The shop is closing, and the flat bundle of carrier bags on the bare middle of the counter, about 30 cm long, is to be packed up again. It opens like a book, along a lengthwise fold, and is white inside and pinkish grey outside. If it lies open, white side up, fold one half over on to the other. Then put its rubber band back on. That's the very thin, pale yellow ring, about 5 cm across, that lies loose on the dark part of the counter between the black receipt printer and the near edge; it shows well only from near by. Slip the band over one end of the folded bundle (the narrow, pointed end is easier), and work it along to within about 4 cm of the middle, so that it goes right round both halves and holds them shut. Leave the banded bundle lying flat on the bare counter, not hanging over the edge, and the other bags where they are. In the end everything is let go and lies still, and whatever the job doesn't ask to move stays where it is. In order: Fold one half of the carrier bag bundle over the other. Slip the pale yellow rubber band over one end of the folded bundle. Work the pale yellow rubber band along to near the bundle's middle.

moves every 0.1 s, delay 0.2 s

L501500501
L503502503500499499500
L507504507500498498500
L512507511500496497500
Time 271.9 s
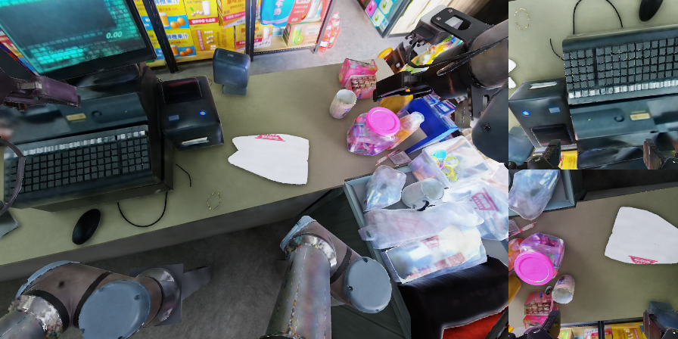C567 R576588335495589546401500490087 L407588321494588547400498490088

L518511516501494495500
L523514520501492493500
L529517524501491492500
L535521527501489490500
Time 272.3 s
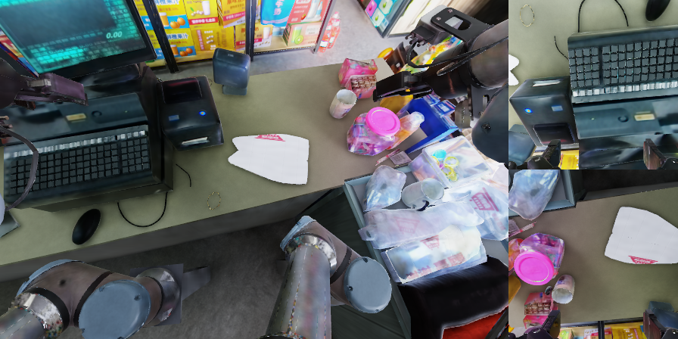C567 R576588335495589546401500490087 L409589324495588547401501487088

L541524530501488489500
L547528532501486488500
L553531532500485487500
L558534532500484486500
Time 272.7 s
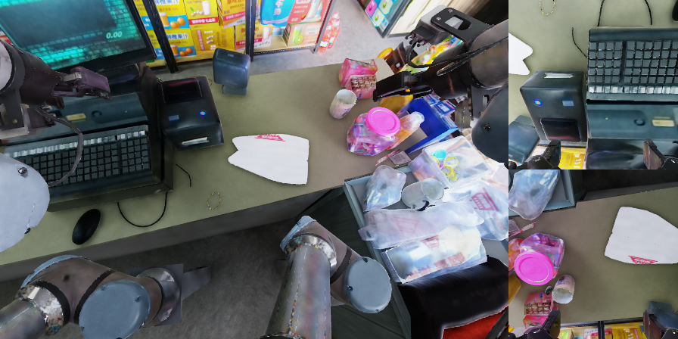C567 R576588335495589546401500490087 L417594330498588547403509479088

L563537531500483485500
L568539529499481484500
L573542526499480483500
L577544522498480482500
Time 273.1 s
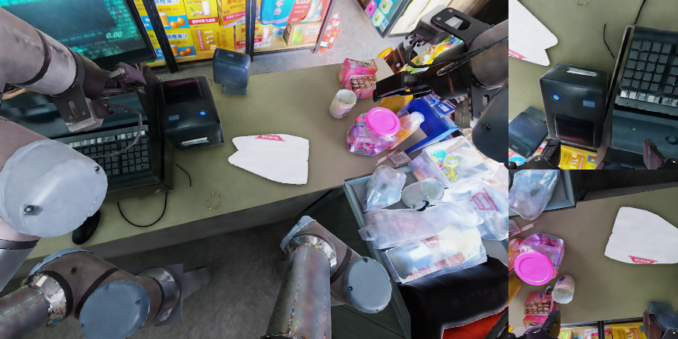C567 R576588335495589546401500490087 L431602338502588548408520466088

L580547518498479481500
L583549513497479481500
L585551508496478481500
L586552502495477480500
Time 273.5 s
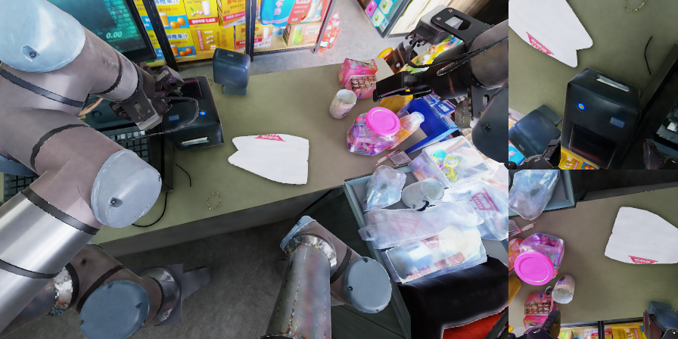C567 R576588335495589546401500490087 L449612344507588547419532451088

L586553497495477480500
L586554491494477480500
L585554486494477481500
L583554480493477481500
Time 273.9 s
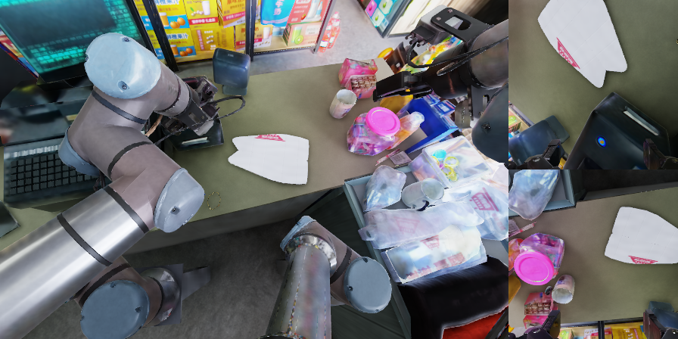C567 R576588335495589546401500490087 L470624345513588546436542436088

L581554475492477481500
L577553471492477481500
L573552467491478482500
L569550463491478483500
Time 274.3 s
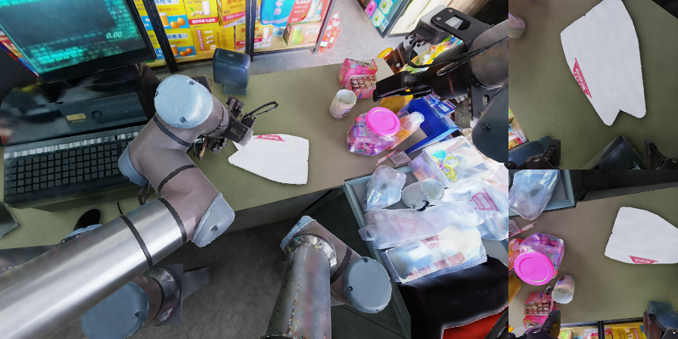C567 R576588335495589546401500490087 L490637341518588544457547423088

L565549460491479484500
L560547458490479484500
L555545457490480485500
L550543457490481486500
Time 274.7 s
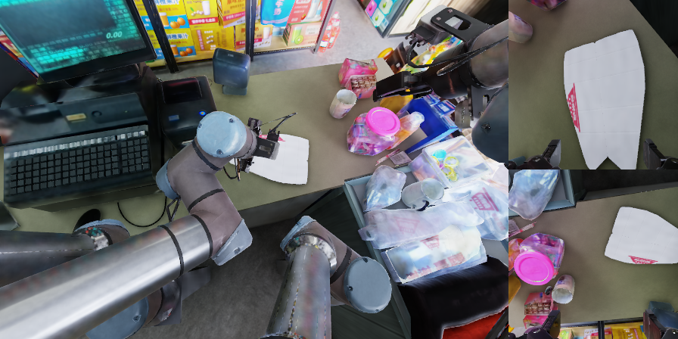C567 R576588335495589546401500490087 L507650332524588541479546414088

L545540457490482487500
L541537458491483488500
L536534459491484489500
L531531462492485490500
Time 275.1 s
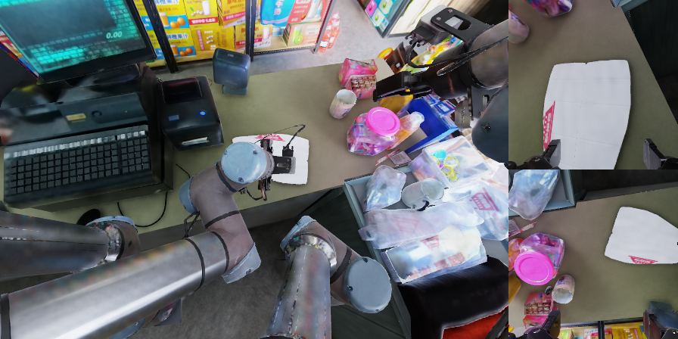C567 R576588335495589546401500490087 L520660322528588538499540408088

L527528465492487491500
L523524468493488492500
L519521472494490493500
L515517476495492494500
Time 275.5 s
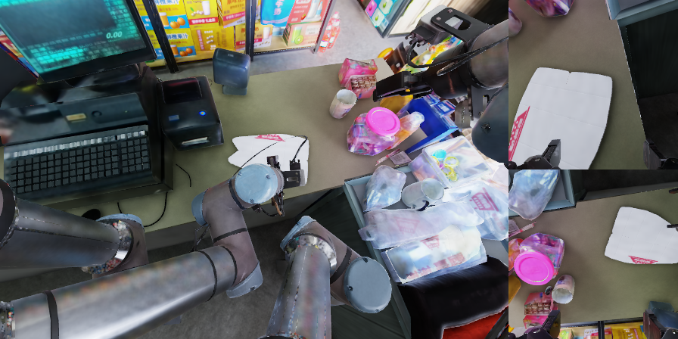C567 R576588335495589546401500490087 L528668313531588535513533406088

L511513481496493496500
L508509487497495497500
L505506492498497498500
L503504495
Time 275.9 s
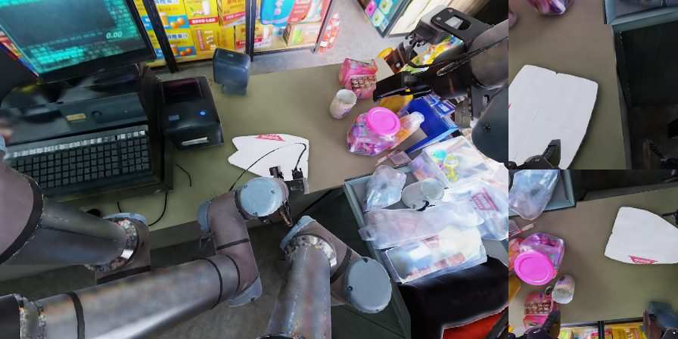C567 R576588335495589546401500490087 L532672307533588533522527406088

L501502497
L500501498
hold
R500502503
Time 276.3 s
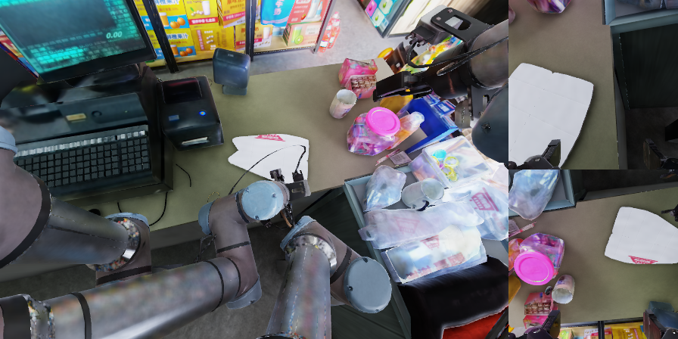C567 R576588335495589546401500490087 L532673305533588533524526406088

R500509512497500502500
R499521526495500503500
R495537543491500505500
R488555560487499505500
R476575574484499505500
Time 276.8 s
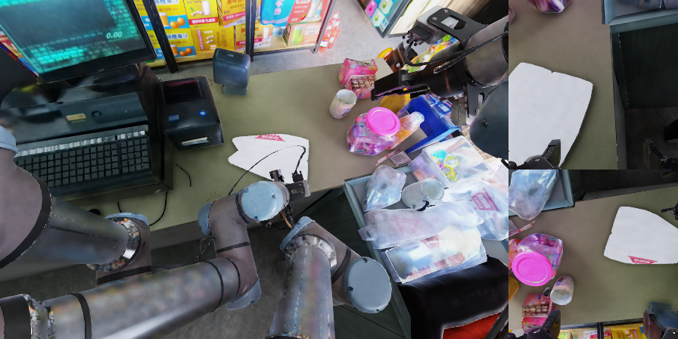C567 R576590338494589544401499490087 L532673305533588533524526406088

R460596584481499504500
R464580567485499503500
R449595567484499501500
R433609563483499499500
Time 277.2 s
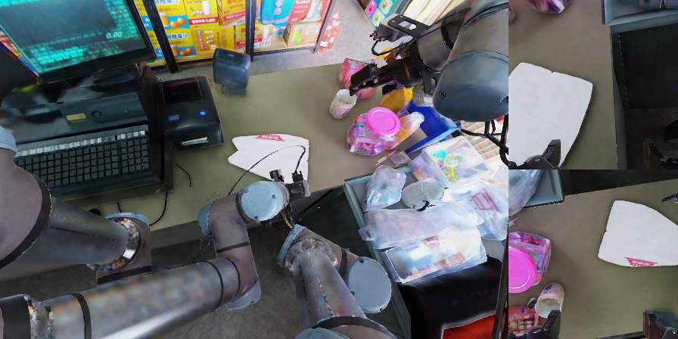C567 R571606354490594533401493490087 L532673305533588533524526406088

R443590549486499499500
R428607545485499497500
R445580531490500497500
R431597527489500496500
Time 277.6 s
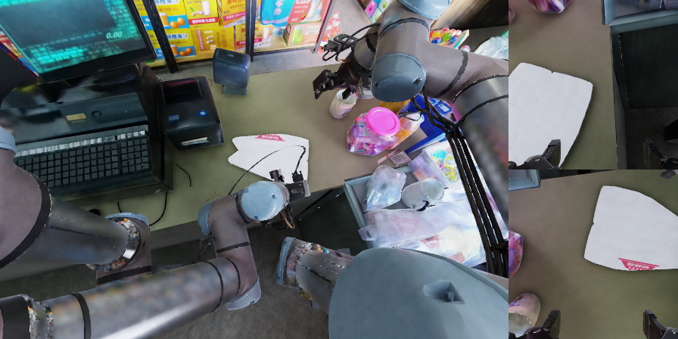C567 R558630369489597520401491490087 L532673305534588533524526406088

R420610520488499494500
R434590514490499495500
R428598507490499494500
R430595500491499493500
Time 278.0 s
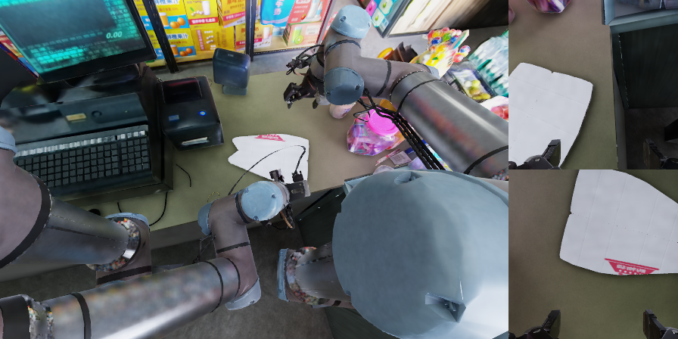C567 R542652376492599510401493490087 L532673305534588533524526406088

R434590495493499493500
R447574493494499494500
R464551494497499496500
R479530496498500498500
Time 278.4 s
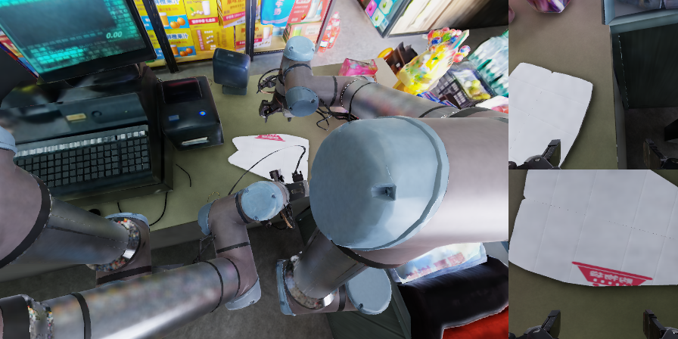C567 R526675377497600502401497490087 L532673305533588533524526406088

R489516498
R495508499
R497504499
R499502500
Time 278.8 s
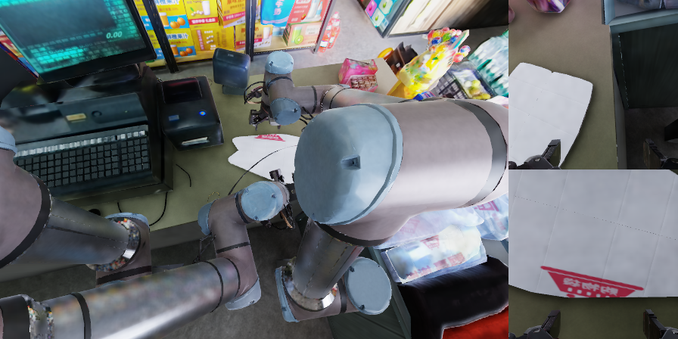C567 R519684376500600500401500489087 L532673305533588533524526406088

R499501500
hold
hold
hold
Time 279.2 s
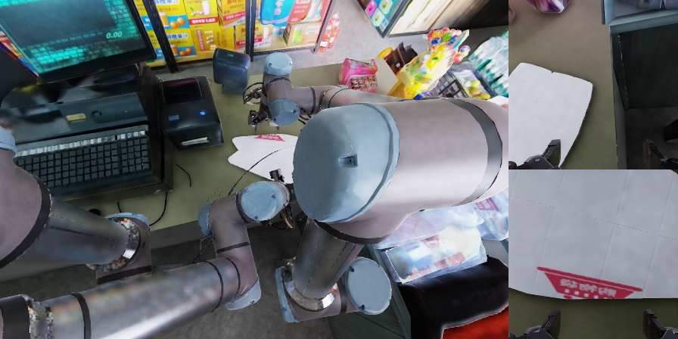C567 R518685376500600500401500490087 L532673305533588533524526406088

hold
R500504501 L502505501502500500500
R500509503 L504510501504500500500
R499514504 L506514502506500501500
R499517505 L506518502507500501500
R499519504500499500500 L506519502507501501500
R499519503 L506519502508501501500
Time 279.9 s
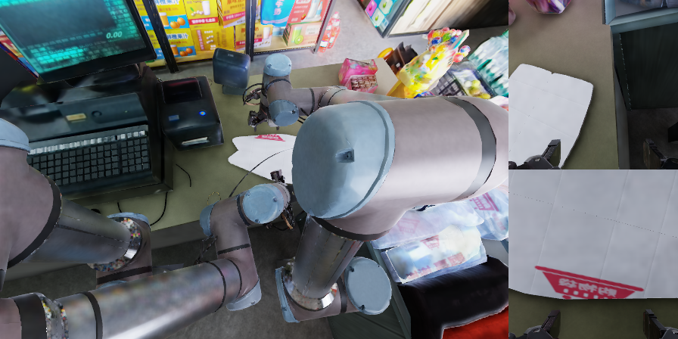C567 R518687376500600500401500490087 L533675305533587535524528407088

R499515497 L506519502508501501500
R500511491 L506520502508501501500
R499507484500497500500 L505517501507500500495
R499504480500495500500 L505514501505500500495
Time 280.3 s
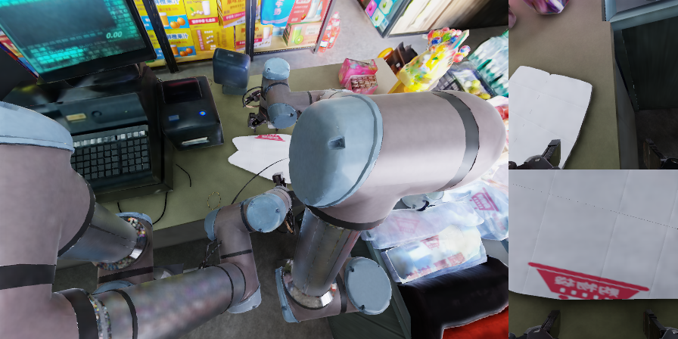C567 R518691377500600500401500489087 L535679306533585541523534409088

R498501477500493500500 L504512501504500500495
R497499476500492500500 L503510501504500500490
R496499476500491500500 L502509501503500500500
R497499481500493500500 L502507500
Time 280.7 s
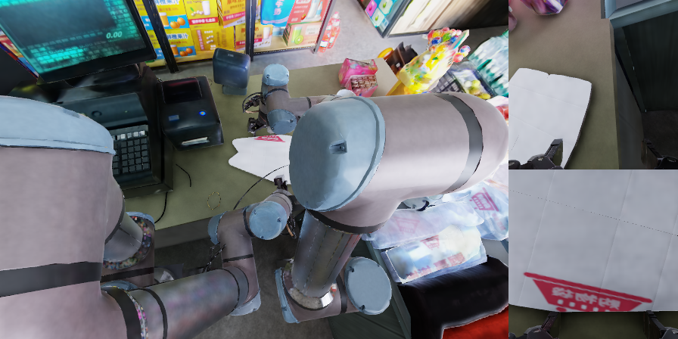C567 R518693373500600500401500486087 L536683306533583545523539411083

R497499481500492500500 L502506500503500500500
R497499480500492500500 L502506500
R496499478500492500500 L502507500503501501500
R496499477501491500500 L502508500503501501500
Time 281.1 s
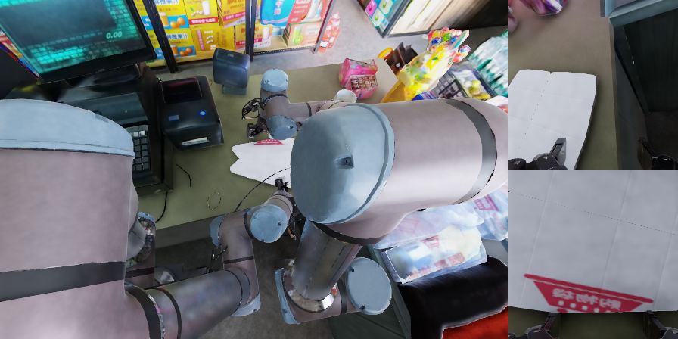C567 R517693368500600499402500479087 L537685307533582547523541412078

R496499476501491500500 L502508501503501501500
R497499481501493500500 L501507500
R497498480500493500500 L501506501502500500500
R497498480500493500500 L501506500503500500500
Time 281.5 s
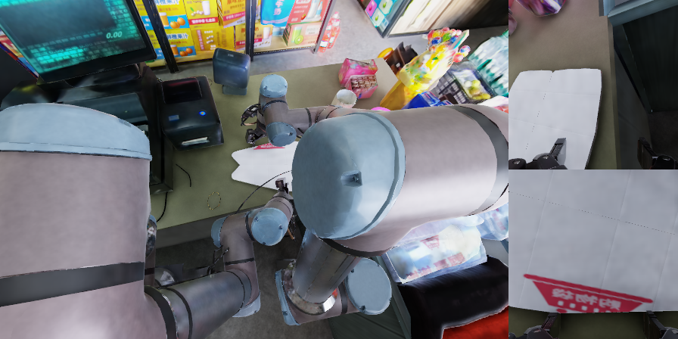C567 R516693363500600500404500472087 L538686307533581548522543413078

R497498480500492500500 L502507500
R497499480500492500500 L502507500
R497499481500492500500 L502507500502500500500
R497499482500493500500 L501506500
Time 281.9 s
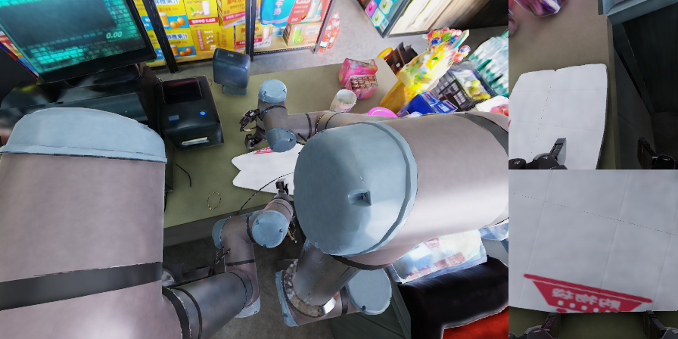C567 R515693358500600500406500467087 L538688307533580550522545413078

R497499484500494500500 L501505500502500500500
R498499486500495500500 L501504500
R498499487500495500500 L501504500
R498499488501496500500 L501504500502500500500
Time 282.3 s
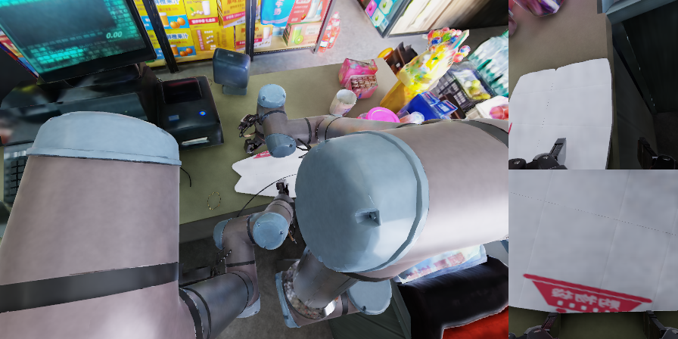C567 R514693354500600499408500461087 L539689307533579551522546414078

R498499489501496500500 L501504500
R498499490501496500500 L501503500
R498499490500496500500 L500503500
R499499491500497500500 L500503500501500501500
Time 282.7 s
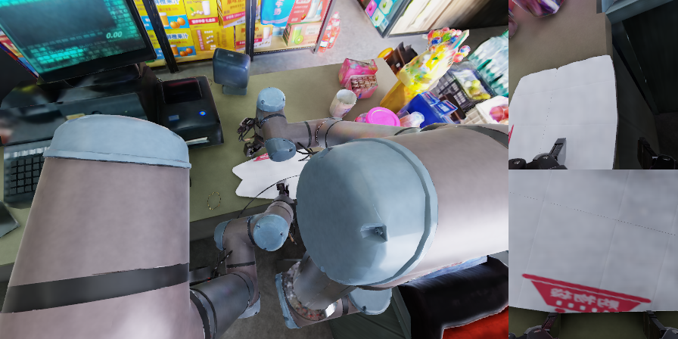C567 R514693351500600500409500458087 L539690307533579552522547415078

R499499492 L500503500
R499499493500497500500 L500503500
R499499493 L500502500
R499499494 L501502500501500500500
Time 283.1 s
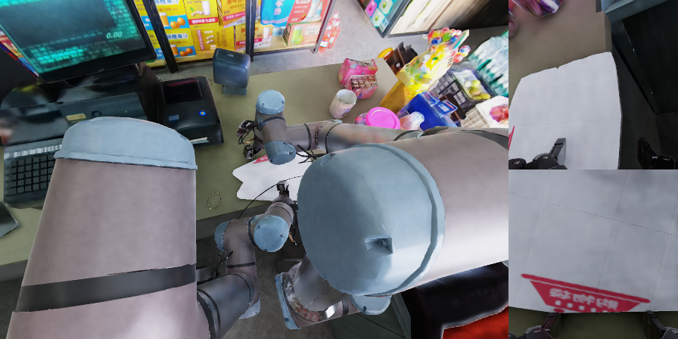C567 R514693349500600500410500456087 L539691307533578553522548415078

R499499494
R499499495500498500500
R499499495 L501501501
R500499495
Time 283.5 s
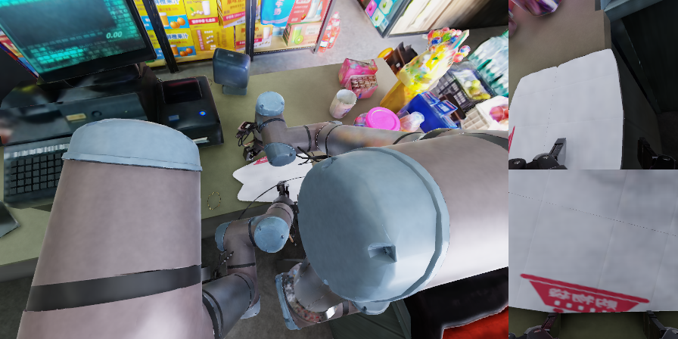C567 R513693347500600500411500454087 L539691307532578554522549416078

R500499495500498500500
R500499495 L500501500
R499499496 L500501500501500500500
R499499496501498500500
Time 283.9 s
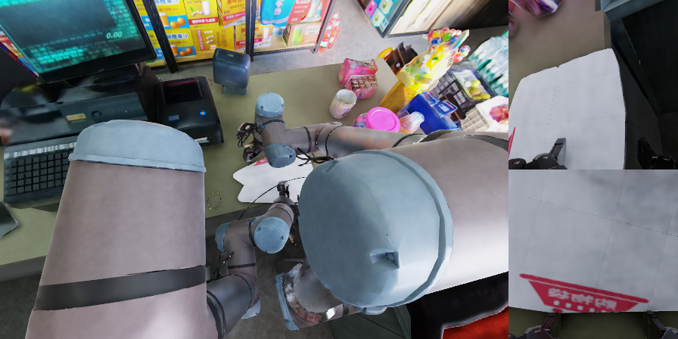C567 R513693346500600499412500453087 L539691307533578554522549416078

R499499496 L500501500
R499499496
R500499497
R500499497
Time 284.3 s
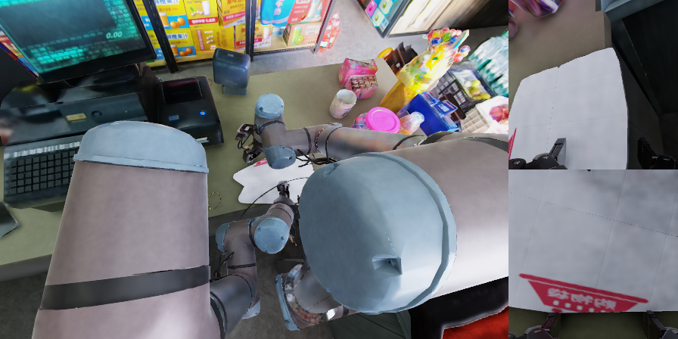C567 R513693346500600500412500452087 L539692307533577554522550416078

R500499498
hold
hold
hold
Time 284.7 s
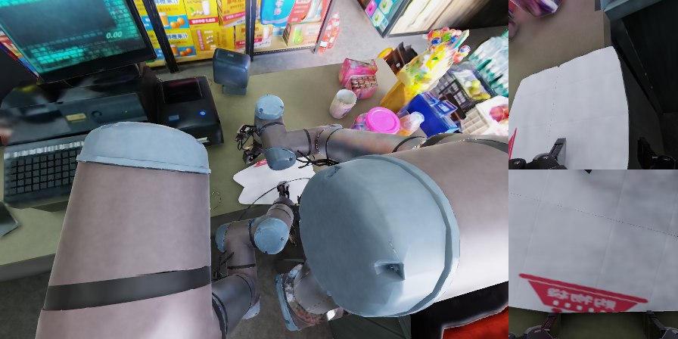C567 R513693345500600500413500451087 L539692307533577555522550416078

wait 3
L500498506
L500496512
L500496512
L500490510
L500485507
L500484504
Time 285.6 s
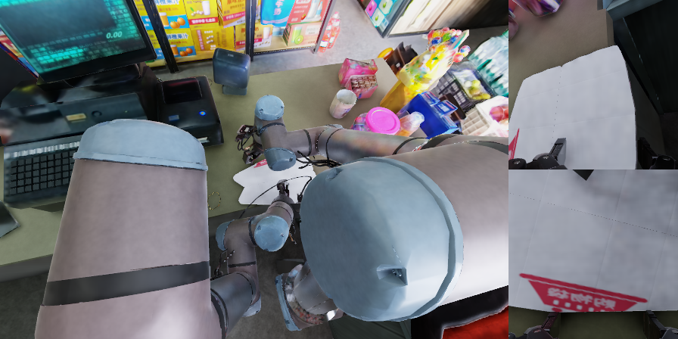C567 R513692345500600500413500451087 L539691309532577554522550416078

L500481502500499500490
L500479500500499500490
L500478499500499500490
L500476499
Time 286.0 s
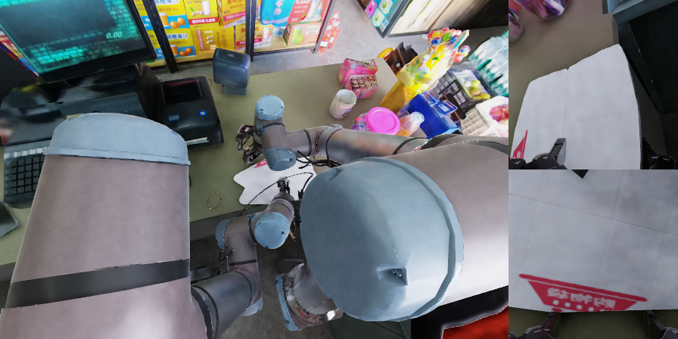C567 R513692345500600500413500451087 L539688310532578554522550416078

L499475500500499501492
L500480500500499500494
L499480502499499500492
L499480505497499500492
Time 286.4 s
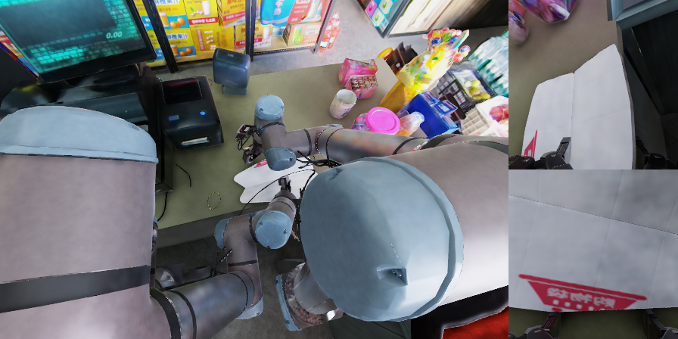C567 R513692345500600501413500451087 L539683310531578554522550416068

L499483505496499500500
R500497505 L498484508496499500500
R501493510499501501500 L498486509496500500500
R501490515 L497486511496500500500
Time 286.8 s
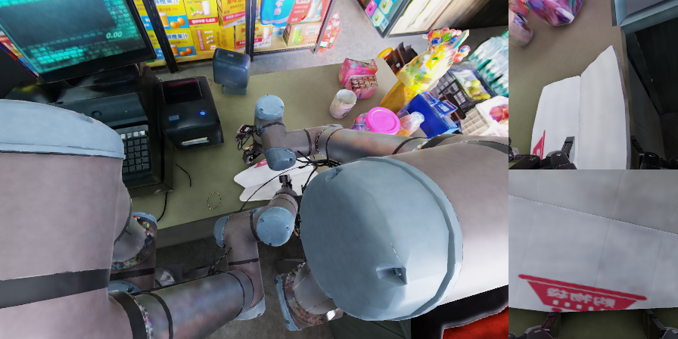C567 R513692345500600500413500451087 L539678310531579553523548415060

R501487519499502502500 L497486511496500499500
R500486520499503502500 L497486512496500499500
R500485521499503503500 L497486512496499499500
R500488517500503502500 L498489510497499499500
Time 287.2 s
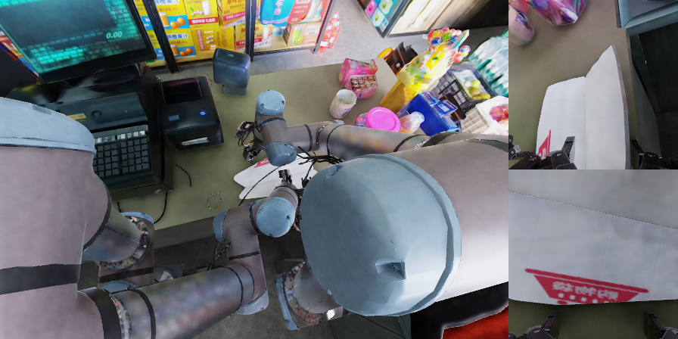C567 R513691348499600499412499452087 L538675313531581550523545414060

R503488516500503502500 L498490510497499500500
R506488515500503502500 L498491511
R509488516499503502500 L497491512497500500500
R511486516499503502500 L497490513497500500500
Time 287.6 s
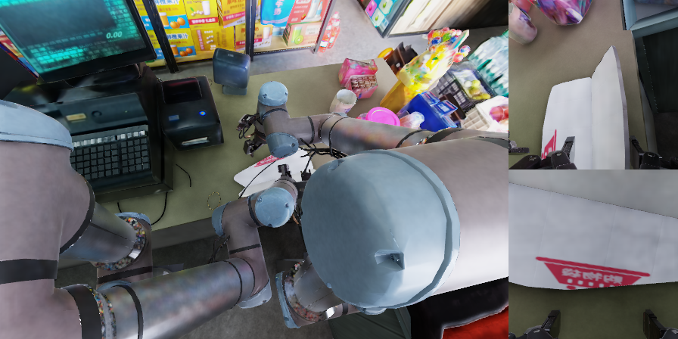C567 R513688352498600499411497454087 L537673315531582548524542413060

R513485517500503502500 L497490514496500500500
R513484517500503502500 L497490514496499500500
R510487514500502502500 L497492511
R512488513500502502500 L497493512
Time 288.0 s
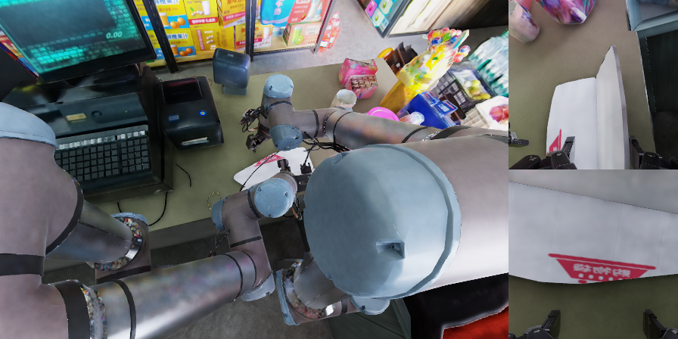C567 R516685355496600498410495457087 L537671318531583546524540411060

R514488512500503502500 L497493513497499501500
R516488512500503502500 L496494514
R518487512500503502500 L496494516497500501500
R519487512500503502500 L496494516497500500500
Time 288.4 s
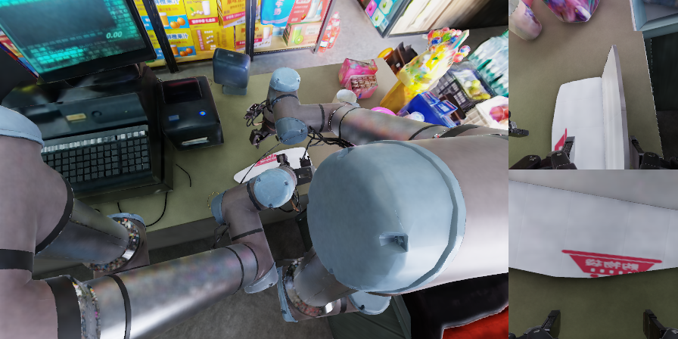C567 R519683358495600497409494459087 L536669321530585544524538411060

R519487512500503502500 L496494517496500500500
R515489509500502502500 L497495514
R516489509500503502500 L496496515498499501511
R517489508500503502500 L496498515499499501511
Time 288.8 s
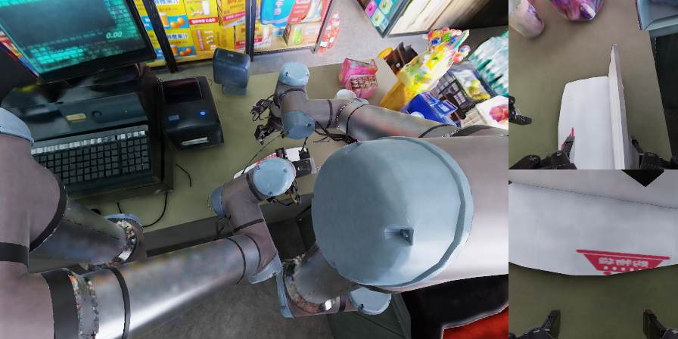C567 R523680360493600497408492461087 L535668324529586542524535410060

R519489508500503502500 L496499517499499501511
R521489508500503502500 L496499519500499501511
R521489508500503502500 L495499520
R522489508500503502500 L495499520500500502500
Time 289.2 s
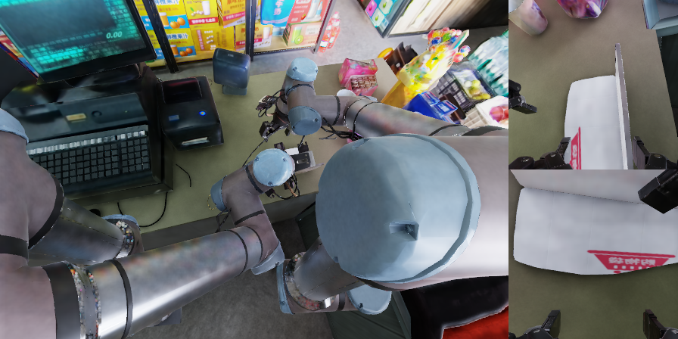C567 R527678362491600496407491463087 L534667328529587540525534409069

R517491507500502502500 L496499516
R518491506500502502500 L496500514
R518491506500502502500 L497501513
R520490506500503502500 L497501513499499501500
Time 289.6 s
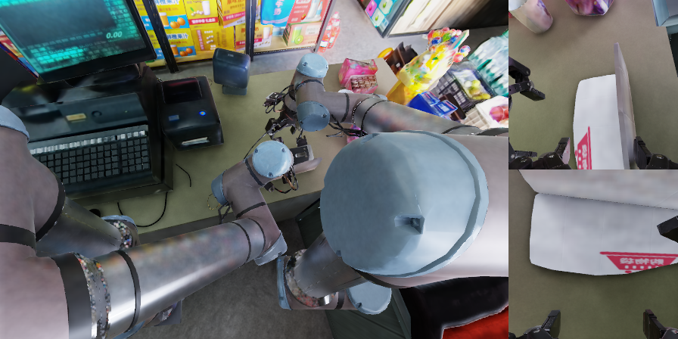C567 R532677363490599496407489465087 L533667332528587541525534409071

R522490506500503502500 L497502513
R523490506500503502500 L496502514499499502500
R523490506500503502500 L496502514
R518491505500503502500 L497501511
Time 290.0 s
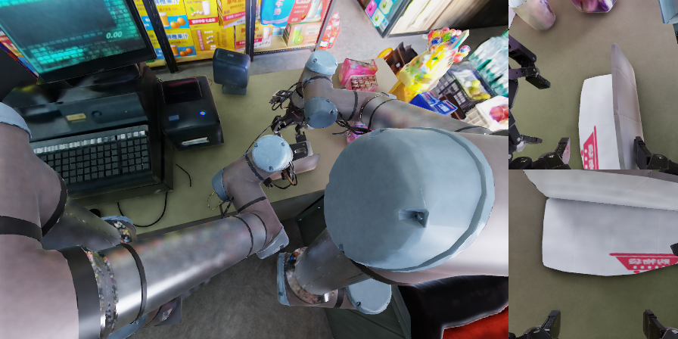C567 R537675364488599495406487468087 L532667335527588540525534409071

R518491504500503502500 L497502511
R519492504500503502500 L497503511
R521491504500503502500 L497504512500499501500
R522491504500503502500 L497504512
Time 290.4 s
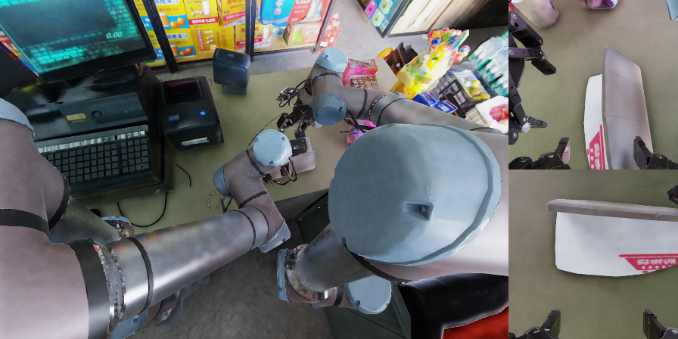C567 R541673365486599495406485470087 L531668338525588540524534409071

R521492504500503502500 L497504512
R520492504 L497504512500499502500
R518492504 L497503511
R514493503 L498502509
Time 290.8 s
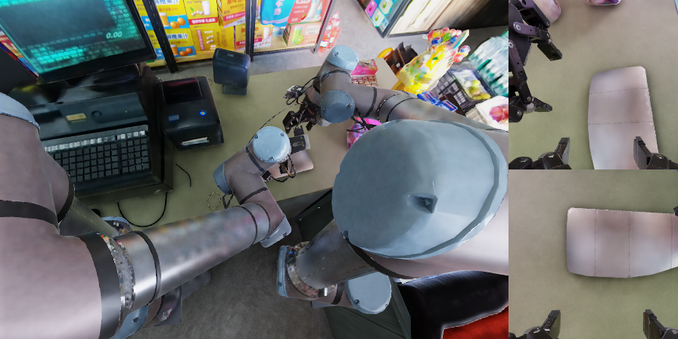C567 R546672366484599495405484473087 L530669340524588540525534409071

R510494503 L497503509
R506496502 L497503510
R504497502 L497504511500500502500
R502497502 L497504511
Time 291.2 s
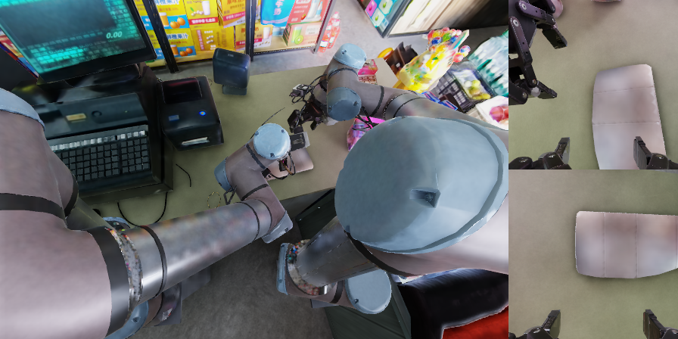C567 R550671366484599495405483474087 L530669343523589540525534409071

R501497502 L498504510
R501497502 L498503508499499502500
R500498501 L499500505
L499498503
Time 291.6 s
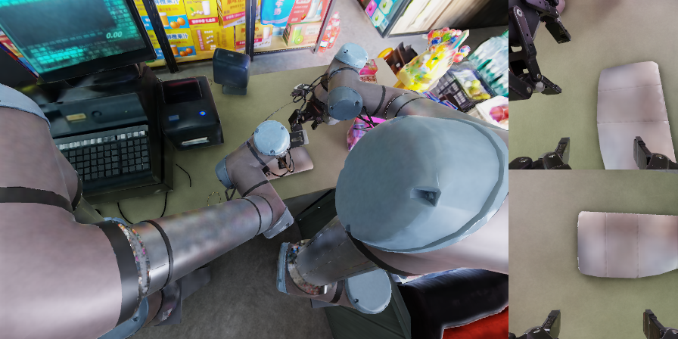C567 R551671367484599495405483474087 L529670345522589540524534409071

L500496502
L500494501
L500493501
L500493501
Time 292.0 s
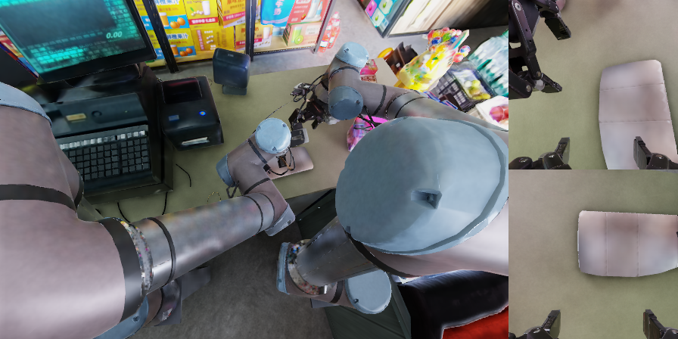C567 R551670367484599495405483473087 L529671346521590539524534409071

L500493501
L500494501
L500494500
L500494500
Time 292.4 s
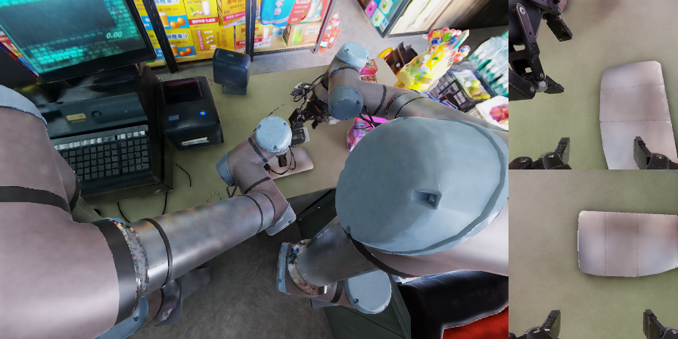C567 R551670367484599495405483473087 L529669346521590539525534409071

L500494500
L500494500
L501494501
L501494501
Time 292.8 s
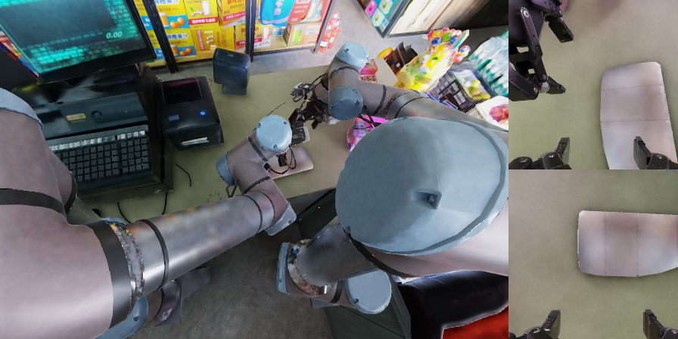C567 R551670367484599496405483473087 L529668346521590539525534409071

L501494500
L501494500
L501495500
L501496500
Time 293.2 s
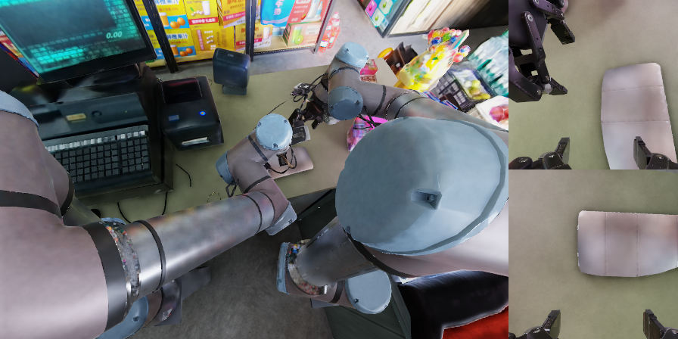C567 R551670367484599495405483473087 L529667346521590539525534409071

L501497500
L501498501
L500498501
hold
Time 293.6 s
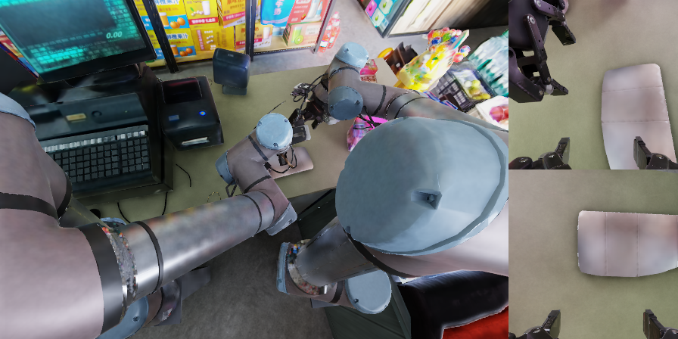C567 R551670367484599495405483473087 L529666346521590539525534409071

hold
hold
hold
hold
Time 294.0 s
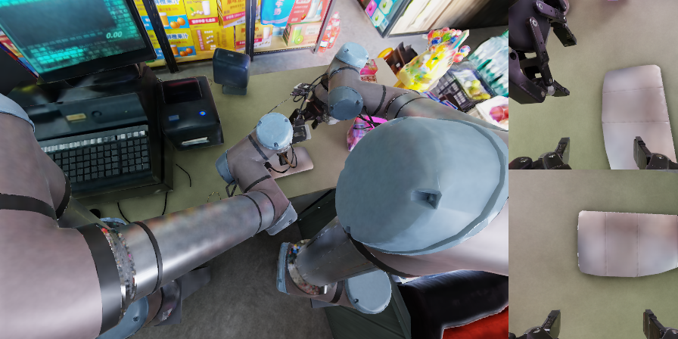C567 R551670367484599495405483473087 L529666346521590539525534409071

R496500496500502500487 L495499497501503500491
R491501492500502500487 L490498494501505500491
R487501488500503500487 L485497491501507501491
R484500486500503499490 L482496489501509501490
R482500485500503499500 L481495488501509501500
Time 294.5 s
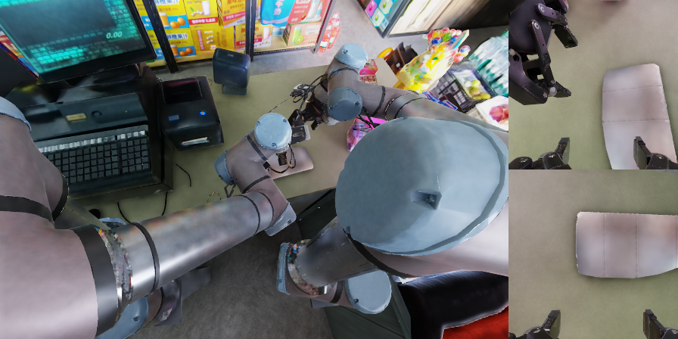C567 R550671366484599495405483474082 L528666345521589539523535409067

R482500485500503499500 L480495487501510502500
R485500488 L484496489501508501500
R485500487501503499487 L484496489501508501492
R485500487501503499487 L483496489501508501492
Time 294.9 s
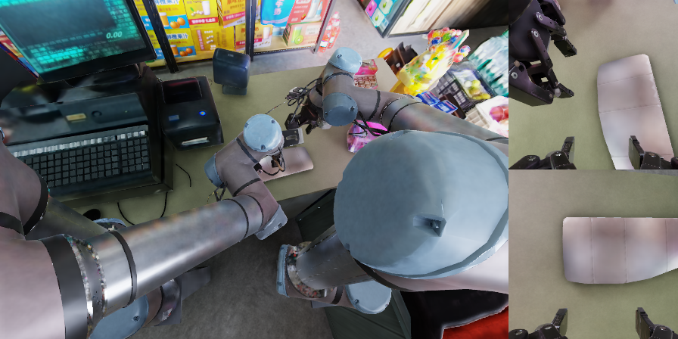C567 R546671362484599495404483477074 L524664343523589539516536408061

R484500486501503499487 L482496489502509501492
R483500485501503499490 L481496488502509502490
R482500484501503499500 L480496488502510502500
R482501484500503498500 L480495487501510502500
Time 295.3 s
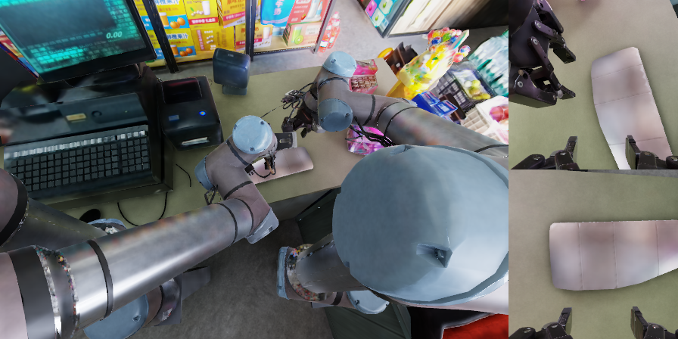C567 R542671359485599496403484479063 L520663340525589538509537407053

R485500487 L483496490501508501500
R485500487500503499487 L483496489501508501493
R485500487500503499487 L483497489501508501494
R484501486501503499487 L482496488501509502494
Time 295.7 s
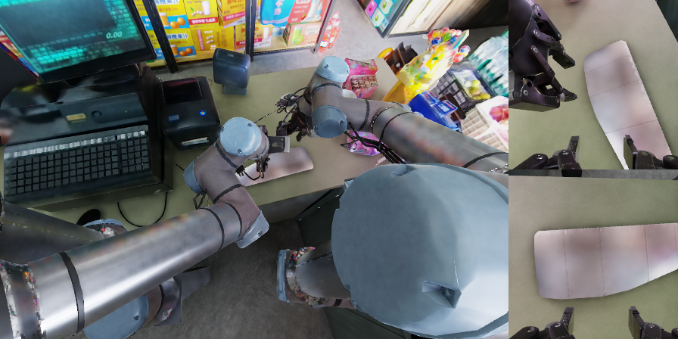C567 R538672356486599496403485481061 L515662337527589537501538408050

R483501485501503499490 L481496488501509502490
R482501484501503499500 L480496487501510502500
R482501484501503499500 L479496487501510502500
R485500487 L483497489501508501500
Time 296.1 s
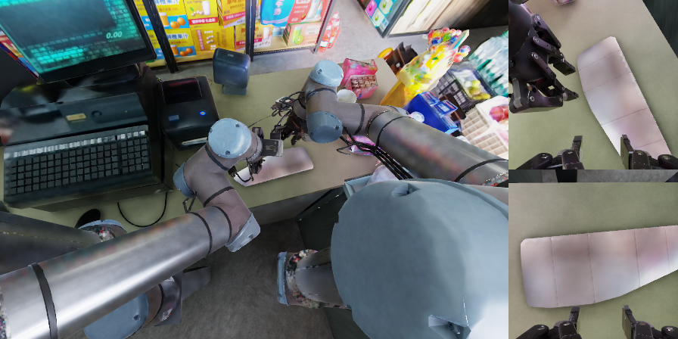C567 R534672352487599497402486484048 L511661335528589536494539408044

R485500487500502499487 L483497489501508501494
R485500487500503499487 L483497489501508501495
R484500486500503499487 L482496488501509502495
R483501485500503498490 L480496488501509502490
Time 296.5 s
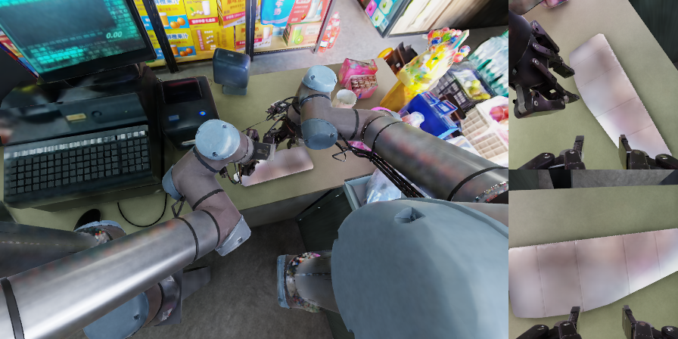C567 R530673349487599497402487486048 L507659332530589535487540409040

R482501485501503498500 L480496487501509502500
R482501484501503498500 L479496487502510502500
R485501487 L483497489501508501500
R485500487501503499487 L483497489501508501495
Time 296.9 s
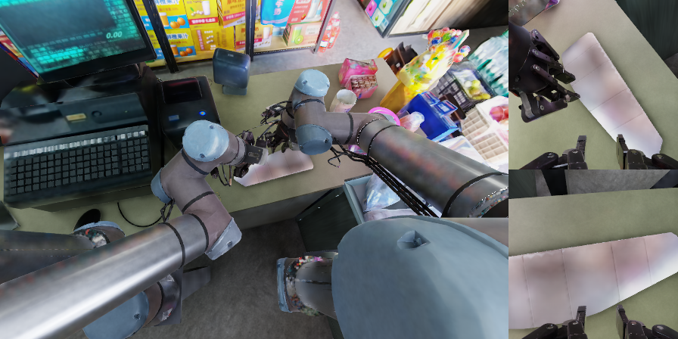C567 R526673345488599497401488488035 L502658330531589534480541411033

R485501487500503499487 L483497489501508501500
R484501486500503499487 L482497488501509502500
R483501485500503499490 L481497487501509502500
R482501484501503499500 L480496487501510502500
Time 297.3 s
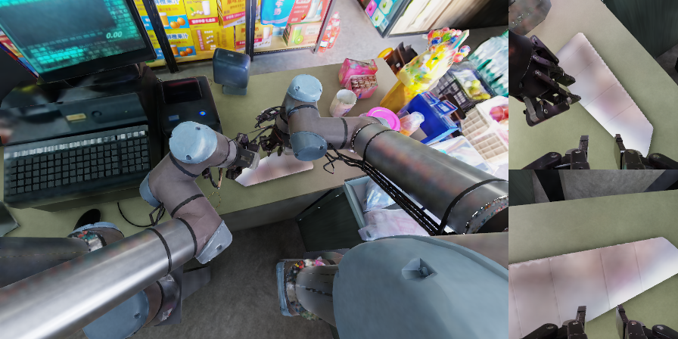C567 R523674342489599498401489491030 L498657327533589532473542413029

R482501484501503499500 L479496486501510502500
R485500487 L483497489501508502500
R485500487501503499494 L483497489501508502500
R485501487500503499494 L483497489501508502500
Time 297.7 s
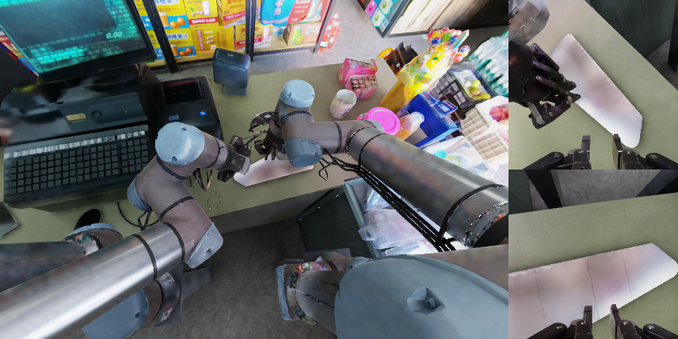C567 R518674338490600498401490493021 L494656324534589531465542416026

R484501486500503499494 L482497488501509501500
R483501485500503499490 L480497487501509501500
R482501484500503499500 L480497487501509501500
R482501484501503499500 L479497486501510502500
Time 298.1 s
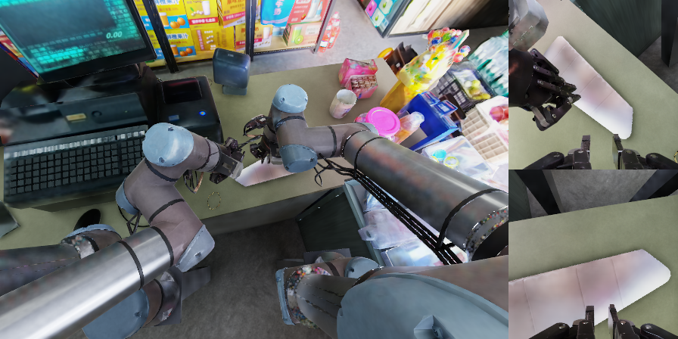C567 R515675335491600498401491496016 L490655322535589529459543419026

R485501487 L483497489501508502500
R485501487501502499500 L483497489501508502500
R485501487501502499500 L483497489501508502500
R484501486500503499500 L482497488501509502500
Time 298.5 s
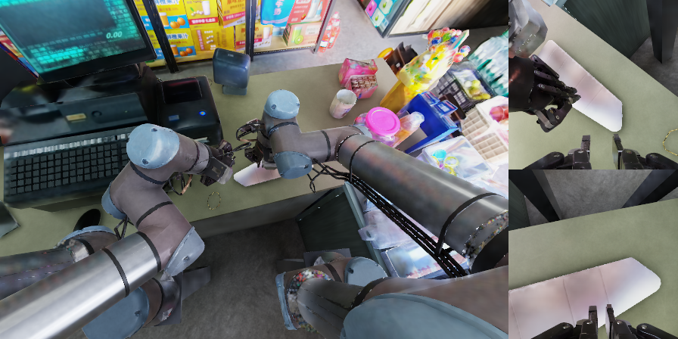C567 R511675331492600498400492498011 L485653319536589528453543423026

R482501485500503499500 L481497487501509502500
R482501484500503499500 L480497486501510502500
R481501484500503499500 L480497486501510501500
R485501487 L483498489501508501500
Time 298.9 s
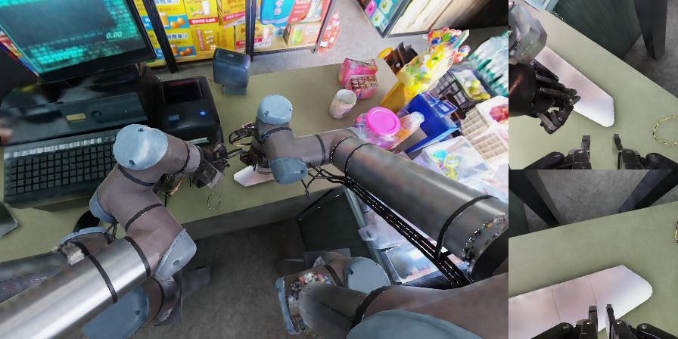C567 R507676328493600499400493500011 L481652316537589526447543427026

R485501487501503499500 L483498489501508501500
R485501487501503499500 L483497489501508501500
R484502486501503499500 L482497488501509502500
R483502485501503499500 L481497487501509502500
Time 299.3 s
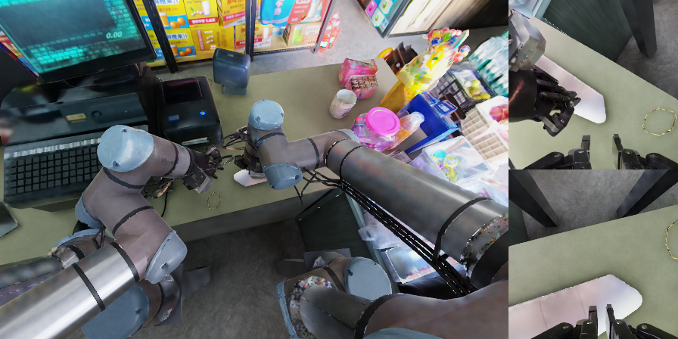C567 R503676324494600499400494502011 L476651314538589524441544432026

R482502484500503499500 L480497486501509502500
R482502484500503499500 L480497486501510502500
R485502487 L484498488501508501500
R485502487500503499500 L484498488501508501500
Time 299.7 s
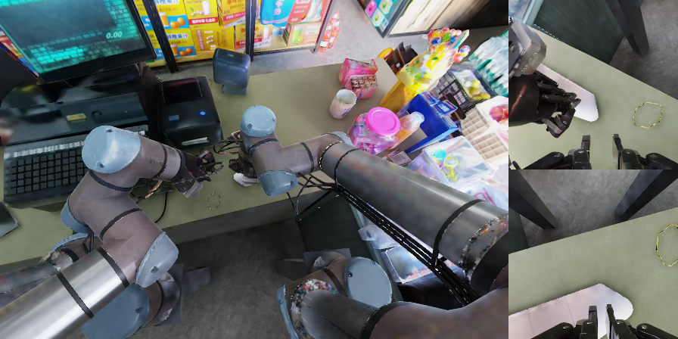C567 R499676321494600499400495505011 L472650311538590523435543437026

R485502487500503499500 L483498488501508501500
R484502486500503499500 L482497488501509502500
R483502485500503499500 L480497487501509502500
R482502485500503499500 L480497486501510502500
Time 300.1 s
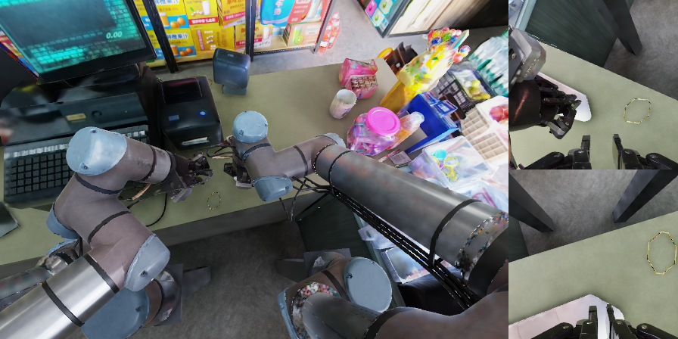C567 R495677317495600499400495507011 L468649308539590521431544442026

R481502484501503499500 L480496486501510502500
R485501488 L484497489501508501500
R485502488501503499500 L484497489501508501500
R485502487 L484497489501508501500
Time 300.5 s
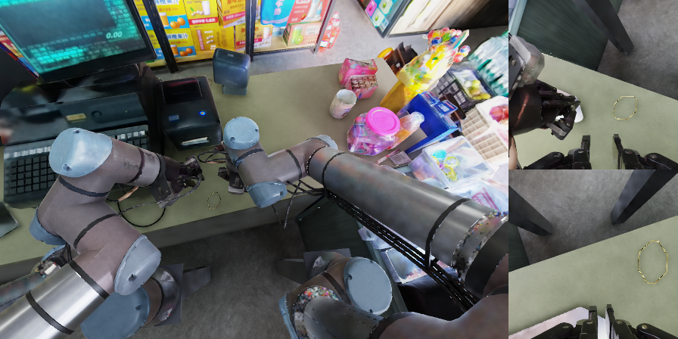C567 R491678314496600499401496510011 L463648305539590519426543449026

R483502486500503499500 L482497488501508501500
R482502486500503499500 L482496488501509502500
R483502486500503499500 L482496488501509502500
R483502486500503499500 L483496488501509502500
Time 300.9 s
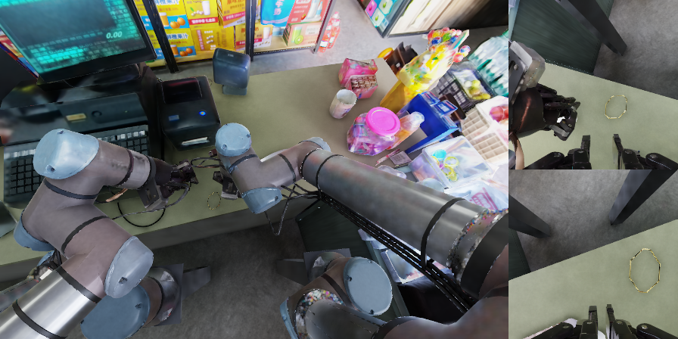C567 R488678310497600500401497512011 L459648302539590517422543454026

R485501487 L484497489501508501500
R486501489500502499500 L485497490501507501500
R487501490 L487498491501507501500
R488501491500502499500 L488498491501506501500
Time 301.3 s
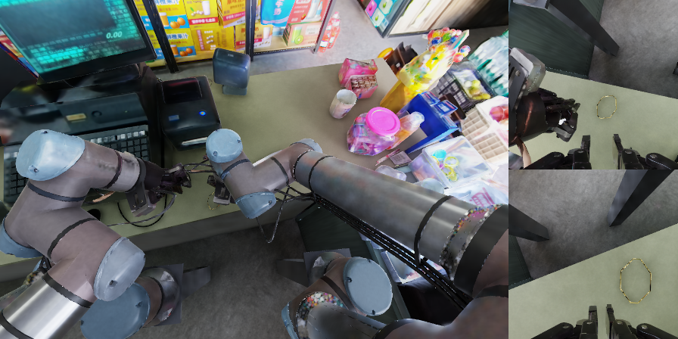C567 R484679307498600499401498514011 L455647300539591515418542461026

R490501491 L489498492501505501500
R491501492 L490498493501505501500
R492501493500502499500 L491498494501504501500
R492501494 L492499494501504500500
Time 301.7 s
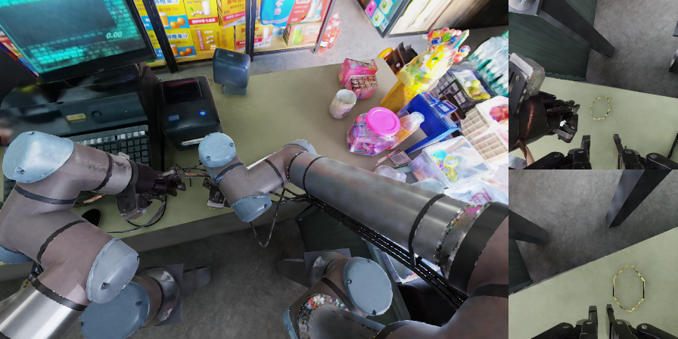C567 R481679305499600499401499516011 L452646297539591514416541465026

R493501494 L493499495500504500500
R493500495 L494499495500503500500
R494500495 L495499496500503500500
R495500496 L495499496
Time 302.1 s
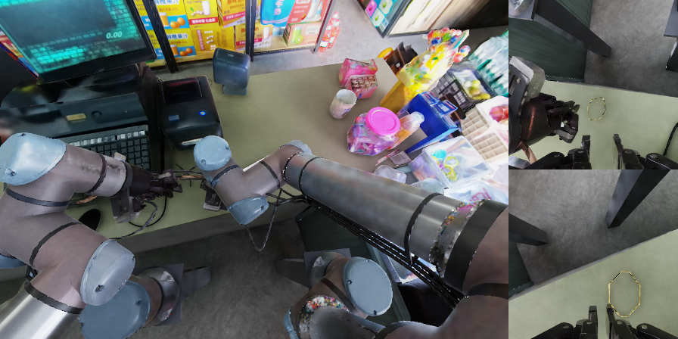C567 R479680303499600499401500517011 L449646296539591513415541469026

R495500496501501500500 L496499496500502500500
R496500497 L496499497500502501500
R496500497 L496499497
R496500498 L497499497500502501500
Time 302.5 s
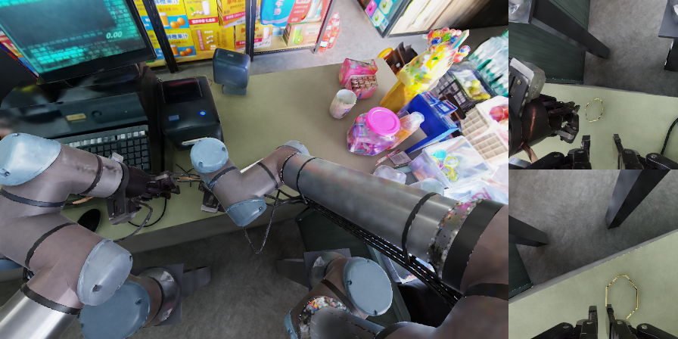C567 R478680302500600499401500517011 L448645295539591512414541470026

R496501497 L497500498
R497501497 L497500498500502500500
R497500497500501500500 L497500498
R497500498 L497500498500502500500
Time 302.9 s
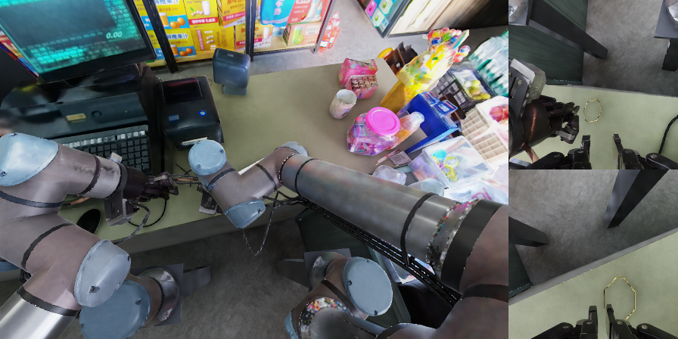C567 R477680301500600500402500518011 L447645294539591512413541472026

R496500498 L497500497
R496500498 L497499497
R496500498 L497499497500502500500
R497500498 L497499498
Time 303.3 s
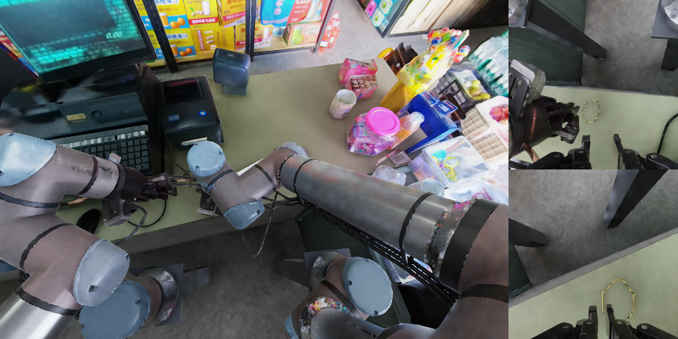C567 R476680300500600500402500518011 L447645294539591511413541473026

R498500498 L498500499
R498500499
hold
hold
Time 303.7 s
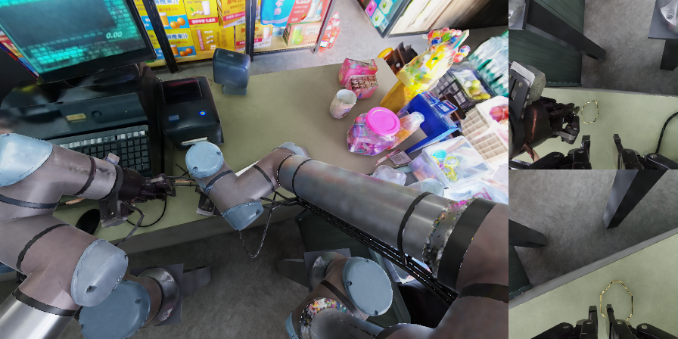C567 R476680300500600500402500519011 L446645293539591511412541474026

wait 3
R500504500
R500507500
R500510500
R500512500
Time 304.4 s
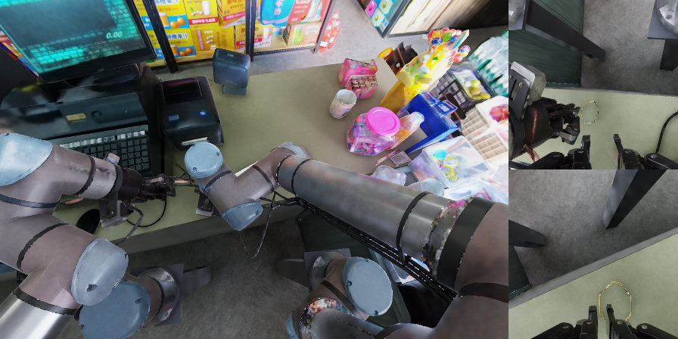C567 R475680300500600500402500519011 L446645293539591511412541475026

R500512500
R500512500
R501511499
R501510499
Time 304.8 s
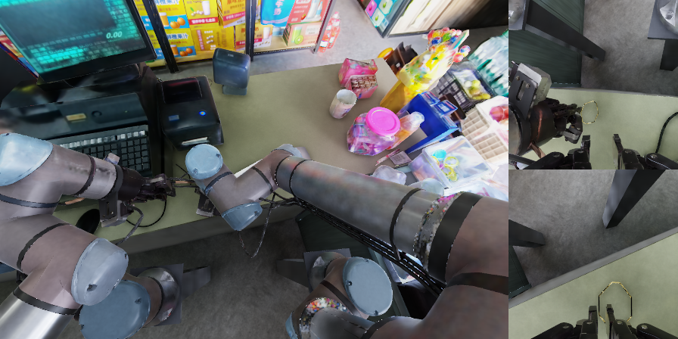C567 R475683300500600500402499519011 L446645293539591511412541475026

R501509499
R501509499
R501507499
R501507499
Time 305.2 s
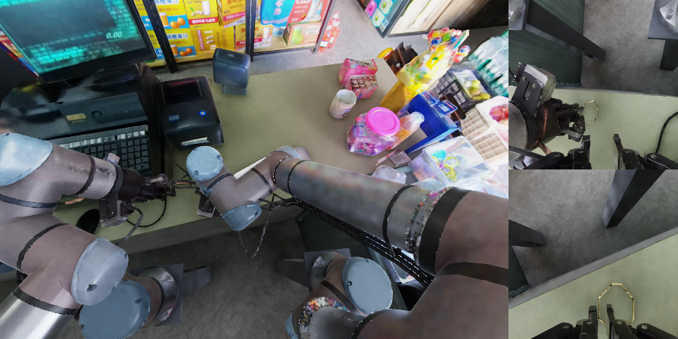C567 R475685300500600500402499519011 L446645293539591511412541474026

R501506499
R501506499
R501506499
R501505499
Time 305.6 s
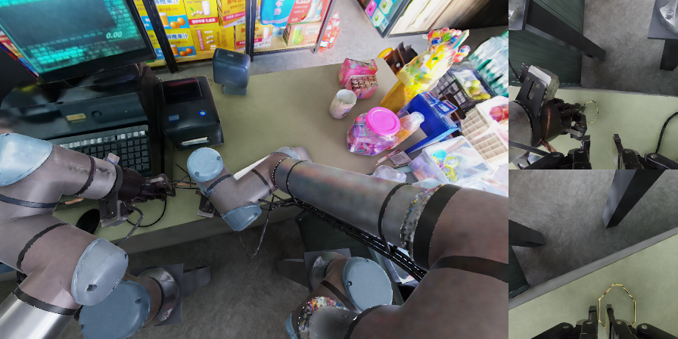C567 R475686300500600500402499519011 L446645293539591511412541475026

R501505499
R501505499
R501505499500499499500
R501505499
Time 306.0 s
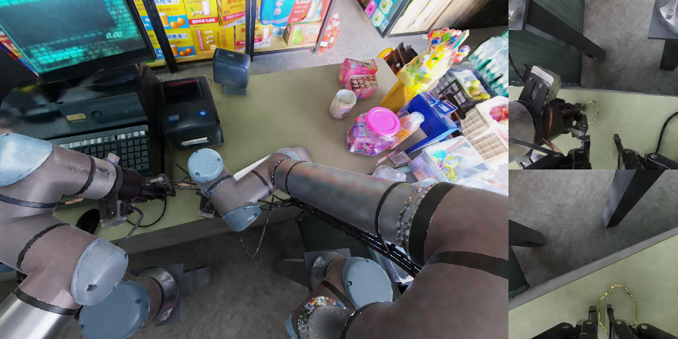C567 R475687300500600500402499519011 L446645293539591511412541475026

R501505499
R501505499
R501505500
R501505499
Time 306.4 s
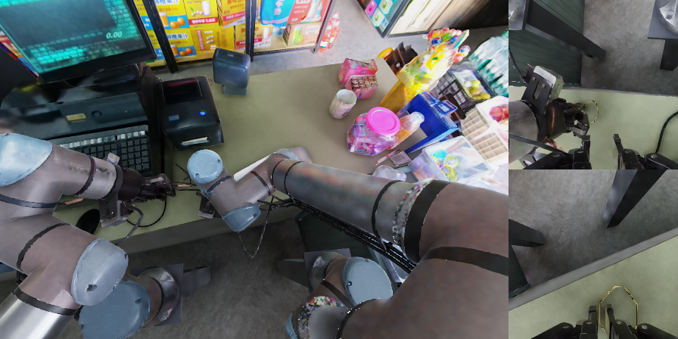C567 R475689300500600500402500518011 L446645293539591511412541475026

R501504499
R501503499
hold
hold
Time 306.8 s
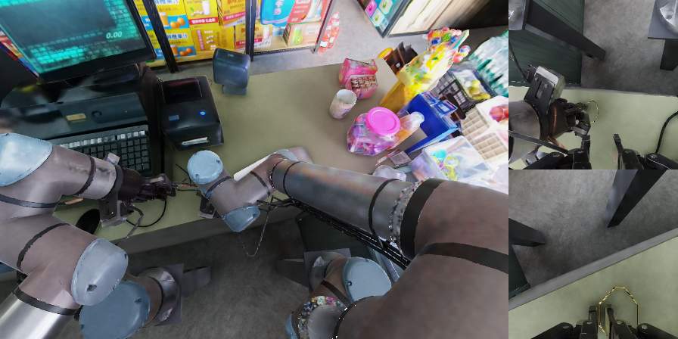C567 R475689300500600500402500518011 L446645293539591511412541475026

hold
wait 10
R500500500500500500488
R500500500500500500488
R500500500500500500488
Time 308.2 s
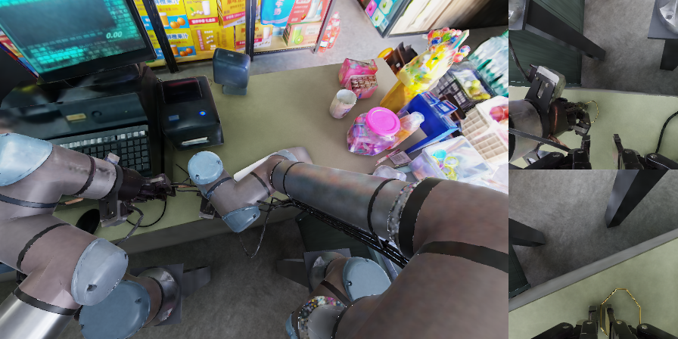C567 R475690300500600500402500518011 L446645293539591511412541475026

hold
hold
hold
hold
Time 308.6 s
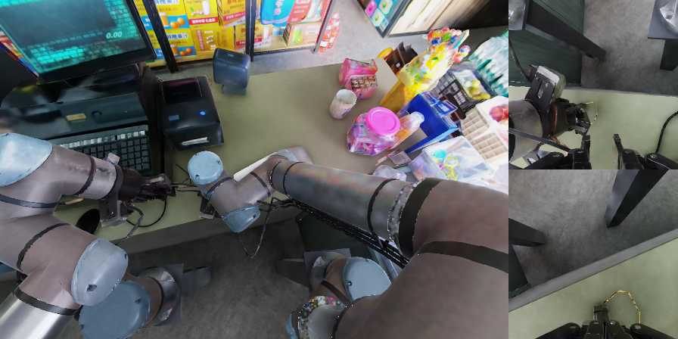C567 R475690300500600500402500518001 L446645293539591511412541475026

hold
hold
hold
hold
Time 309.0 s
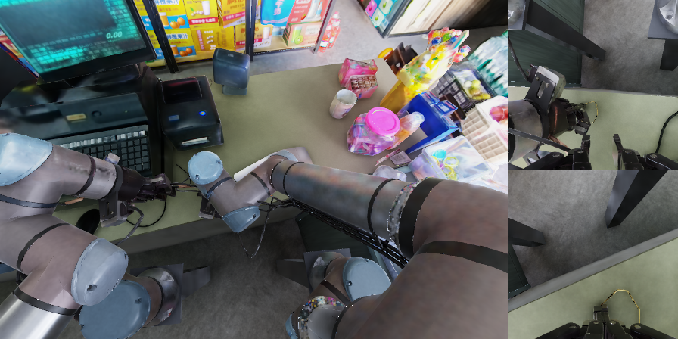C567 R475690300500600500402500518001 L446645293539591511412541475026

hold
hold
hold
hold
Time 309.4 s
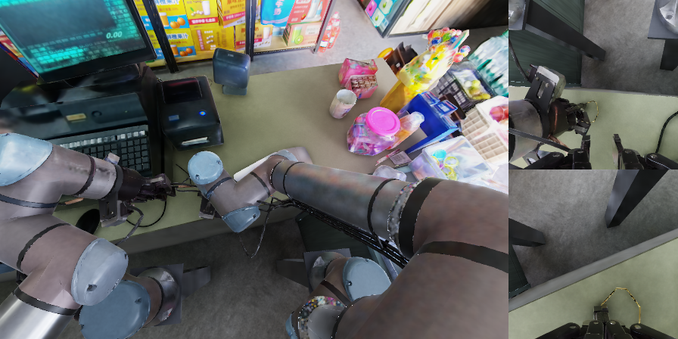C567 R475690300500600500402500518001 L446645293539591511412541475026

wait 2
R500496500
R500493500
R500489500
R499486501
R499489501
R499492501
R499495501
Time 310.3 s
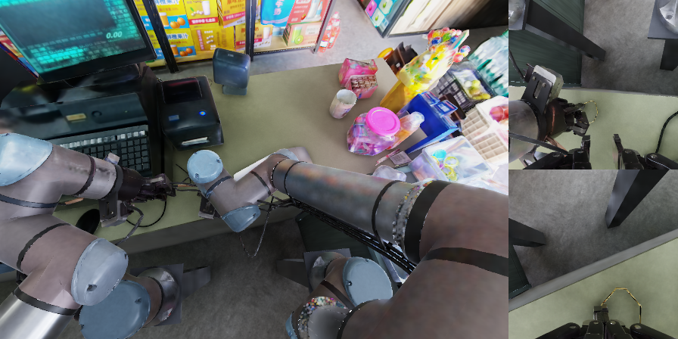C567 R475688300501600500402501518001 L446645293539591511412541475026

R500497501
R500498500
hold
R503496502500499503499 L506501501501500499500
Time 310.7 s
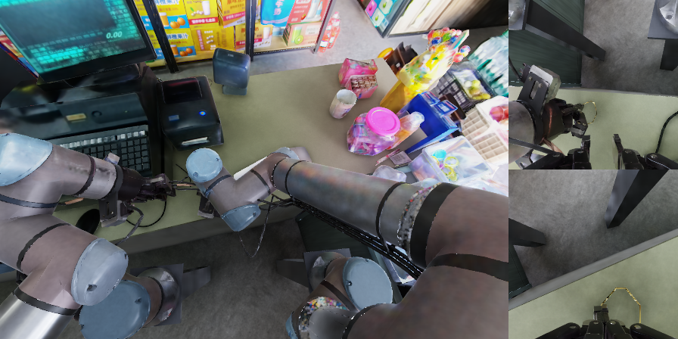C567 R475687300501600500402501518001 L446645293539591511412541475026

R506493503499497505499 L511502503
R509490504499496508499 L517502505501500497500
R511488505499495509499 L520503506501500497500
R512487505499495510499 L522504506501500496500
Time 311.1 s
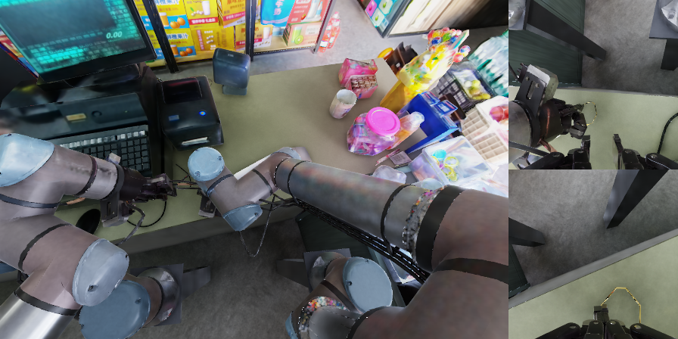C567 R476686300499600500401499517001 L447645294540591511413541475026

R510489504500496508499 L519503505501500497500
R511490505500495508499 L520503505501500497500
R512491505500495508499 L520503506501500497500
R513492506500495509499 L522504506501500496500
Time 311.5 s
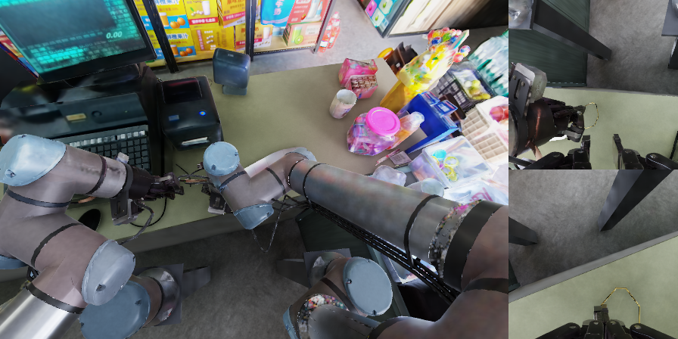C567 R478682302491600499401491513001 L452646295542590512414544475026

R515492507499495510499 L523504507501500496500
R515492508499495510499 L523505507501500496500
R513493506499495509499 L519504505501500497500
R513494507499495509499 L519504505501500497500
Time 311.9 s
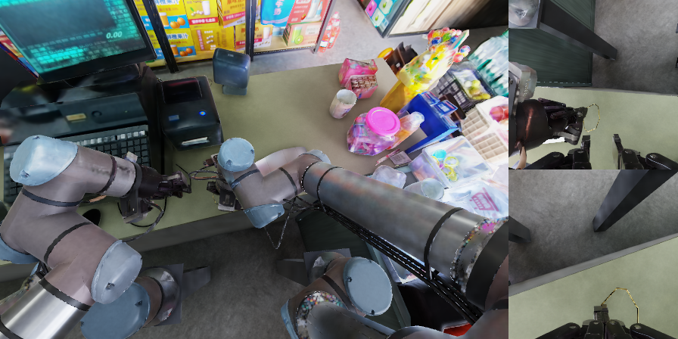C567 R481680303484599498402484509001 L457647297545589513415546475026

R514495507499495509499 L520504505501500496500
R515495507499495509499 L521504506501500496500
R516495508500495509499 L523504506501500496500
R517495508500495510499 L524505507501500496500
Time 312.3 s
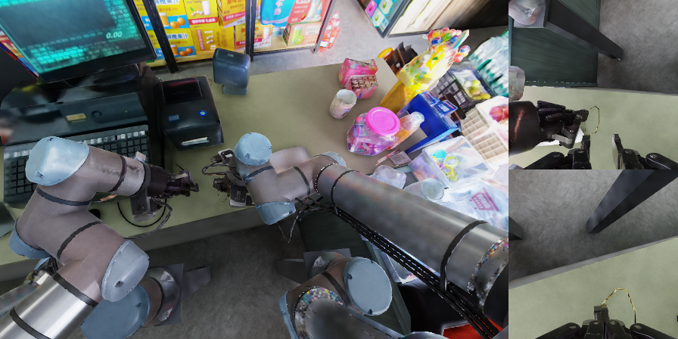C567 R484678305477597497403477505001 L461648298547587513416549476026

R514496506500496508499 L520504505501500497500
R514496507499495508499 L520504505501500497500
R514497507499495508499 L520504505501500497500
R515497508499495509499 L521505506501500496500
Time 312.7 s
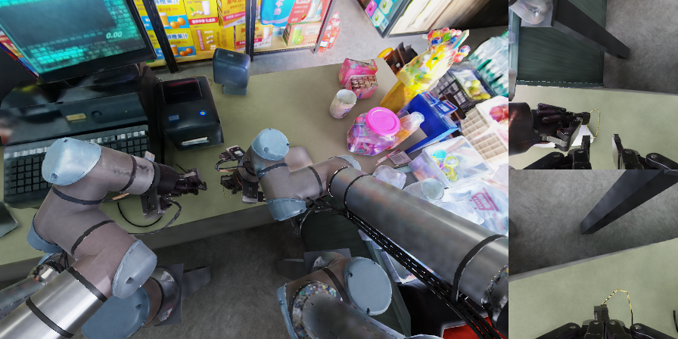C567 R488677307469595496405469501001 L467649300550586514418552476026

R516497508499495510499 L522505507502500496500
R517497508499495510499 L523505507502500496500
R514497507499496509499 L519504505501500497500
R514498507500495508499 L519505505501500497500
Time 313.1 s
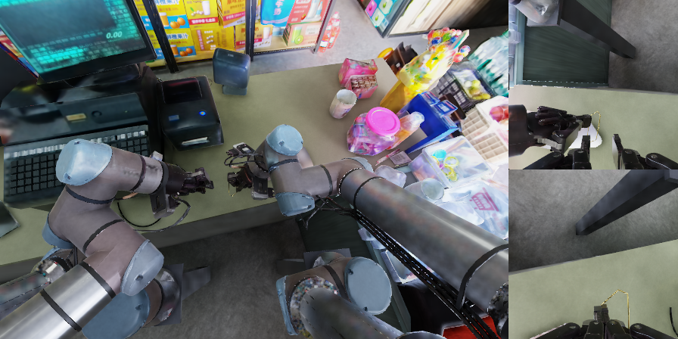C567 R492676309463593494407463497001 L472650301552584515419554477026

R514498507500495509499 L519505505501500497500
R516498508500495509499 L521506506501500496500
R517498509499495510499 L522506506501500496500
R517498509499495510499 L523506507501500496500
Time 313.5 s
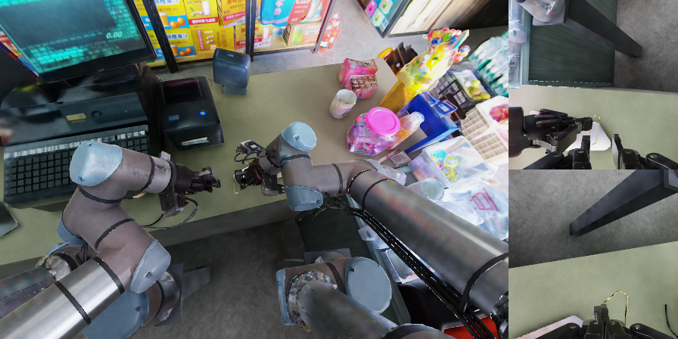C567 R495675311456590492411456493001 L476651302555582516421557477026

R514498507499496508499 L519505505501500496500
R514498507499495508499 L519505505501500496500
R514498508499495509499 L519506505501500496500
R515498509499495509499 L520507506501500496500
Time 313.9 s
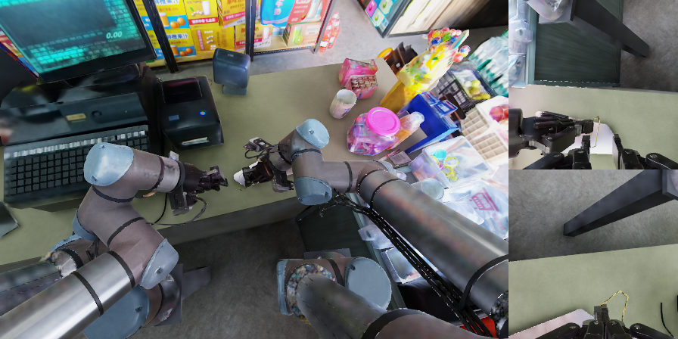C567 R499674313450586489415449490001 L481653304557580517423559477026

R516499510499495510499 L522507506501500496500
R517499510499495510499 L522507506501500496500
R514499508500496509499 L519506505501500497500
R514499508500495509499 L519507505501500497500
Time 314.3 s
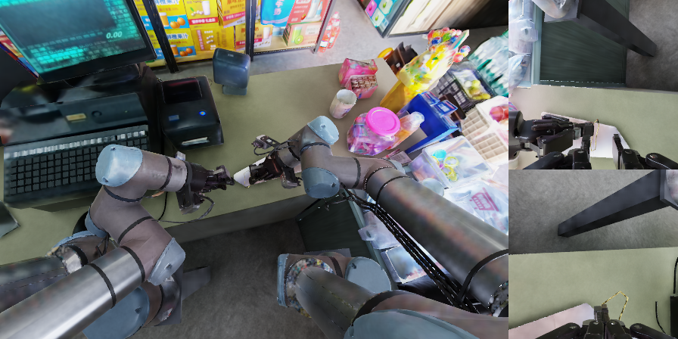C567 R503674315444582487419443487001 L486654305560578517425562478026

R514499508500495509499 L519507505501500497500
R516499509499495509499 L520508506501500497500
R517499510499495510499 L521509506501500496500
R517499510499495510499 L521510506501500496500
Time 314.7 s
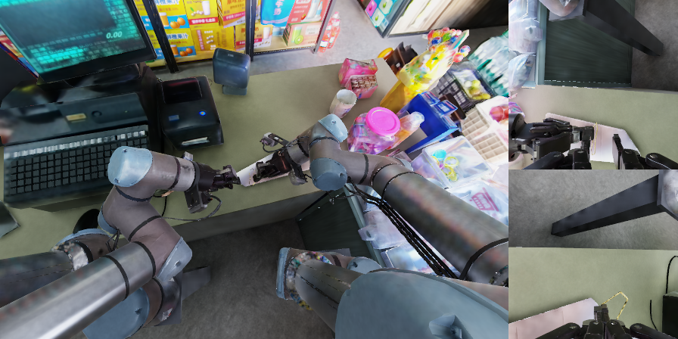C567 R506673317439578484424437483001 L491656307562577518426564478026

R514500509499496508499 L518508505501500497500
R510500506499497506499 L517509505501500497500
R506501504500498504499 L517510505501500497500
R503501502 L518511505502500496500
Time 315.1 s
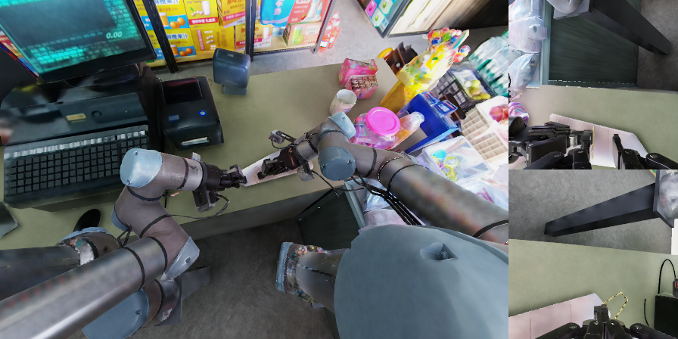C567 R510673319434573481430431481001 L496658308564575518428567479026

L519512505502500496500
L518512505501500496500
L516511504501500497500
L514511504
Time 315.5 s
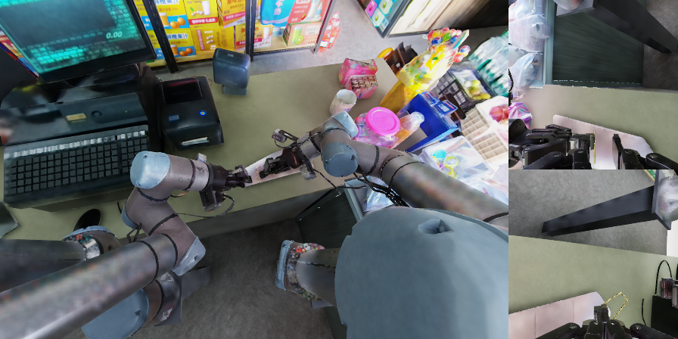C567 R511673320432571480432430479001 L500661309566573519430569480026

L513511504
L512510504
L511509504
L511509503
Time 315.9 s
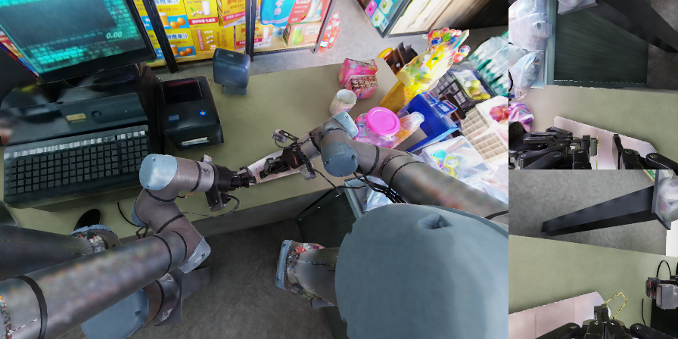C567 R511673320432571480432429480001 L503664310567571519432570480026

L510508503
L508507502
L507506502
L507505502
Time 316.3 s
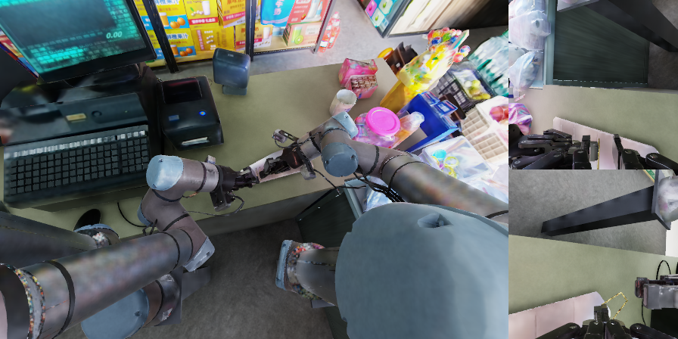C567 R511673320432571480432429480001 L506666311567571520432570480026

L506505502
L506504502
L506504502
L505503502
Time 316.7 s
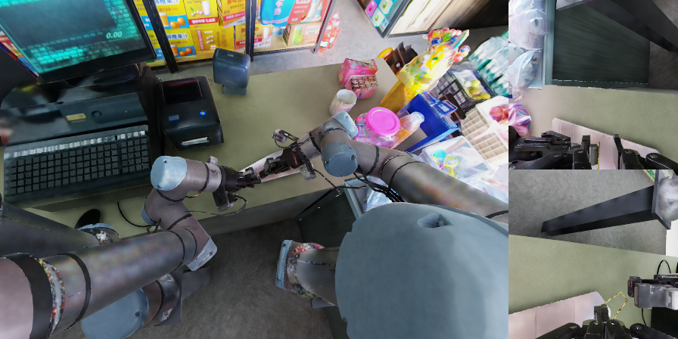C567 R511673320432571480432429480001 L507668311567571520432570480026

L505503502
L505503502
L504503501
L504502501
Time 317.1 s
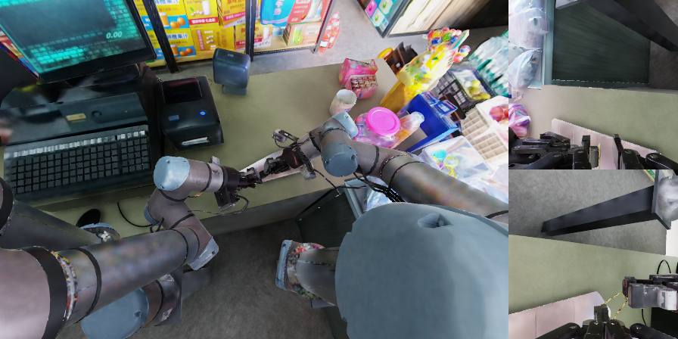C567 R511673320432571480432429480001 L508669312567571520432570480026

L504502501
L504502501
L504502501
L504502501
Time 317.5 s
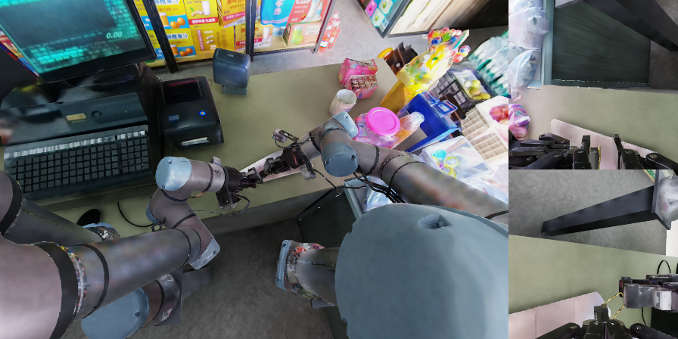C567 R511673320432571480432429480001 L509669312567571520432570480026

L504502501
L504502502
L503502502
L503502501
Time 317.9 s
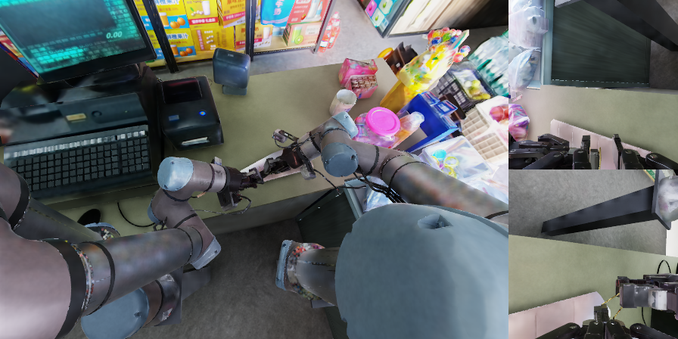C567 R511673320432571480432429480001 L510670312567571520432570480026

L502501501
hold
hold
hold
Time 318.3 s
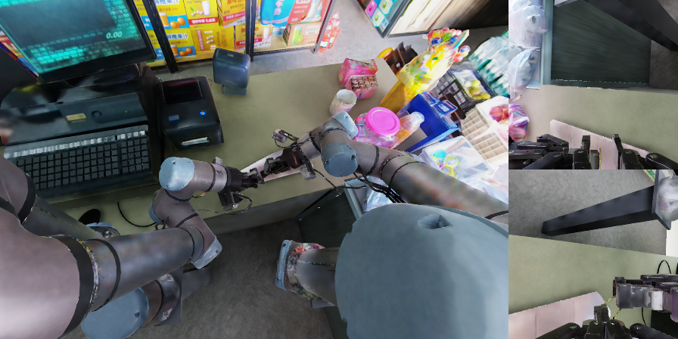C567 R511673320432571480432429480001 L510671312567571520432570480026

hold
R502494501501499497499 L503494502501499496500
R503489503502498493499 L504489503502498493500
R505484505503497490499 L505485504503497490500
R506480507503497488499 L505482505504496488500
R506481506503497489499 L504483505503496489500
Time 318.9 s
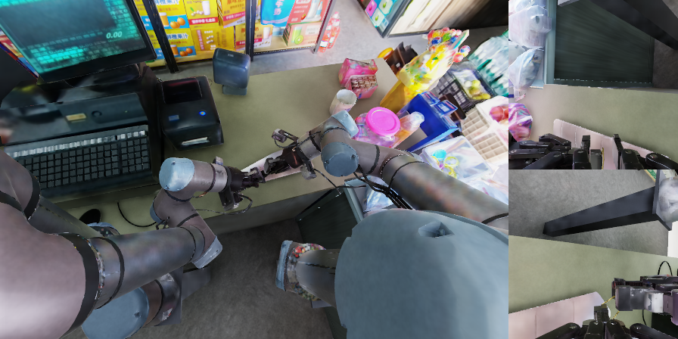C567 R511672320434572480431431479001 L511670313569569521434572480026

R506480507504497489499 L504482505504496489500
R506479507504496488499 L505482505504496489500
R506478507505496488499 L505481505504496488500
R506477507505496487499 L505480506504496488500
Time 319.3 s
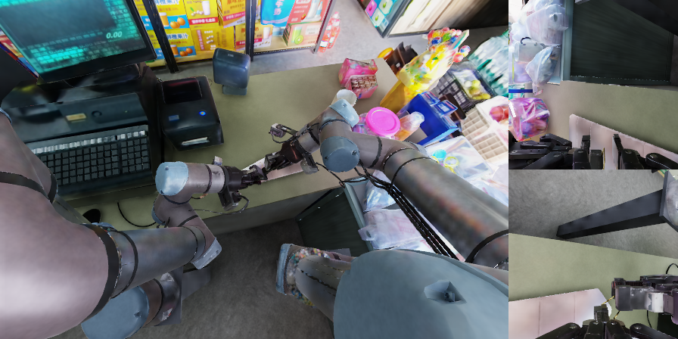C567 R513668321442579480425438475001 L513665314575561525442579481026

R506479507504496488499 L505482505504496489500
R506479507505496488499 L505482505504496489500
R506478507505496488499 L505482505504496488500
R506478507505496488499 L505481505505496488500
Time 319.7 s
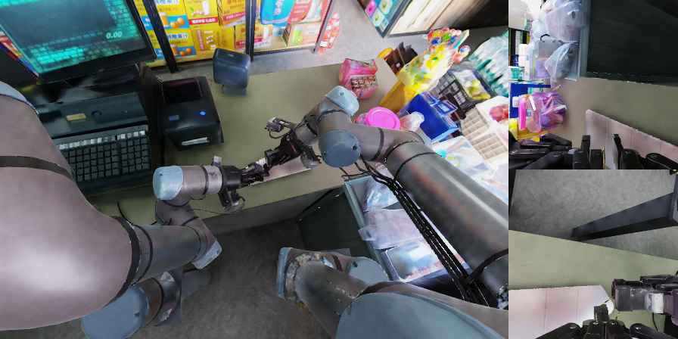C567 R514663323451585481420447470001 L514660316580553530451585482026

R506477507505496488499 L505480505505496487500
R505479506505497489499 L505482505505496489500
R505478506505497489499 L505481505505496489500
R505478507505497488499 L505481506505496489500
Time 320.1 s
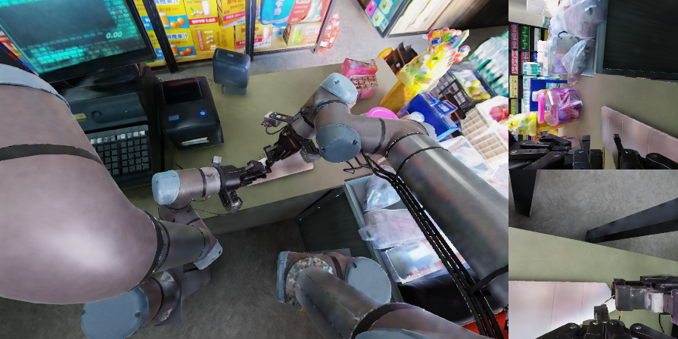C567 R516658324460590483417457465001 L516656317583543534460590484026

R506477507506496488499 L506480506505496488500
R506477507506496488499 L506479506505496488500
R505479507506496489499 L505482505505497489500
R505479507506496489499 L505481505505497489500
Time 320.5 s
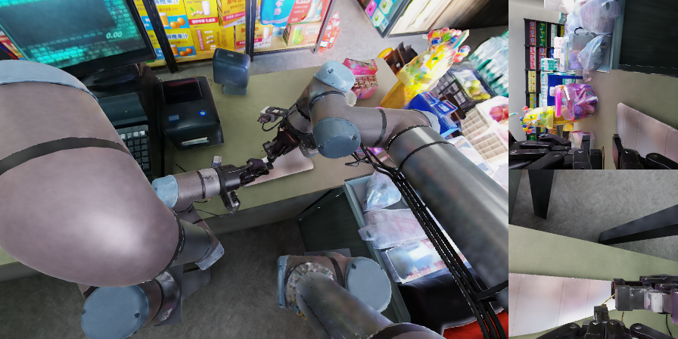C567 R517653326469594486414466461001 L517651318586534539469594486026

R505478507506496489499 L505481505505497489500
R505477507506496488499 L506480506506496488500
R505476507506496488499 L506480506506496488500
R505478506506497489499 L505482506505496489500
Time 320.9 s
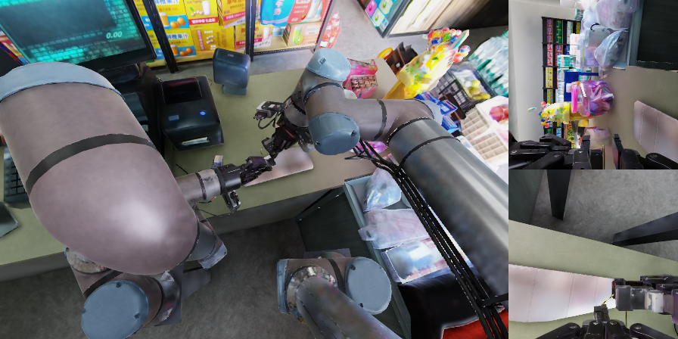C567 R518648327479597490413477457001 L518646320587523543479597490026

R505478506506497489499 L505482506506496489500
R505478506506497489499 L505481506506496489500
R505477507507496488499 L506480506506496489500
R505476507507496488499 L506479506507496488500
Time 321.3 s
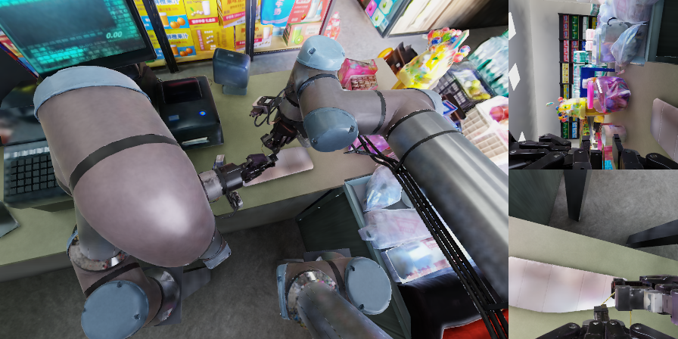C567 R520642329489599494412487453001 L520642321588513546489599494026

R504479506506496489499 L505482505506496490500
R503484505505497492499 L504487503504497492500
R502489503503498495499 L502492502502498495500
R501494502502499498499 L501496501501499497500
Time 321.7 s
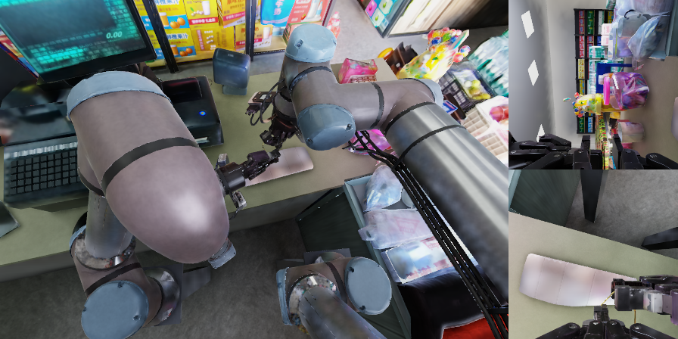C567 R521637330499600499413498450001 L521637322587502550498600499026

R500496501 L500498501
R500498501
hold
hold
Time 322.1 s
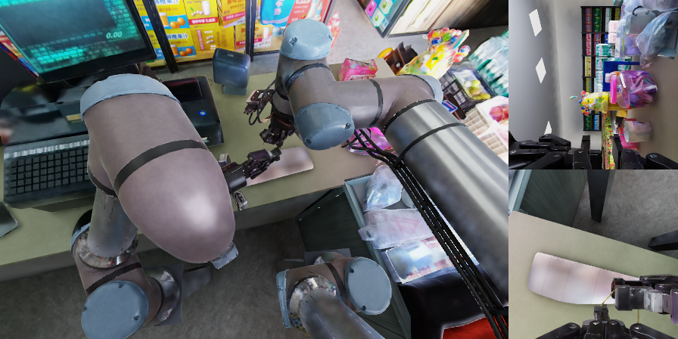C567 R521636331501600501414502449001 L522636323586498551502600501026

hold
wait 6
L500500500500500500474
L500500500500500500474
L500500500500500500474
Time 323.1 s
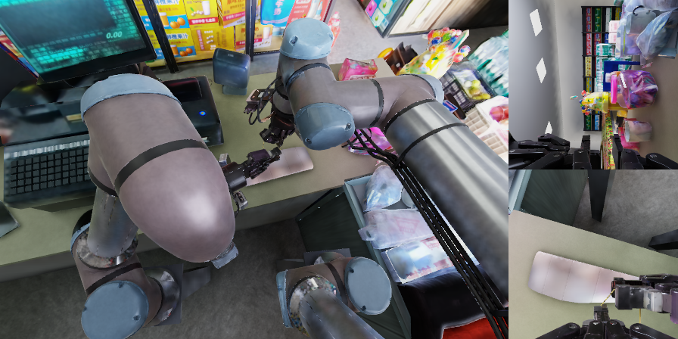C567 R521635331501600501414502449001 L522635323586498551502600501026

hold
L500500499500500500486
hold
hold
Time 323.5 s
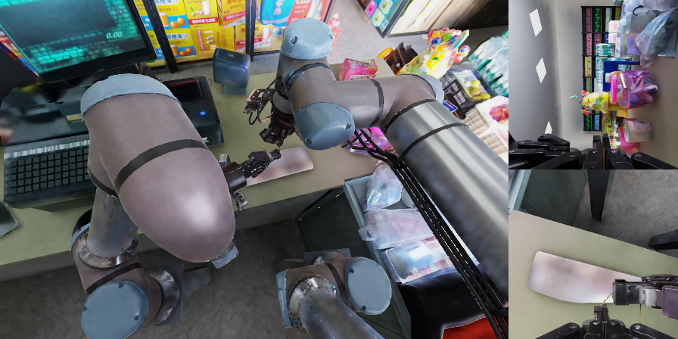C567 R521635331501600501414502449001 L522636323586498551502600501003

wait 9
R500500500500500500514
R500500500500500500509
R500500500500500500509
R500500500500500500509
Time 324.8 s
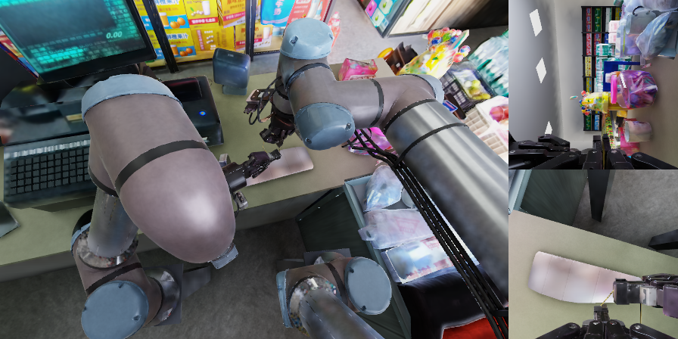C567 R521635331501600501414502449001 L522636323586498551502600501003

hold
hold
hold
hold
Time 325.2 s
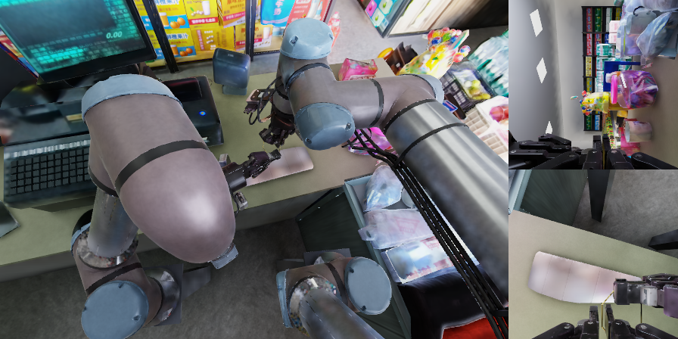C567 R521635331501600501414502449009 L522635323586498551502600501003

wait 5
R500494500
R500488500
R500486500
R500491500499504500506 L496503499499501504497
R501499500498508500506 L491507497498503507497
R501506500498511501506 L487510495497504510497
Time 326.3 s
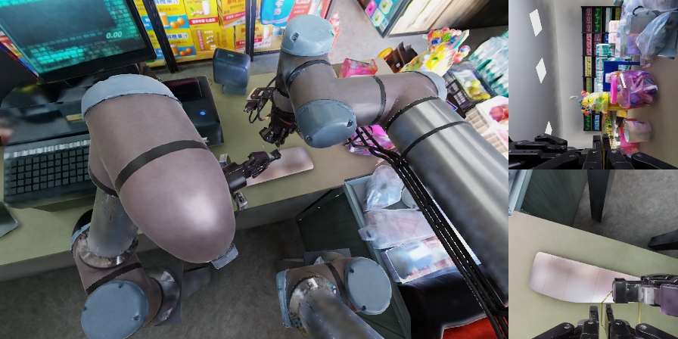C567 R521634331501600501414502449009 L522636323586498551502600501003

R501511500497513501506 L483512493496504512497
R501511500497512501500 L485511494497504511497
R500513500497512501507 L484512493496504511497
R499514500497513501507 L484513493496504512497
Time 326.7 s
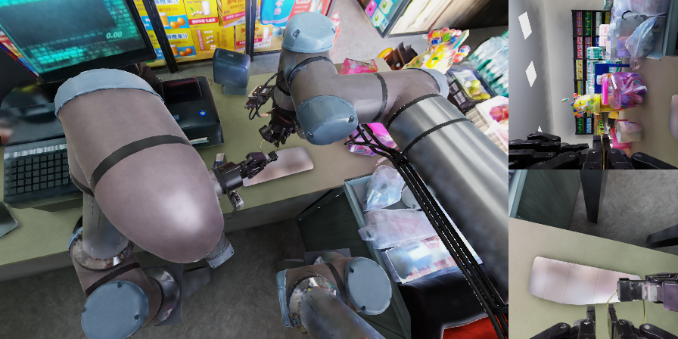C567 R521634331501600499410500456015 L519638322587506548494600499003

R498515500497514501507 L483514493496504513497
R497516500497515501507 L482515493496505513497
R497514500497513501500 L484513494496504511497
R497514499497513501507 L484513494496504511497
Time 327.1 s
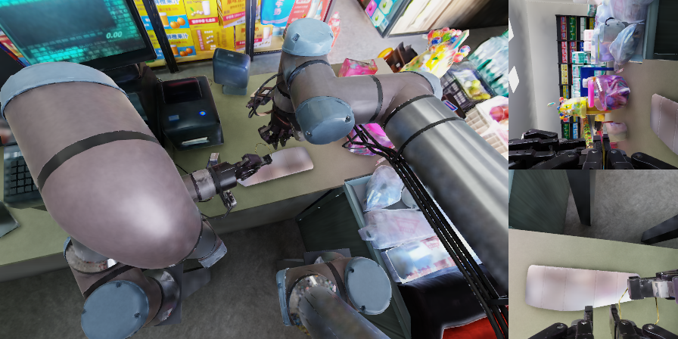C567 R521637331500600496406499466021 L515641320588516545484599496003

R497514499497513501507 L484513494496504512497
R496515499497514502507 L483514494496504513497
R496516499497514502507 L482515494496505513497
R496514499497512501500 L484513495496504511497
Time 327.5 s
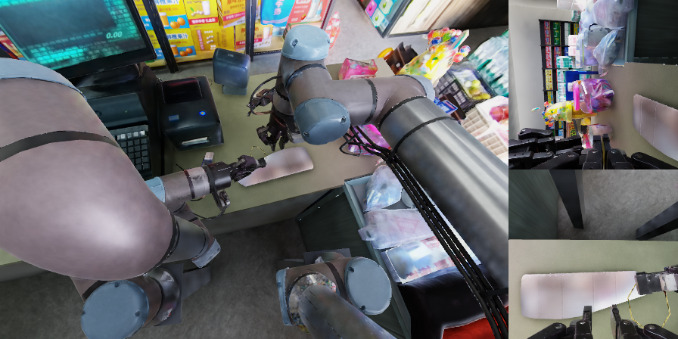C567 R521641330499600494403497477024 L511644319587526541474596493003

R496514499497512501506 L484514495496504511497
R495514499497513501506 L484515495496504512497
R495515499497514501506 L483516494496505513497
R495515499497515501506 L482517494496505513497
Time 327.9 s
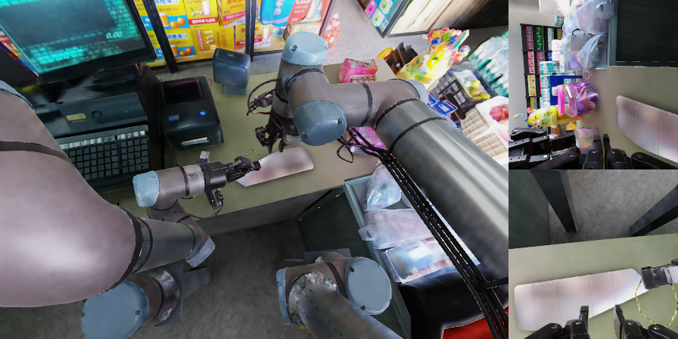C567 R520644330497600492401496487029 L508648318585536537464593491003

R495513499497513501500 L485514495497504511497
R495513499497513501507 L485514495496504511497
R495514499497513502507 L484515495496504512497
R494515498497514502507 L483516495496504513497
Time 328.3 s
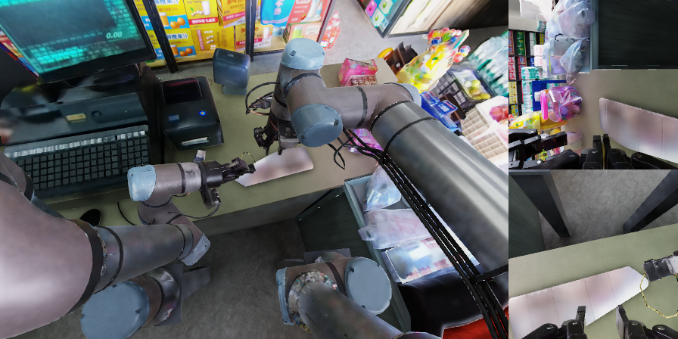C567 R518648330495599490400495499035 L504652317582546533454588490003

R494515498497514502507 L483517495496505514497
R495513499497512501500 L486514496496504511497
R495513499497512501506 L486514496496504511497
R495513499497513501506 L485515496496504512497
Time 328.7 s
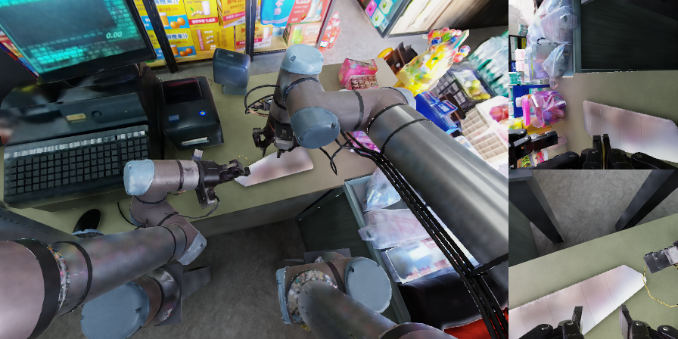C567 R517651329492599488401493510042 L500656316578556528445583489003

R494514499497514501506 L484516496496505512497
R494515498497515501506 L483517496496505513497
R494513498497512501500 L486515497497504511497
R494513498497513501507 L486515497496504512497
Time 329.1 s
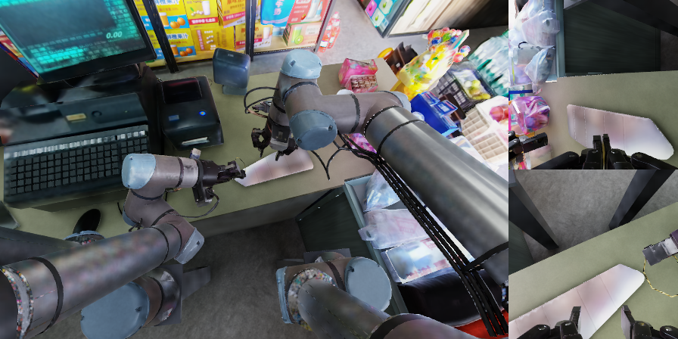C567 R516654329490599486402493521047 L496660315573564524437576488003

R494513498497513501507 L486515498496504512497
R494514499497514502507 L485517498496504513497
R493515499496514502507 L484518498496505513497
R494513499497512501500 L486515498497504511497
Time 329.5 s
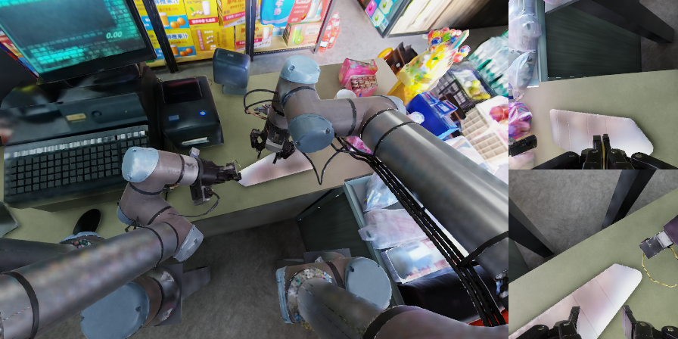C567 R515657329488598485405493532050 L493664314567572519429569488003

R494513499497513501507 L486515498497504511497
R494513499497513501507 L486516498496504512497
R494514498497514501507 L485517498496504513497
R493515498497515502507 L484518498496505513497
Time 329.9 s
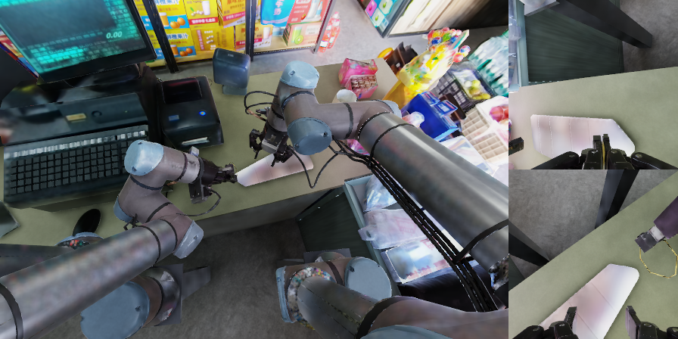C567 R513661328485598484410493542055 L489668314560579514422561489003

R494513498497512501500 L487515498497504511497
R494513499497513501506 L487515498496504511497
R494513499497513501506 L487516499496504512497
R494514499497514501506 L486517499496505513497
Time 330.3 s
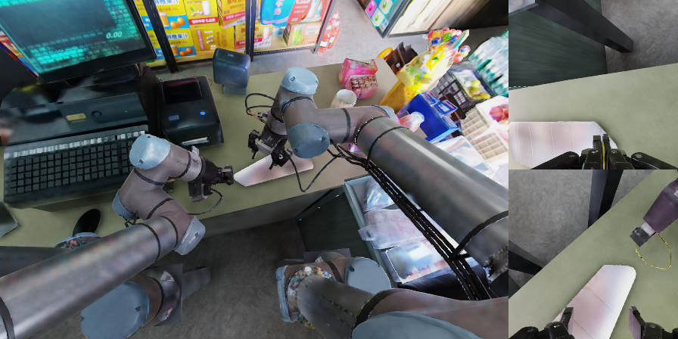C567 R512664328482597483415493553061 L486672313551585510415552490003

R493515498497514502506 L485519499496505514497
R494513498497512501500 L488516499497504512497
R493514498497514502507 L491512499497503508497
R493515498496515501507 L495507499498502505497
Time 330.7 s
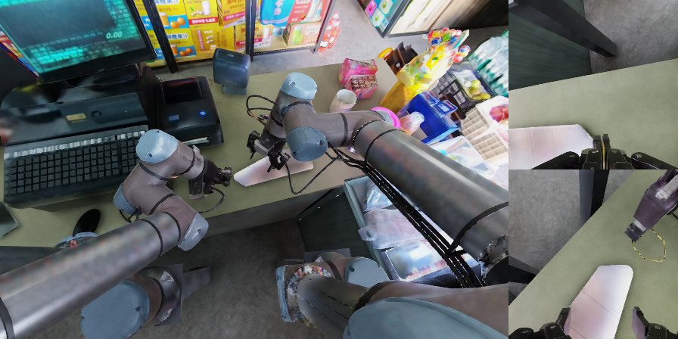C567 R510667328479596483422494562067 L482676313543590505410543492003

R492515498496516502507 L497504499
R492515498496515501507 L499502499
R493514499497514501508
R493514499497513501506
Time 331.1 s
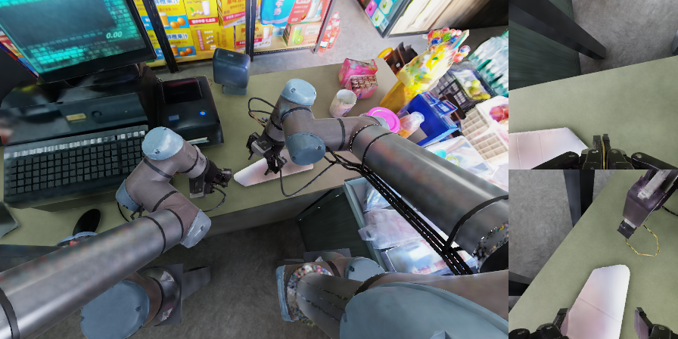C567 R509671327476596483430495571073 L480678313538593503408538493003

R494513499497513501506
R494512499497512501506
R495511499497511501500
R495509499498510501500
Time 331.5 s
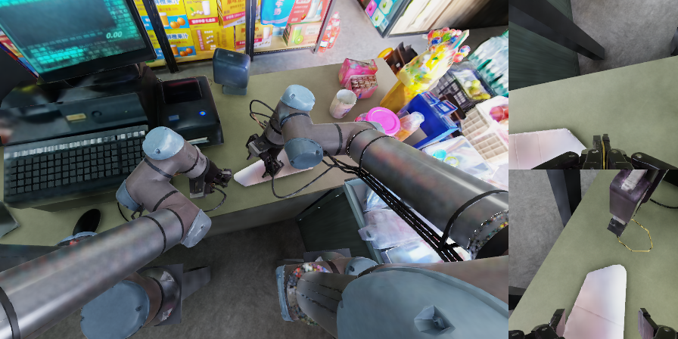C567 R507674327474595483438497579079 L480679313537593502407537493003

R496508499498508501500
R496507499499507501507
R497507499499506501507
R497506499499506501507
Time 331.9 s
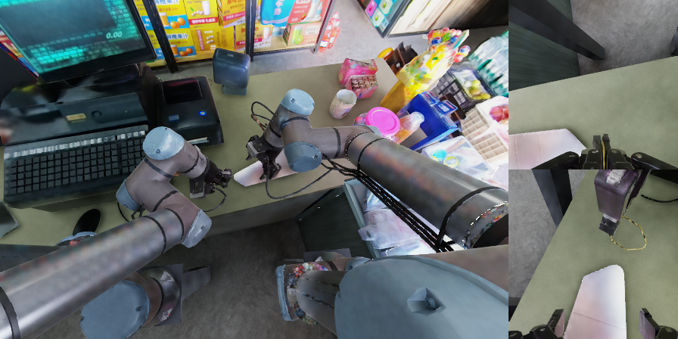C567 R506676327471594484445498584080 L480679313537593502407537493003

R497506499499506501507
R497505500499505501500
R497505500499505500500
R497504500499504500500
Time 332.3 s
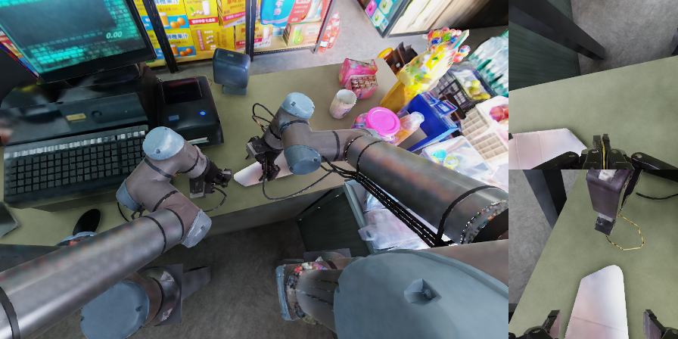C567 R505678326470594484449498586087 L480678313537593502408537493003

R498504500499504500500
R497504499499504500500
R497504499499504501500
R497504499499504501500
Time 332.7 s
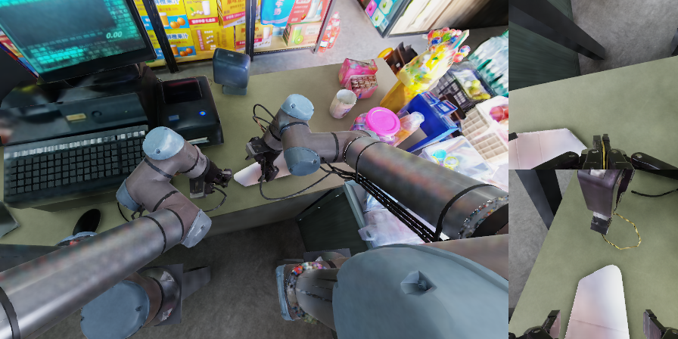C567 R505679326469594485453499588087 L480678313537593502408537493003

R497504499499504501500
R498504499499504500500
R498504500499504500500
R498504500499504500500
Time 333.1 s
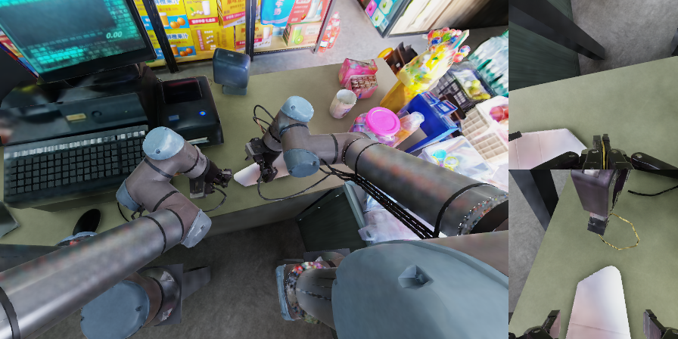C567 R504680326468594485456499590087 L480678313537593502408537493003

R498503500499503500500
R498502500
R499502499
hold
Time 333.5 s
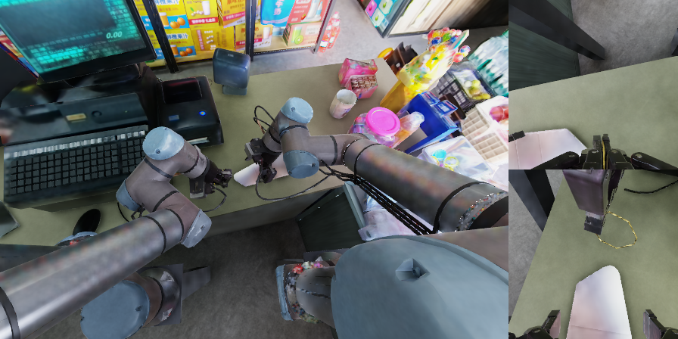C567 R504680326468594485459500591087 L480678313537593502408537493003

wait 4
R497505499
R495510498
R494515498
R493518497
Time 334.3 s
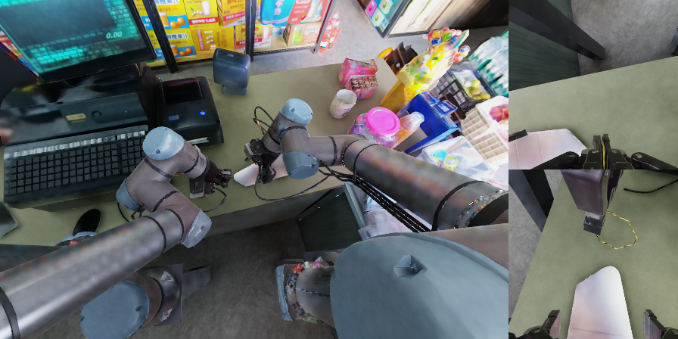C567 R503681326468593485459500591087 L480678313537593502408537493003

R496520498
R498521499
R499517500
R503515502
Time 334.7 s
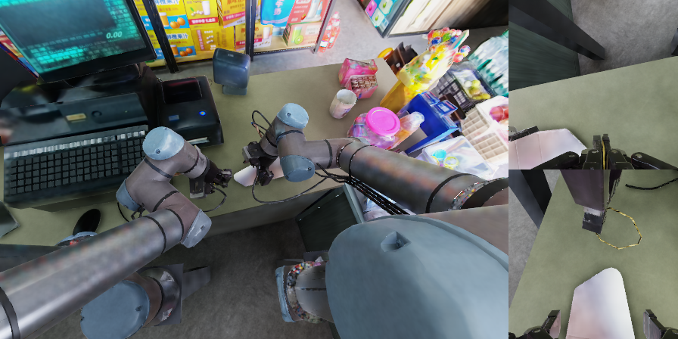C567 R502685325468593485459500591087 L480678313537593502408537493003

R506512503
R508510504
R510508505
R511506505
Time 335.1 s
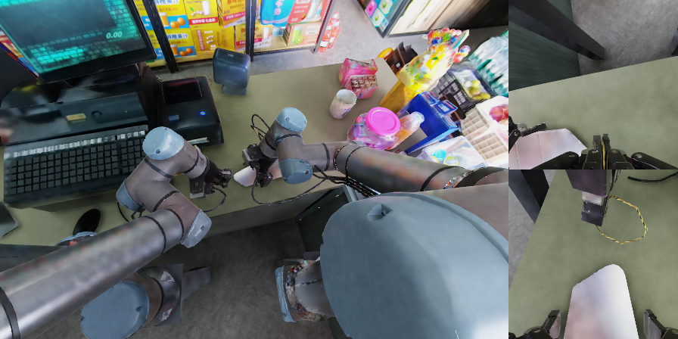C567 R502689325468593485459500591087 L480678313537593502408537493003

R512504505
R512503505
R509501504500499500460
R506501503500499500460
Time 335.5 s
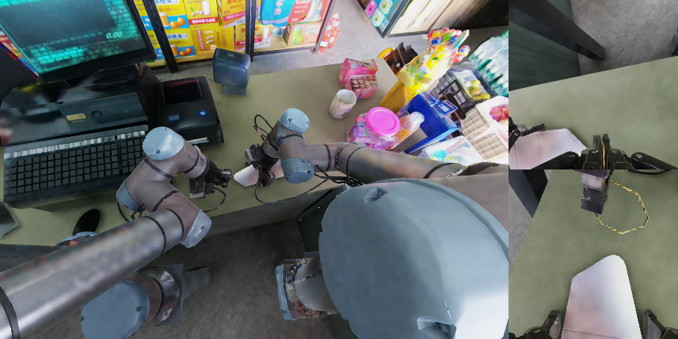C567 R504691326468593485459500591087 L480678313537593502408537493003

R504500502500500500460
R503500501
R502499501500500500460
R502499501500500500460
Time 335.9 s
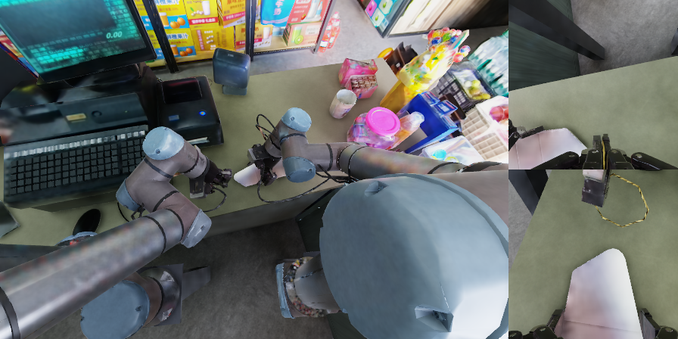C567 R506691327468593485459500591080 L480678313537593502408537493003

R502499501500500500460
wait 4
R501494500499500502490
R501488501499500505490
R502482501498500508490
R502478502498500510490
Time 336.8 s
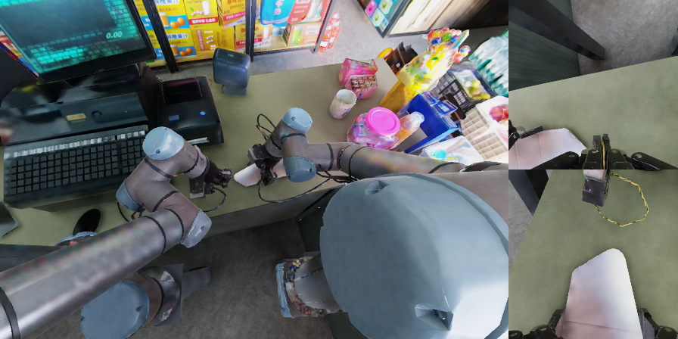C567 R506691327467593485459500591080 L480678313537593502408537493003

R502482502498500508490
R501487502499500505490
R501492502
R501495502
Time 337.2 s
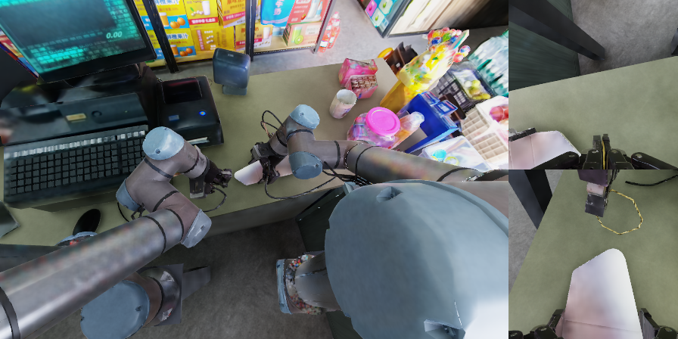C567 R506687327461590483459499591080 L480678313537593502408537493003

R501496502
R501497502
R500498501
R500499501
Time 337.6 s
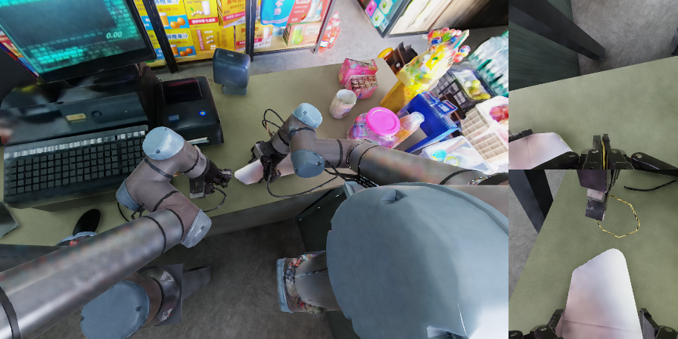C567 R506686327459590482459499591080 L480678313537593502408537493003

hold
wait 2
L504504502505498501497
L509507503510496503497
L509508503510496503497
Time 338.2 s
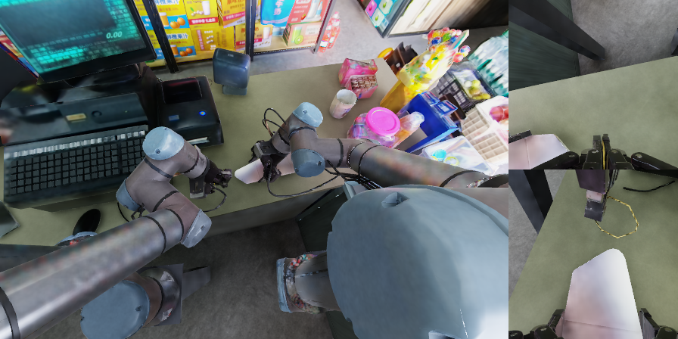C567 R506685327459590483459499591080 L480678313537593503408537493003

L511511503513495504497
L513512504515494504497
L511510503512495503497
L514508504509496506497
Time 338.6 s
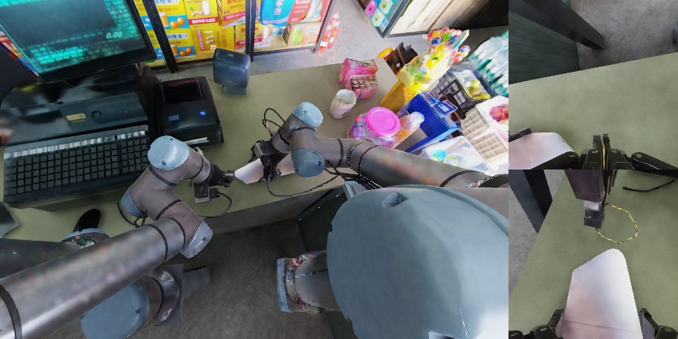C567 R506685327459590483459499591080 L483680314535593512407536493003

L516505504505498509497
L516503504502499511497
L519501502501499506497
L520500499500498501497
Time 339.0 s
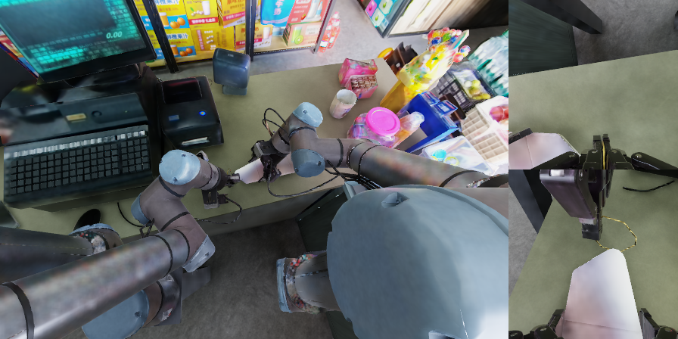C567 R506685327459590483459499591080 L486682315530593521406532492003

L519500497500498498497
L519500494500497495497
L518499493501496493497
L517500492501496493497
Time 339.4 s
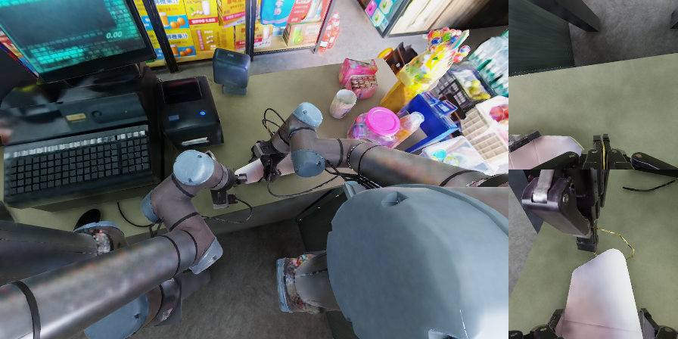C567 R506685327459590483459499591080 L490682315527594522405529491003

L516501492501495493497
L514501492501495494497
L513502493501495495497
L512502493500495495497
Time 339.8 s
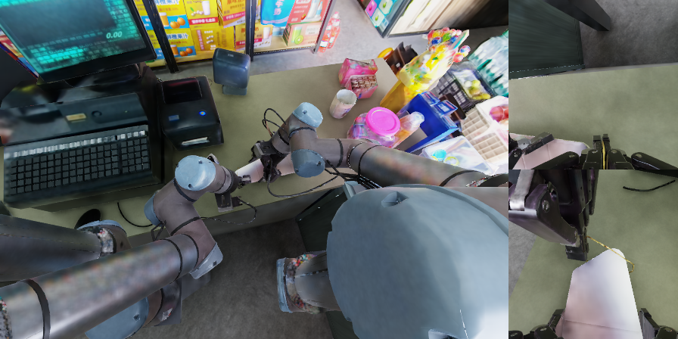C567 R506685327459590483459499591080 L494682313531592523407535488003

L511502494500495496497
L508502495500497497497
L507502497500496497497
L507502498501496497497
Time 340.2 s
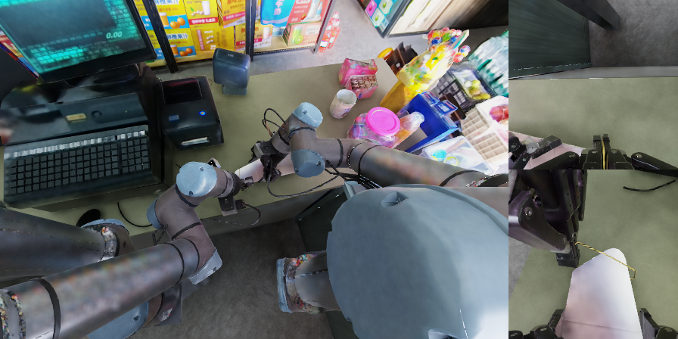C567 R506685327459590483459499591080 L497682312534591525409539484003

L507502500501496497497
L507502500501496497497
L507501500500496498497
L506501500500497498497
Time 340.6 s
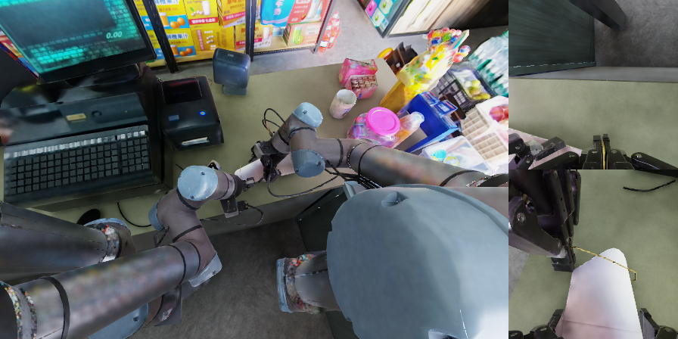C567 R506685327459590483459499591080 L499683312536589527411541481003

L505501500500497498497
L505501501500498498497
L505501501501498498497
L504502501
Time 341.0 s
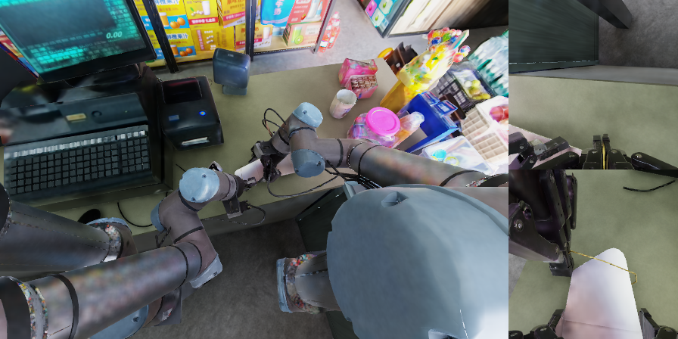C567 R506685327459590483459499591080 L500683312536589528412543479003

L504502500501498498497
L504501500
L504501500500498498497
L505501500500498498497
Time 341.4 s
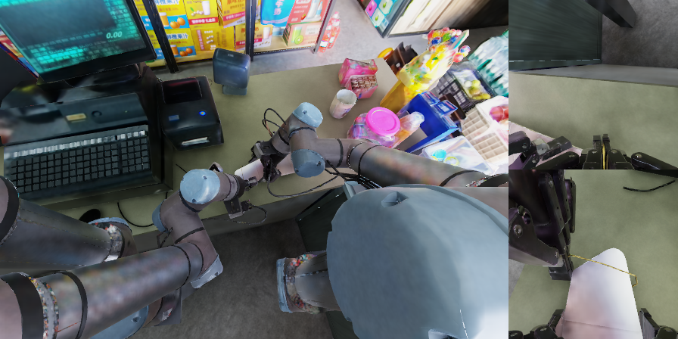C567 R506685327459590483459499591080 L501683312537588529413544478003

L505501501500497498497
L505501501500497498497
L504501501
L503501500
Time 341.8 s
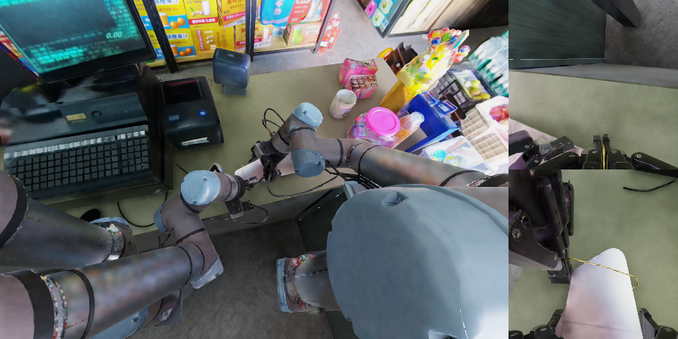C567 R506685327459590483459499591080 L502683313538587530414546476003

L502501500
hold
hold
hold
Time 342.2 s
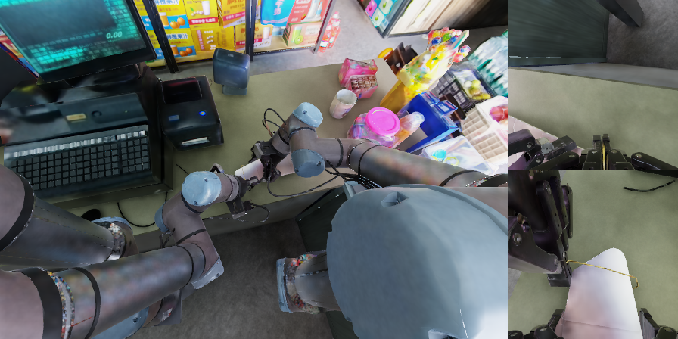C567 R506685327459590483459499591080 L503683313539587531415547474003

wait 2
R500503500500500499490 L500504500
R500507500501500497490 L500508500
R500510500501500495490 L500512500
R499513499502500494490 L499515499
R499511499501500495514 L499512499
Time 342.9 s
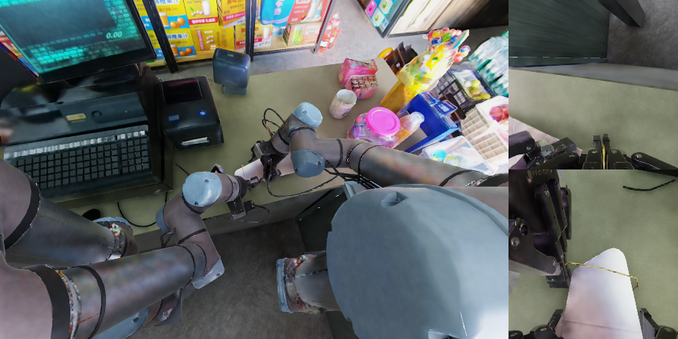C567 R506686327460590483459499591079 L503684313539587531415547474003

R499508499501500497508 L499509500
R500505499500500498508 L499505500
R500503499500500499508 L499503500
R500502499500500499508
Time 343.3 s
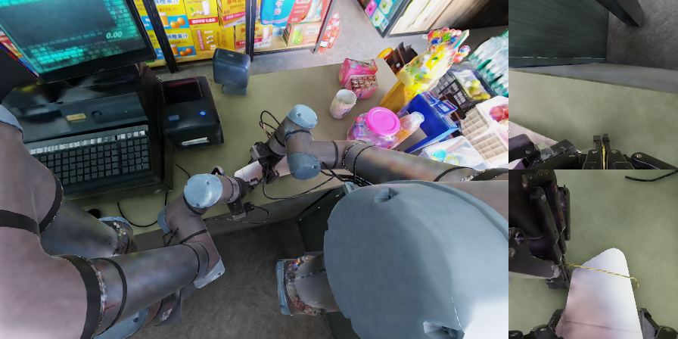C567 R506688328464592484459499591079 L503687313539587531415547475003

R500502499
R500502499
hold
hold
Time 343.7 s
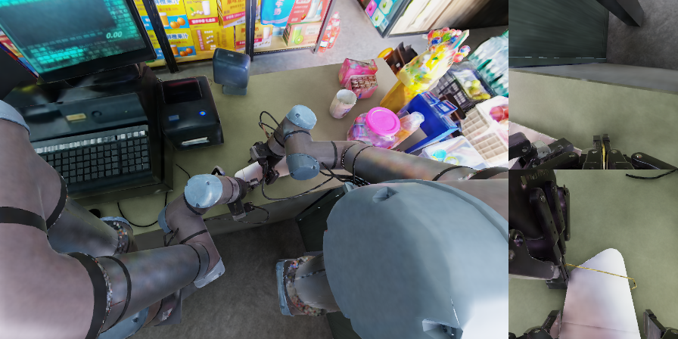C567 R506688328465592485459499591087 L503688313539587531415547475003

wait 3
R500493500
R501487500
R501482500
R502479502
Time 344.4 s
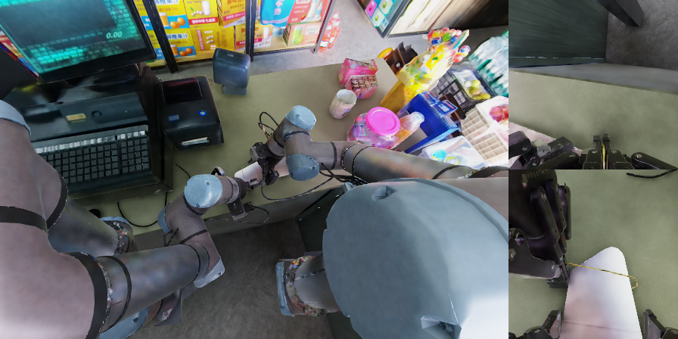C567 R506689327465592484459500591087 L503688313539587531415547474003

R507481504
R512484506501501499500
R517487508501501498500
R520489509501502497500
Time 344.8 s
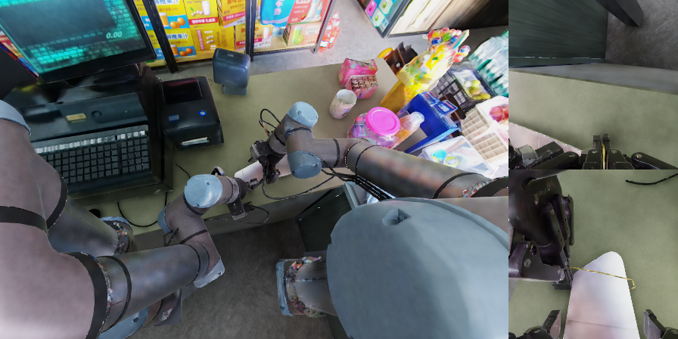C567 R507685327465592484459500591087 L503688313538587531415547474003

R522490509502502496500
R519492508502501497500
R520493508502501497493
R520494508502501497493
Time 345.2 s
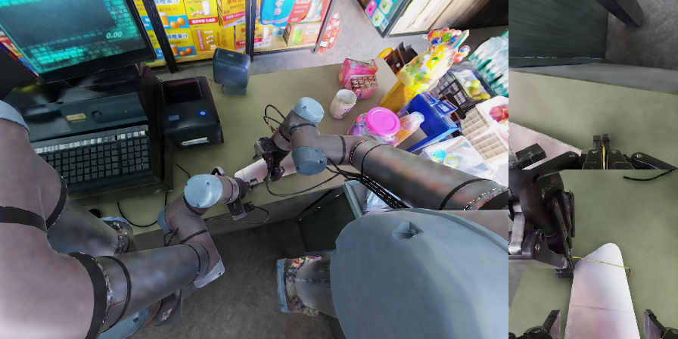C567 R511682329467593485460500592087 L503688313539587531415547474003

R522495509501501497493
R523495509501501496490
R523496510501501496500
R521496509502501496500
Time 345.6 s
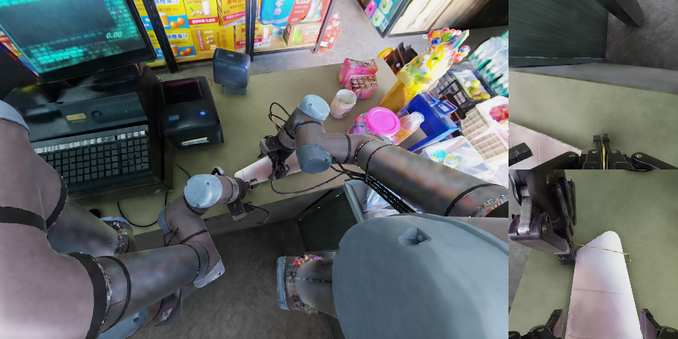C567 R516681330469594486461500592081 L503688313539587531415547474003

R521497509502501497500
R521497509502502497500
R522497509502502497500
R523497509502502496500
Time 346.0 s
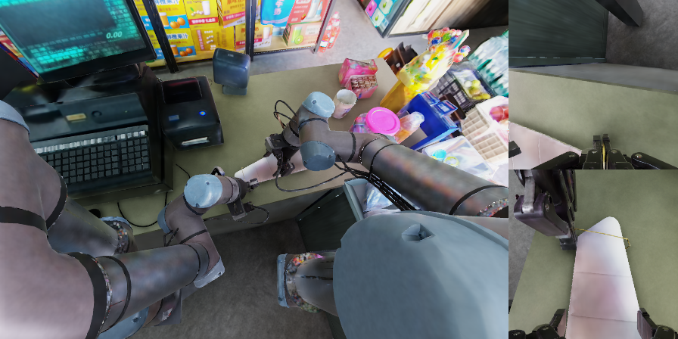C567 R521681332472595488461501592077 L503688313539587531415547474003

R524497509502502496500
R521497509502501497500
R521498509502501497500
R522498509502501497500
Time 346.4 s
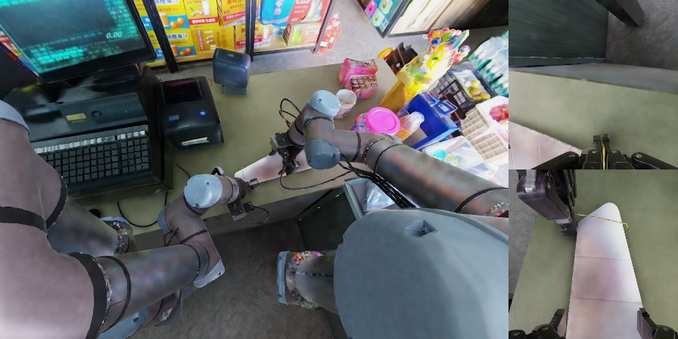C567 R526680334474596489463501593077 L503688313539587531415547474003

R523498510502501496500
R524498510502501496500
R524498510502501496500
R521498509501501497500
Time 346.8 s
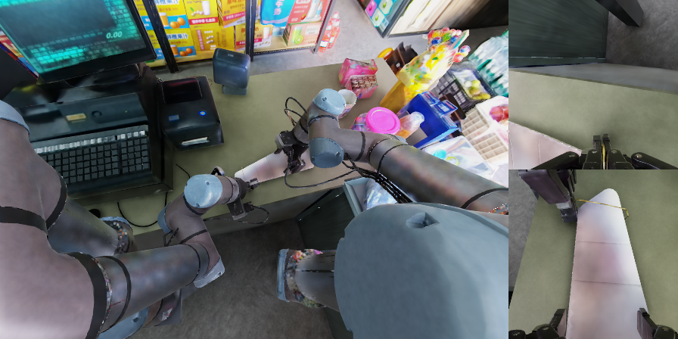C567 R531680336477597490464501593077 L503688313539587531415547474003

R521498509501501497493
R522498509501502497493
R523499509501502496493
R524500509501502496490
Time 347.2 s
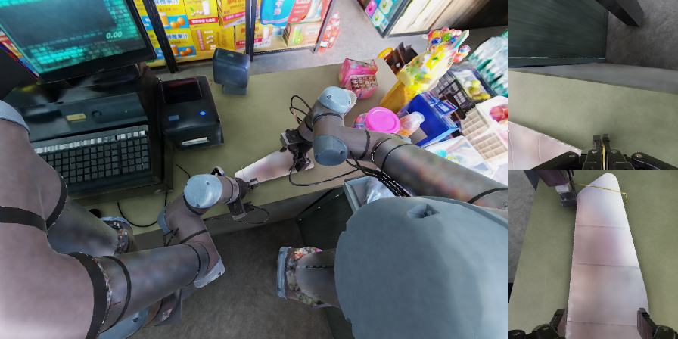C567 R537680338480598492464501593077 L503688313539587531415547474003

R524500509502501496500
R521500508502501497500
R521500508502501497500
R521500508502501497500
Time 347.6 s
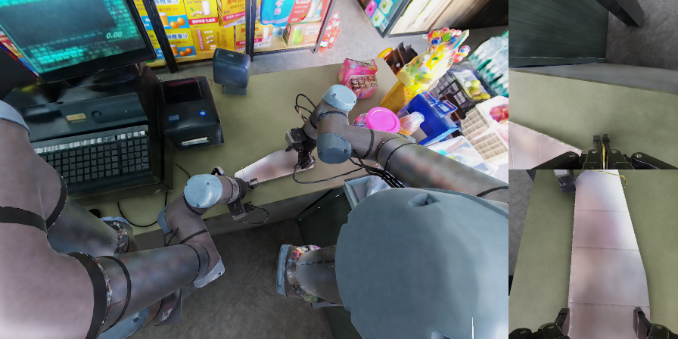C567 R542680340483598493466501594069 L503688313539587531415547474003

R523501509501501497500
R524501509501501496500
R524501509501502496500
R521500508501501497500
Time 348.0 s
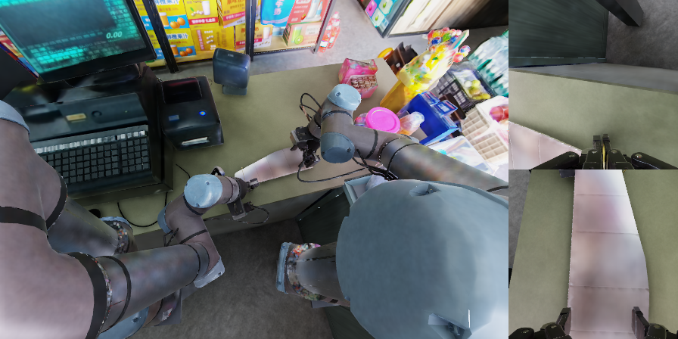C567 R547680341485599494467501594067 L503688313539587531415547474003

R521501508502501497500
R522501509502501497500
R523501509502501496500
R524502509502502496500
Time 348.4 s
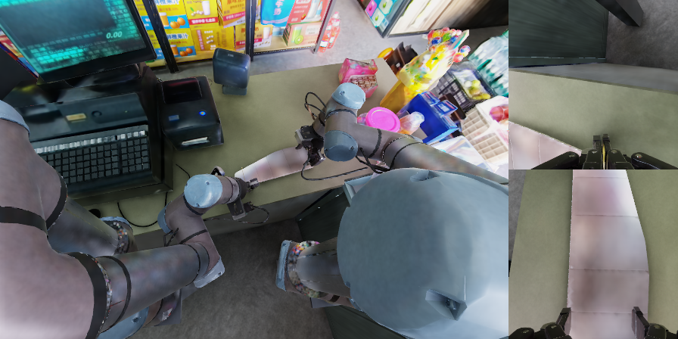C567 R552681343488599495468501595067 L503688313539587531415547474003

R524502509502502496500
R521501508501502497500
R521502508501501497492
R521503508501501497492
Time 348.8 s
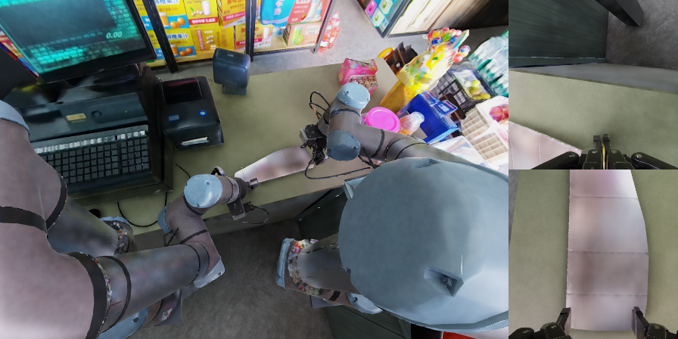C567 R558681345491600497469500595067 L503688313539587531415547474003

R522505508501501496492
R521505508502501496490
R520505508502501497500
R519505507502501497500
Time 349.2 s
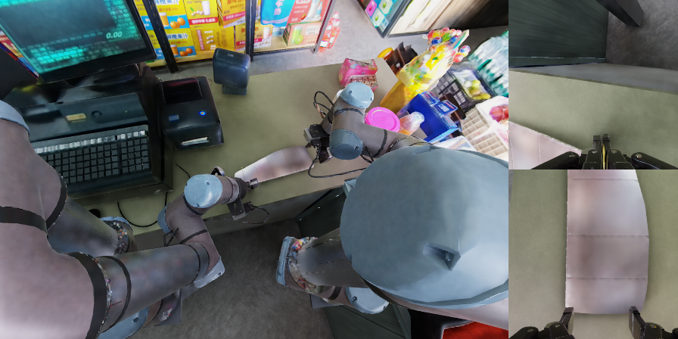C567 R563682347493600497470501595060 L503688313539587531415547474003

R516504506
R512506504
R508508503
R505509502
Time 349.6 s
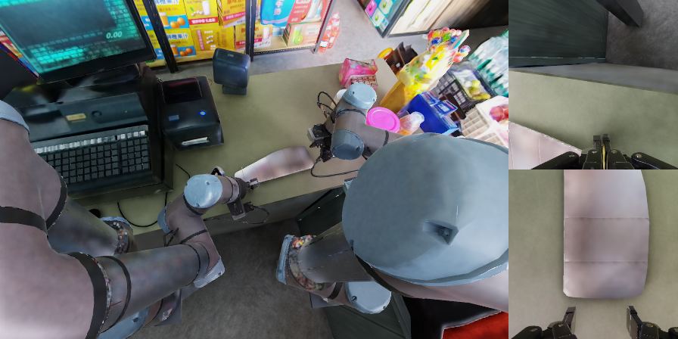C567 R567683349496600499471500596057 L503688313539587531415547474003

R503510501
R502510500
R501509500
R500509500
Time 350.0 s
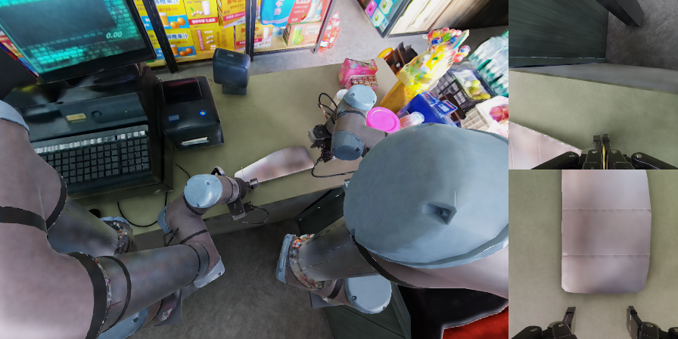C567 R568685349496600499471500596057 L503688313539587531415547474003

R500508500
R500507500
R500506500
R500505500
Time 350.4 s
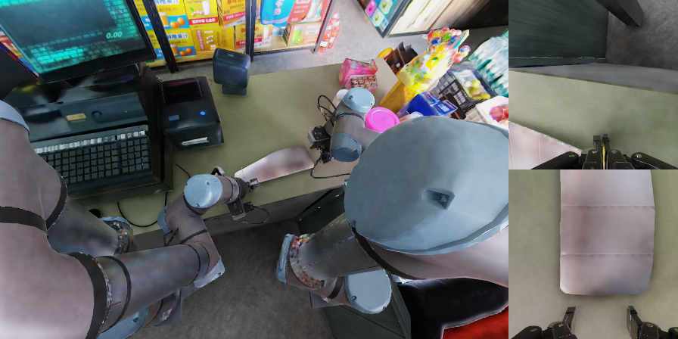C567 R568688349496600499471500596057 L503688313539587531415547474003

R499504499
R498504499
R497503499
R497503499
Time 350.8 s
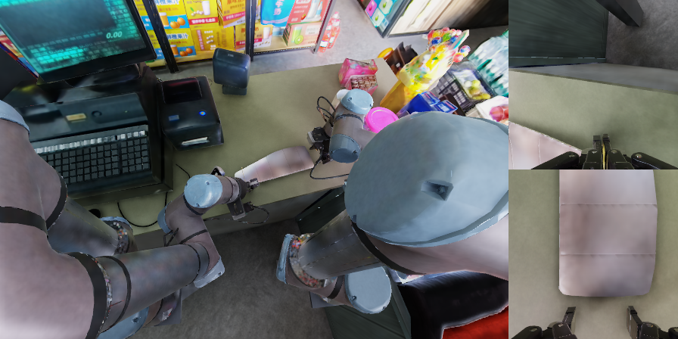C567 R568689349496600499471500596057 L503688313539587531415547474003

R497503499
R497502499
R497502499
R497502499
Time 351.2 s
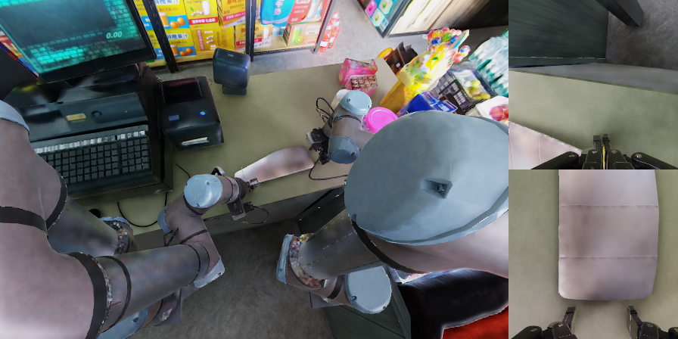C567 R568690349496600499471500596057 L503688313539587531415547474003

R497502499
R497503499
R497502500
R498502500
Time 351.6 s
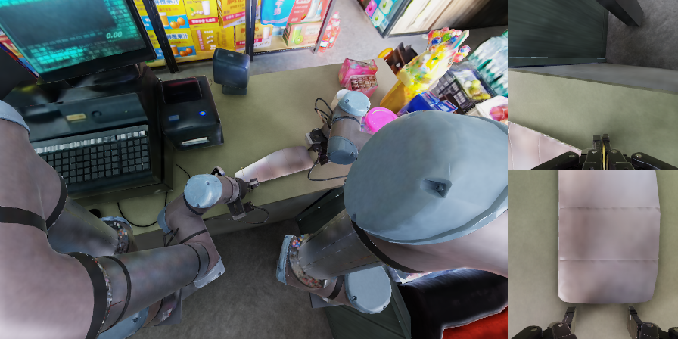C567 R567690348496600499471500596057 L503688313539587531415547474003

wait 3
L506500502
L512500503
L517500505500500501497
L521500506
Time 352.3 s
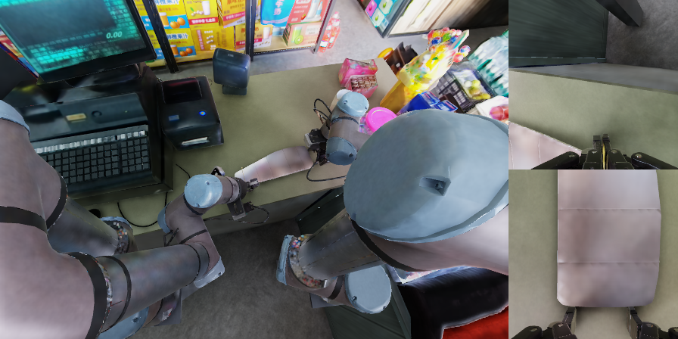C567 R566691348496600499471500596057 L503688313539587531415547474003

L523499507500500502497
L519499506
L519499506
L519499506500500502497
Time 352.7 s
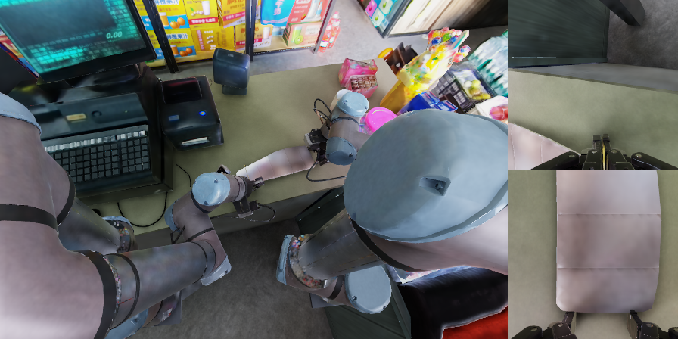C567 R566691348496600499471500596057 L508688314538587531415546474003

L521499506
L523500507499500502497
L524500507
L519500505
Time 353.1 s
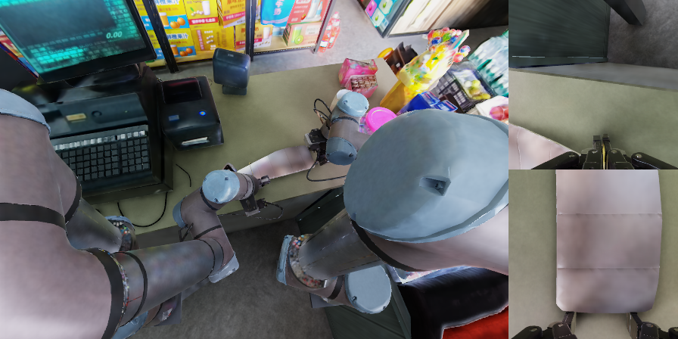C567 R566691348496600499471500596057 L512688315536588531414545474003

L519499505499500502497
L519499505
L520499506
L520499506
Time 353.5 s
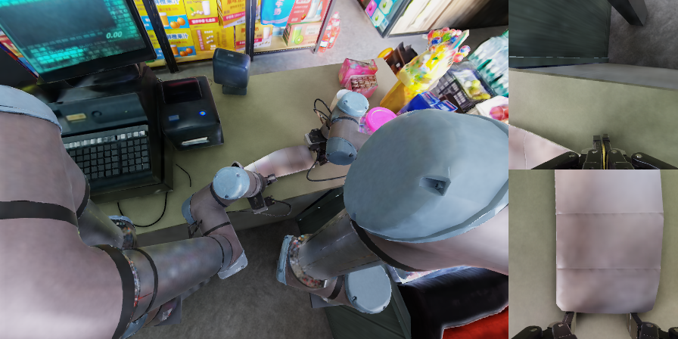C567 R566691348496600499471500596057 L517688317535589530414543474003

L519500506500500502497
L518500505
L515500505
L514500504
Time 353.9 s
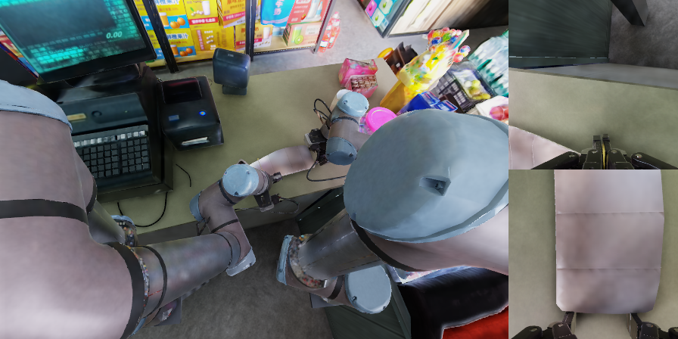C567 R566691348496600499471500596057 L522688318534589530413542474003

L512499504
L512499503
L511499503500500501497
L510499503
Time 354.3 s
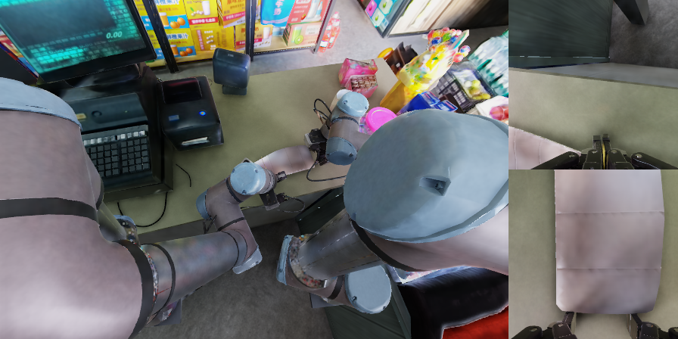C567 R566691348496600499471500596057 L525688319533589530413541474003

L509500503
L509500503
L508500502
L507499502
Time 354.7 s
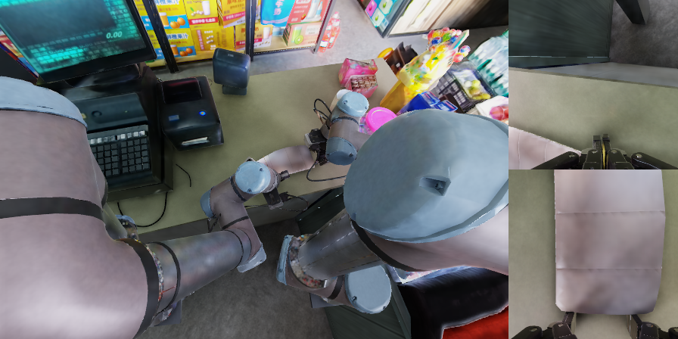C567 R566691348496600499471500596057 L527688320532590530412540474003

L507499502
L506499502499500501497
L506499501
L505500501
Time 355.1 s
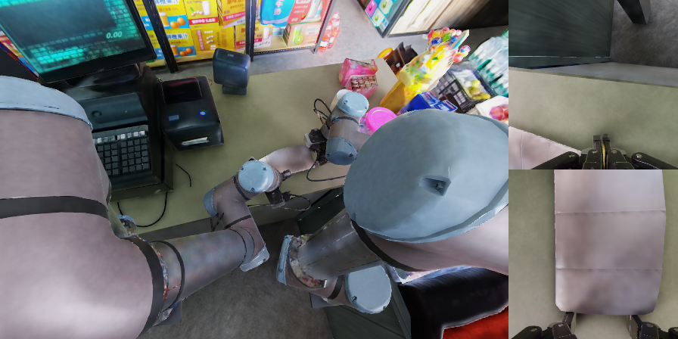C567 R566691348496600499471500596057 L529688320532590530412540474003

L505500501
L505500501
L505500501
L505499501
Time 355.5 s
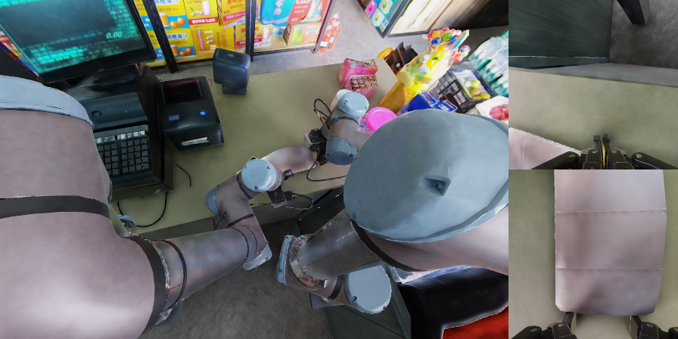C567 R566691348496600499471500596057 L530688321531590529412539473003

L505499501
L505499501
L505499501
L505500501
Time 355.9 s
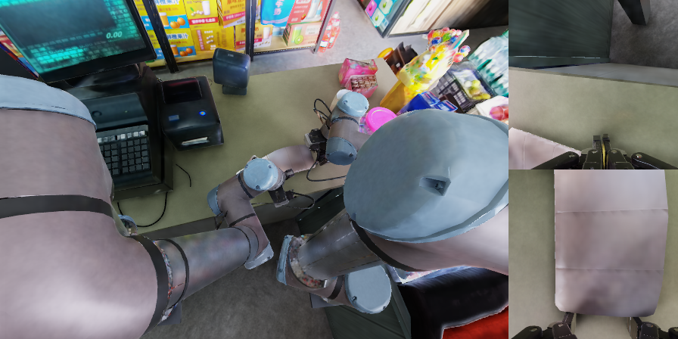C567 R566691348496600499471500596057 L531688321531590529412539473003

L504500501
L503500500
L502500500
hold
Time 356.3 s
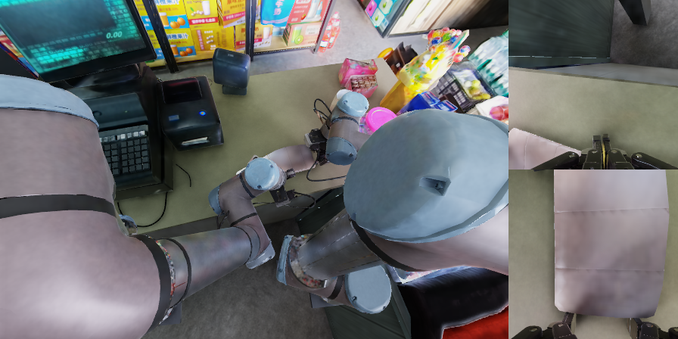C567 R566691348496600499471500596057 L532688321531590529412539473003

hold
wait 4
L500499500500500500514
L500499500500500500511
L500500500500500500511
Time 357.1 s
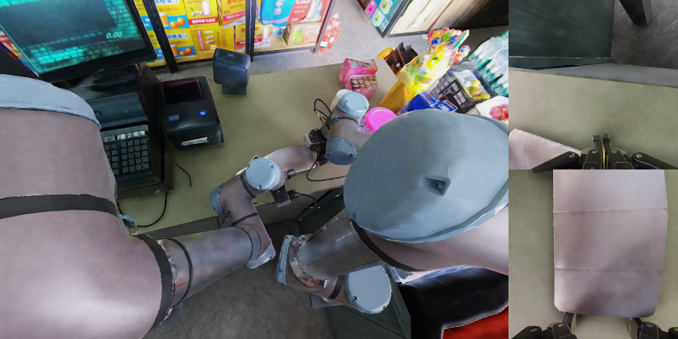C567 R566691348496600499471500596057 L532688321531590529412539473003

L500500500500500500511
hold
hold
hold
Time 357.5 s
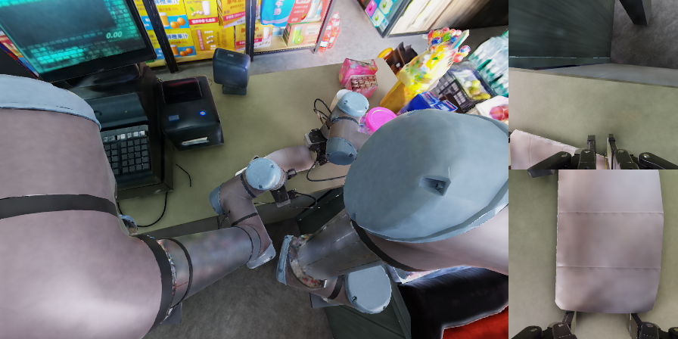C567 R566691348496600499471500596057 L532688321531590529412539473015

hold
hold
hold
hold
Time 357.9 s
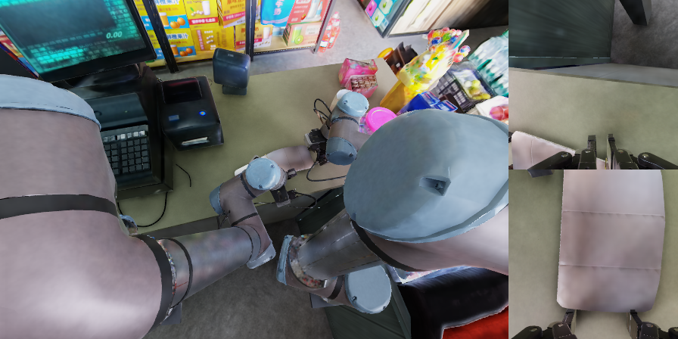C567 R566691348496600499471500596057 L532688321531590529412539473014

hold
R501494499500500500509 L498494498
R503489499500500500509 L496489495
R504484499500500500509 L494484493
R505481499500500500509 L494481491
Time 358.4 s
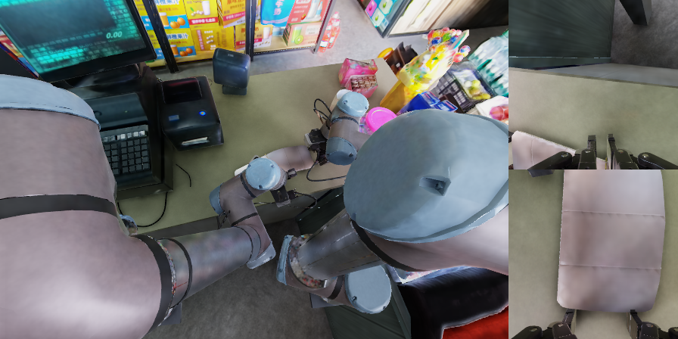C567 R566691348496600499471500596057 L532687321532590529412539473014

R505483499 L494484492
R504482499500500500507 L493483493
R503481498500500500507 L492482494
R503480497500500500507 L491481495
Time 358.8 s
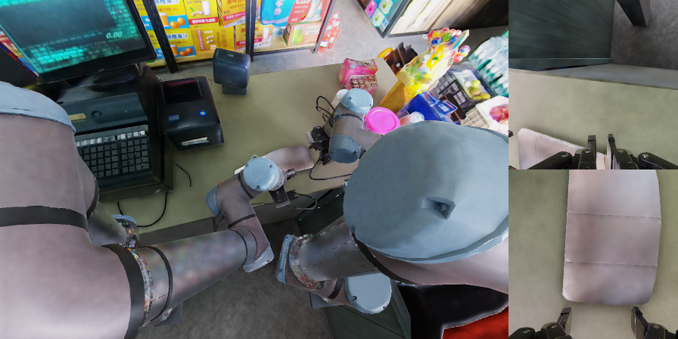C567 R567687348496600499471500596066 L531683320532590529412539473014

R503479497500500500507 L490480495
R502481497 L491483495
R502481497500500500507 L490482496500500501530
R502481496500500500507 L489482496500500501530
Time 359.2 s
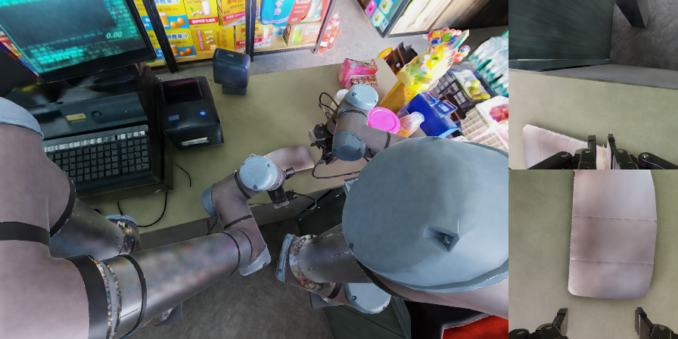C567 R568682347496600499471500596073 L529679318532590529412539473014

R501480496500500500507 L489481497500500500530
R501479495500500500507 L488480497500500500530
R501481496 L489483498500500500518
R501481496500500500507 L488483498500500500540
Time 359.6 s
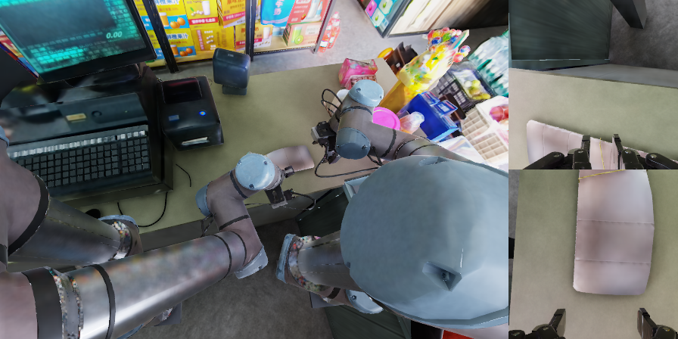C567 R568678346496600499471500596078 L526674317531590529412539473033

R501481495500500500507 L488482498500500500540
R501480495500500500507 L487481498500500500540
R501479495500500500507 L487480498500500500540
R500481495 L489483498500500500531
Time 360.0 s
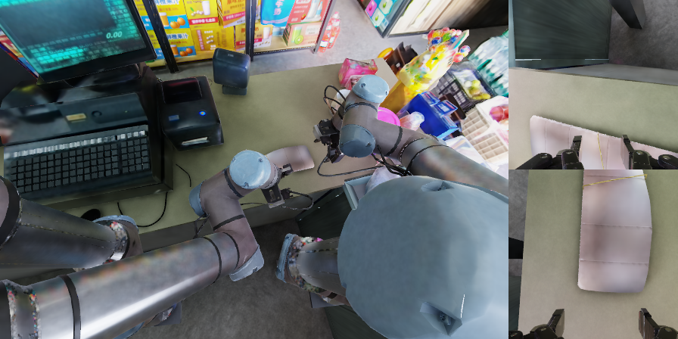C567 R568673345496600499471500596082 L524670317531590529412539473050

R500486497 L492488499500500500517
R500491498 L494493499
R500495499 L497497500
R501497500 L498499500
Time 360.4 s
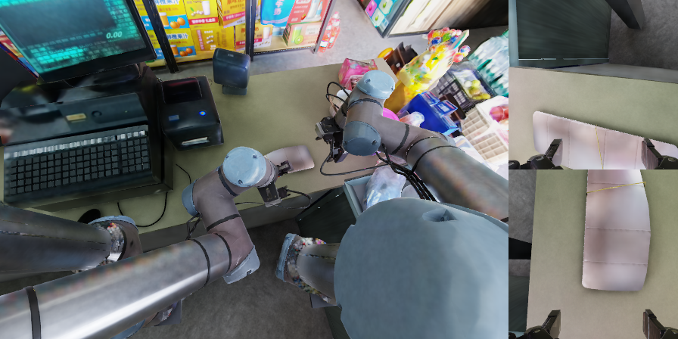C567 R568669344496600498471500596087 L521666316532590529412539473085

R501498500
hold
hold
hold
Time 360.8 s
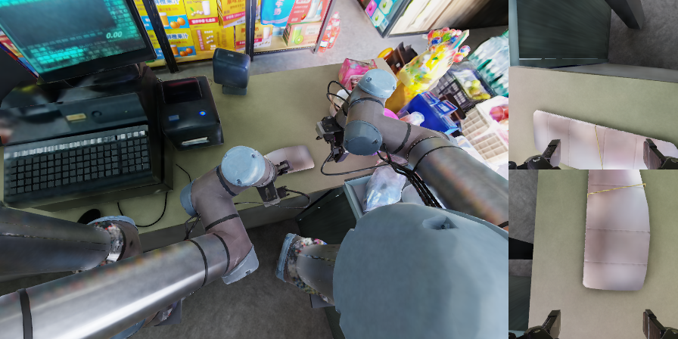C567 R568668344496600499471500596087 L521665316532590529412539473088

hold
hold
hold
hold
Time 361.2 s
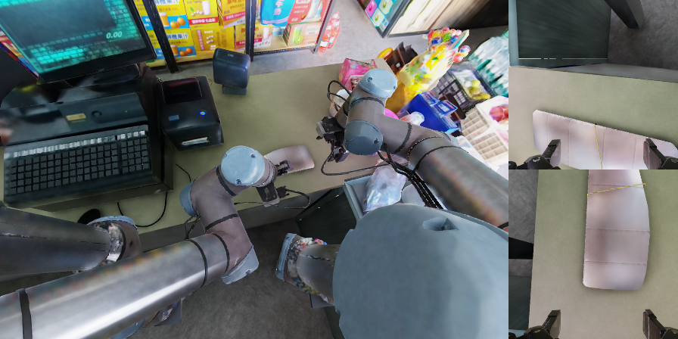C567 R569668344496600499471500596087 L521665316531590529412539473088

hold
hold
hold
hold
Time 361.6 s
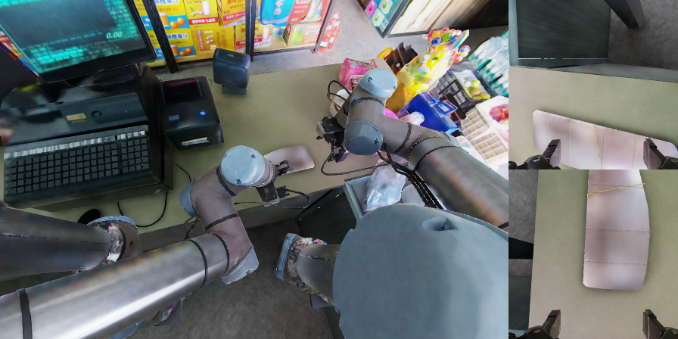C567 R569668344496600499471500596087 L521665316531590529412539473088

hold
hold
hold
hold
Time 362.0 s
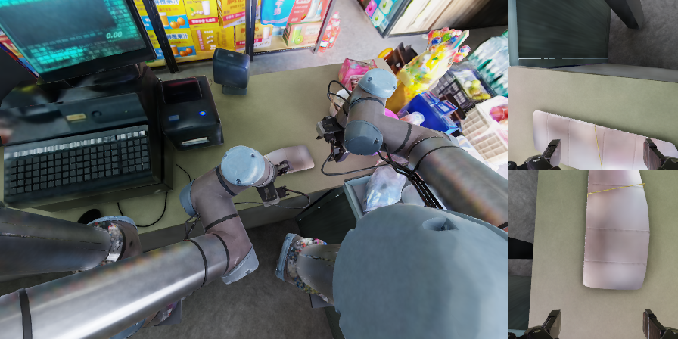C567 R569668344496600499471500596087 L521665316531590529412539473088

done
